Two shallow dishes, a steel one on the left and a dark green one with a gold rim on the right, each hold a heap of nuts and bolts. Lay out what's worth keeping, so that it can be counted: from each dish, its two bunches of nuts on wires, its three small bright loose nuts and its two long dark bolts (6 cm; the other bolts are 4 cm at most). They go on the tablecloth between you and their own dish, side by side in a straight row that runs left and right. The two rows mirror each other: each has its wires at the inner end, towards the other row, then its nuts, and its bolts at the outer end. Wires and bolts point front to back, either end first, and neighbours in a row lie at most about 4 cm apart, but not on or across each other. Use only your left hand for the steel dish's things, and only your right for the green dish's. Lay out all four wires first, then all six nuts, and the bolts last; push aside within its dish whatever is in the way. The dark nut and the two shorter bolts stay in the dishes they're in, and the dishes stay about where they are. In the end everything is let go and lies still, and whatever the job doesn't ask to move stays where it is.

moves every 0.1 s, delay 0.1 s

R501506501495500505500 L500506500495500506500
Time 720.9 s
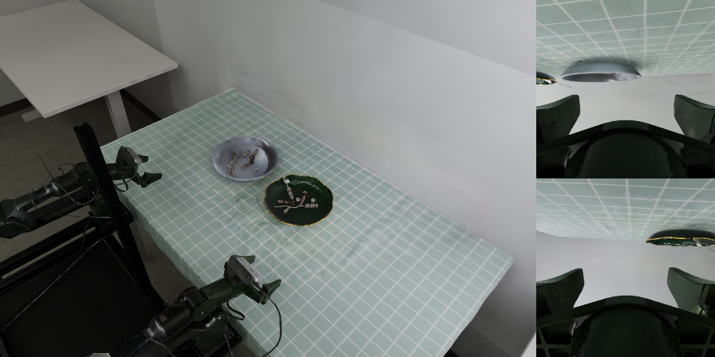C543 R504727404572531562433506574100 L403728510573538557440496580100

R502512501491500511500 L501512501491500512500
R506506506486500516500 L506507504485499517500
R511496511483499518500 L512497507481498518500
R518485523480494516500 L522486514478494515500
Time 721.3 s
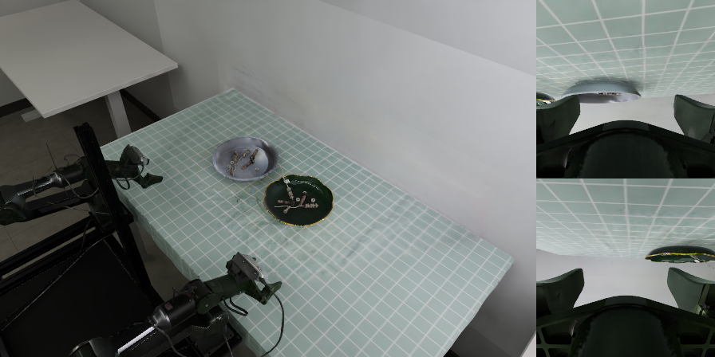C543 R504730405567548557433505574100 L404732510565555552440496580100

R522479533478490513500 L530481520476491513500
R527478546478485510492 L541479527475486510488
R529479554479483508492 L548480531475484508488
R530484559480481505484 L555485536476481507474
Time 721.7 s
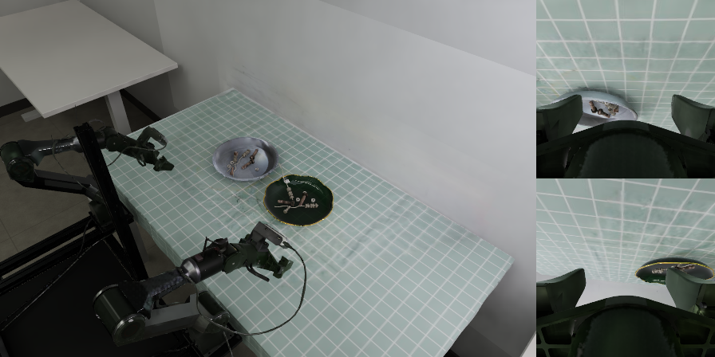C543 R512723417552570549424510565094 L414726517550577540432507573092

R529488562482481504487 L558490538477481506479
R527494564483481503479 L560497539479480506470
R525498565484481502485 L561502538481480505478
R521502567486480501480 L562508537482478504474
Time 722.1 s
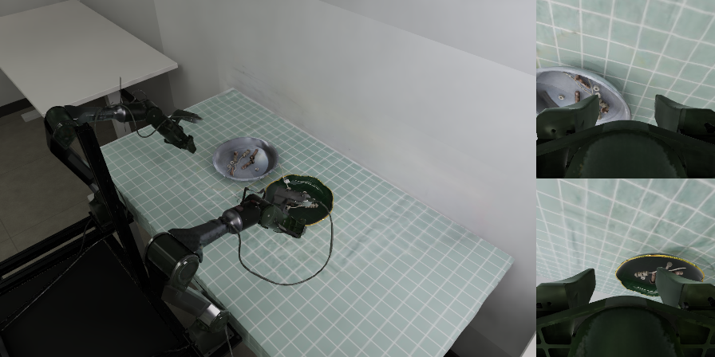C543 R522719438538582543412517545069 L433724532535589528417516554054

R519505567487480500485 L561514536483478504483
R514510567488480500482 L559521533484477504484
R511514567489480500488 L557525531485477504490
R506518567489479500487 L550527526487478504495
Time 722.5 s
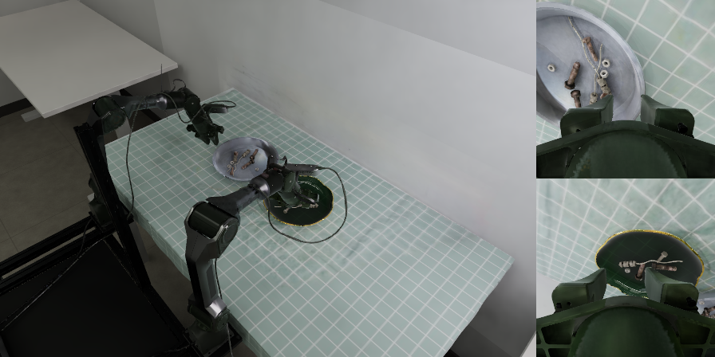C543 R528721462528588538405521522043 L453729546525595519406519529026

R502521566490479499492 L544528521489479504500
R496525564491479499494 L533525514491483503500
R492528562491479499500 L526521509493486502500
R488527553492480499500 L514512504496491501500
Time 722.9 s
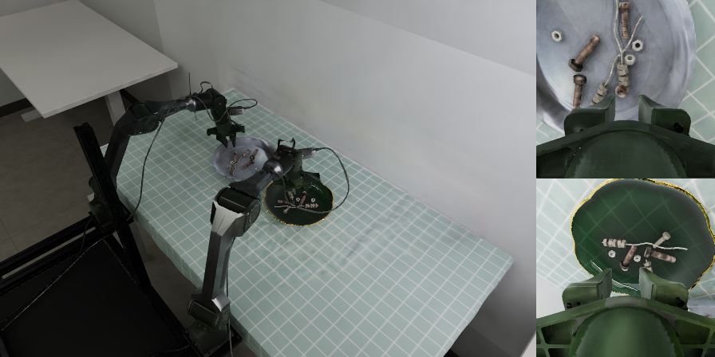C543 R529729485520592534403523497031 L467739554517598513402517506024

R486526545493481499500 L507504500498495501500
R486521534495485499500 L504500497
R488517526496487499500 L503498497
R492510515497492500500 L503499497
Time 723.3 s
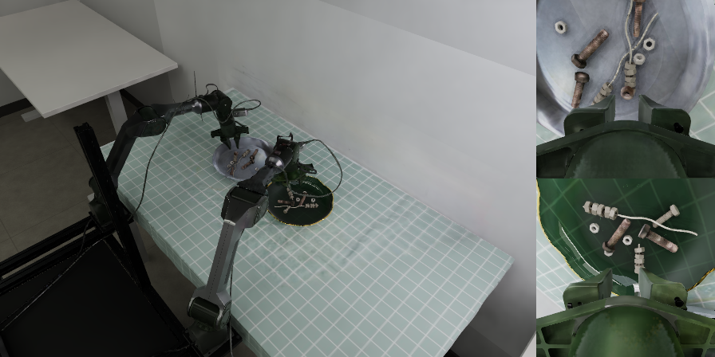C543 R525739500515594531405522477031 L469742555516598511401516500024

R495504506498496500500 L502500498
R498500501 L502499498
R499498501 L502499498
R499498501 L502499498
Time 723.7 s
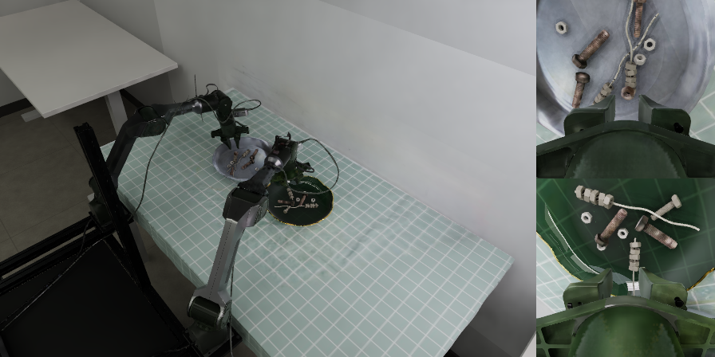C543 R524741502513594530407522472031 L469742555516598511401516500024

L502500498
L502499498
L502500498
L502499498
L502499497
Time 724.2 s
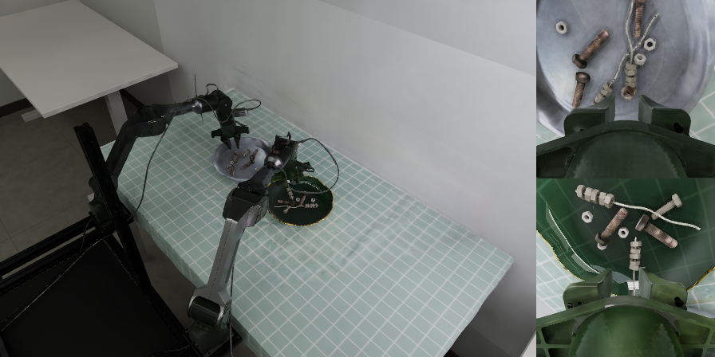C543 R524740502513594530407522472031 L469742555516598511401516500024

L502500497
L502499498
L502499498
L501500498
L501500498
L502500498
L502500498
L502499498
L502499498
L501500498
L501500498
L502500498
L501500498
L501499498
L502500497
R500510500499500501500 L502511497498499501500
R500522501498501502500 L502521498497500503500
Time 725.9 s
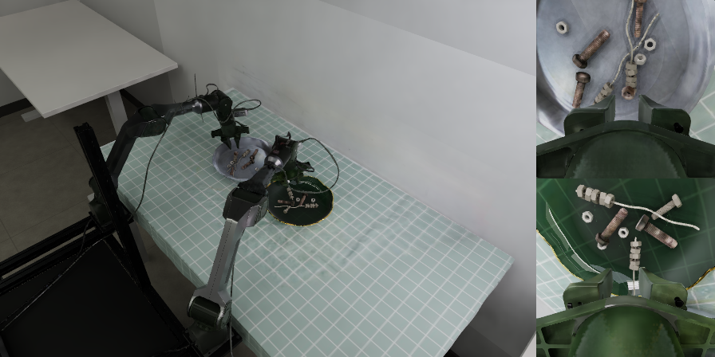C543 R524741502513595530407522471031 L469742555515598511401516500024

R500528501497501502500 L502528498496500504500
R500530501497501502500 L502529498496500504500
R500525502498501501500 L503524498497500503500
R501521502498500501500 L504519499498500502500
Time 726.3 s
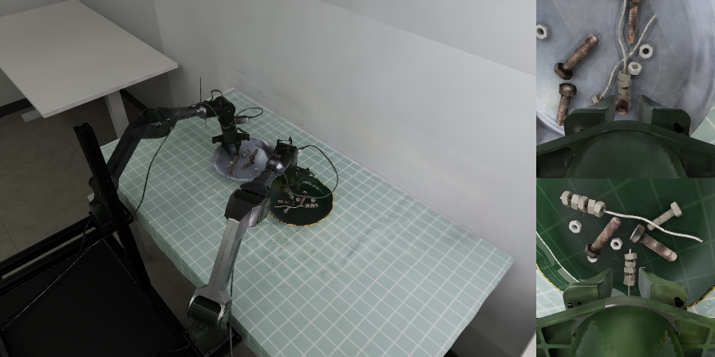C543 R523749502511596525406518470031 L469751555510599507401510499024

R501516502 L504514499498499502500
R501512503 L504511499
R501506503 L503508498
R501502503 L501508497
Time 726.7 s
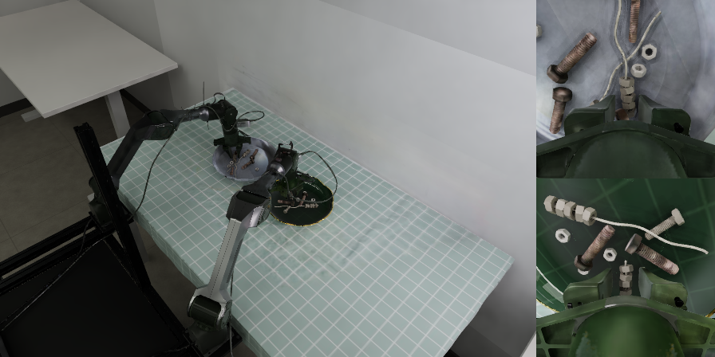C543 R523754501510597523406516470031 L469754555509599506400509499024

R501502503501501500469 L501508497499500501476
R501502502501501500469 L501507497499500501476
R501501502501501500485 L501507497499500501478
R500501501500500500485 L501507497499500501479
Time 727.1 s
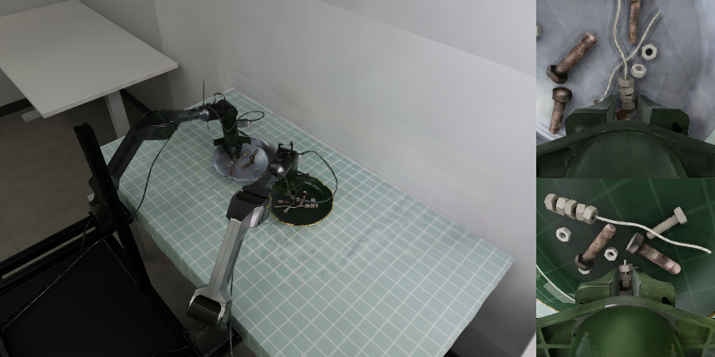C543 R524754502510597523406517470015 L469754555509599506400509499022

R500492501502500500485 L501500496500500500479
R500483501503501499490 L501494496500500499490
R500468501505501498490 L501482497501500497490
R499453501507501497490 L501471496503500495490
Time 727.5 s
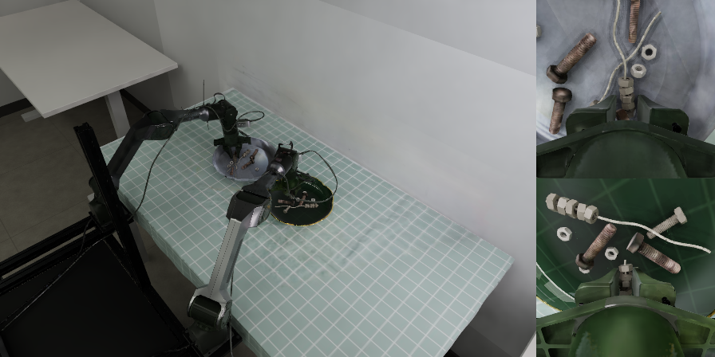C543 R524753502510597524406517470015 L469754555509599506400509499022

R499449500508500497490 L502460498504500493490
R500452499507500497490 L503454499505500492490
R499470499505500498490 L503457499505500492490
R499485498 L502462498504500493490
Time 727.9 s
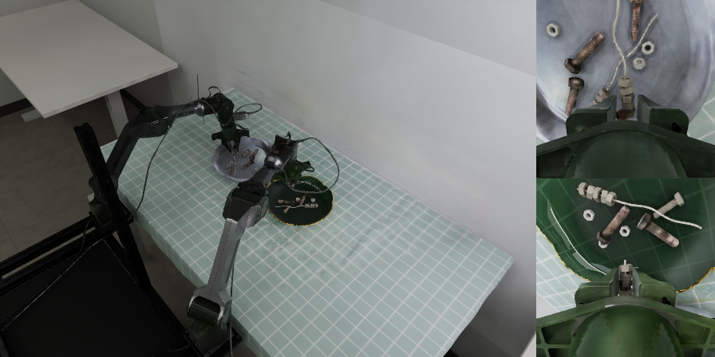C543 R524739503513594531407523472015 L469744555514598510401514500021

R499492499 L501475498503500496490
R500495500 L501485499501500497490
R500494501 L501491499
R500494501 L501493498
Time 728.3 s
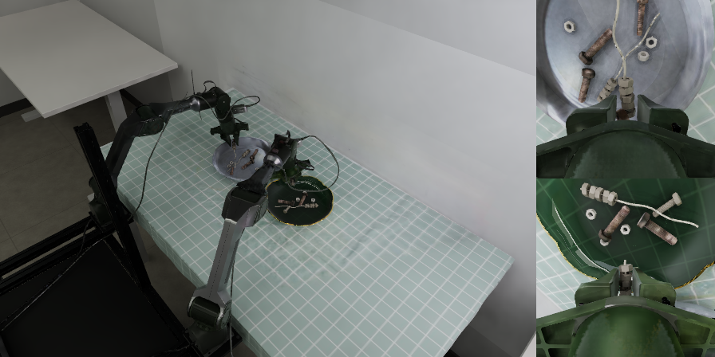C543 R523738502514594532407523472015 L469738555518598513402518500021

R500494501 L501493498
R500494501 L502493498
R500494501 L502493498
R500494501 L501492498
R500495501 L501492498
R500497501 L502493498
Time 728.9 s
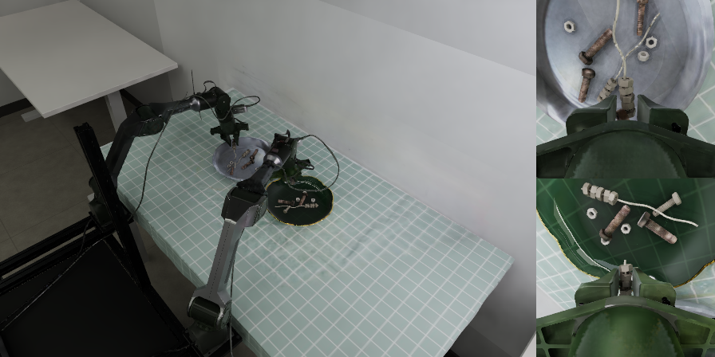C543 R523737502514594532407523472015 L469738555518598513402518500021

L502493498
L502492498
L502492498
L502492498
L502492498
L501493498
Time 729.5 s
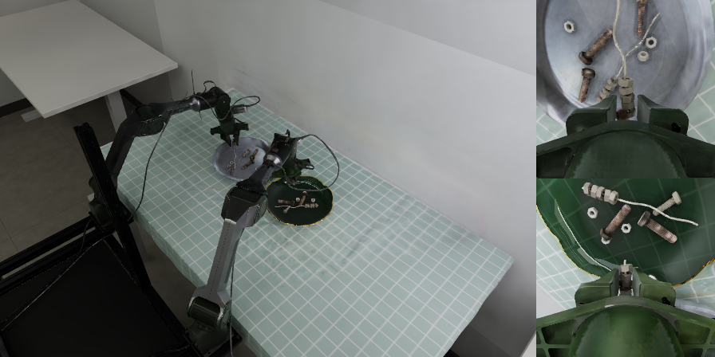C543 R523736502514594533407524472015 L469738555518598513402518500021

L502493498
L501494499
L501495499
L501495499
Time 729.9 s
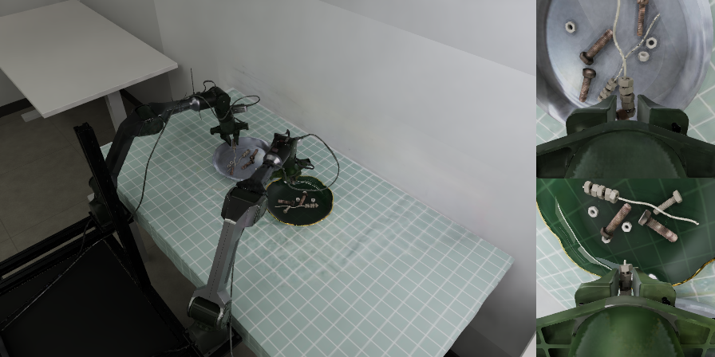C543 R523736502514593533407524472015 L469737555518598513402518500021

L501495499
L501495499
L501496499
L501495499
L501495499
R490501491499505503490 L500502501499497500490
R479502481498510506490 L499509503498495501490
R470502471497517509490 L496515505497491501490
R464501468496521511490 L494521507495488502490
R463501466495524512490 L494525508495488503490
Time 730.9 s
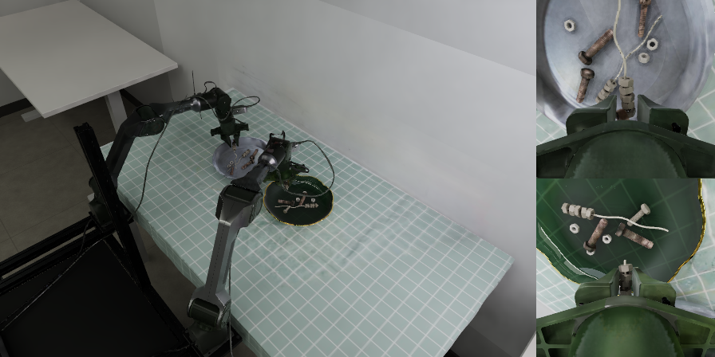C543 R517737495511595528403516483015 L469739555517598512402517495021

R464502466494526512490 L495527507496491504490
R465503466494527511490 L498525505497494504490
R466503465493528511490 L499523503497497504490
R466503464492528511490 L499519502498498503490
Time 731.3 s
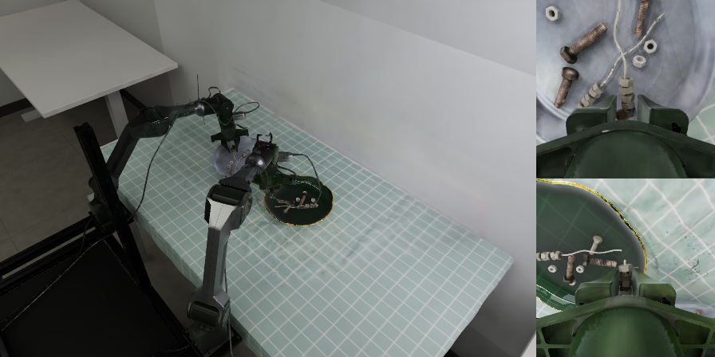C543 R504736484507598521401505511015 L468748556512599508402513486021

R466503464491528511490 L499517501498499503490
R464503463491528510490 L499514502499499503490
R463503462491529509490 L499511502499499503490
R462504461491529509490 L499507502
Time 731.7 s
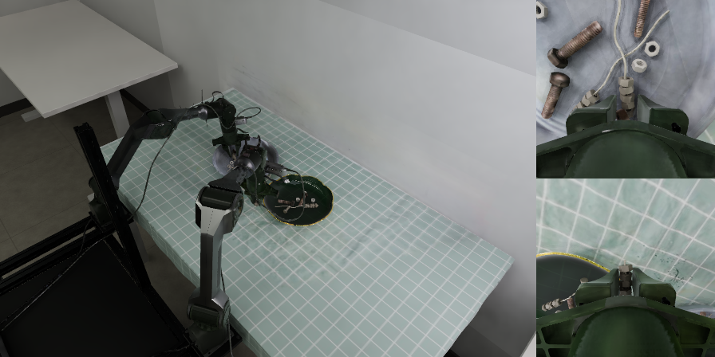C543 R493736473502599513409497541015 L468754556509599506402510485021

R461504459490528509490 L499503501
R460513458489527508490 L498503501500499501514
R459521457487526507490 L498503501500499501508
R469534467489517504490 L498503501500499501505
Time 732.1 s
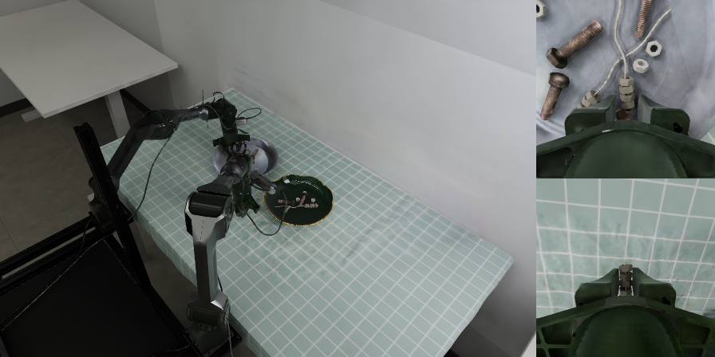C543 R480738461496600504427494568015 L468754557509599506402509485026

R479542477492509502490 L498503500
R490541489496503501490 L498503500
R497540496497501500490 L498503500
R500533498497500500490 L498495500501499499500
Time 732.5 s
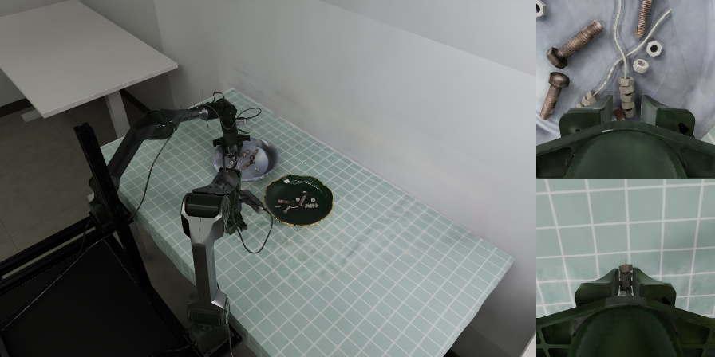C543 R473749453494600497435498576015 L468754557509599506402509485029

R500527498497500500490 L498486500502499497500
R500518497 L498478500503500496500
R500511496497500500490 L500470501504500495500
R500508496497500500514 L501469499504497494500
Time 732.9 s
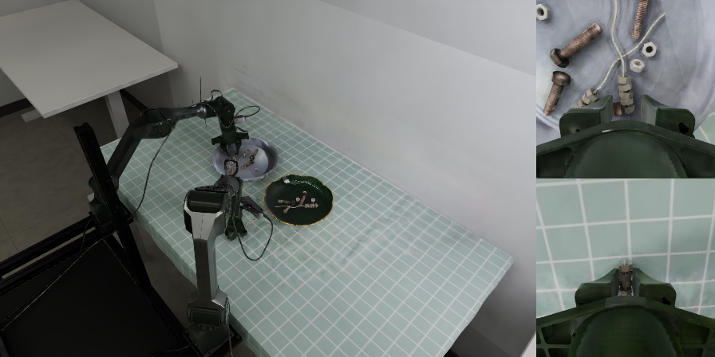C543 R473755453494600497435498576015 L467750556510599507402511485029

R500507496497500500508 L501470495503494494500
R500507496497500500505 L503481489501492496500
R500507495497500501500 L505490484499492498500
R500493495497499501500 L504496487499495500500
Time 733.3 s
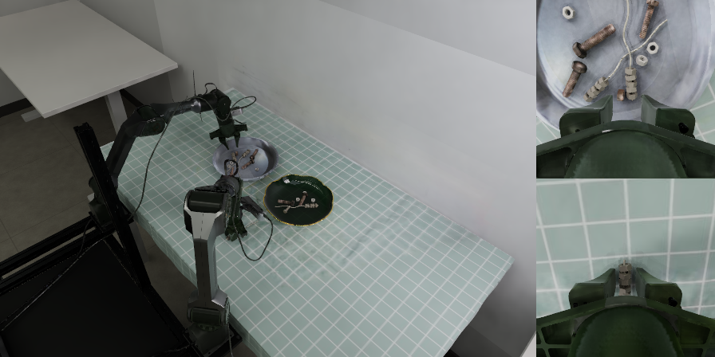C543 R473755453494600497435498576023 L468741555515598511404517479029

R500478495497499500500 L502499492
R510460502499502499500 L499499497
R521448507501506498500 L498499499
R540458515502511496500 L498499500
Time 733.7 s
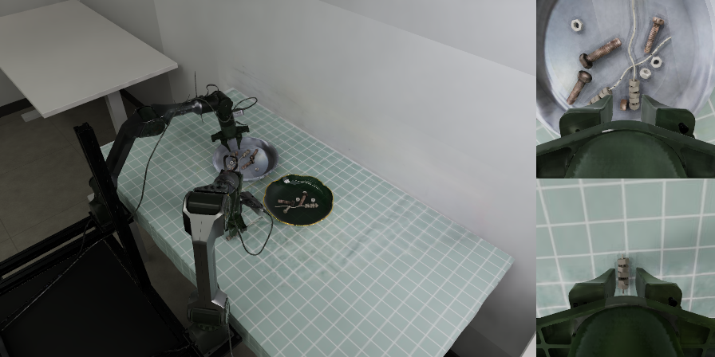C543 R474748455493600498436497577023 L469741552515598510404517476029

R556472520503514494500 L498499500
R565487523504516493500 L498499500
R568497525505517494500 L498499501
R568501526506518494507 L498499500
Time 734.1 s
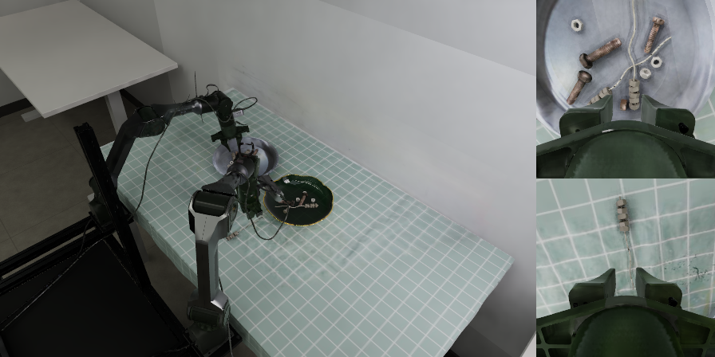C543 R490738464499600507448494585023 L469741552515598510404517476029

R569501527507519494507 L498499500
R569500529508519494500 L498499500
R570500530509519495500 L498499501
R569500529509517496500 L498499500
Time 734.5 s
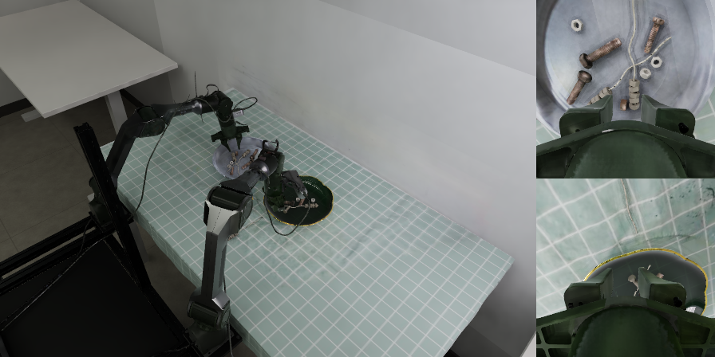C543 R511738474506599515467488594030 L469741552515598510404517476029

R567501528509516496500 L498499500
R560502525507513497500
R553502522506511498500
R539507514503508499500
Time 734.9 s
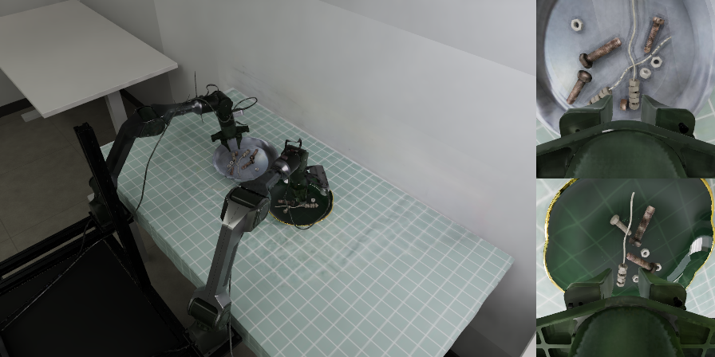C543 R533738485514596525483478596030 L469741552515598510404517476029

R527511508501506501500
R514511502499503501500
R507507498
R503503497
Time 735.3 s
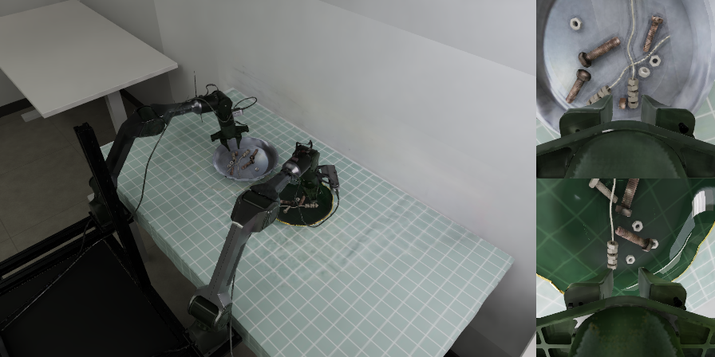C543 R541741489516595526488475596030 L469741552514598510404516476029

R503502497
R503502496
R503503496
R503503496
R503503496
R503503496
R503502496
R502502496
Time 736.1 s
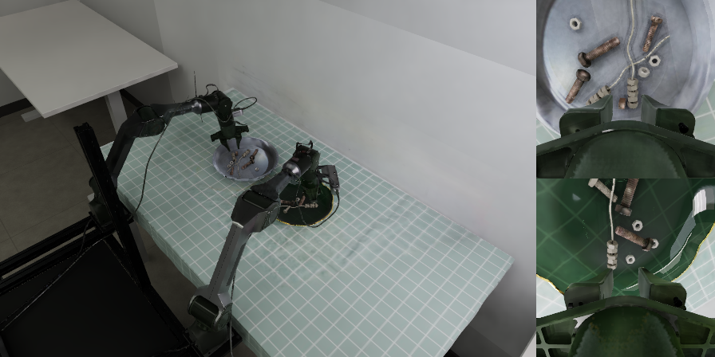C543 R541741489516595526488475596030 L469741552514598510404516476029

R501501498
R501501498
R500501498
R500501498
R500501498
R500501498
R500501498
R500501498
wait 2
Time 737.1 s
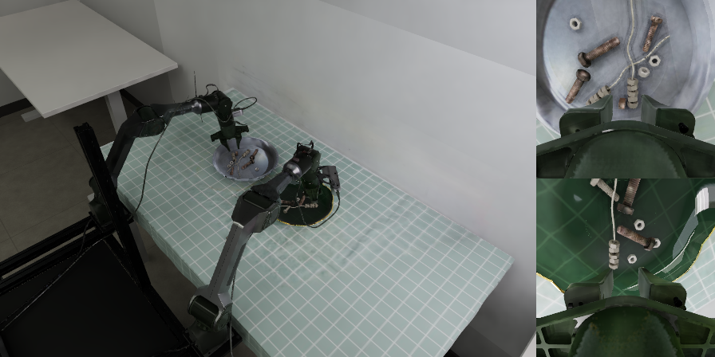C543 R541741489516595526489476596030 L469741552514598510404516476029

hold
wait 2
R501511500498500501500 L500511501499498501500
R501522500497500502500 L500523502497495502500
R501528501497500502500 L501530503497495503500
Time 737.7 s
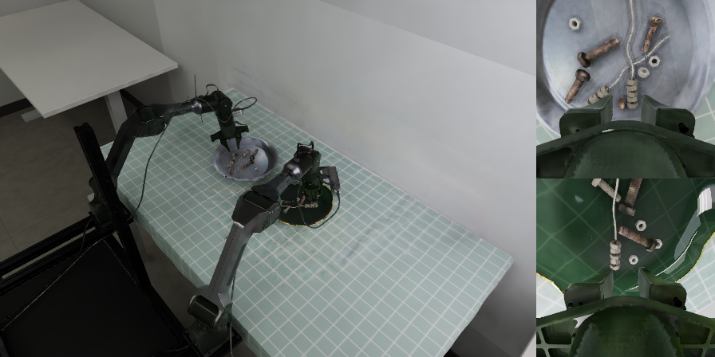C543 R541743488515596525489477597030 L469742552514599510404516475029

R501528501497500502500 L502535503497496503500
R501523502498500501500 L502531503497498503500
R501519503499500501500 L502526502
R502514504 L503520502498500501500
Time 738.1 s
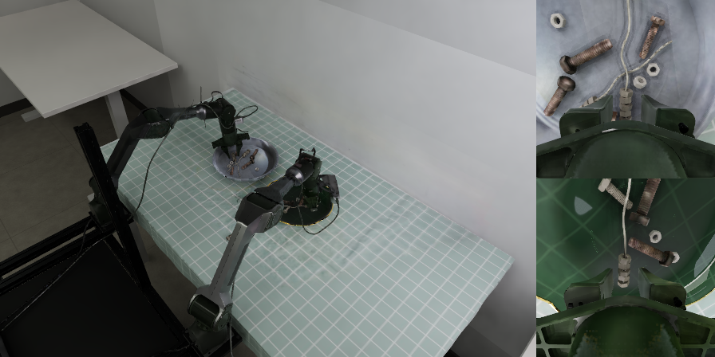C543 R541752487512597519490482598030 L468751551509599507405510471029

R502511504500500500500 L503516503
R502505505 L503511503
R502502504 L504507503
R501503502501500499470 L503505503500500499471
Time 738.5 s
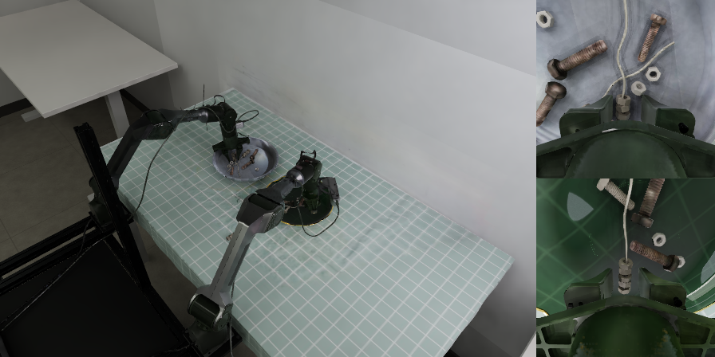C543 R541754488512598519490482598030 L468755551507600505405508471029

R500503502501500500470 L503504503500500499471
R501502502501500500485 L503504503500500499486
R500503502500500500485 L503504502500500499486
R500493502502500499485 L503497502501500498486
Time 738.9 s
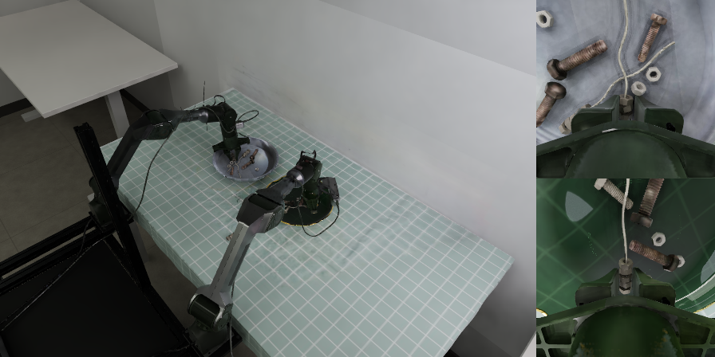C543 R541754488512597519490482598015 L468755551507600505405508471015

R500483501503500498490 L503490502501500497490
R500469501505500497490 L503479502502500495490
R501454502507500495490 L503469502503500494490
R501449503508500495490 L502463502504500493490
R500452502507500495490 L501462501504500494490
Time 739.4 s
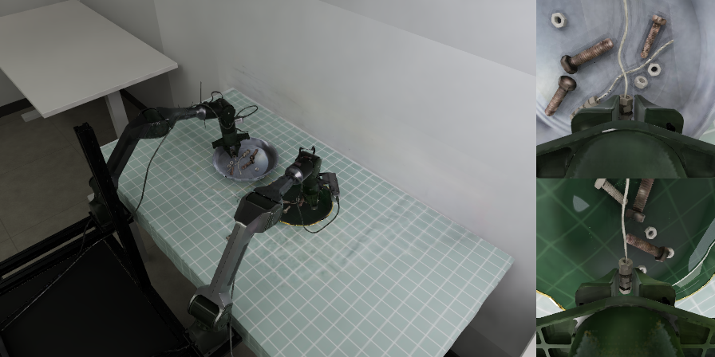C543 R541746488514596523489479597015 L468749552511599508405513471015

R500469500504500497490 L500465501503500494490
R500482500503500498490 L500469501502500495490
R500489501 L500480501501500497490
R501492501 L501490502
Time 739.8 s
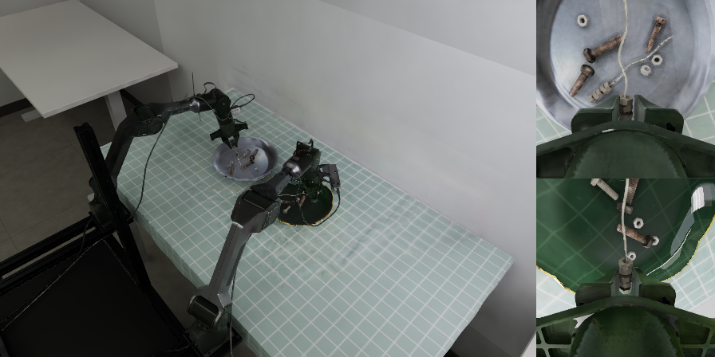C543 R541738488516595526489475596015 L468738552516598512406519472015

R501493501 L502495502
R501493501 L502496502
R501493501 L502496502
R501492502 L502496502
R501493502 L502496502
R501493502 L502496502
R501492502 L502497502
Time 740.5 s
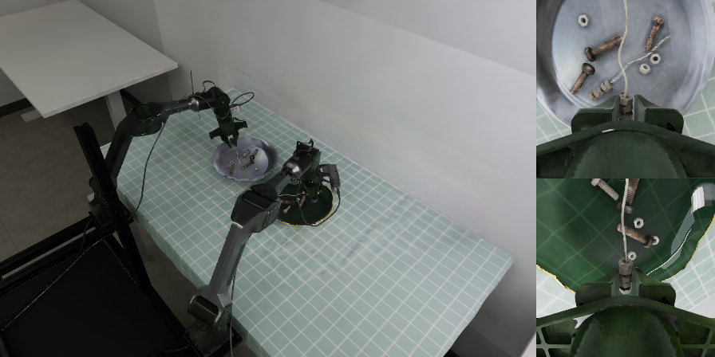C543 R541738488516595526489475596015 L468737552516598512406519472015

R501492502 L502498501
R501492502 L502498500
R501492502
R501493502
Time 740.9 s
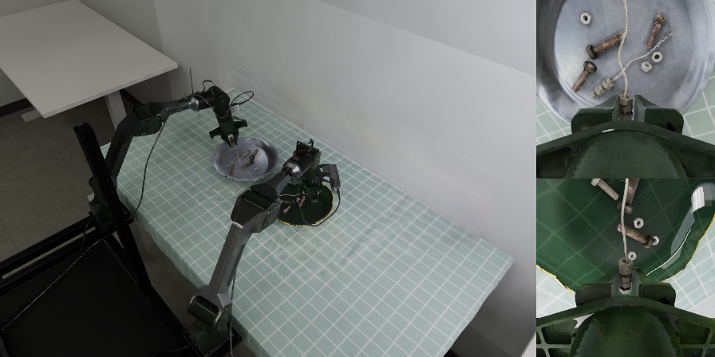C543 R541738488516595526489475596015 L468736552517598512406520471015

R501493502
R501494501
R501495501
R500496501
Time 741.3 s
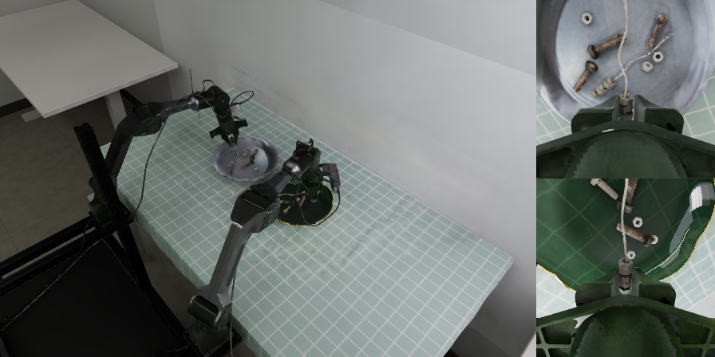C543 R541737488517595527489475596015 L469736552517598512406520471015

R500497501
R501497501
R501498502
R501498501
R500498501
R501498502
R501498502
R501498501
R501498502 L495502486501504501490
R501498502 L489502473501509503490
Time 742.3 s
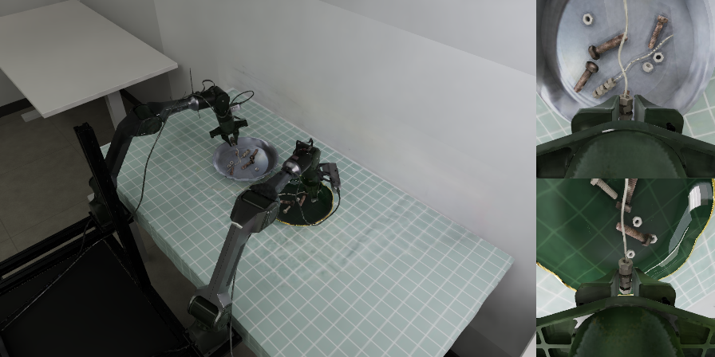C543 R541737488517595527489475596015 L468736552517598512406520471015

R501498502 L484503457501517505490
R501498502 L483502445502524506490
R501498502 L481502442502528507490
R501498502 L481502444502529507490
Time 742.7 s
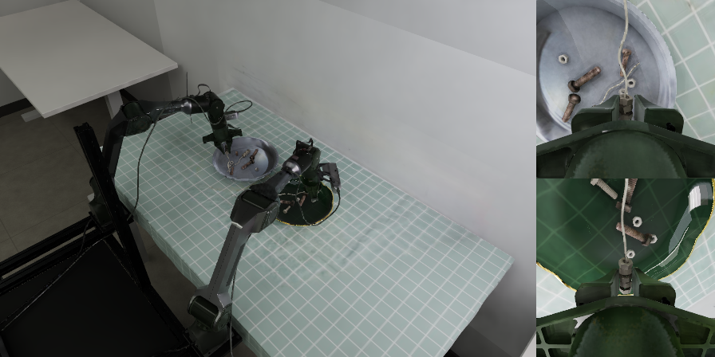C543 R541737488517595527489475596015 L463736537513599508402514489015

R501498502 L480502448502530507490
R501498502 L480503449502530506490
R501498502 L480503450501531506490
R501498501 L480503449500531506490
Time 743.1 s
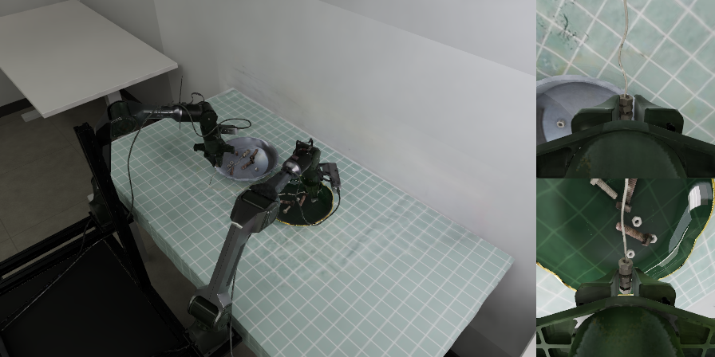C543 R541737488517595527489475596015 L456736519508600504403507522015

R501498501 L479503447500531506490
L477503443499531506490
L476511441498529506490
L474518440498527506490
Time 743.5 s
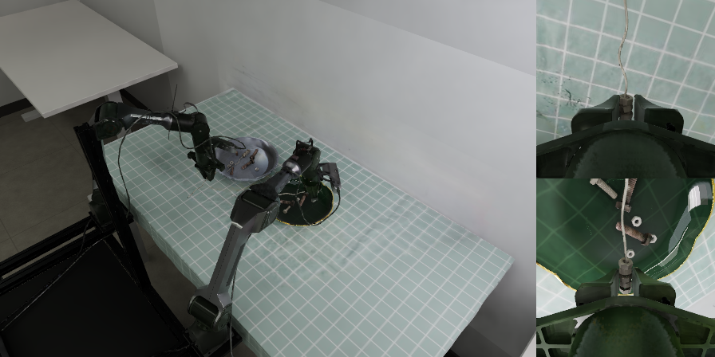C543 R541737488517595527489474596015 L450736501504600501416503554015

L480532453498517504490
L487541466499509502490
R487499496499498499490 L495543482500503499490
R474500491498496499490 L499542492
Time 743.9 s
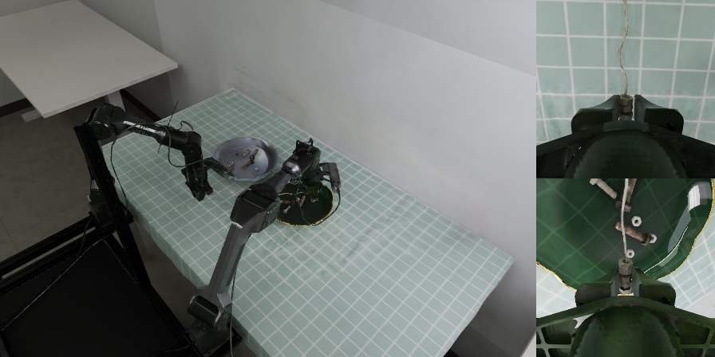C543 R541737488517595527489474596015 L444745486499600499429500570015

R456502484495492499490 L500534496
R443503482494488499490 L500527498
R435504479492485498490 L499517498
R433504476492483498490 L499511498
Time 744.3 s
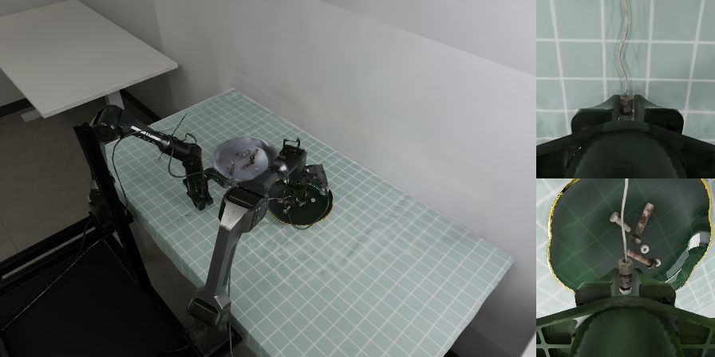C543 R528736482516596524481479596015 L444754485500600499430501571015

R432504475491482498490 L498508498500499501514
R433504474490481498490 L497507498500499502507
R433504474490480498490 L497506498
R432505473490480499490 L497506498
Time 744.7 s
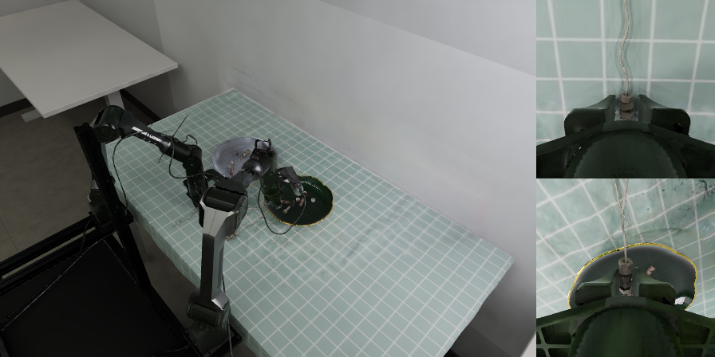C543 R505736474513597519462488592015 L444755485500600499430501571023

R432505471490481499490 L497491498
R432505469490483500490 L497476498
R436513469491486500490 L504460511501498499500
R441522470491489500490 L510450525502497498500
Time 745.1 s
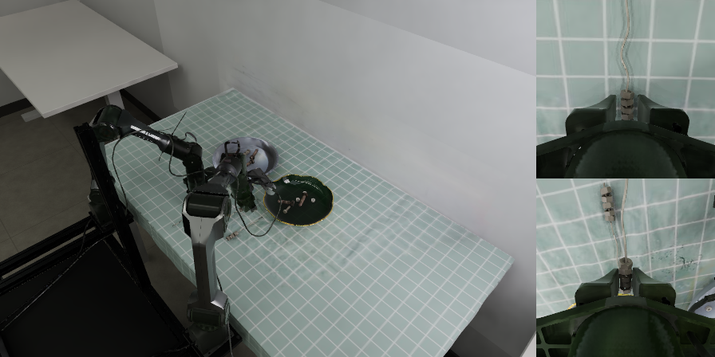C543 R483736467510598515443494582015 L445751485500600499429501571022

R457535477493493500490 L519462545503495496500
R472542483496497499490 L524478559504495496500
R486542492 L528492567506495495500
R494542495 L530501569506495495500
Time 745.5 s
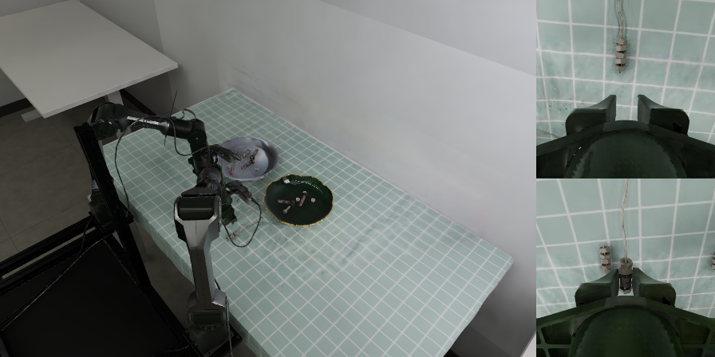C543 R469745459509599510436498577015 L452737499507600501425504566022

R498535496 L530503570506494495507
R499529496 L533503570506494493507
R499519495 L534502570506494492500
R499513495497499500490 L534502570506494492500
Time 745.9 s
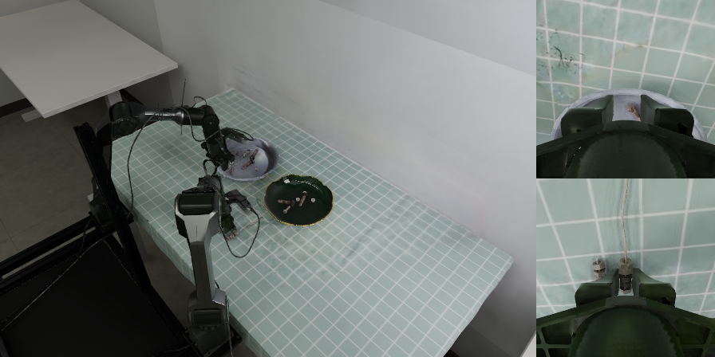C543 R468754460510599511437498578015 L462737522513599507420507560028

R500509494497499500514 L534502569506495493500
R499509494497499499509 L533502568505495493500
R499509493497499499506 L529503560504496494500
R499508493496499500500 L524504553503496496500
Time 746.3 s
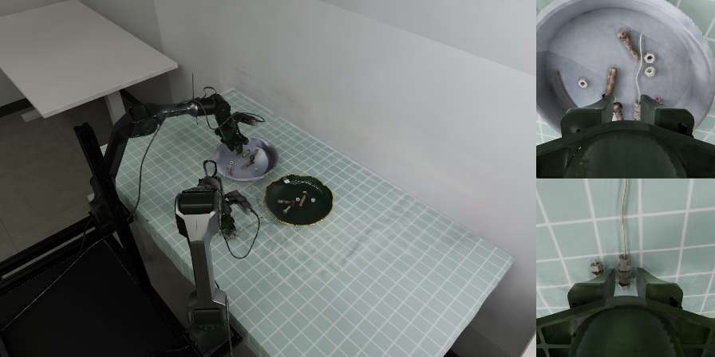C543 R468754460510599512437497577024 L474737546522596515417511555028

R500494493496499500500 L518509538501498498500
R499479493496499499500 L513513526
R513463500498497499500 L507512513
R526453505499495498500 L503509505
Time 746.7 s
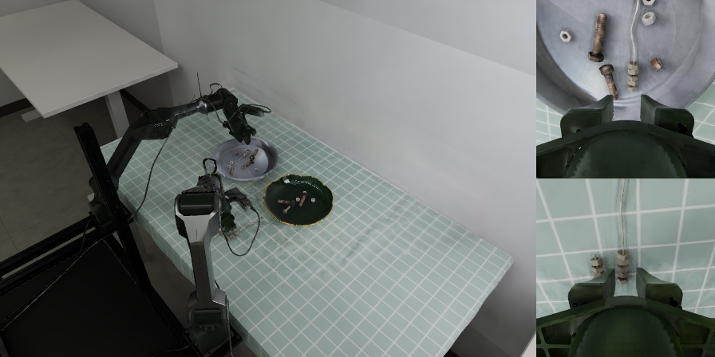C543 R469750461510599512436497577024 L480739559525595518416512553028

R545465513499492497500 L501505500
R558481518499490496500 L500504499
R564495522500488495500 L500504499
R566504524500487495500 L500504499
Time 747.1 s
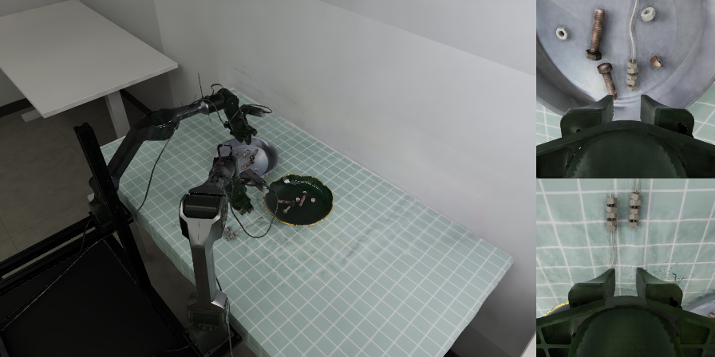C543 R484737468513598517430497572024 L481739560525595517416512553028

R565507526500486495505 L500504499
R565507529501485495505 L500504499
R565506530502485495500 L500504499
R565506531502485495500 L500504499
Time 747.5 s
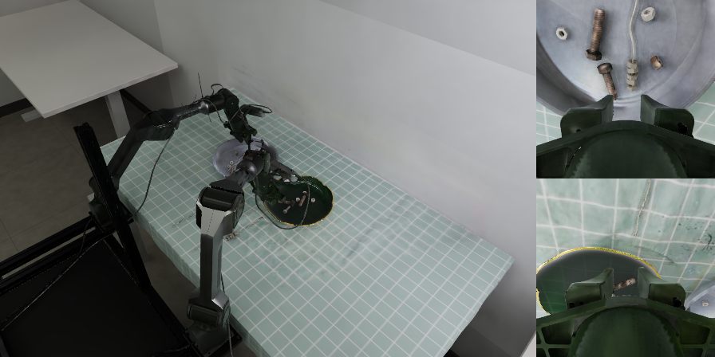C543 R507737478516596522421499561028 L481739560525595517416512553028

R564505530502486495500 L500504500
R563506529501487495500 L500503500
R555508523500489496500 L501502500
R548510520499491498500 L500502500
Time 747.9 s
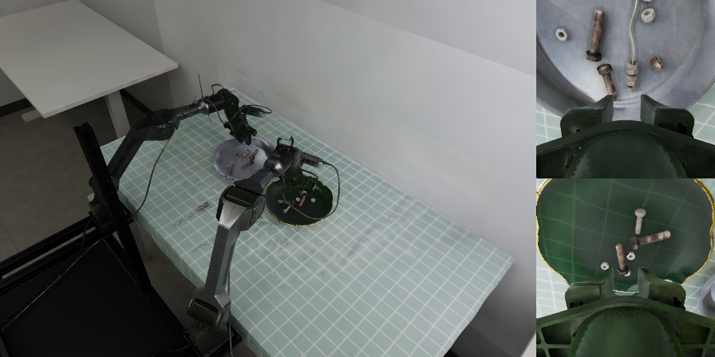C543 R531736490519593530413502549028 L480740560524596517416512553028

R533515514498493500500
R522519509497495501500
R509517503497497502500
R501513500497498502500
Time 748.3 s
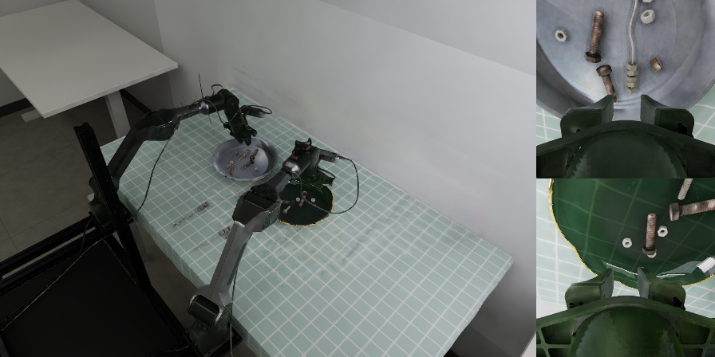C543 R544738496521592533410505543028 L480740560524596516416512553028

R497510499497499502500
R496508499498499502500
R495509498498500502500
R495510498498500502500
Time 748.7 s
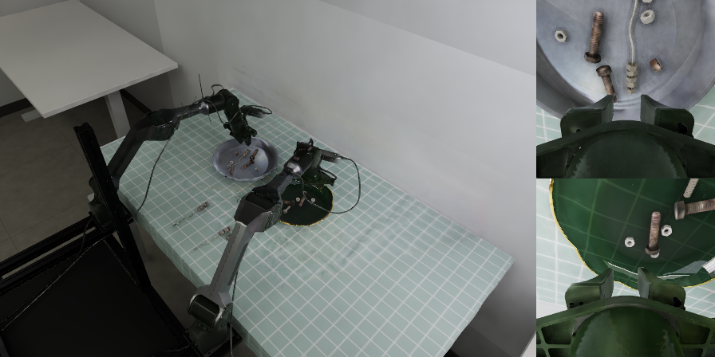C543 R544739496520592533409505542028 L480740560524596516416512553028

R495509498498500502500
R496507499
R496506500
R496506500
R496506500
R496506500
R496506500
R497505500
R497505500
R497505500
R497505500
R497505500
R497505500
R497504500
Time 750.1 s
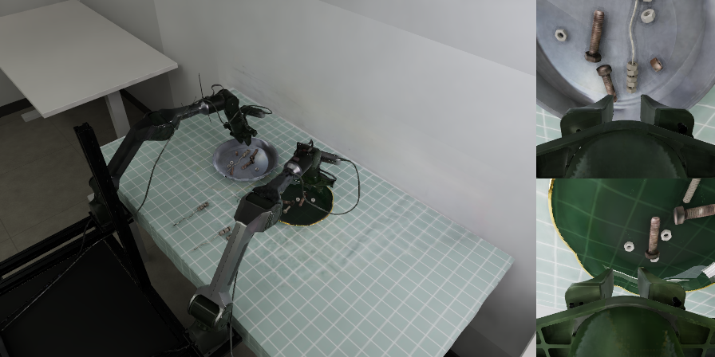C543 R544740496520593531409505542028 L480740560524596517416512553028

R498503501
R498502501
R498502501
R499502501
R499502500
R499502501 L501511501499499501500
R498502501 L501523501498499503500
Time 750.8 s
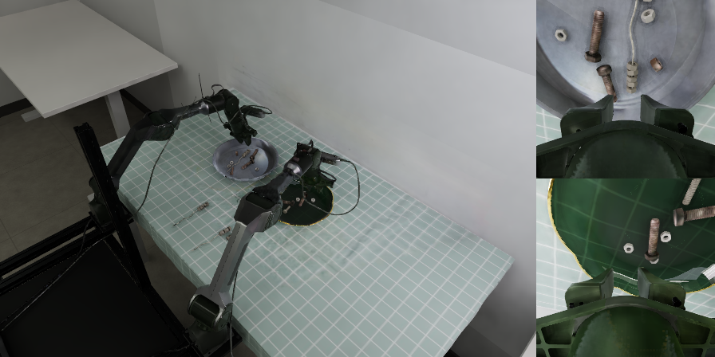C543 R544741495519593531409505542028 L480741560524596517416512553028

R498502501 L501529501497499504500
R499502501 L501530501497499504500
R499502501 L501523501498499503500
R499502501 L502517501
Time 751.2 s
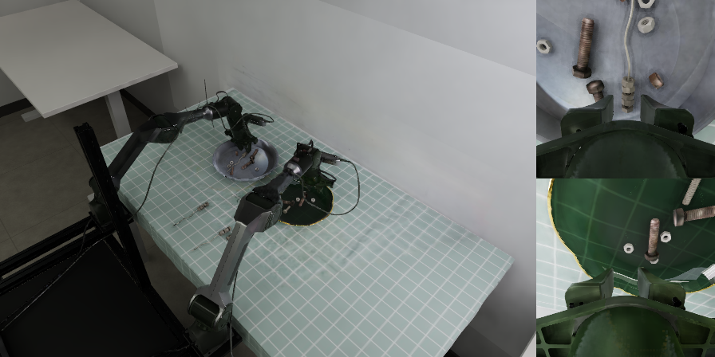C543 R544741495519593531409505542028 L480751560519597513415510552028

R498502501 L502512501500500501500
R498502501 L503509501
R498502501 L502505500
R499502501 L502502501
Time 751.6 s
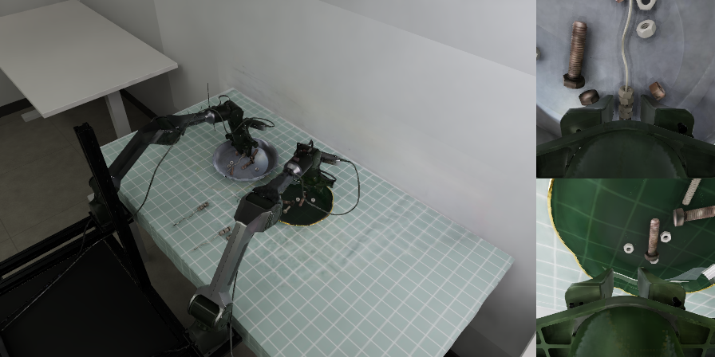C543 R544741495519593531409505542028 L480755560518598512415509552028

L501502501500499500472
L501503500500499501472
L501502500500500501486
L500502499500499501486
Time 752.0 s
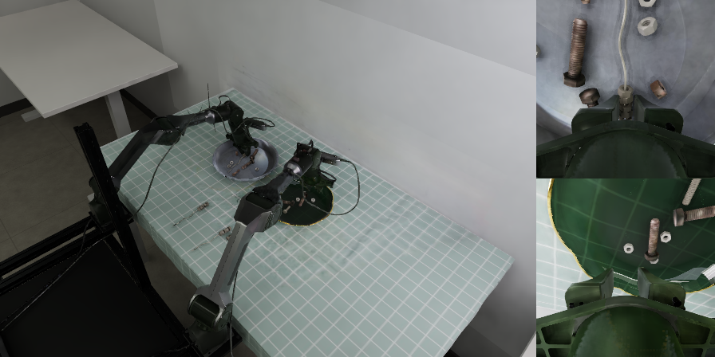C543 R544741495519593531409505542028 L480755560518597513415509552015

L499492499500499500486
L498482499501499498490
L498466499503499496490
L499452498504500494490
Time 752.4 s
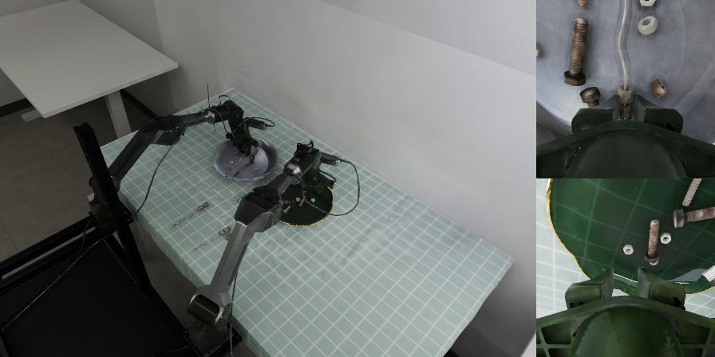C543 R544741495519593531409504542028 L480754560519597513415509552015

L500447500505500492490
L500450500505499493490
L499468499503499496490
L498483500
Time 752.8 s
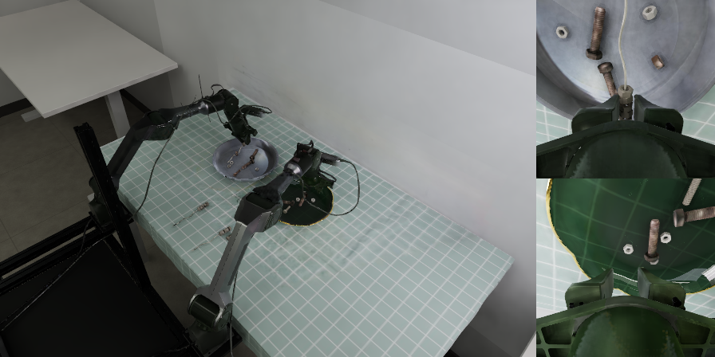C543 R544741496519593531409505542028 L481739560526595518416513553015

L498492500
L498494500
L498494499
L498494500
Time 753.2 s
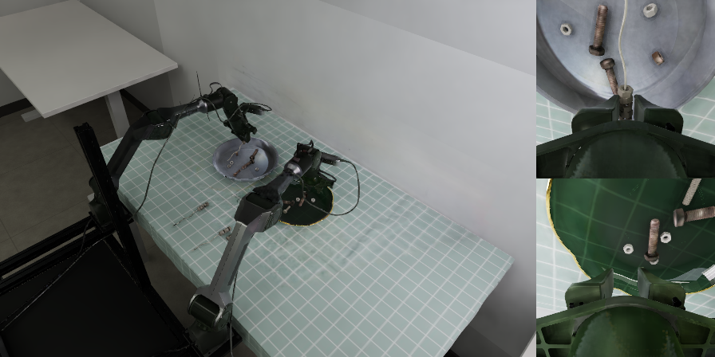C543 R544741496519593531409505542028 L481737560527595518416514553015

L498494500
L499494500
L498494500
L498493500
L498494500
L498494500
L498494500
L498494500
L498494500
L499495500
L498495500
L498495500
L499495500
L499495500
L499495500
L499495500
L499495500
L499495500
L499495501
L492496488500500500490
L485497476500502501490
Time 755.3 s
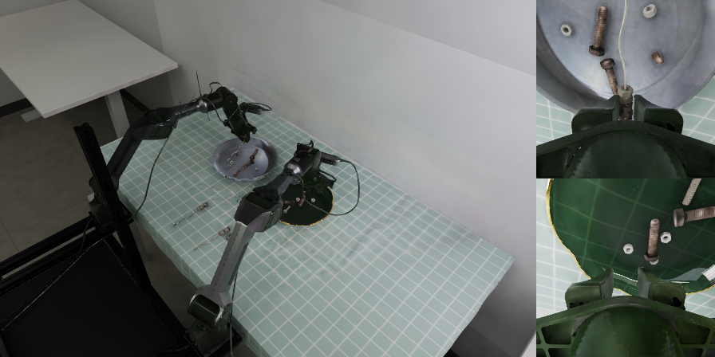C543 R544741496519593531409505542028 L480737560526595518416513553015

L477497461501504502490
L474497451502506502490
L470497443502508503490
L468498442502508504490
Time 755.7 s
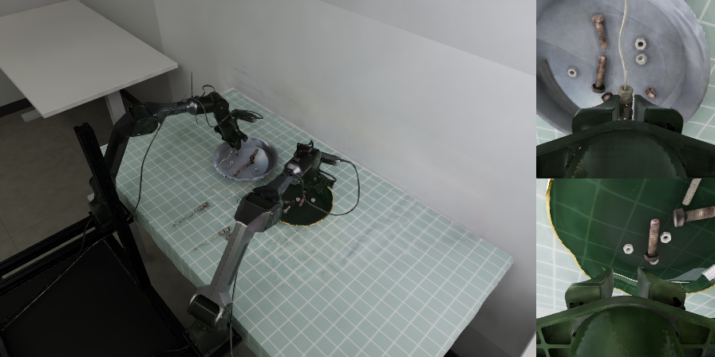C543 R544741496519593531409505542028 L471737546523596515419511557015

L466498442502509504490
L466498442501509505490
L466499442501509505490
L465499442501509505490
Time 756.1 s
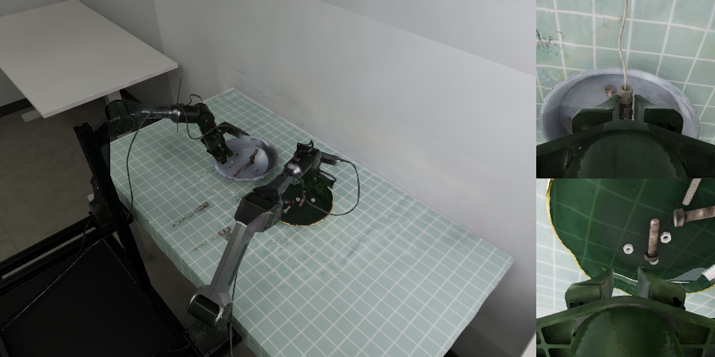C543 R544741496519593531409505542028 L459737525519597513425506566015

L465499442501509504490
L464500442501508504490
L466508445501507504490
L468516448501506503490
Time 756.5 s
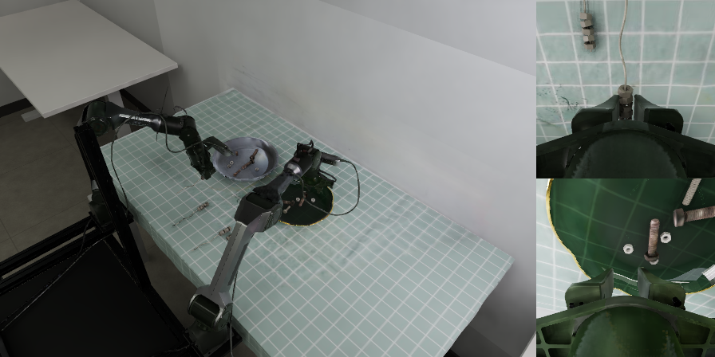C543 R544741496519593531409505542028 L447737504515598510432502574015

L477528463501503502490
L486537476
L495537489
L500536496
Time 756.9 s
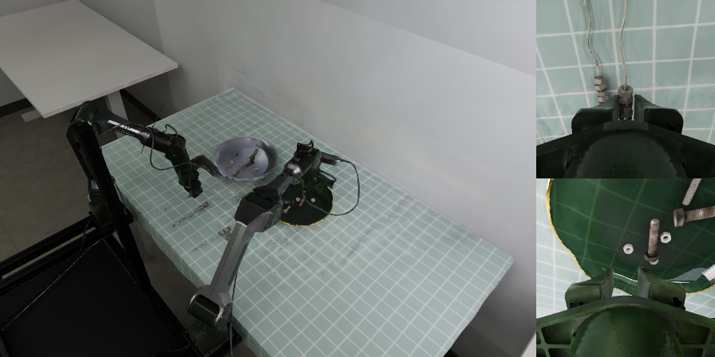C543 R544741496519593531409505542028 L439746491512599510436500576015

L502529499
L502523500
L502513500
L501507501
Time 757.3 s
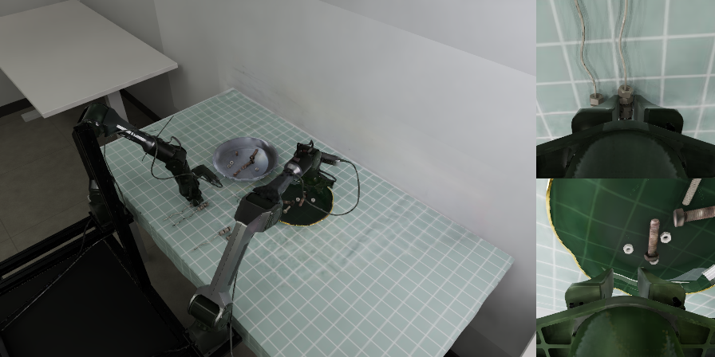C543 R544741496519593531409505542028 L439755491513599510435501576015

L500504501500500500514
L499503501500500501509
L499503501501500501505
L499503500
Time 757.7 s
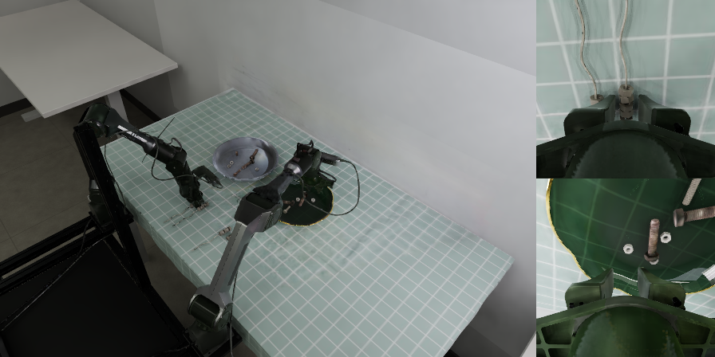C543 R544741496519593531409505542028 L439755491514598510435501576024

L499488500
L499474501
L510457510501502500500
L521448519501504499500
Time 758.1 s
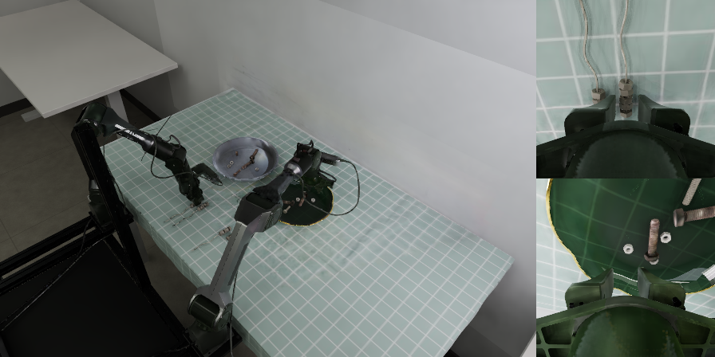C543 R544741496519593531409505542028 L440751491514598511435501576023

L536460533501507499500
L546475542502508499500
L551490546502510499505
L552498547502511499505
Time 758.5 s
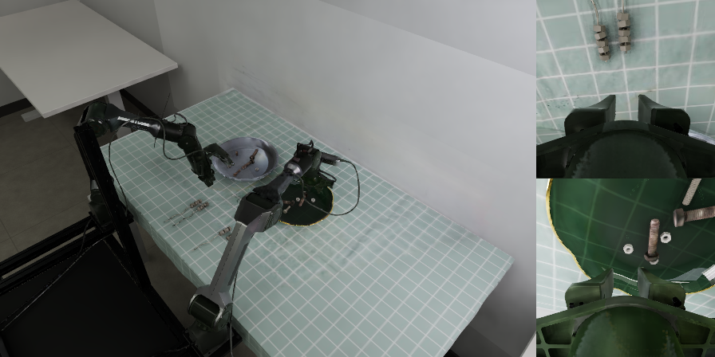C543 R544741496519593531409505542028 L453738502518598512440501580024

L553499547502511498505
L554499548502511498500
L554499547502510498500
L553499546502510499500
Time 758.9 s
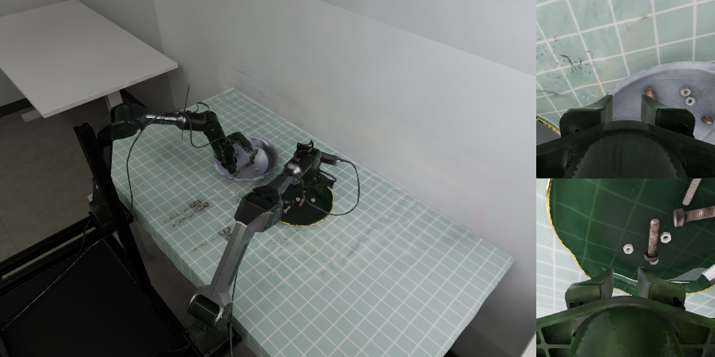C543 R544741496519593531409505542028 L472738519523597512450501587029

L547500541502508499500
L541501536501507500500
L529505526500505500500
L520509519500503501500
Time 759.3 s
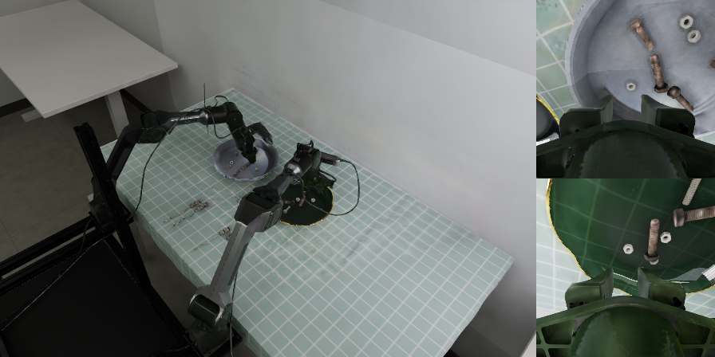C543 R544741496519593531409505542028 L488738533526596512458500591029

L510509509
L504505503
hold
hold
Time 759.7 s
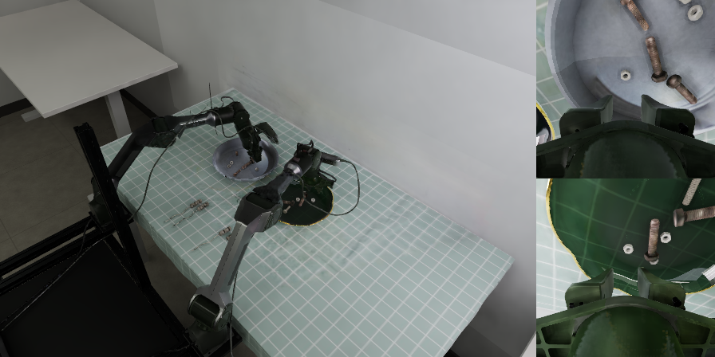C543 R544741496519593531409505542028 L492740537526596512459500591029

hold
hold
hold
hold
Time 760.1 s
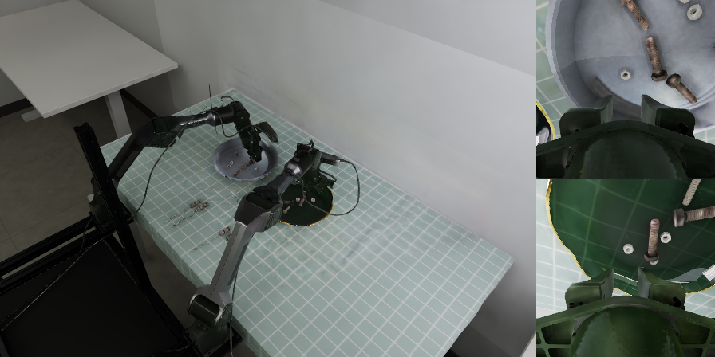C543 R544741496519593531409505542028 L492740537526596512459500591029

hold
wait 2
R500511500498500501500 L500510500499500501500
R500522500497500502500 L501519500499500503500
R500529499496500502500 L501526500499500503500
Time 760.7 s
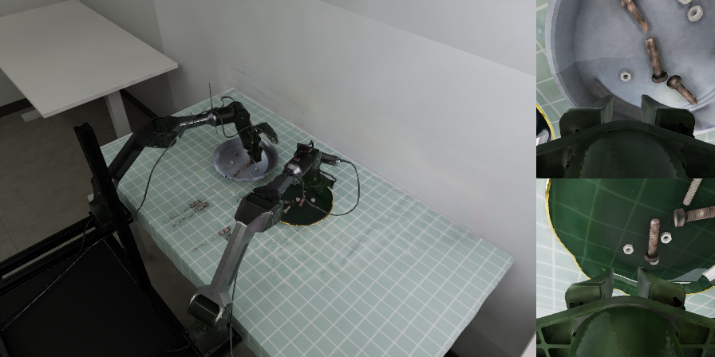C543 R544743496519593530409504542028 L492742537525596511460500591029

R500530499496500502500 L501527500498500503500
R500526500497500502500 L501524500499500503500
R501522502 L502522501499501503500
R501516503 L502518501
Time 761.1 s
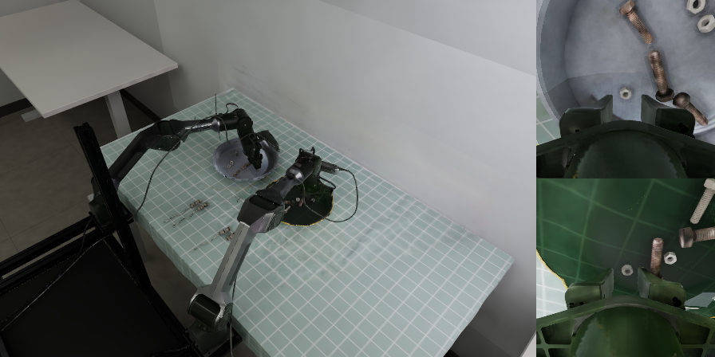C543 R543752495515596525409504542028 L492750537520598509460500591029

R502511503500500500500 L502514501500500501500
R502506503 L502510500
R501505502 L502510500500500500500
R500506500500499500471 L502506500
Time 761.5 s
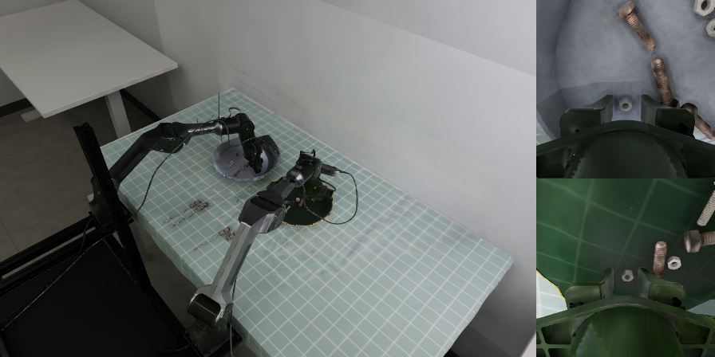C543 R544754495516595525409504542028 L491755537518598508460500592029

R499506499499500500471 L502504500
R499506499499500500486 L502504500500500500471
R499505499499500500487 L502504500500500500471
R499496499501500500487 L501504500500500500485
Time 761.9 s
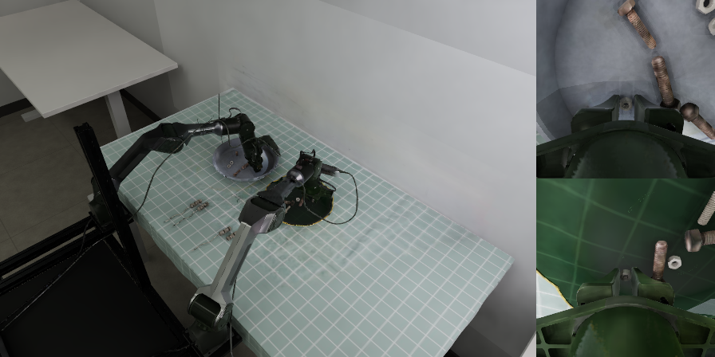C543 R544755496516595525409504542013 L492755537518598508460500592014

R499486499502500499490 L500504500500500500489
R499470499503499498490 L499497500500500500489
R500454500505499497490 L499490499501500498489
R499449500506500496490 L499479499502500497490
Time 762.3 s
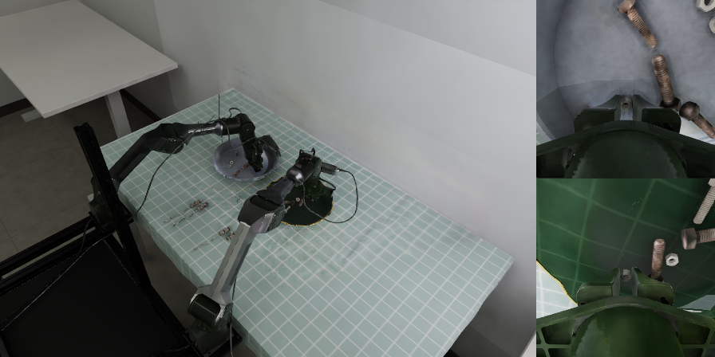C543 R544751495516595526409504542013 L492755537518598508460500592012

R499450500506500496490 L500468500502500495490
R500466500504500497490 L502459500503500493490
R500482500 L500457500503500493490
R500492500 L498461500503500494490
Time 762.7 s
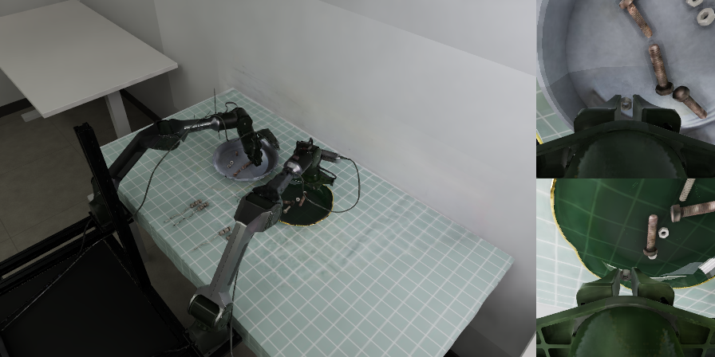C543 R544738496519593531409504542013 L493746537524597510460500592012

R500495500 L497466499502500495490
R500495500 L497480500
R500496500 L497490500
R500496500 L498497500
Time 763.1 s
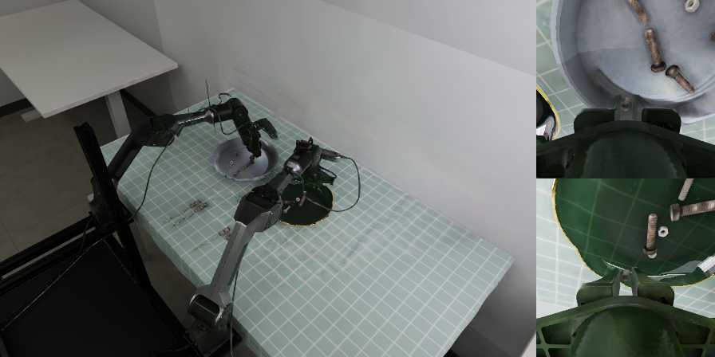C543 R544737496519593531409504542013 L493736537529595513460500592012

R500496500 L498498500
R500496500 L498498500
R501496499 L498498500
R501496499 L498498500
R500496500 L498498500
R500496500 L499497500
R500496500 L499497500
R500496500 L499497500
R500496500 L499497500
R500496500 L499497500
R500496500 L499497500
R500496500 L499497500
R500496500 L499497500
R500497500 L500498500
hold
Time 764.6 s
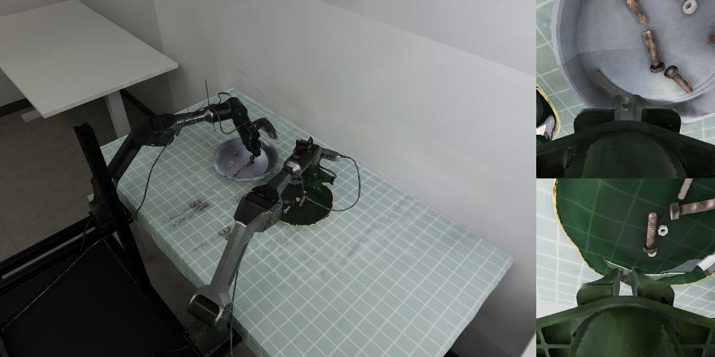C543 R544737496519593532409504542013 L492736537529595513460500592012

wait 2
R489500491 L489501492
R477501483499499501490 L479501485500500501490
R463501475 L468501476500500501490
R455501471501500501490 L462500471500500501490
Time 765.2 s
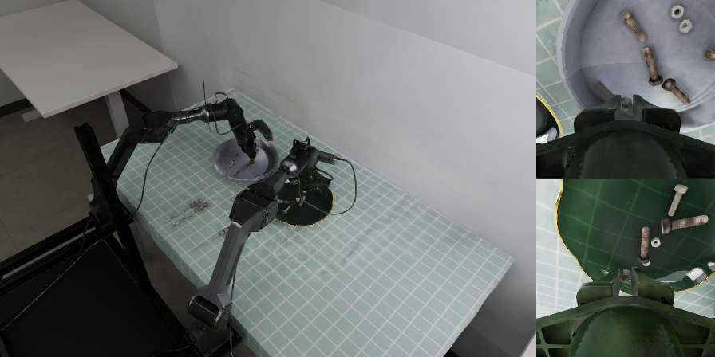C543 R538737491518594530409504542013 L486736534526596511460500592012

R449501467501500501490 L456501466500500501490
R447502464500500501490 L453501463500499501490
R446502462500500501490 L451502463500499502490
R446502462500500501490 L451502464500499502490
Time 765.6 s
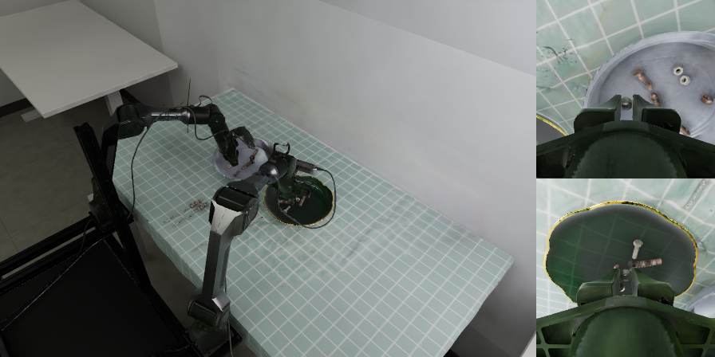C543 R520736478515595529409502541013 L470736522523597509460501592012

R446502462500500501490 L451502465500500502490
R445502462499500501490 L450502465500500502490
R445503461499500501490 L450503464500500502490
R445503461499500501490 L449505464500500502490
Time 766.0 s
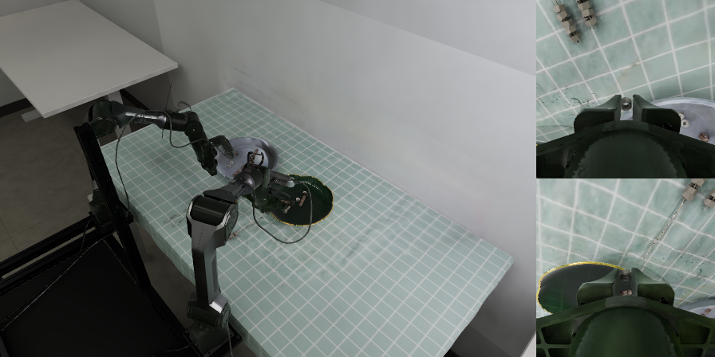C543 R500736464513595527409500541013 L452736509520598507460501592012

R448511463500500501490 L455515469500500502490
R451519465500500501490 L461526473
R465532476 L475535482
R478540485 L486539490
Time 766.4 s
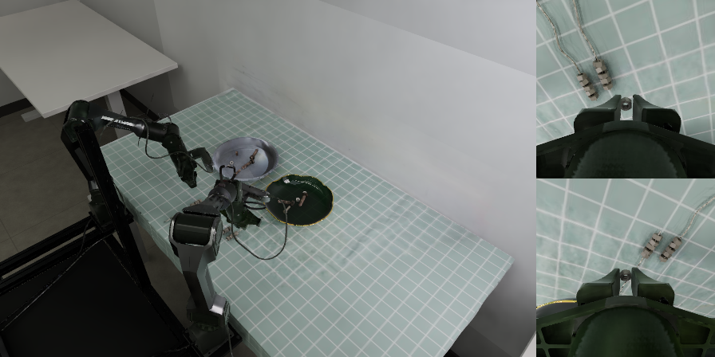C543 R482740450511596526409499541013 L436741497517598506460501592012

R491540495 L497536497
R497539500 L502533500
R499533501 L503527500
R500527501 L502522500
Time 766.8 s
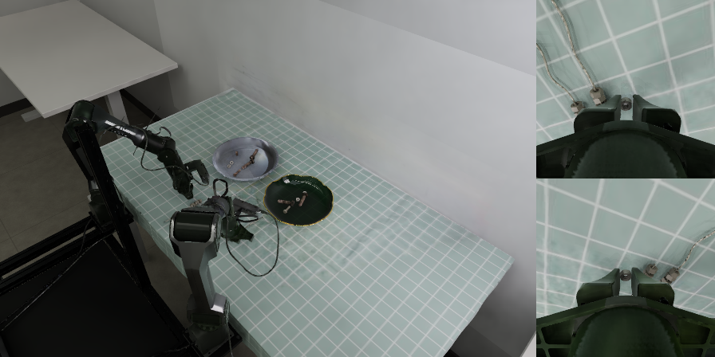C543 R478751447512596527409499542013 L434752496518598507460501592012

R500517501 L501514500
R500511500 L501509500
R500507500499499500514 L500506500501500501514
R500507499498499500510 L500505500501500501509
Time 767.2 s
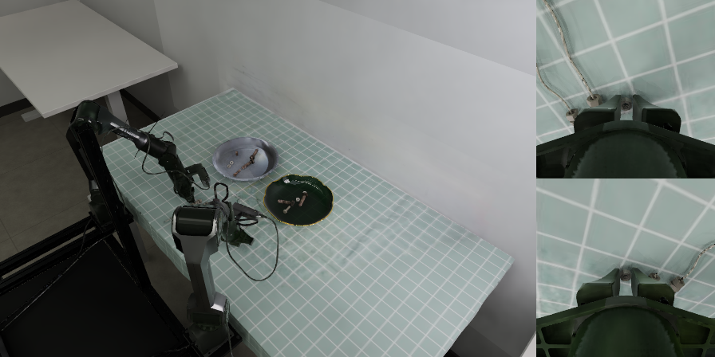C543 R478755447512595528409499542014 L434755496519598507460501591013

R500507499498499500506 L500505500501500501505
R500506499 L500504500
R500493499 L500490500
R500480499 L500476500
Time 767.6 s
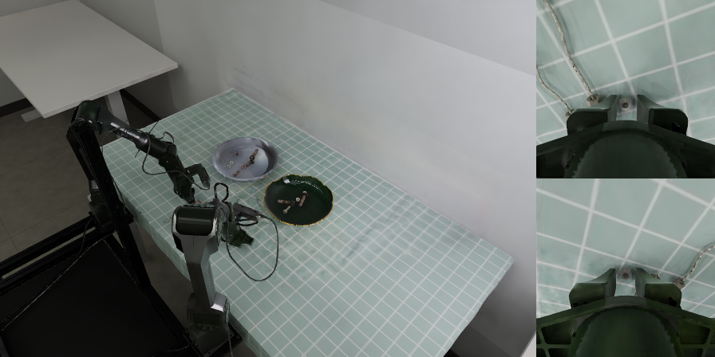C543 R478755447512595527409499542023 L434755496519598507459501591021

R508463507499498499500 L507459511500497501500
R515452514499496498500 L514449521499494502500
R529462527498493497500 L525460538497488502500
R539475537498490496500 L532475549496484502500
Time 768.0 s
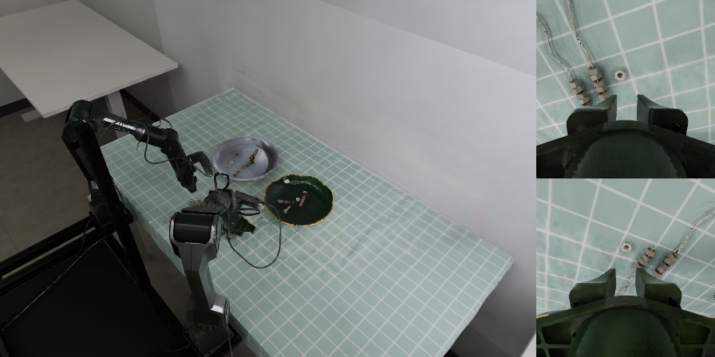C543 R481743452512595528408500539023 L438742500518598508454501589021

R546491544498488496489 L536492556496481503509
R548501545497487495489 L538500558495480504509
R548504546497486495488 L538502557495479504505
R548505547497486495493 L538501556495479503500
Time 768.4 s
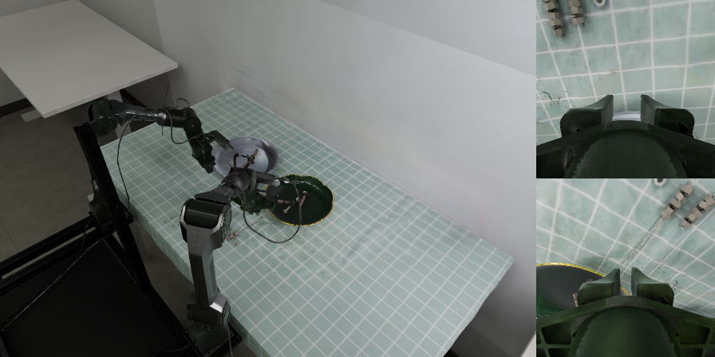C543 R495737467513594530404505527009 L450737519514599507437503578029

R548504547497486495494 L533502550496482503500
R547505547497487495500 L529504545497485502500
R547505545497487496500 L521508533498489502500
R546505544497488496500 L515512523498492502500
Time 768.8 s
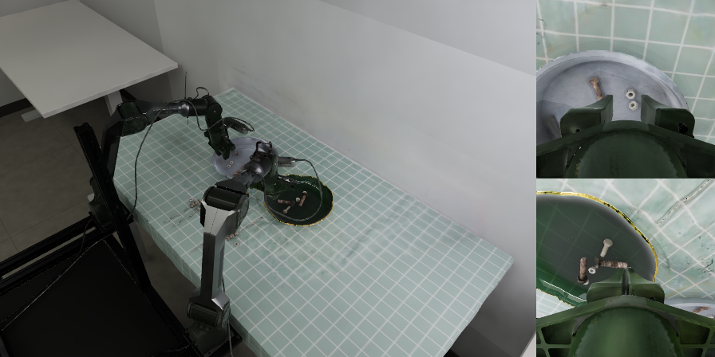C543 R511737485514594532401511512000 L462738537511599507423504564029

R541507538497490497500 L508510512499495502500
R536508533497492498500 L503507505499497501500
R526512523497495499500 L501504502
R519516516498497500500 L500503501
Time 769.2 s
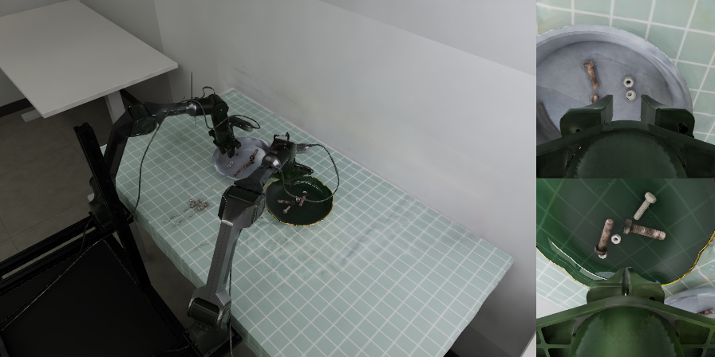C543 R524737499515593533401515501000 L464740541510599506421504561029

R511515507 L500503501
R506511502 L501503501
R504508499 L501503501
R503506499 L501503501
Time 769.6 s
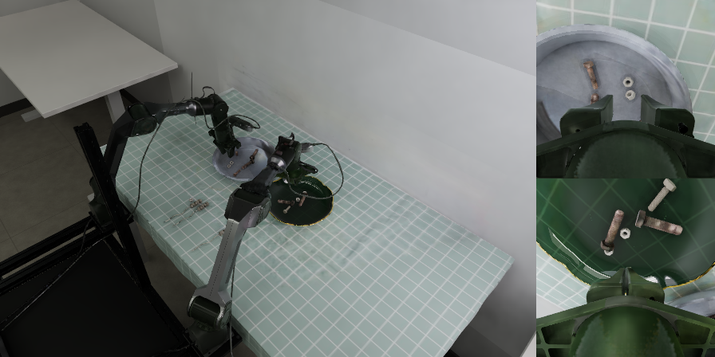C543 R527740503514594532401516499000 L464740541510599506421504561029

R503506499 L501503501
R503506499 L501503501
R503506498 L500503500
R503507498
R503507498
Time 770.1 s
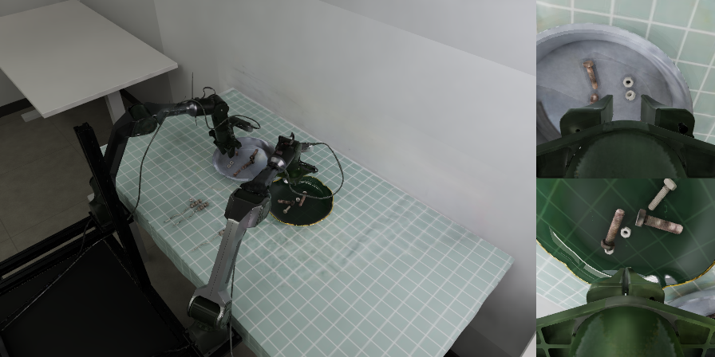C543 R527739503515594532401516499000 L464740541510599506420504560029

R503507498
R503507498
R503507498
R502506499
R501505499
hold
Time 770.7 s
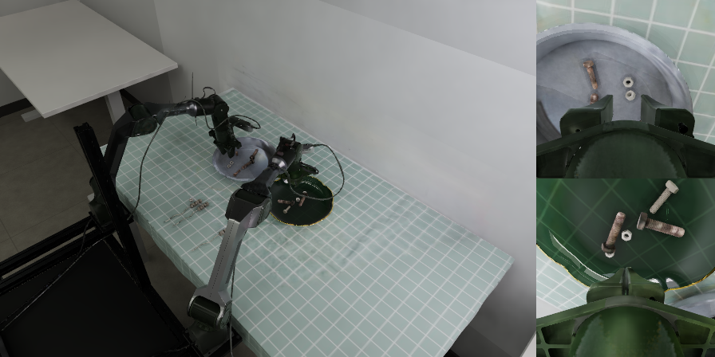C543 R528741502514594531401515499000 L464740541510599506420504560029

hold
hold
R501508500499500500500 L500510500499500502500
R501516501498500501500 L501519500498501504500
R500522501497500501500 L501525500498501504500
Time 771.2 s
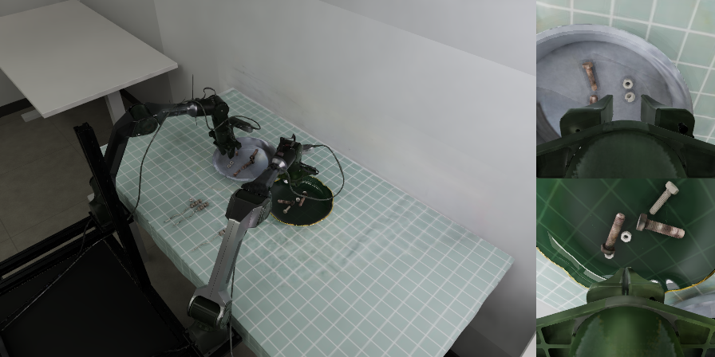C543 R528742502514594531401515499000 L464742541508600505420504560029

R501524501497500501500 L501526501498501504500
R501520502498500501500 L502521501499501503500
R501517503499500500500 L503520501499501503500
R502513504499500500500 L503516501
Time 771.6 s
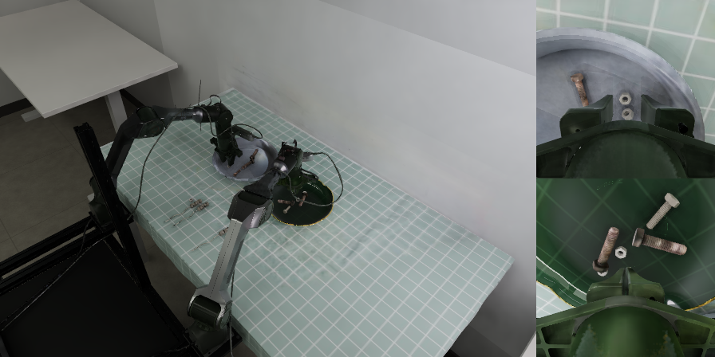C543 R527750501511596526401512498000 L463751541503600502419501559029

R502511504 L504513501500501501500
R501509504 L504509502500501501500
R501508503500500500500 L503508501
R505505500 L501507500
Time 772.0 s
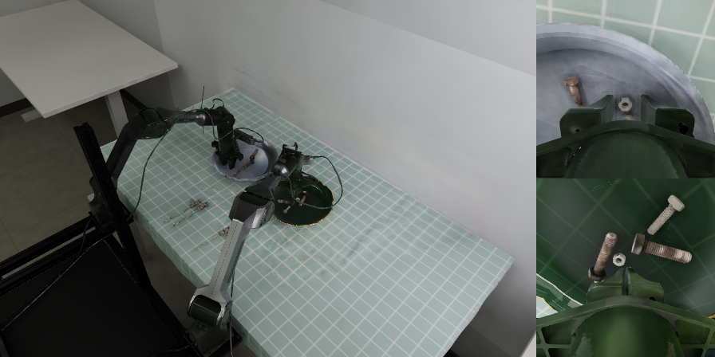C543 R528754501511596525401512498000 L464755541502600501419501559029

R509503497 L500506500
R513502494 L500506500500501501471
R515502493 L500506500500501501471
R516502492 L500505499500501501486
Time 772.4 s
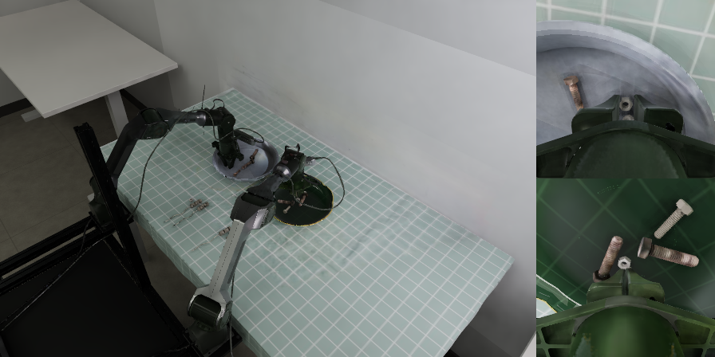C543 R530755501510596525401511498000 L464755541501600501419501559014

R516502491 L500505499500501501488
R515502491 L500498499500501500488
R514502492 L500491500501501499488
R510502494 L500479499502501497490
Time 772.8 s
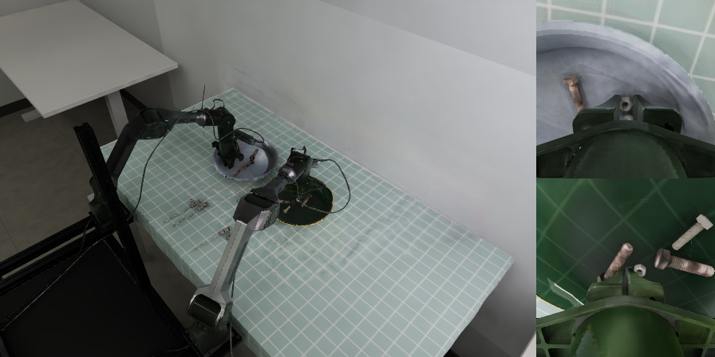C543 R534755498510596525401511498000 L464756541501600501419501559013

R506501496 L500468499503501495490
R503491498 L500458499504501494490
R502481498501501498500 L500456499504501493490
R501470498503507500514 L499460499504501494490
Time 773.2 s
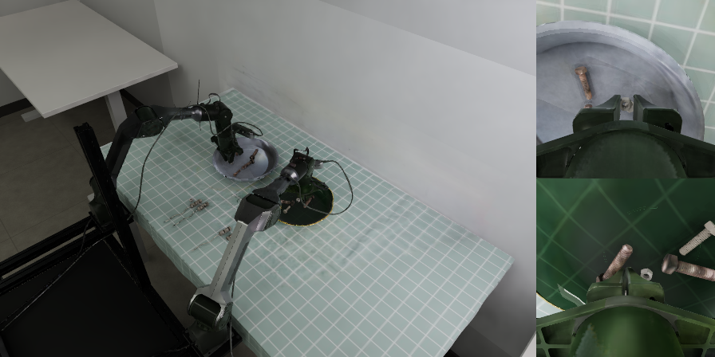C543 R536755497510596525401511498000 L465747542507600504420503559013

R501461500506513501507 L498464499503501495490
R500460500507520503515 L498477498502501497490
R499462500508524504512 L498486499
R494467499508525505517 L499492500
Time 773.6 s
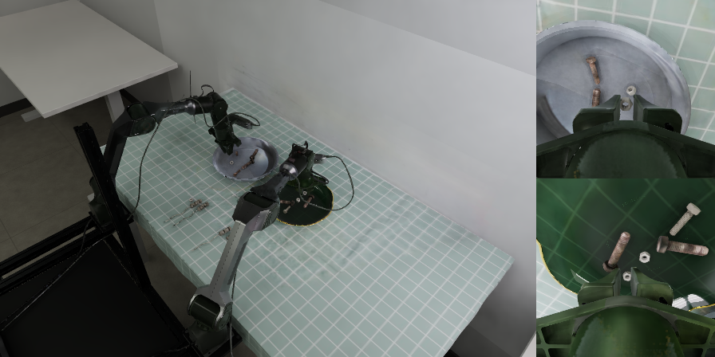C543 R536745497512595528401508513015 L465738541512599507420505560013

R490470498508525505510 L499494500
R484481498504521505505 L499494500
R481489500502518505500 L499495500
R486494501501510503500 L499495500
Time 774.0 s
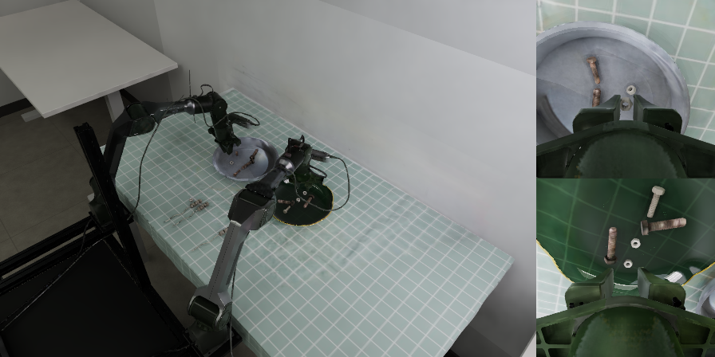C543 R533738496513595530408501539029 L465737541512599507420505560013

R492496500500505501500 L500496500
R496495499 L500497500
R499495499 L500498500
R499495499 L500498500
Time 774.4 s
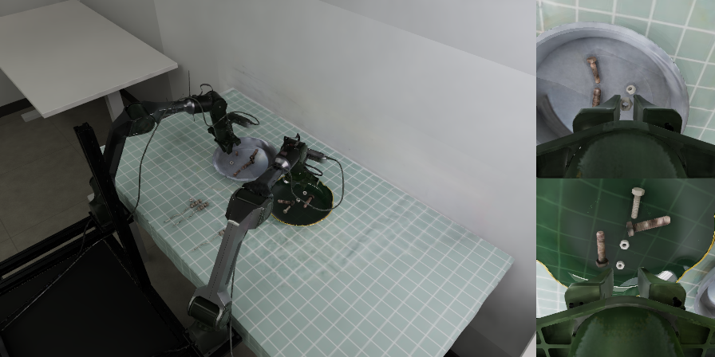C543 R530738496513595529411498545029 L464737541512599507420505560013

R499495499 L500498500
R499495499 L500497500
R499495499 L500497500
R499495499 L500498500
R499495499 L500498500
R499495500 L500498500
R499495500 L500498500
R499496500 L500498500
R499496500 L500497500
R499496500 L500498500
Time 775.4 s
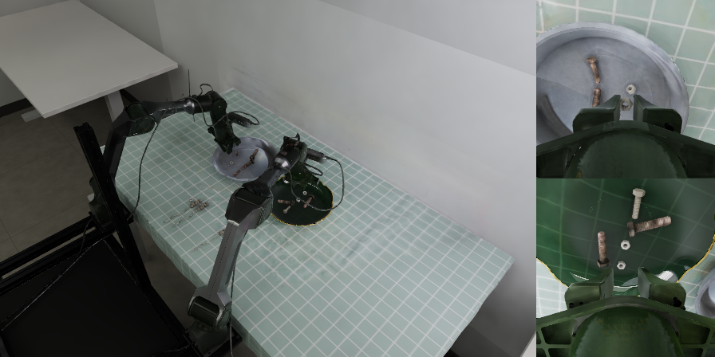C543 R530738496513595529411499545029 L464736541512599507420505560013

R499496500
R499497500
hold
hold
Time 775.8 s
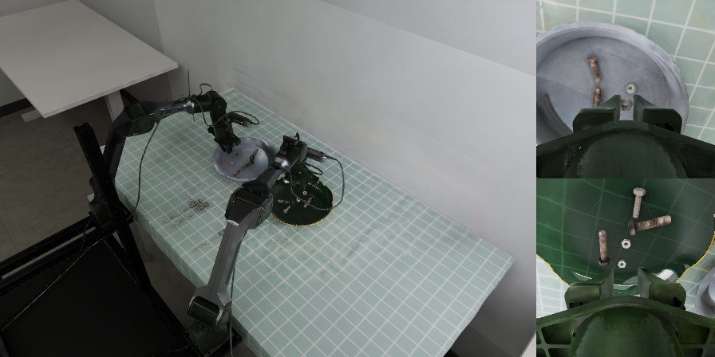C543 R530737496514595529411499545029 L465736541512599508420505560013

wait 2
R501512500499500501500
R501523500497500502500
R501532501496500502500
R501539502496500502500
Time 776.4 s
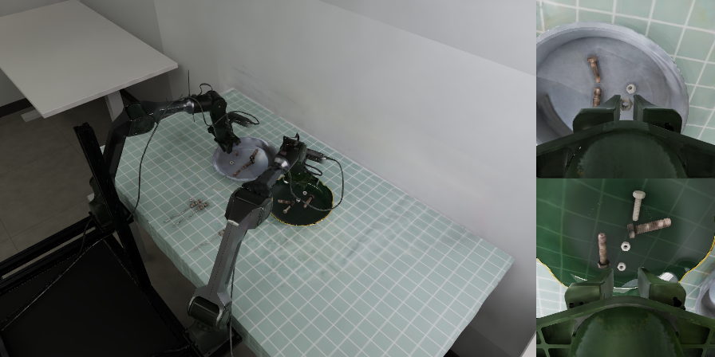C543 R530739495513595527411499545029 L464736541512599508420505560013

R502538503496500502500
R502535503497500502500
R502529503498500501500
R502523504499500501500
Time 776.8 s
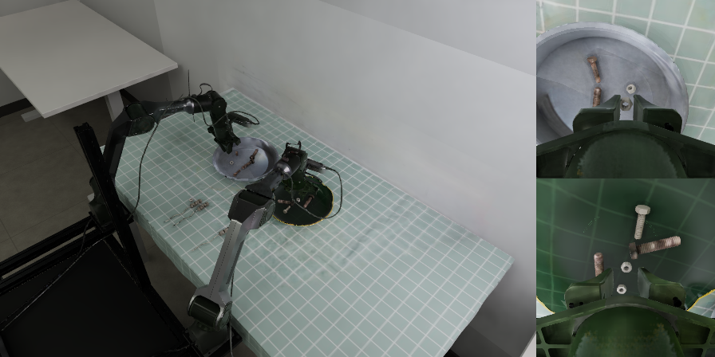C543 R530750495510597522411499546029 L464736541512599508420505560013

R502519504
R502517503499500501500
R502512504
R502508504
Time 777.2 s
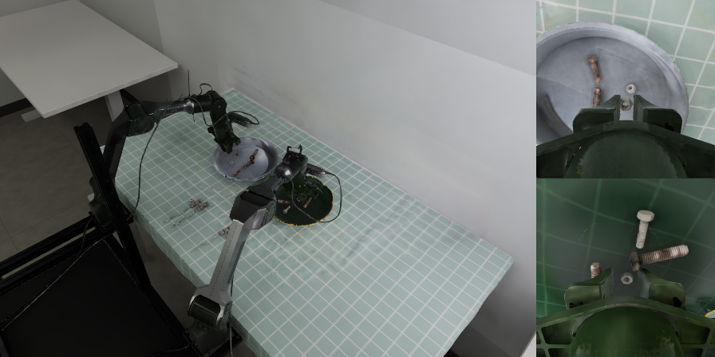C543 R530755495509598520411499546029 L464736541512599508420505560013

R501506503501500500471
R501506503500500500471
R501506503500500500486
R501506502500500500487
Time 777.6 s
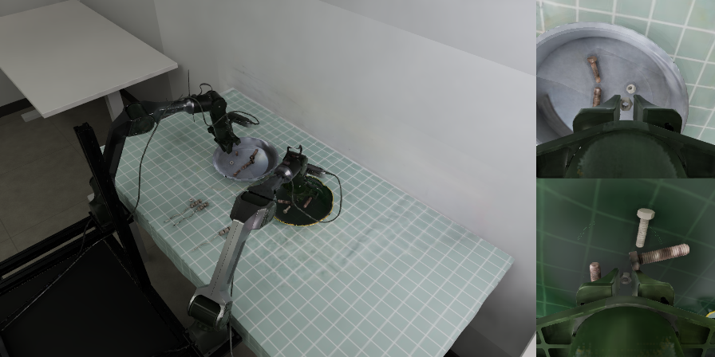C543 R530755495510597520411499546014 L464736541512599508420505560013

R501496501501500499487
R501486501503500499490
R501470501505500498490
R501456501507500497490
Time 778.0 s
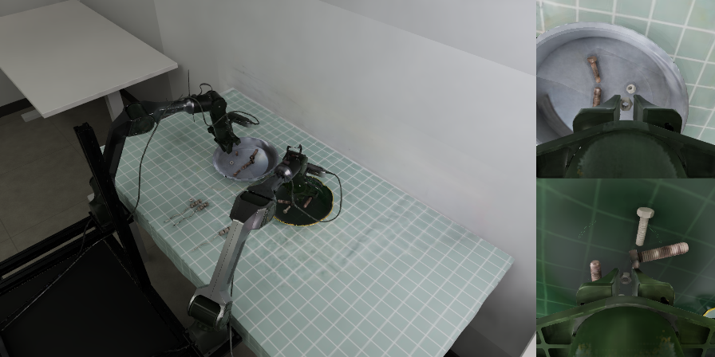C543 R530753495510597521411499546014 L464736541512599508420505560013

R500453502507500497490
R499457500506500497490
R499475500503500498490
R500488501
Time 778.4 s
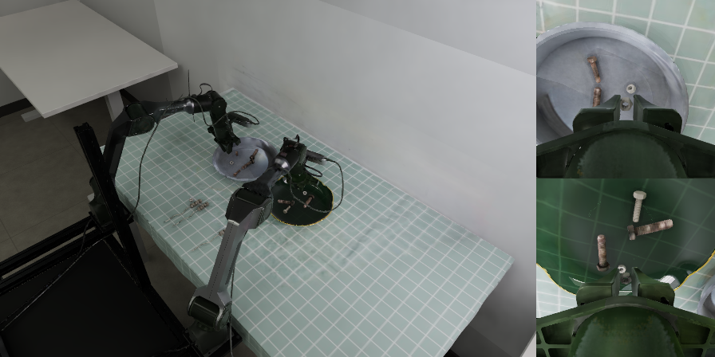C543 R530738496514595528411500545014 L464736541512599508420505560013

R500497501
hold
R501499501
hold
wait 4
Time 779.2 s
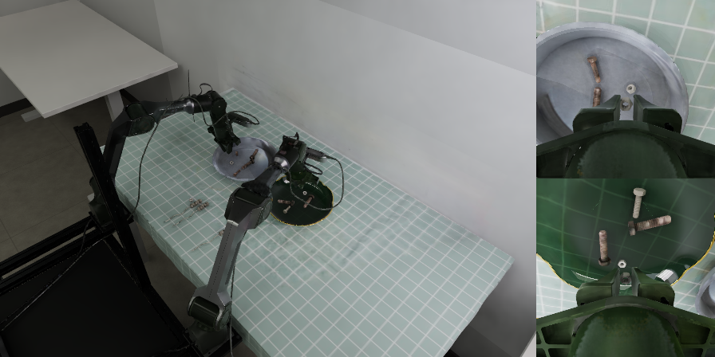C543 R530737496514595529411500546014 L464736541512599508420505560013

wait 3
R491501489 L492500491500499501490
R481502478499500501490 L485501483499499501490
R468502466 L475503471498500502490
R460500459500500501490 L470504464499500503490
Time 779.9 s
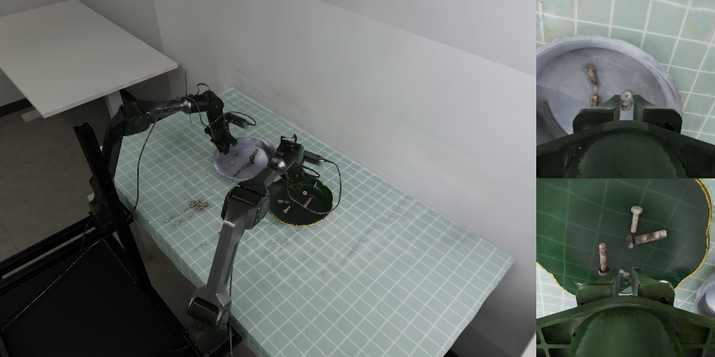C543 R526737490513596526411500546014 L460736538511599506420505560013

R455500454500500501490 L467504457498499503490
R453500452499500501490 L464504454498499503490
R453500450499500501490 L463504454498499504490
R453501449499500501490 L462504454498499504490
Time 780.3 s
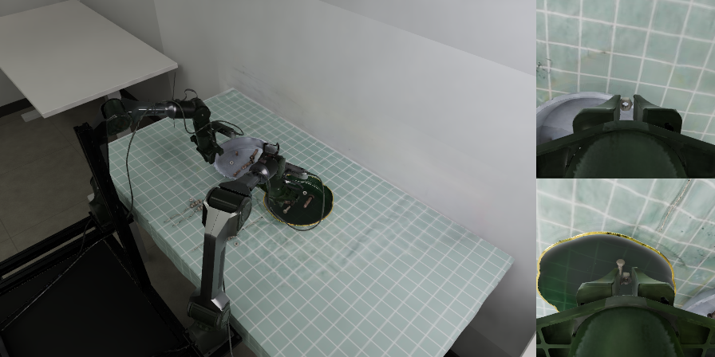C543 R511737473511597523411499546014 L448736523506600503420503560013

R453501449499500501490 L462507455498499504490
R452502449499500501490 L462510455498499504490
R454510451499500501490 L468522462499499503490
R456517452499501501490 L474532469
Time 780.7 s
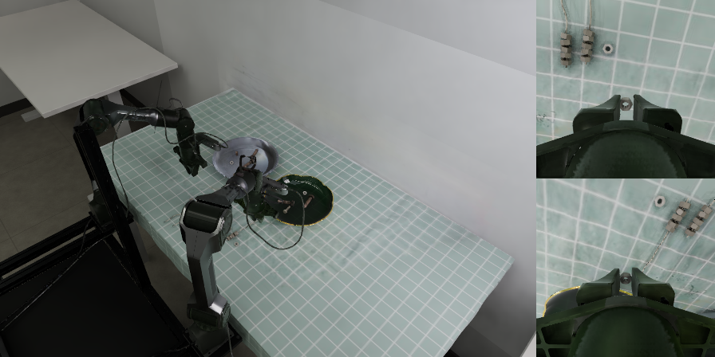C543 R494737455510597521411499545014 L435737508501600500420501560013

R468531465 L485538481
R478540477 L493539489
R489541490 L500535496
R496539497 L501533499
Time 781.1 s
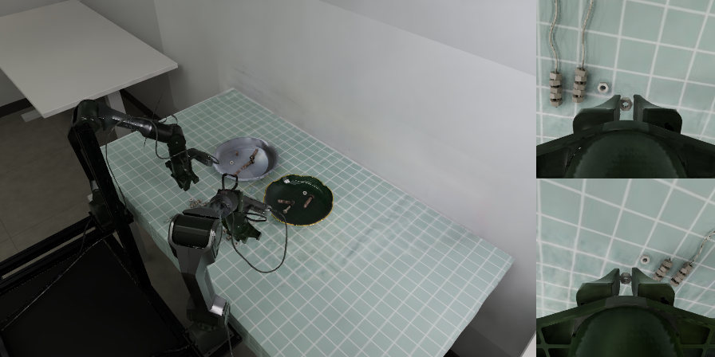C543 R484746442510598519411500546014 L429748501501600500420500560013

R499532501 L501527499
R499527501 L501522499
R499517500 L500515499
R499510499 L499510499
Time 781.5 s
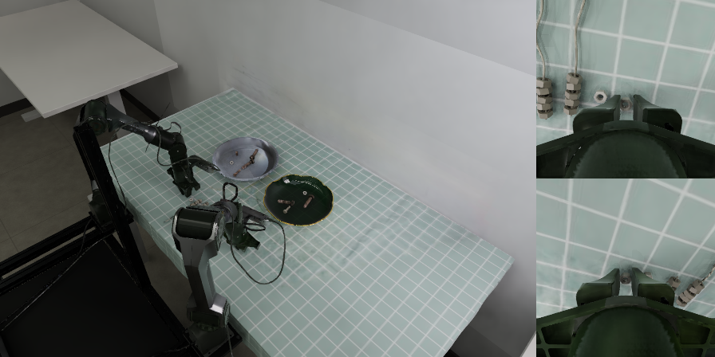C543 R483755442510597520411500546014 L429755501502600501420501560013

R499507498499499500514 L499507499499500502514
R499506498499499500509 L498506499499500502509
R499506498499500501505 L498506499500500502506
R499505498 L499505499
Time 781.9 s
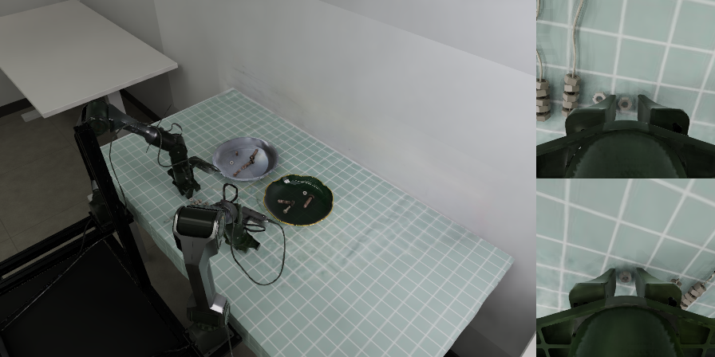C543 R483756442510597521411500546023 L429756501501600500420501560022

R500491498 L499490499
R499476498 L499475499
R508459508500500500500 L508458510500503500500
R517450517501501500500 L517448521501505499500
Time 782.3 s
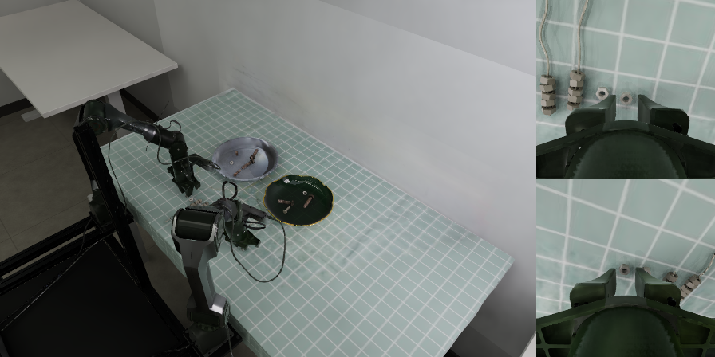C543 R484751443510597522411500545022 L430751501501600500420501560022

R531462532502502500500 L530461538503510498500
R541477542503503499500 L538477549504513497500
R546493549503504500500 L543493556504515498507
R548501551503504500500 L545501559504516498507
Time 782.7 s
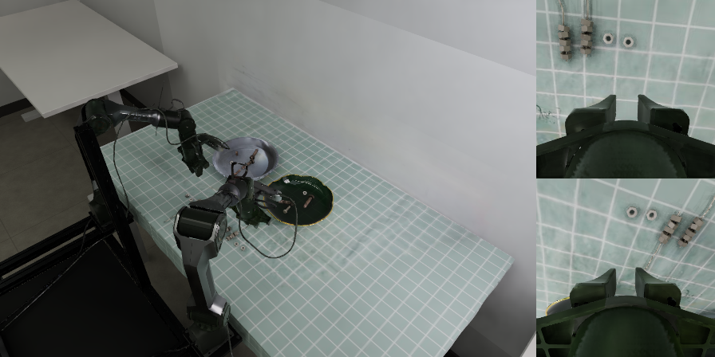C543 R494738456513596525412499548022 L441737514507600503426503567024

R548504552503504500500 L545503558505516498500
R548504552503504500500 L545503557505516498500
R548503552504504500500 L541503551504513499500
R549503551504504500500 L536504546503511500500
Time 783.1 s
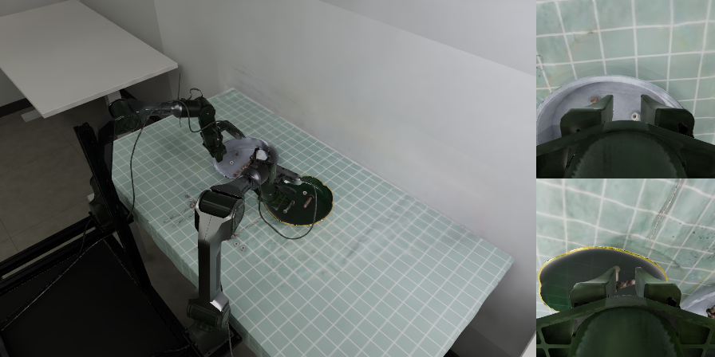C543 R510737475515594529415498552022 L457737534512599507439502579028

R548503551504503500500 L526509534502508501500
R547503550503503500500 L519513524501505501500
R541504544502503501500 L510512512500503501500
R537506538502502501500 L505509505
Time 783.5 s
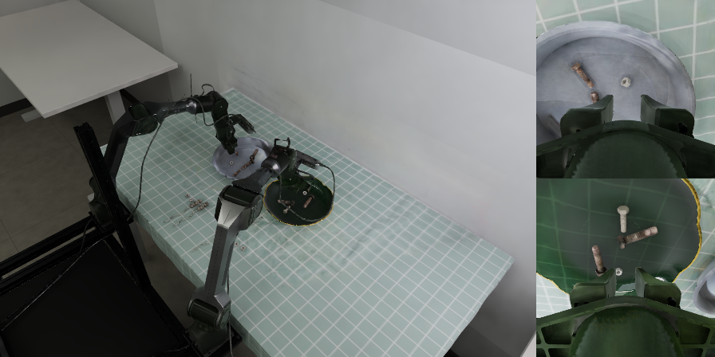C543 R527737494518592534417496555022 L466739545513599508445500584028

R527510527 L501506502
R520514519 L501504501
R510512509 L501504501
R505509503 L501504500
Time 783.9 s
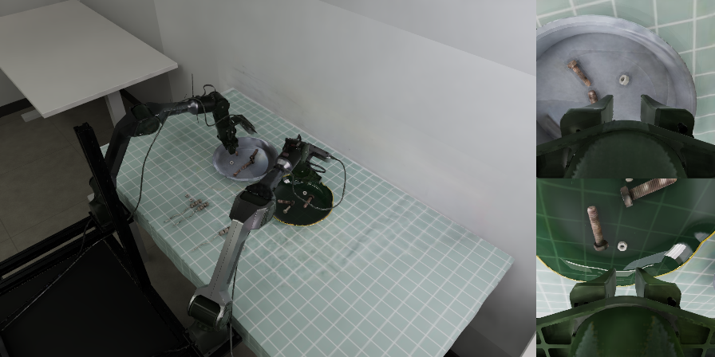C543 R536739504519592535418496556022 L467740546513599508446500584028

R502506500 L501505500
R501504499 L500505500
R501504499 L500505500
R501504499 L501505500
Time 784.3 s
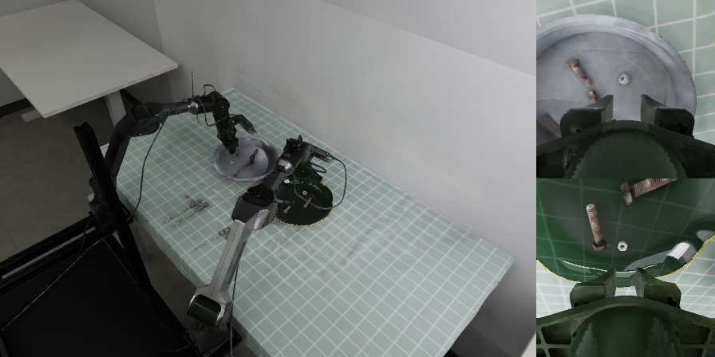C543 R536740505519592535418496556022 L467739546513599508446500584028

R501504499 L501505500
R501504499 L500505500
R501504499 L500505500
R501504499 L500505500
R501504499 L500505500
R501504499 L500505500
R501504499 L500505500
R501504499 L500505500
R501504499 L500504500
R501504499 L500503500
R501504499 L501502500
R501504499 L501502500
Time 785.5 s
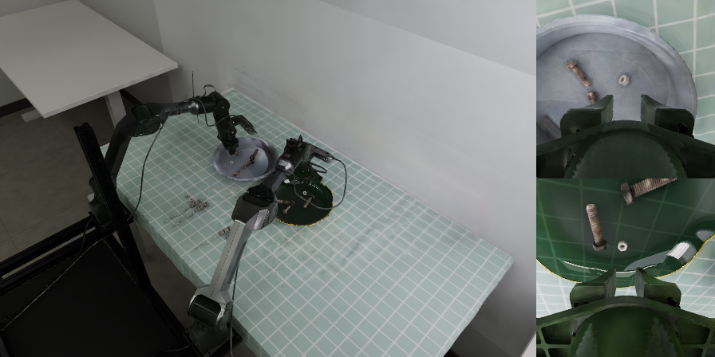C543 R536740505518592535417495556022 L467740546512599508446500584028

R501504499 L501502500
R501503499
R500503499
R500502500
hold
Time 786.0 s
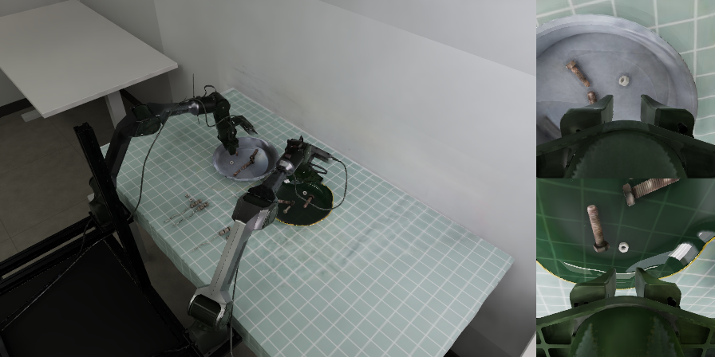C543 R536741504518592535418495556022 L467741546512599508446500584028

hold
hold
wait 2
R500510500499501501505 L500510500499500502500
R500522500498501501505 L500519500498500503500
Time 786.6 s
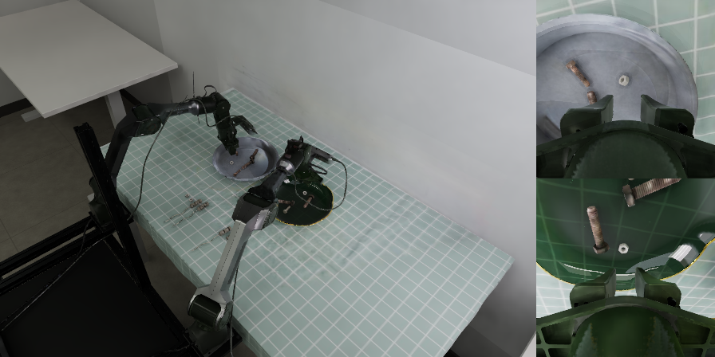C543 R536742504518592534418495556023 L467741546512599508446500584028

R500528500497501502500 L500525499497500504500
R500531501497501502500 L500527499497500504500
R500527502 L501524500498500503500
R501521503499500501500 L502521500499500503500
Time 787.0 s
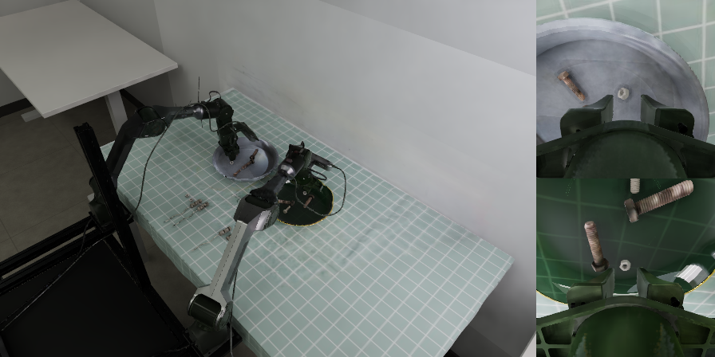C543 R536750504515594530418495557026 L466749546506600504446500584028

R501515503 L503517501
R501512502499500500500 L504514501500500501500
R501506503 L503511502
R501505502 L503509501500500500500
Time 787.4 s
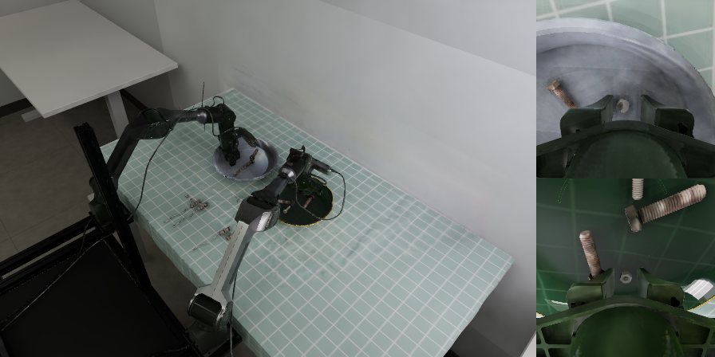C543 R536755504515594529418495557026 L466755546503600502446500584028

R499505500500500501473 L503505501
R498505499499500501473 L503505501
R499505499499500501487 L502505501500500500472
R499505499499500500487 L502505500500500500472
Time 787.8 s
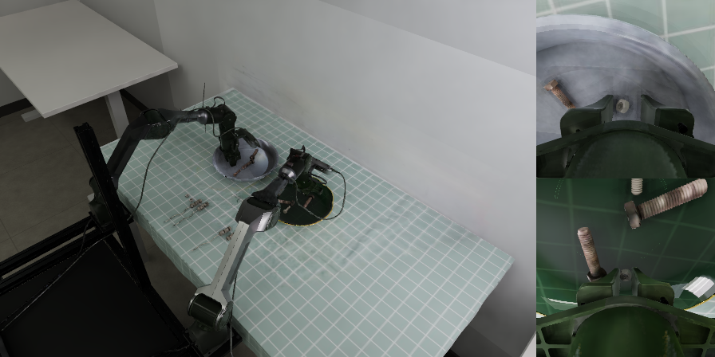C543 R537755505515594530418495557013 L466755546503600502446500584022

R499495498500500499487 L501505499500500500486
R499485498502500499490 L501505499500500500489
R499470499504500498490 L500498499501500499489
R500454501507500496490 L500491499501500498489
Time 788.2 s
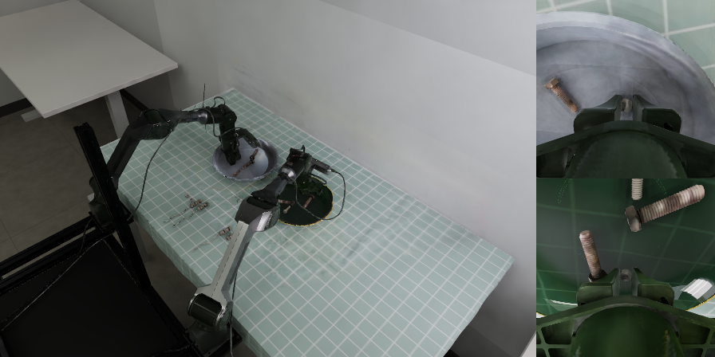C543 R536754504515595529418495557013 L466755546504600502446500584012

R501448502508501495490 L500480499503500496490
R501450502508501496490 L501468499504500495490
R501468501505501497490 L501460500505500493490
R500483500 L501458500505500493490
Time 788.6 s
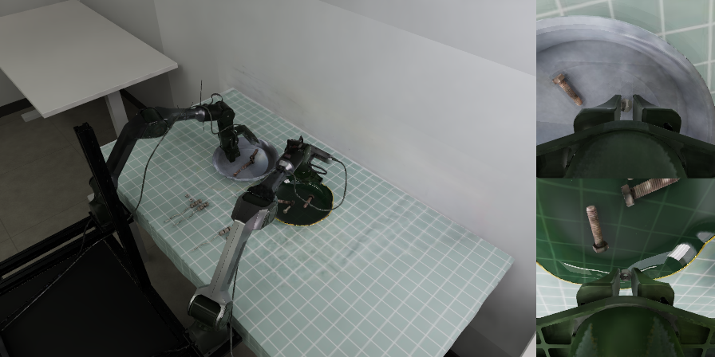C543 R536740505518591536417494556013 L467750546507600505446500584012

R500491500 L499462499504500494490
R500493500 L498467498503500495490
R500493500 L497478499502500497490
R500495499 L498488499
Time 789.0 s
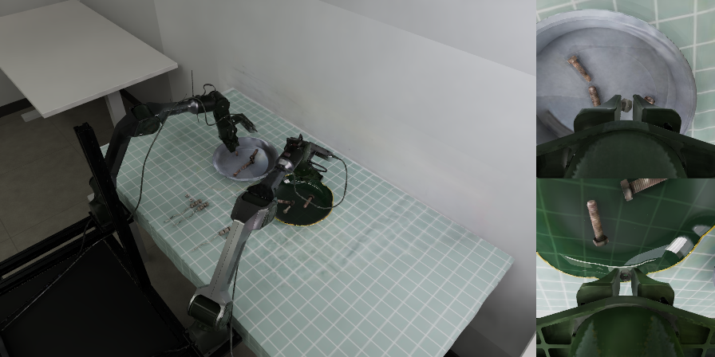C543 R536738505519591537417494556013 L467738546514599509446500584012

R500495499 L498495499
R500496499 L498497500
R500495500 L499497500
R500495500 L499497500
R500495500 L499496500
R500495500 L499497500
R500495500 L499497500
R500495500 L499497500
R500495500 L499496500
R500495500 L499496500
R500495500 L499497500
R500495500 L499497500
R500495500 L499497500
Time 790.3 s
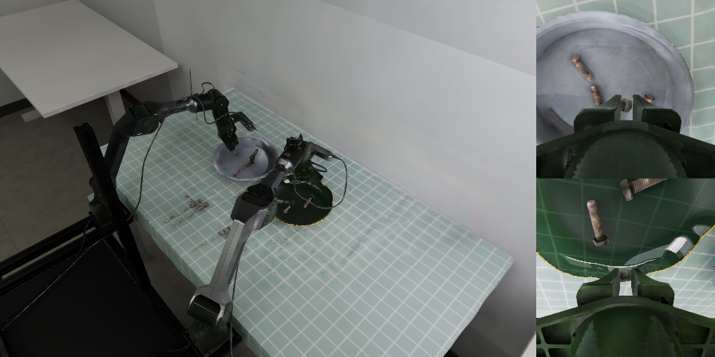C543 R536738505519591537418494556013 L467737546514599509446500584012

R500496500 L499497500
R500496500 L499497500
R500496500 L499498500
R500497500
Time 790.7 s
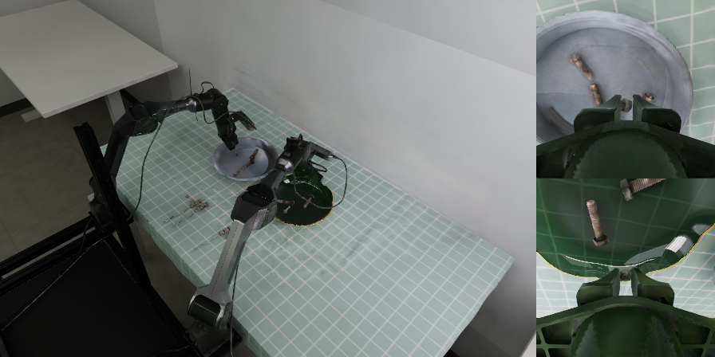C543 R536737505519591537418494557013 L467736546515598510446500584012

R500497500
R500497500
R500497500
R500497500
R500497500
R500497500
hold
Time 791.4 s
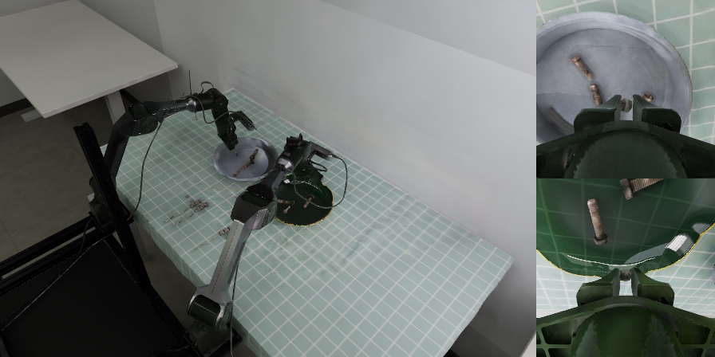C543 R537737505519591537418494557013 L467736546515598510446500584012

hold
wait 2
R490500489 L492500492
R482501477499499501490 L484501485500500501490
R473502464 L476501476499500502490
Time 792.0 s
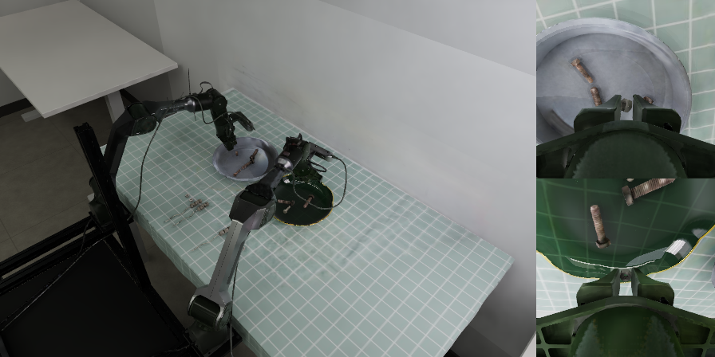C543 R535737501519592536418495557013 L465736545514599509446500584012

R466502457500500500490 L471501471
R460503451499500500490 L466501465499500502490
R458503448 L464502462499500502490
R458504446498500499490 L463502461498500503490
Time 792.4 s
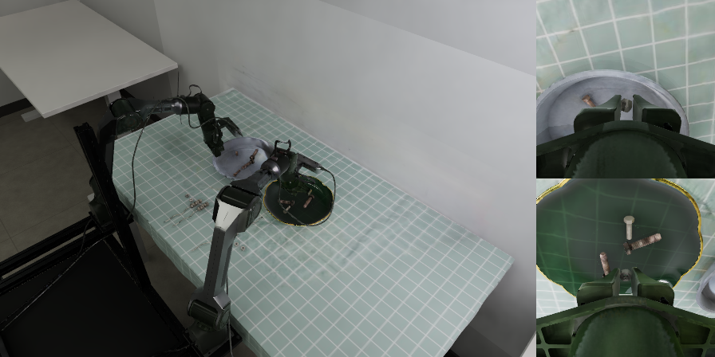C543 R523736485518593533418495557013 L453736534511599507446500584012

R459504446498500499490 L462502461498500503490
R459504446498500500490 L462502461498500503490
R458504445498500500490 L461502460499500503490
R458505445497501500490 L463507461499500503490
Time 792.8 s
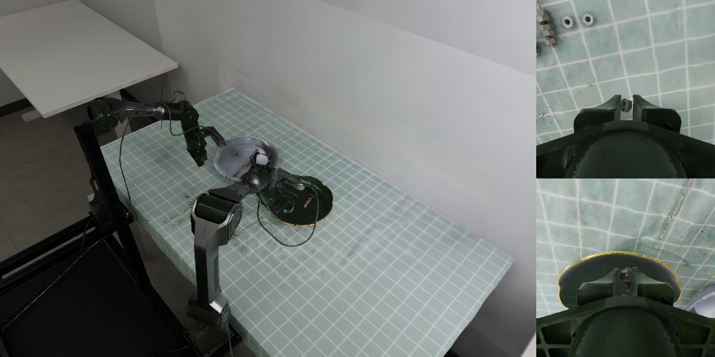C543 R509736465518594530418498557013 L439736521506600503447501585012

R458505444 L464512463499499503490
R460512447498501501490 L472523471
R462520449498500501490 L479532478500499501490
R471533463 L489536488
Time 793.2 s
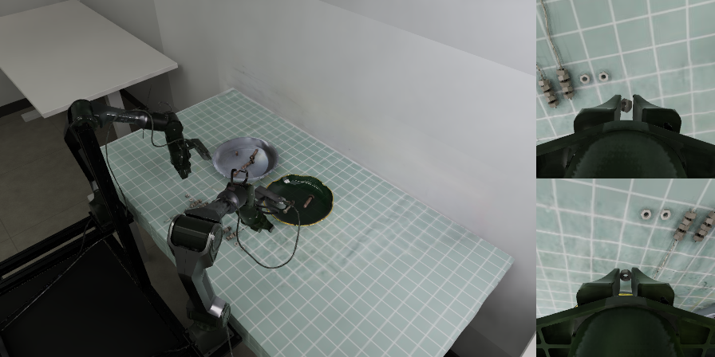C543 R495737446518595527418499558013 L426741508503600501446501584012

R480542475 L496535495
R490543489 L501531499
R496540496 L503529500
R498533500 L503523500
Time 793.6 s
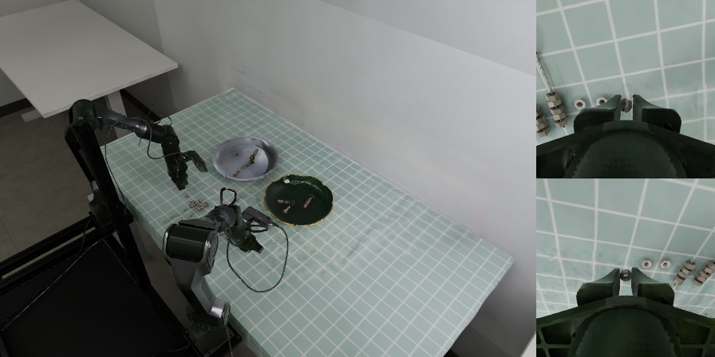C543 R488748437519595526419500558013 L424751506504600502446501584012

R498528500 L502519500
R498518500 L501512500
R498512499 L501508500
R498509498498500501514 L501505500500501501514
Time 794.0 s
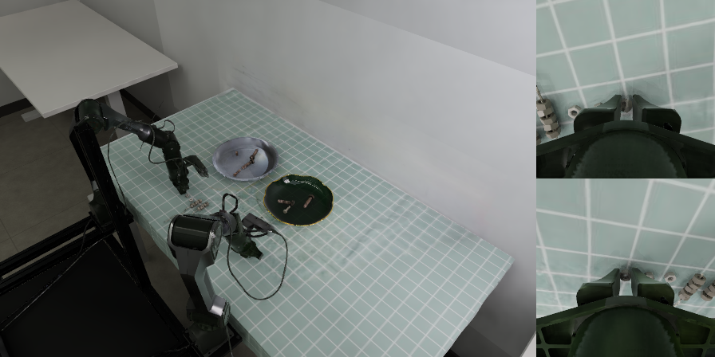C543 R489755437519594528419499558013 L424756506504600502446501584012

R498508497498500501511 L501504499500501501510
R498508497498499501507 L501504499500501501506
R498507497 L500504500
R499493497 L500489500
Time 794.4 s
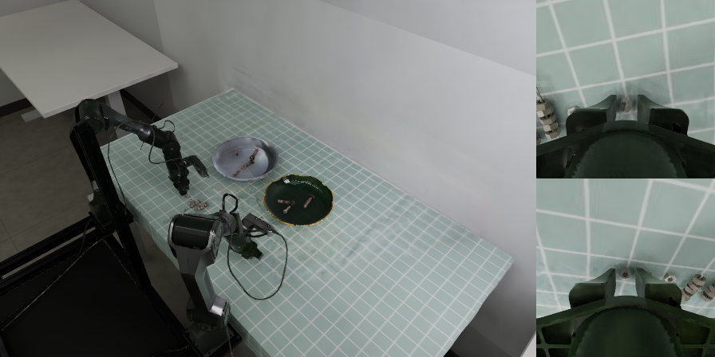C543 R488755437519594527419499558023 L424756506504600502446501584022

R499480497 L501475500
R506464506 L512458507501499500500
R514454513 L523448514501498499500
R528465527498499501500 L539459525502496497500
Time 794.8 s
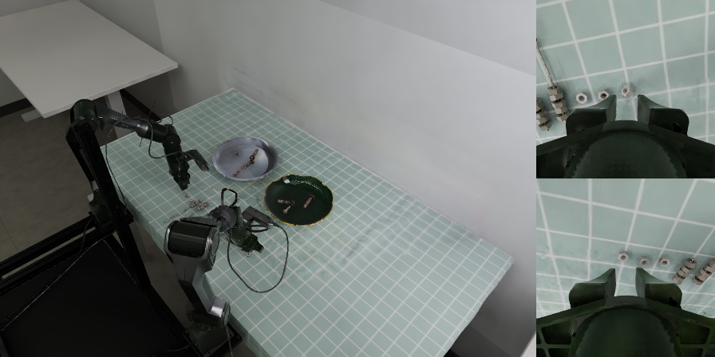C543 R490746440519594528418499557023 L427747507505600502446501584022

R538479537 L550474533502494496500
R544494544498498501500 L558490538502492496508
R546503546497497501500 L561498540502492496508
R547506546497497502509 L561500540502491495507
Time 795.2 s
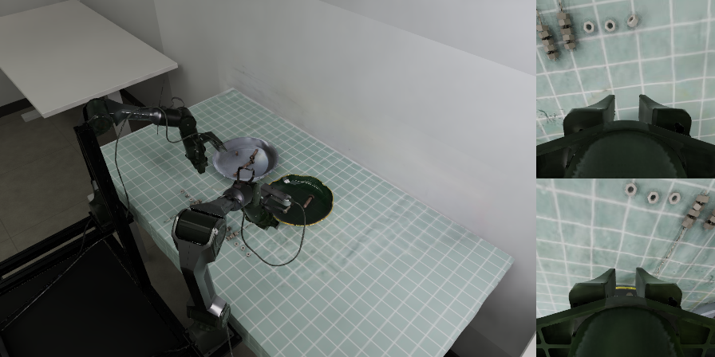C543 R502737454519594529418499557023 L444738517511599505441502581027

R547507547497497502509 L561500540502491495500
R546507547497498502505 L561500540502492495500
R546507547498498502500 L560500539501492495500
R545507546498498502500 L553501535501493496500
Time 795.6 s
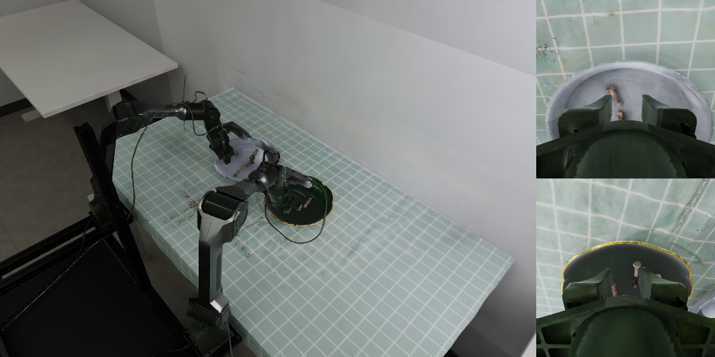C543 R518737471518594528416500554032 L466737531517598509434505575031

R544507544498498502500 L547502531501494497500
R539508539497498502500 L534507523500496498500
R534510534497499503500 L525511517
R525515524497499503500 L513510510
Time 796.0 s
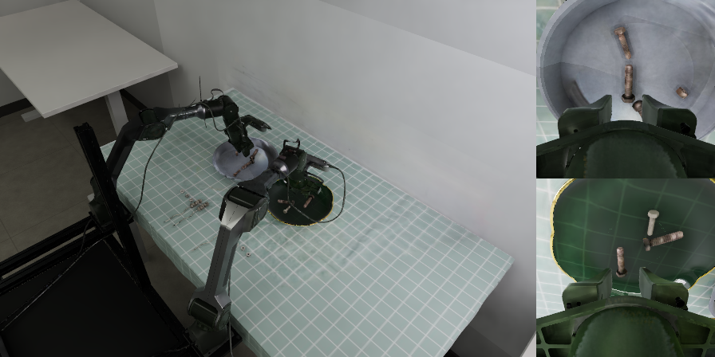C543 R534736488518594529415501553032 L481738541521597511431507572031

R517518516498499503500 L506507504
R509517507498499503500 L502504501
R503513502 L501502501
R501509499 L501502501
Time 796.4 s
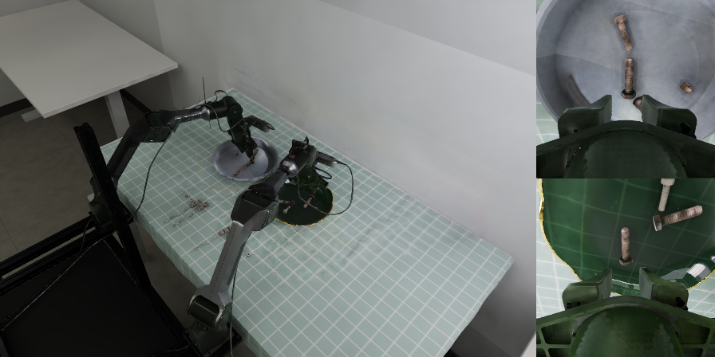C543 R539739494517595527415500552032 L483740543521597511431507572031

R501508499 L501502501
R500508499 L501502501
R500509499 L501502501
R500509499 L501502500
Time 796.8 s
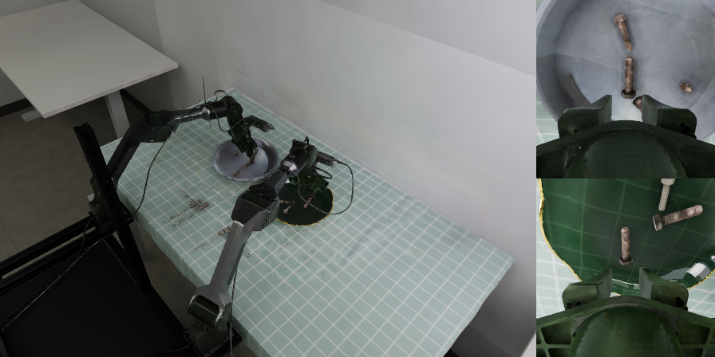C543 R539739494517595527415500552032 L483740543521597511431507572031

R500509499
R500509499
R500509499
R500509499
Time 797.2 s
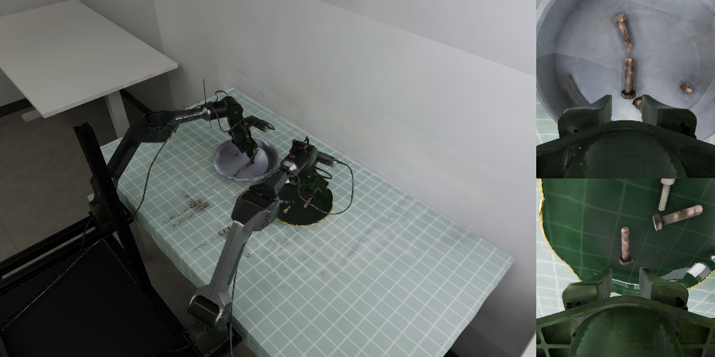C543 R539739494517595527415500552032 L483740543520597511430507571031

R500508499
R501505499
R501502499
hold
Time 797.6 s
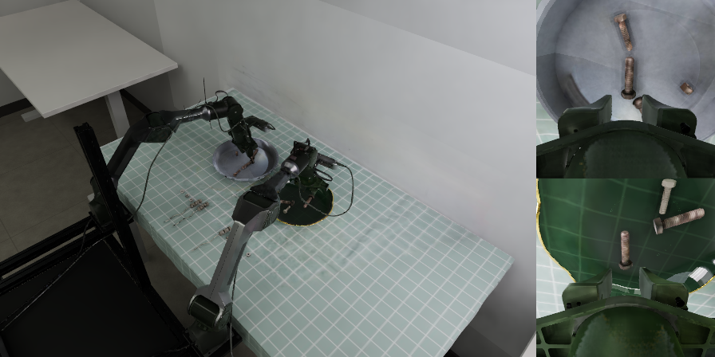C543 R539741494515595527414499552032 L483741543520597511430507571031

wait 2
R500511500499500501500 L500512500499500502500
R500522500498500501500 L500523500499500503500
R500529500497500502500 L500529499498500504500
R501531501497500502500 L501531500498500504500
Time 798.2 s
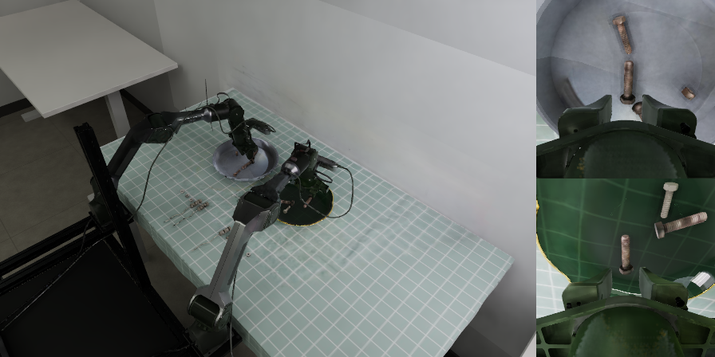C543 R539745493514596525414499552032 L483744543518598509430506571031

R501527501 L501527500499500504500
R501522502498500501500 L502523501499500503500
R502516503 L503516502
R501513503 L503511501
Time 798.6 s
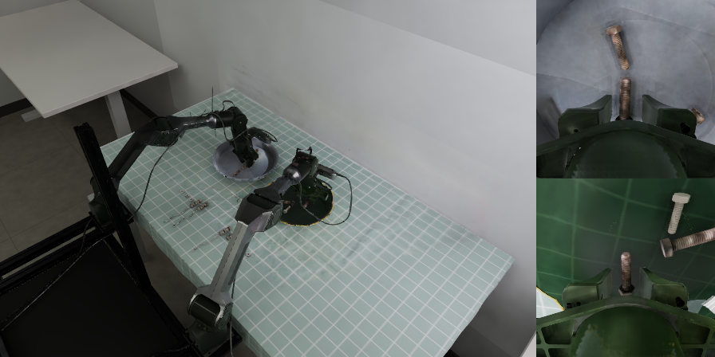C543 R539754493512597521414499552032 L482754543513599506429504570031

R501507502 L503505502
R501505503 L502503501
R501505502500500499467 L501503500500500500469
R500506502500500500467 L501503500500500500469
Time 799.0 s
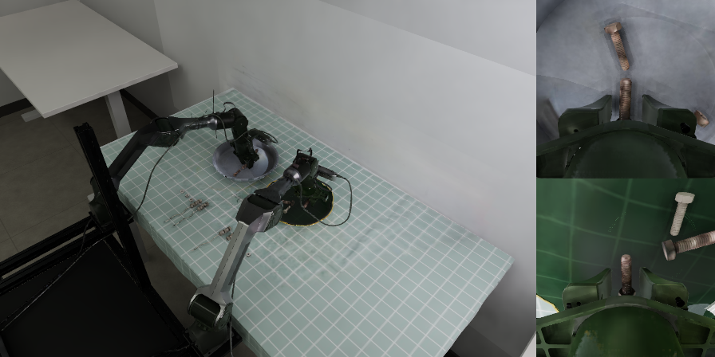C543 R539755493512597521415499552025 L482755543513599507429505570025

R500506502500500500482 L501503500500500500483
R500505502500500500482 L500503500500500500483
R500495501501500499482 L500496500501500499483
R499486501502500498490 L500489500
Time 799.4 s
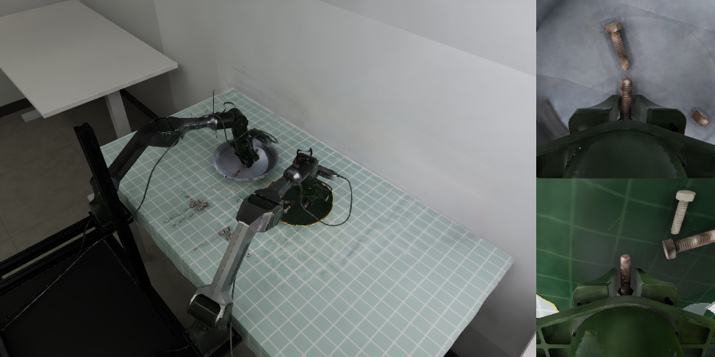C543 R539755493512597521415499552018 L482755543513599507429505570018

R499470500504500497490 L500478500502501497490
R499455501507500496490 L500467500503501495490
R500448502508500495490 L501458500504501493490
R500450502507500495490 L500457499504501493490
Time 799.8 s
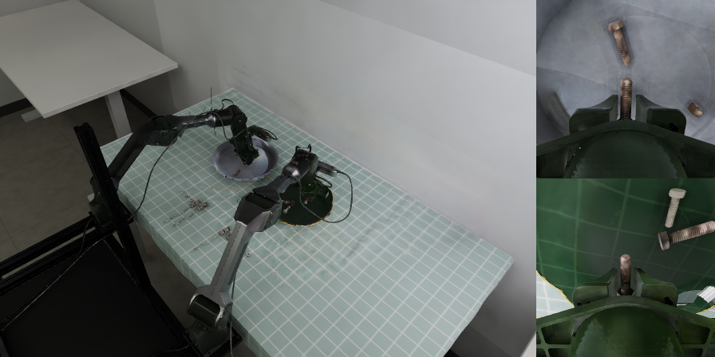C543 R539747493514596525414499552018 L483750543516598508429506570018

R500468500504500497490 L499462499504501494490
R499482500 L498466499503501495490
R500490500 L498478499502501497490
R500492501 L498488499
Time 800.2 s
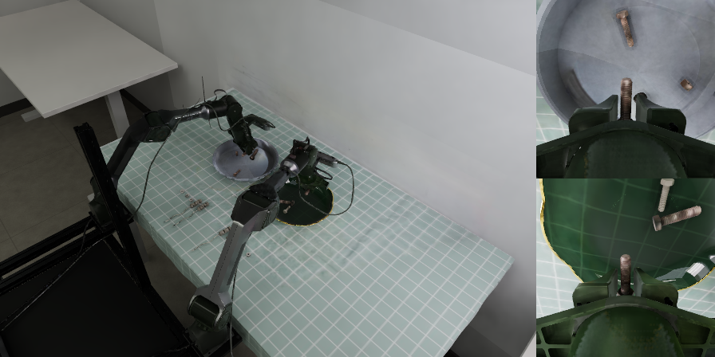C543 R539739493516595528414499552018 L483738543523597512430508571018

R500492501 L499494499
R500492501 L499496499
R500492501 L499495499
R500492501 L499496500
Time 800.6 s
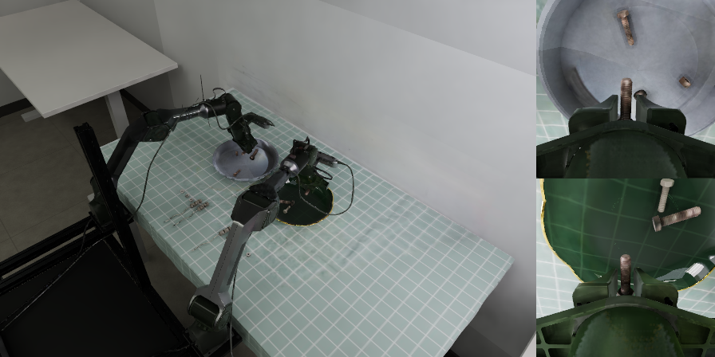C543 R539739493516595528414499552018 L483737543523597512430508571018

R500492501 L499497500
R500493501 L499497500
R500496501 L499497500
L500497500
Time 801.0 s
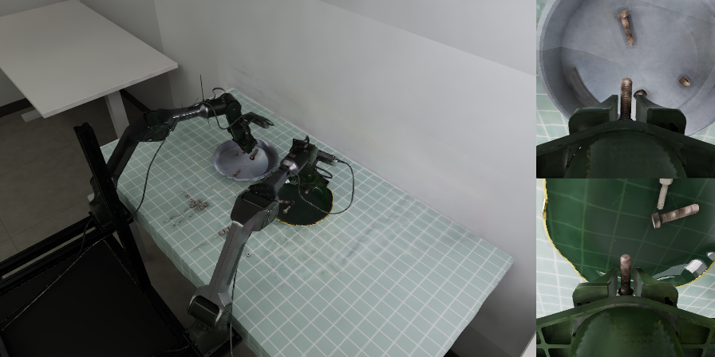C543 R539737493517594529414499552018 L483737543523597512430508571018

L500497500
L500497500
L500497500
L500497500
L500497500
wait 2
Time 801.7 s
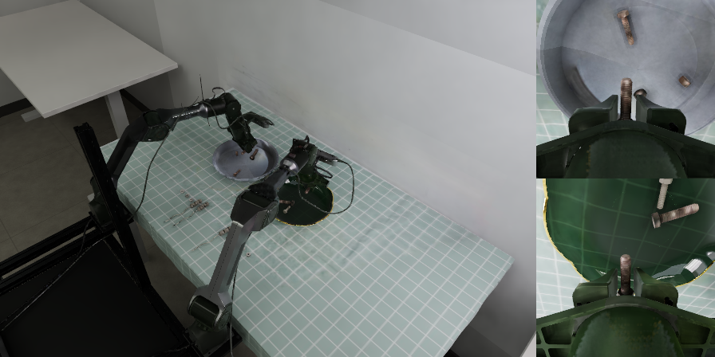C543 R539737493517594529414499552018 L483736543523596512430508571018

hold
R492501490500501500490 L488500494
R484501479500502501490 L477501489500501501490
R475501465500504501490 L464502483500501502490
R468500458500505501490 L456502481
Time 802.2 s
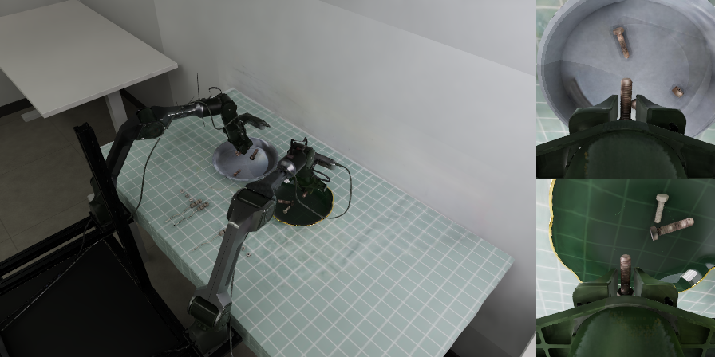C543 R536737488516595528415499553018 L477736540521597511430507571018

R463500452499507501490 L449502478501501502490
R461501449499508501490 L446503477501502502490
R461501448498509501490 L444503477501502503490
R461502447498509501490 L443503478501502503490
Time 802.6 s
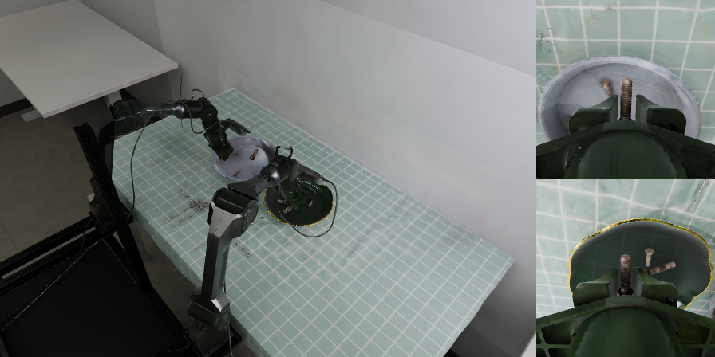C543 R523737470516596524420498560018 L459736530518598510431506572018

R461502447498509502490 L443503478501502504490
R461502447498509502490 L443503478501502504490
R460503447498509502490 L442505477501502503490
R460504446498509501490 L442506477501501503490
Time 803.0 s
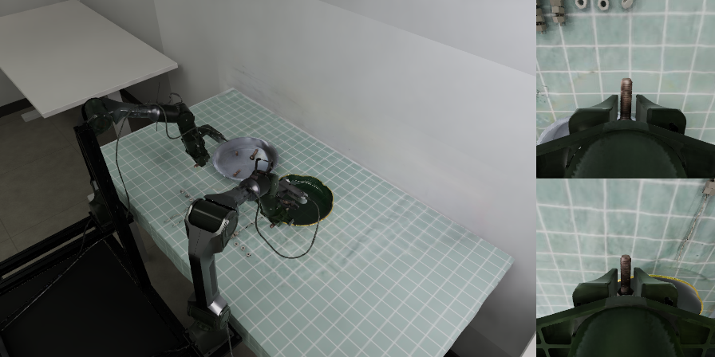C543 R509736452517597520426499567018 L439736521514599509432503573018

R463513450498507501490 L448517480501501503490
R466522454498506501490 L455526483
R476533467499504501490 L471536490
R485540479 L483540495
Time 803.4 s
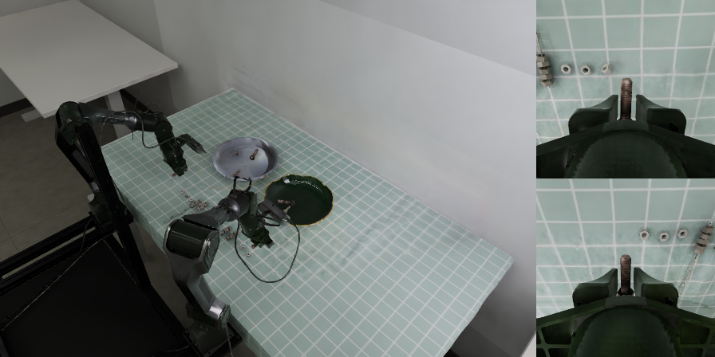C543 R496740434517597516432500573018 L421741513510599509432501574018

R494539491 L494537500
R498536498 L499534502
R500530500 L501528503
R500525500 L501523503
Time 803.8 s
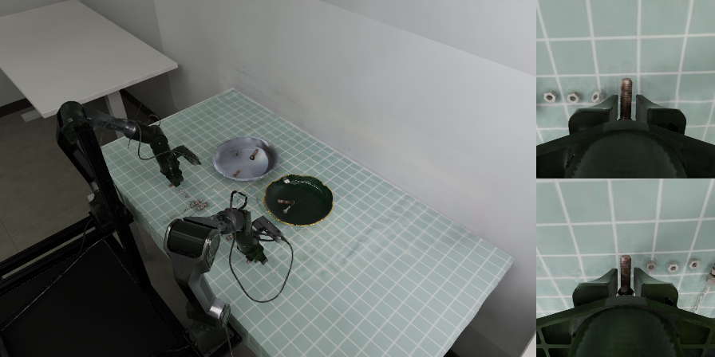C543 R494752430518597518433499574018 L418752512511599510433501574018

R500516499 L500515502
R499510499 L500509501
R499507498498499500514 L499506501500500501514
R499507497497499500509 L498506501499500501509
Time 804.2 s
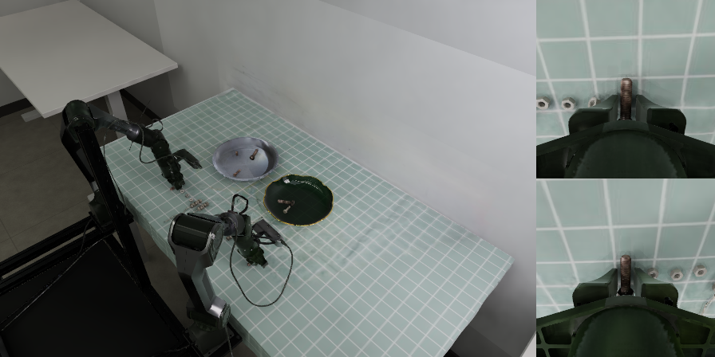C543 R494755431518597519433498574019 L419755512512599510433501574019

R499506497497500500506 L498506501499500502506
R499506496 L499506500
R499491496 L499490500
R500476496 L499474501
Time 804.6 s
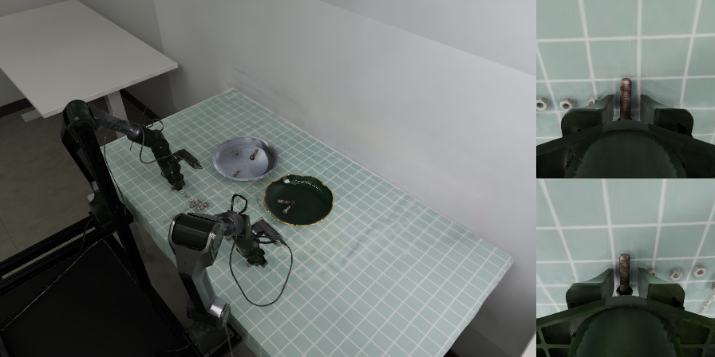C543 R494755432519596519433499574027 L419755512512599510433500574027

R505460510499506503500 L512458509500497499500
R509452522500512505500 L524450517500495498500
R516464540502520508500 L541463528500492496500
R522480551503526510500 L553479535500489495500
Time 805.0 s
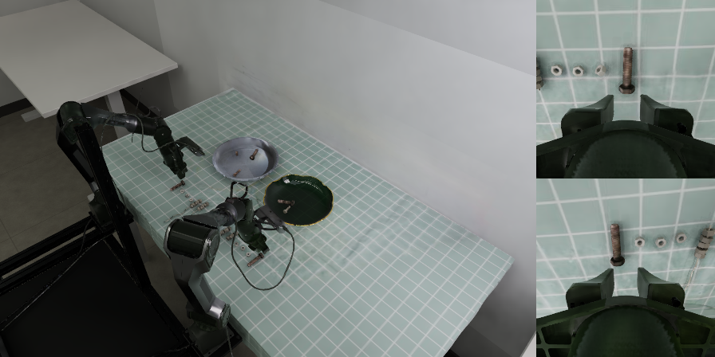C543 R496742438518596520438496578027 L424741517514598512432501573027

R524496555503530511500 L559495539499486495500
R524504555503531512500 L562501540498485494500
R523506553503531512500 L562502541498484493505
R523506553503531512500 L563503541498484492505
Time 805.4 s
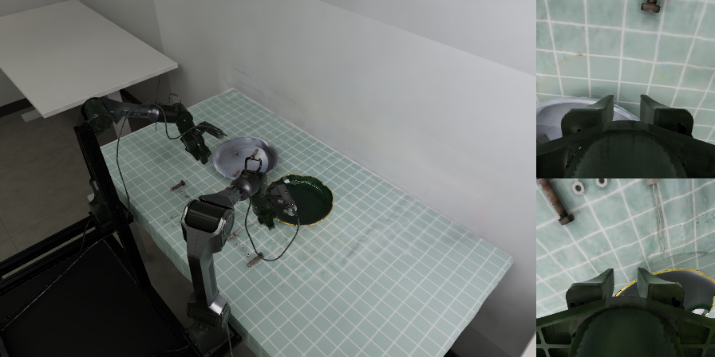C543 R504737458516596522466484593027 L445737530519597515423505564028

R523505554502530512500 L563503541497484492500
R524505556502530513500 L562503541497485492500
R522507551501526512500 L561503541497486493500
R520509546500523510500 L561503540497486493500
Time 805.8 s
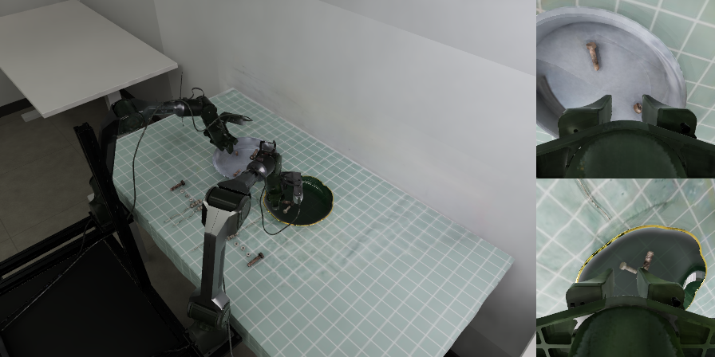C543 R512737480513596524500476597027 L467736545526595518415513551031

R515513533499516508500 L554504536497488494500
R511517523498511506500 L548506532496490495500
R506516509497506505500 L535510524497493497500
R503512501497503503500 L524515517497494499500
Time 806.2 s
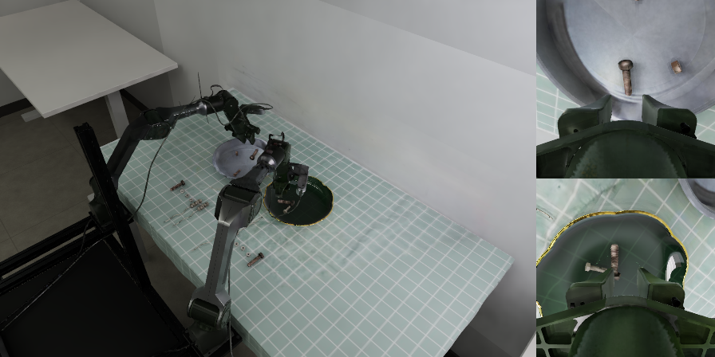C543 R517739493511596524518474595027 L486736557531593521411521542031

R501509497497502503500 L512514508497496500500
R501507496497501502500 L504511504497497501500
R500507496497501502500 L500507501
R500508496497501502500 L500505501
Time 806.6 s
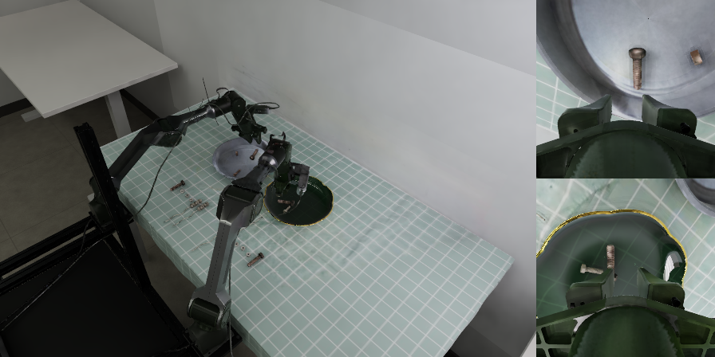C543 R517739494511596524519474595027 L490739560531593520410521538031

R500508496497501502500 L500505501
R500508496497501502500 L500506501
R500508496497501502500 L500506501
R501507496498501502500 L500507501
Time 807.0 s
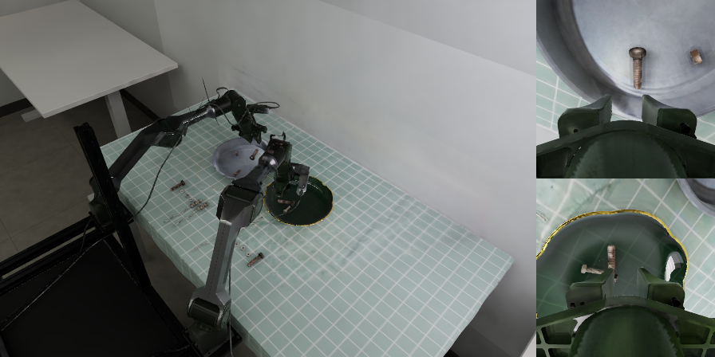C543 R517740493510597523519475595027 L490739560531593520410521538031

R501505497 L500507501
R501505497 L500506501
R500505497 L500507501
R500505497 L500506501
R500505497 L500506501
R500505497 L500507501
R500505497 L500506501
R500505497 L500506501
R500505498 L500507501
R500505497 L500507501
R500505497 L500507501
R500505497 L500507501
R500505497 L500506501
R500505497 L500506501
R500505497 L500507501
R500505497 L500507501
R500504498 L500507501
R500504498 L500506501
R500504498 L500506501
R500504498 L500506501
R500503498 L500507501
R499503498 L500507501
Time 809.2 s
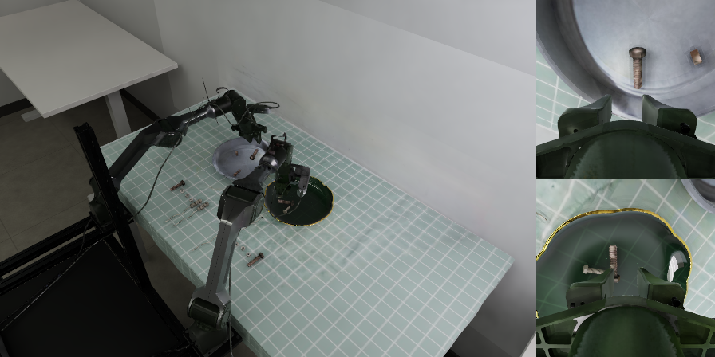C543 R518741493510597523520476595027 L490739560531593520410521538031

R499503499 L500505501
R499503499 L500504501
R499502499 L500504501
R499502499 L500504501
R499513499497500501507 L500515501499499501500
R499523499496500502507 L500525501498499502500
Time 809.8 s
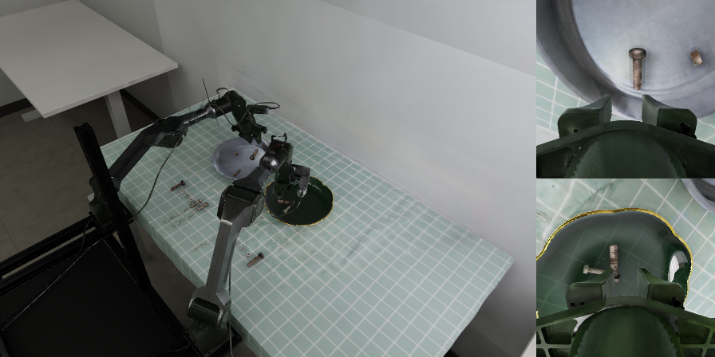C543 R518741493509597522520476595029 L490739560530593520410521538031

R499529500496500502500 L501532501497499503500
R499528500496500502500 L501534501497499503500
R499524500497500501500 L501530501498499502500
R500521501498500501500 L502525501498499501500
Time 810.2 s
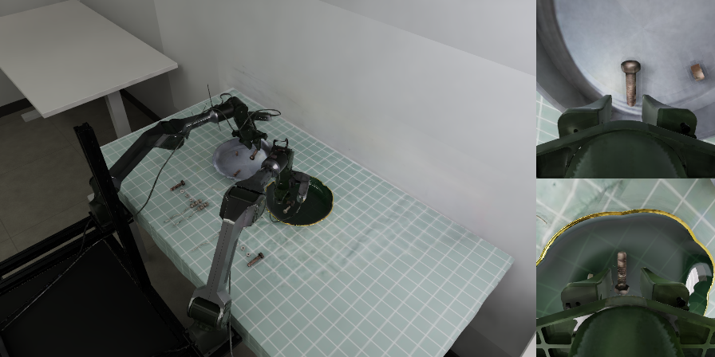C543 R517750492507598516521482596033 L490748560527595518409519537031

R500516502 L503519501
R500513503499500500500 L502517501499500501500
R500508503 L502511501
R500505503 L503506501
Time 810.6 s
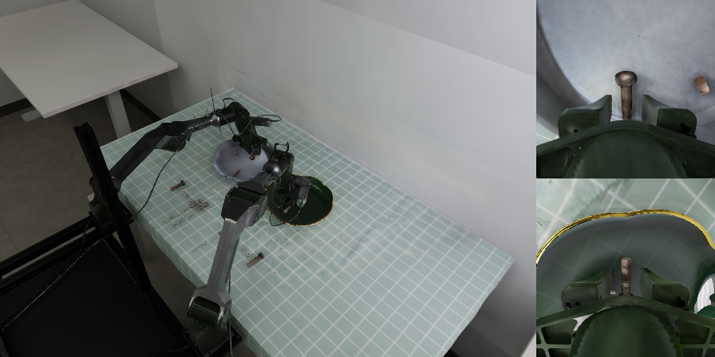C543 R517754491506599514521485596033 L489754560525596516409517537031

R499505502500500500466 L503503501500500499469
R499506502500500500466 L502503501500500499469
R499505502500499500481 L502503500500500499484
R499504502500499500483 L502503500500500499485
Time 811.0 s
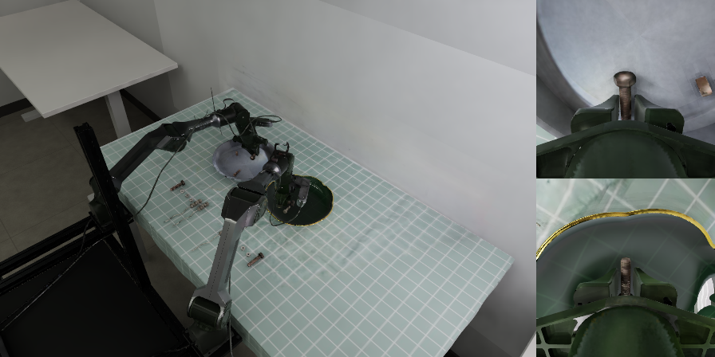C543 R517754491506599514522485596017 L490754560525595516409517537016

R499495502502499499483 L502494500500500498485
R499485502503500499483 L501484500501500497485
R499470502505500498490 L501468500502500495490
R500455502507500497490 L501454500504500493490
R499450502508500496490 L501452501504500493490
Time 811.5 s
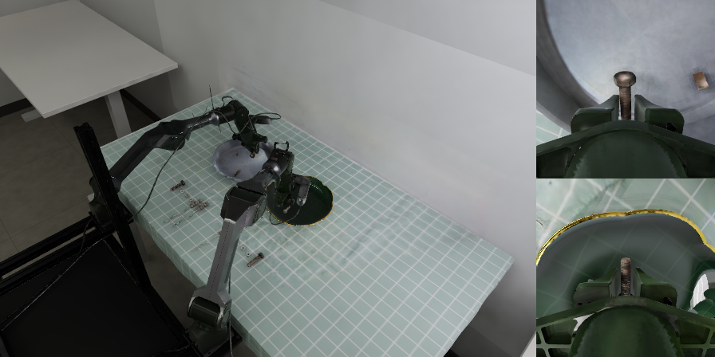C543 R517751492507598517522482596017 L490749560527595518409519537016

R499452501507500497490 L500455501504499493490
R499468500505499498490 L499473501502499496490
R499482500 L499486501
R500491501 L499496501
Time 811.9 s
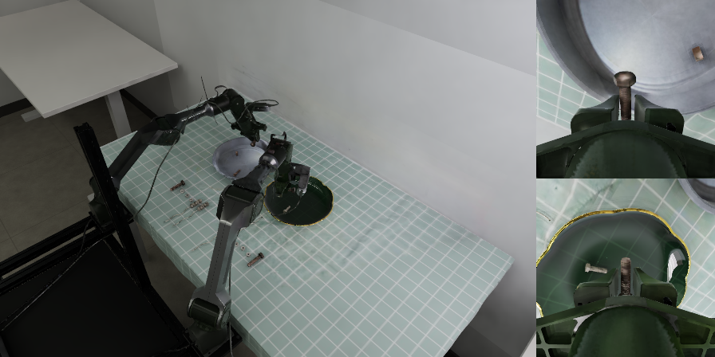C543 R517739492510597523521475595017 L490736560533592521411523538016

R500494500 L499498501
R500494500 L500498502
R500494500 L500499502
R500494500 L500498502
R500494500 L500498502
R500495500 L500499502
R500495500 L500499502
R500495500 L500498502
R500495500 L500499502
R500496500 L500499502
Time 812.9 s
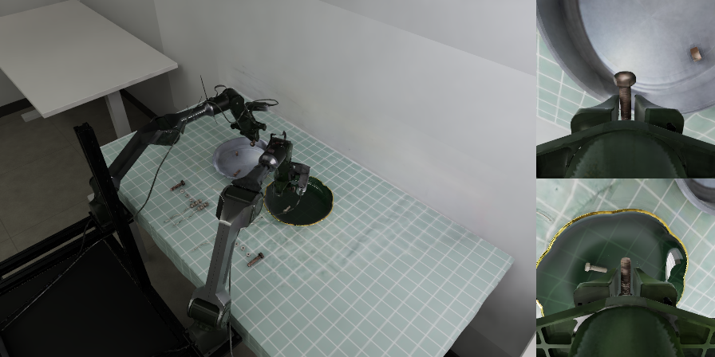C543 R517738492510597524521475594017 L490736560533592521410523538016

R500497500 L501499502
R500497500 L501498502
R500497500 L500498501
R500497500 L500500501
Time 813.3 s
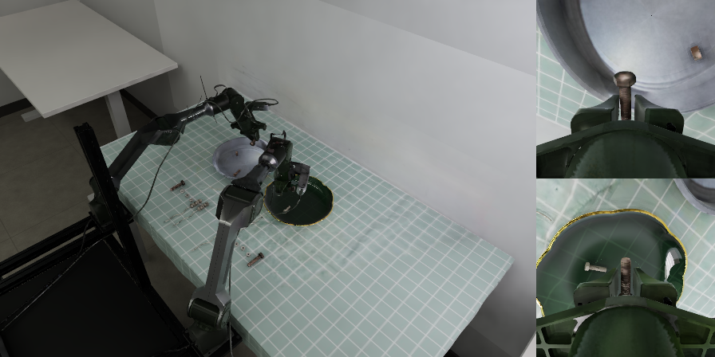C543 R517737492510597524521475594017 L490735560533592521410523538016

R500497500
R500497500
R500497500
R500497500
R500498500
R500498500 L501499502
R500498500 L501498502
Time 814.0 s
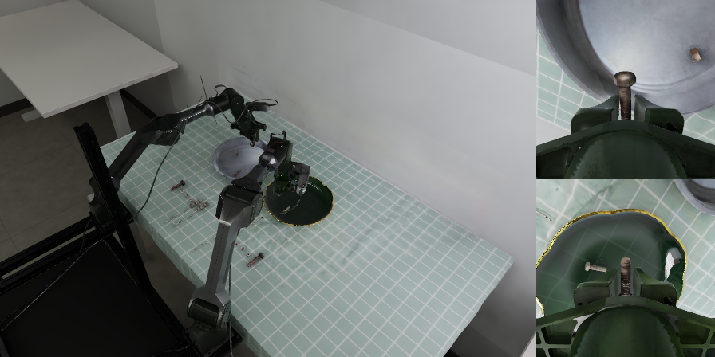C543 R517737492510597524521475594017 L490736560533592521410523537016

R500498500 L501499501
R500498500
R500498500 L501498501
R500498500
R500498500
R496498487499496499490 L488500494501502501490
R492499474498493498490 L475500487501504502490
R489499459496486496490 L459501478501507504490
R487499451496481495490 L449500473502510505490
R486499447495476494490 L442500469503512506490
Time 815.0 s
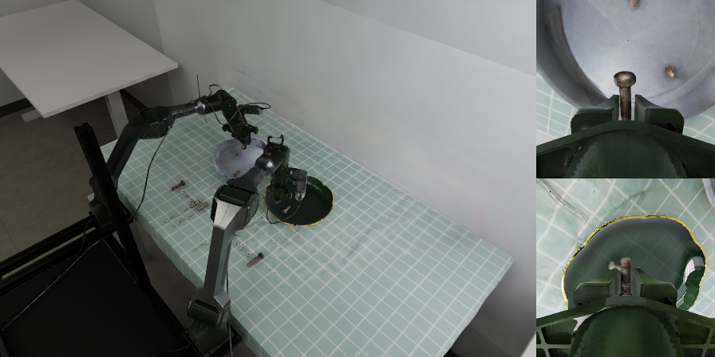C543 R514737481508598519511480597017 L480737555529594519410520540016

R486500446495473494490 L439500468503514507490
R487500448494472494490 L438501467502515508490
R488500449494471495490 L437502468502516509490
R488500449494471495490 L436502467501516509490
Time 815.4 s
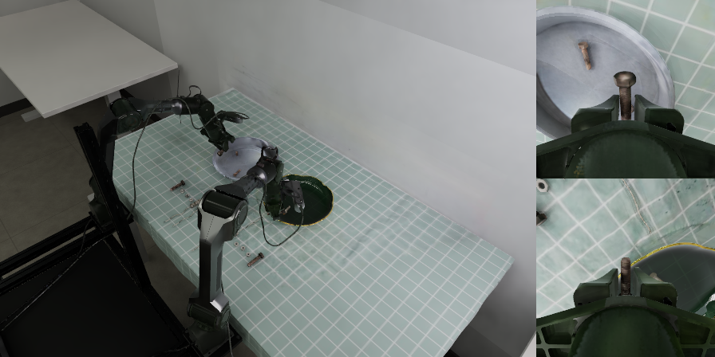C543 R508737461506599514482487597017 L458736543524596516416512552016

R488500448494471495490 L435503467501516509490
R487501445494471496490 L435503467501516509490
R486501442494471496490 L435503467500515508490
R486511444494475497490 L437509468500514508490
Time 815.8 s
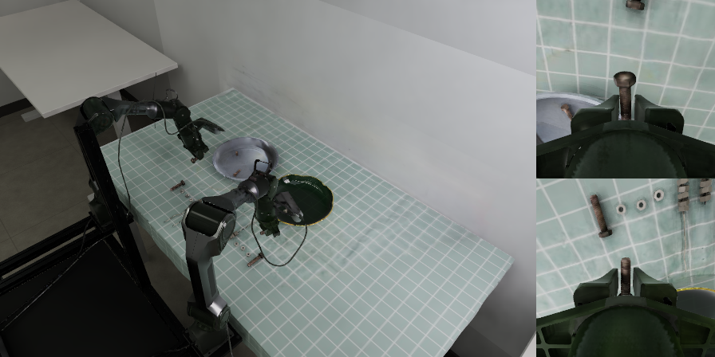C543 R502737442504600509452494587017 L436736531517598513424505565016

R487520446495478497490 L438515469500512508490
R492532462497486497490 L453529475500508506490
R497538477500492498490 L467540484500505503490
R502537492501497498490 L484542494501503501490
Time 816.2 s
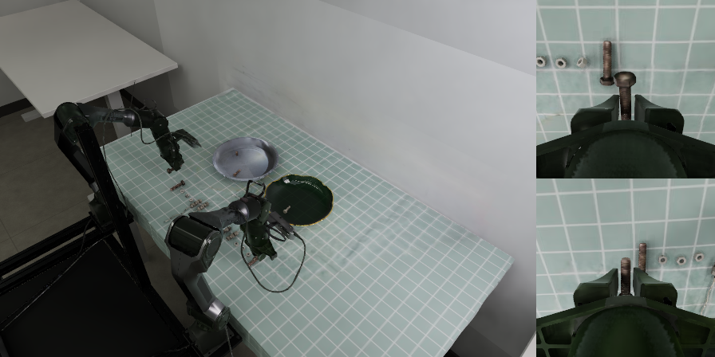C543 R497744424503600504434499575017 L417742520512599510431501572016

R504535499502498498490 L493539499501503500490
R504529503 L499531501
R503523503 L500525501
R502514502 L499516500
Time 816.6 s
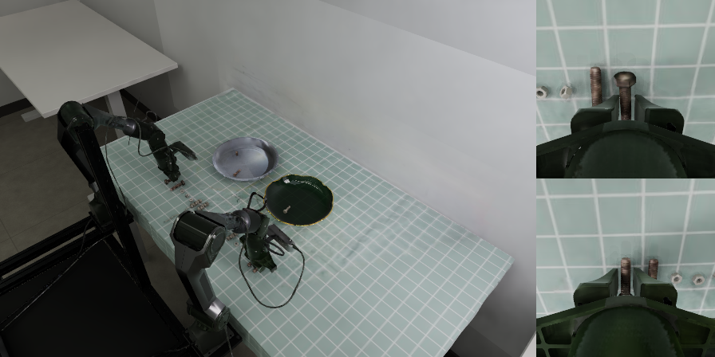C543 R497754423504600505433499574017 L415753520513599511432500573016

R502508502 L499510499
R502505501500500499514 L498506498499502502514
R501505501499500499512 L498505498499502502509
R501505501499500500508 L498505498499502502505
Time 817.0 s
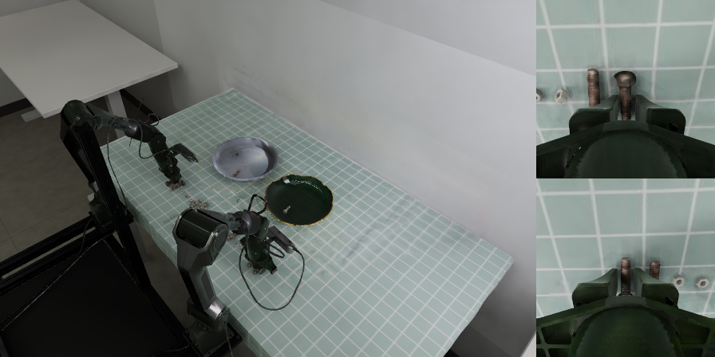C543 R498756423505600506433499574023 L415755520513598512432500573021

R501504500 L498505498
R501490501 L498493498
R501477501 L497482498
R504457495499502495500 L495464497500501501500
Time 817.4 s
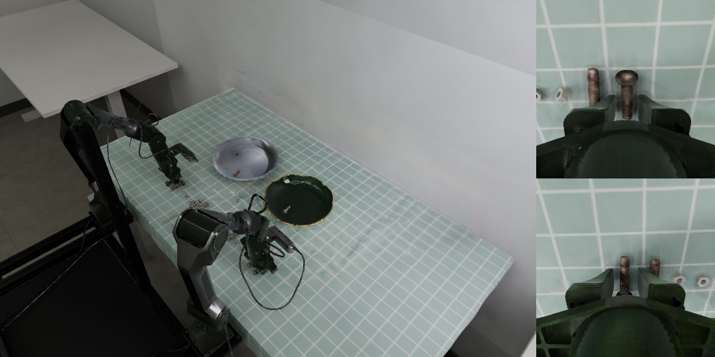C543 R498754424505600506433499574028 L415754520514598512432500573024

R506444487499504492500 L493451497501500500500
R514450469498509485500 L482451496503499500526
R521460454497511481500 L472457496504498499526
R527478443497514478511 L464475495503498500524
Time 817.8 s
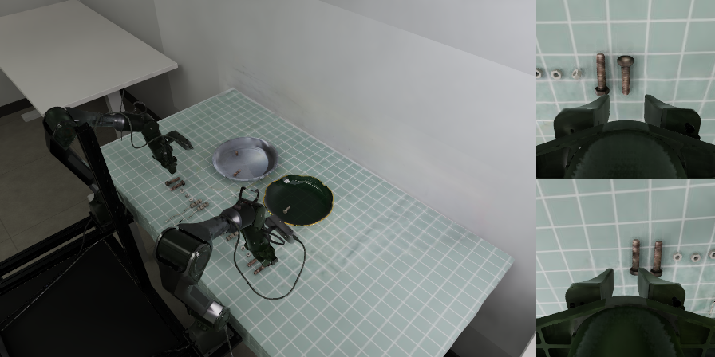C543 R501738418516598506437505578028 L413738519516598515431501572042

R531492436497515476511 L461489495503498500513
R532498435499515475523 L465500494502500501506
R534499437501514474518 L470504494
R534497441503511474515 L483504495
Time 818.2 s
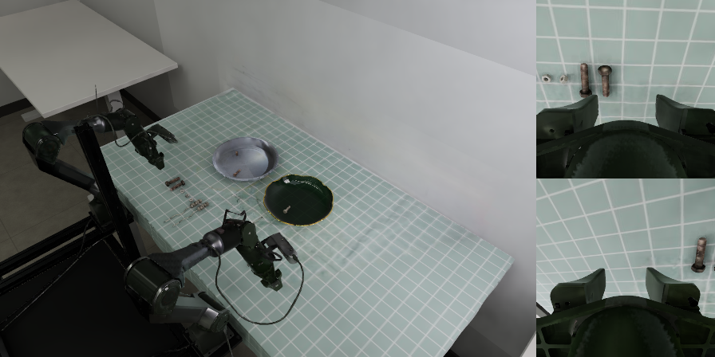C543 R510734396541591499456521587051 L401733519518596521428498569060

R533496443503510475507 L492503495498502502500
R530496451502506479500 L497503496
R527495458501503482500 L498503496
R522495469500500486500 L498503496
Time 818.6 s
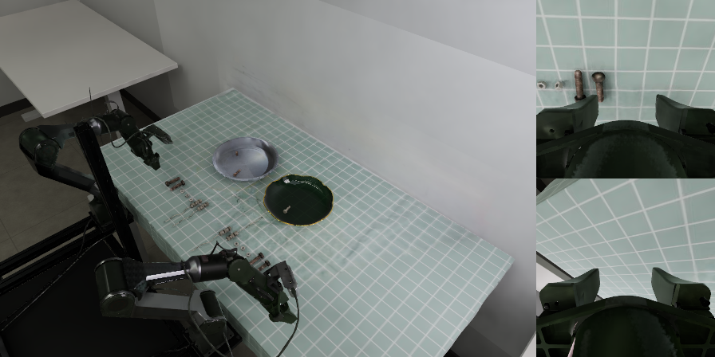C543 R520734376562578494476527593062 L399733519518596522428498570060

R518495476501500489500 L498503496
R512495487500499493500 L498503496
R508497494500499496500 L498503496
R505500499 L498503496
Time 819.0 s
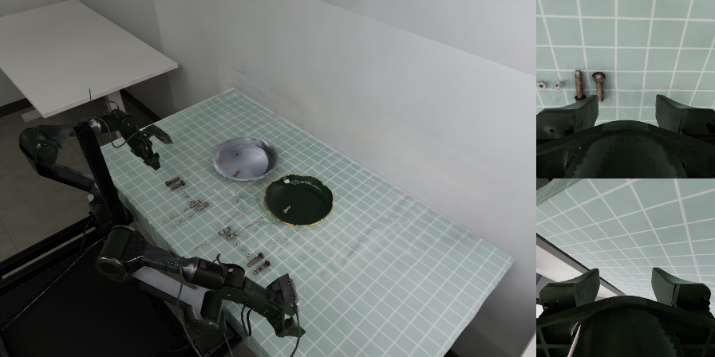C543 R524732369570571495479527594062 L399733519518596521428498570060

R503501499 L498503496
R503501499 L498503497
R503501499 L499502498
R503501499 L499502499
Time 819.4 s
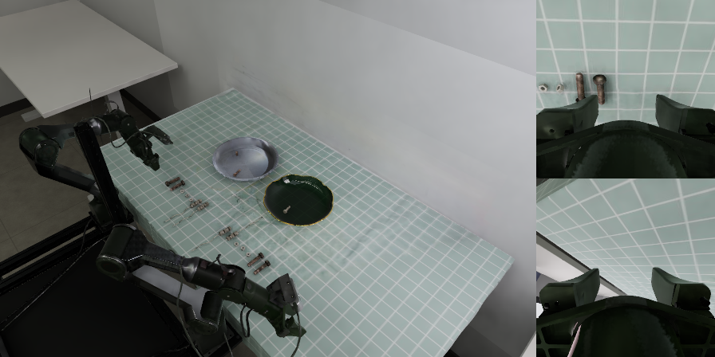C543 R524732369570571495478528594062 L398733518517596520429498570060

R503501499 L500502499
R503501499
R502501500
R502501500
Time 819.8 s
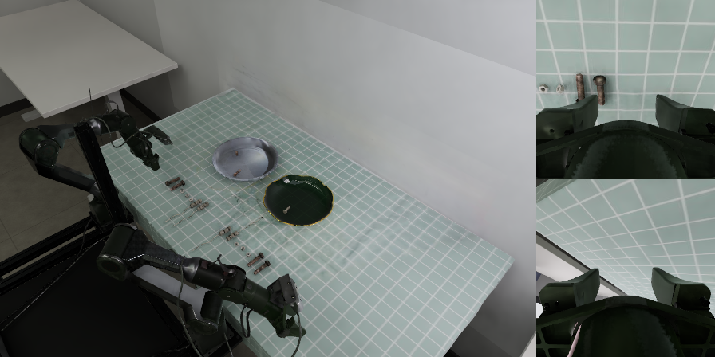C543 R525732369570571495478528594062 L398733518517596520429498570060

R502501500
R502500500
R502500500
R502500500
R502501500
R502501500
R502500500
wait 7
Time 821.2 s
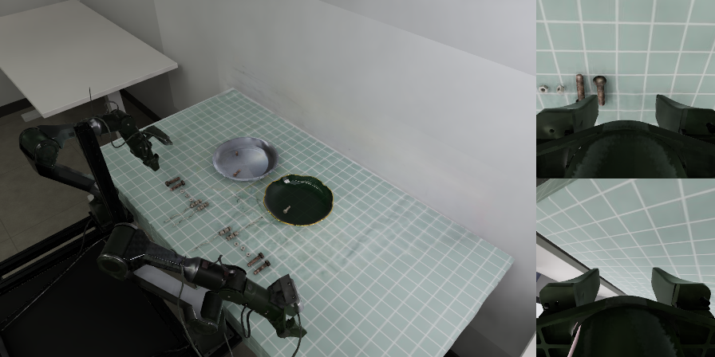C543 R525733369570571495478528594062 L398733518517596520429498570060

hold
hold
hold
hold
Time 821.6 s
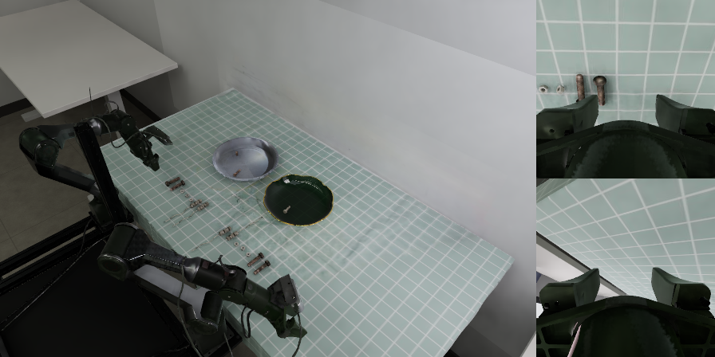C543 R525733369571571495479527594062 L398733518517596520429498570060

hold
hold
hold
hold
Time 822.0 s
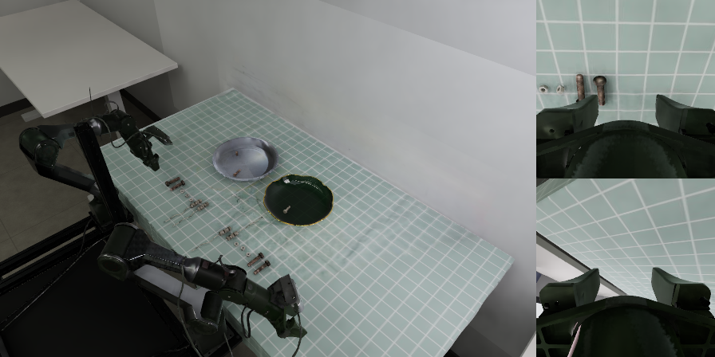C543 R525733369571571495479527594062 L398733518517596520429498570060

hold
hold
hold
hold
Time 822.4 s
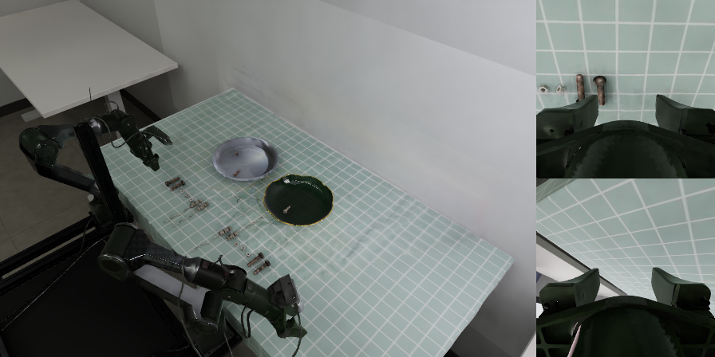C543 R525733369571571495479527594062 L398733518517596520429498570060

done
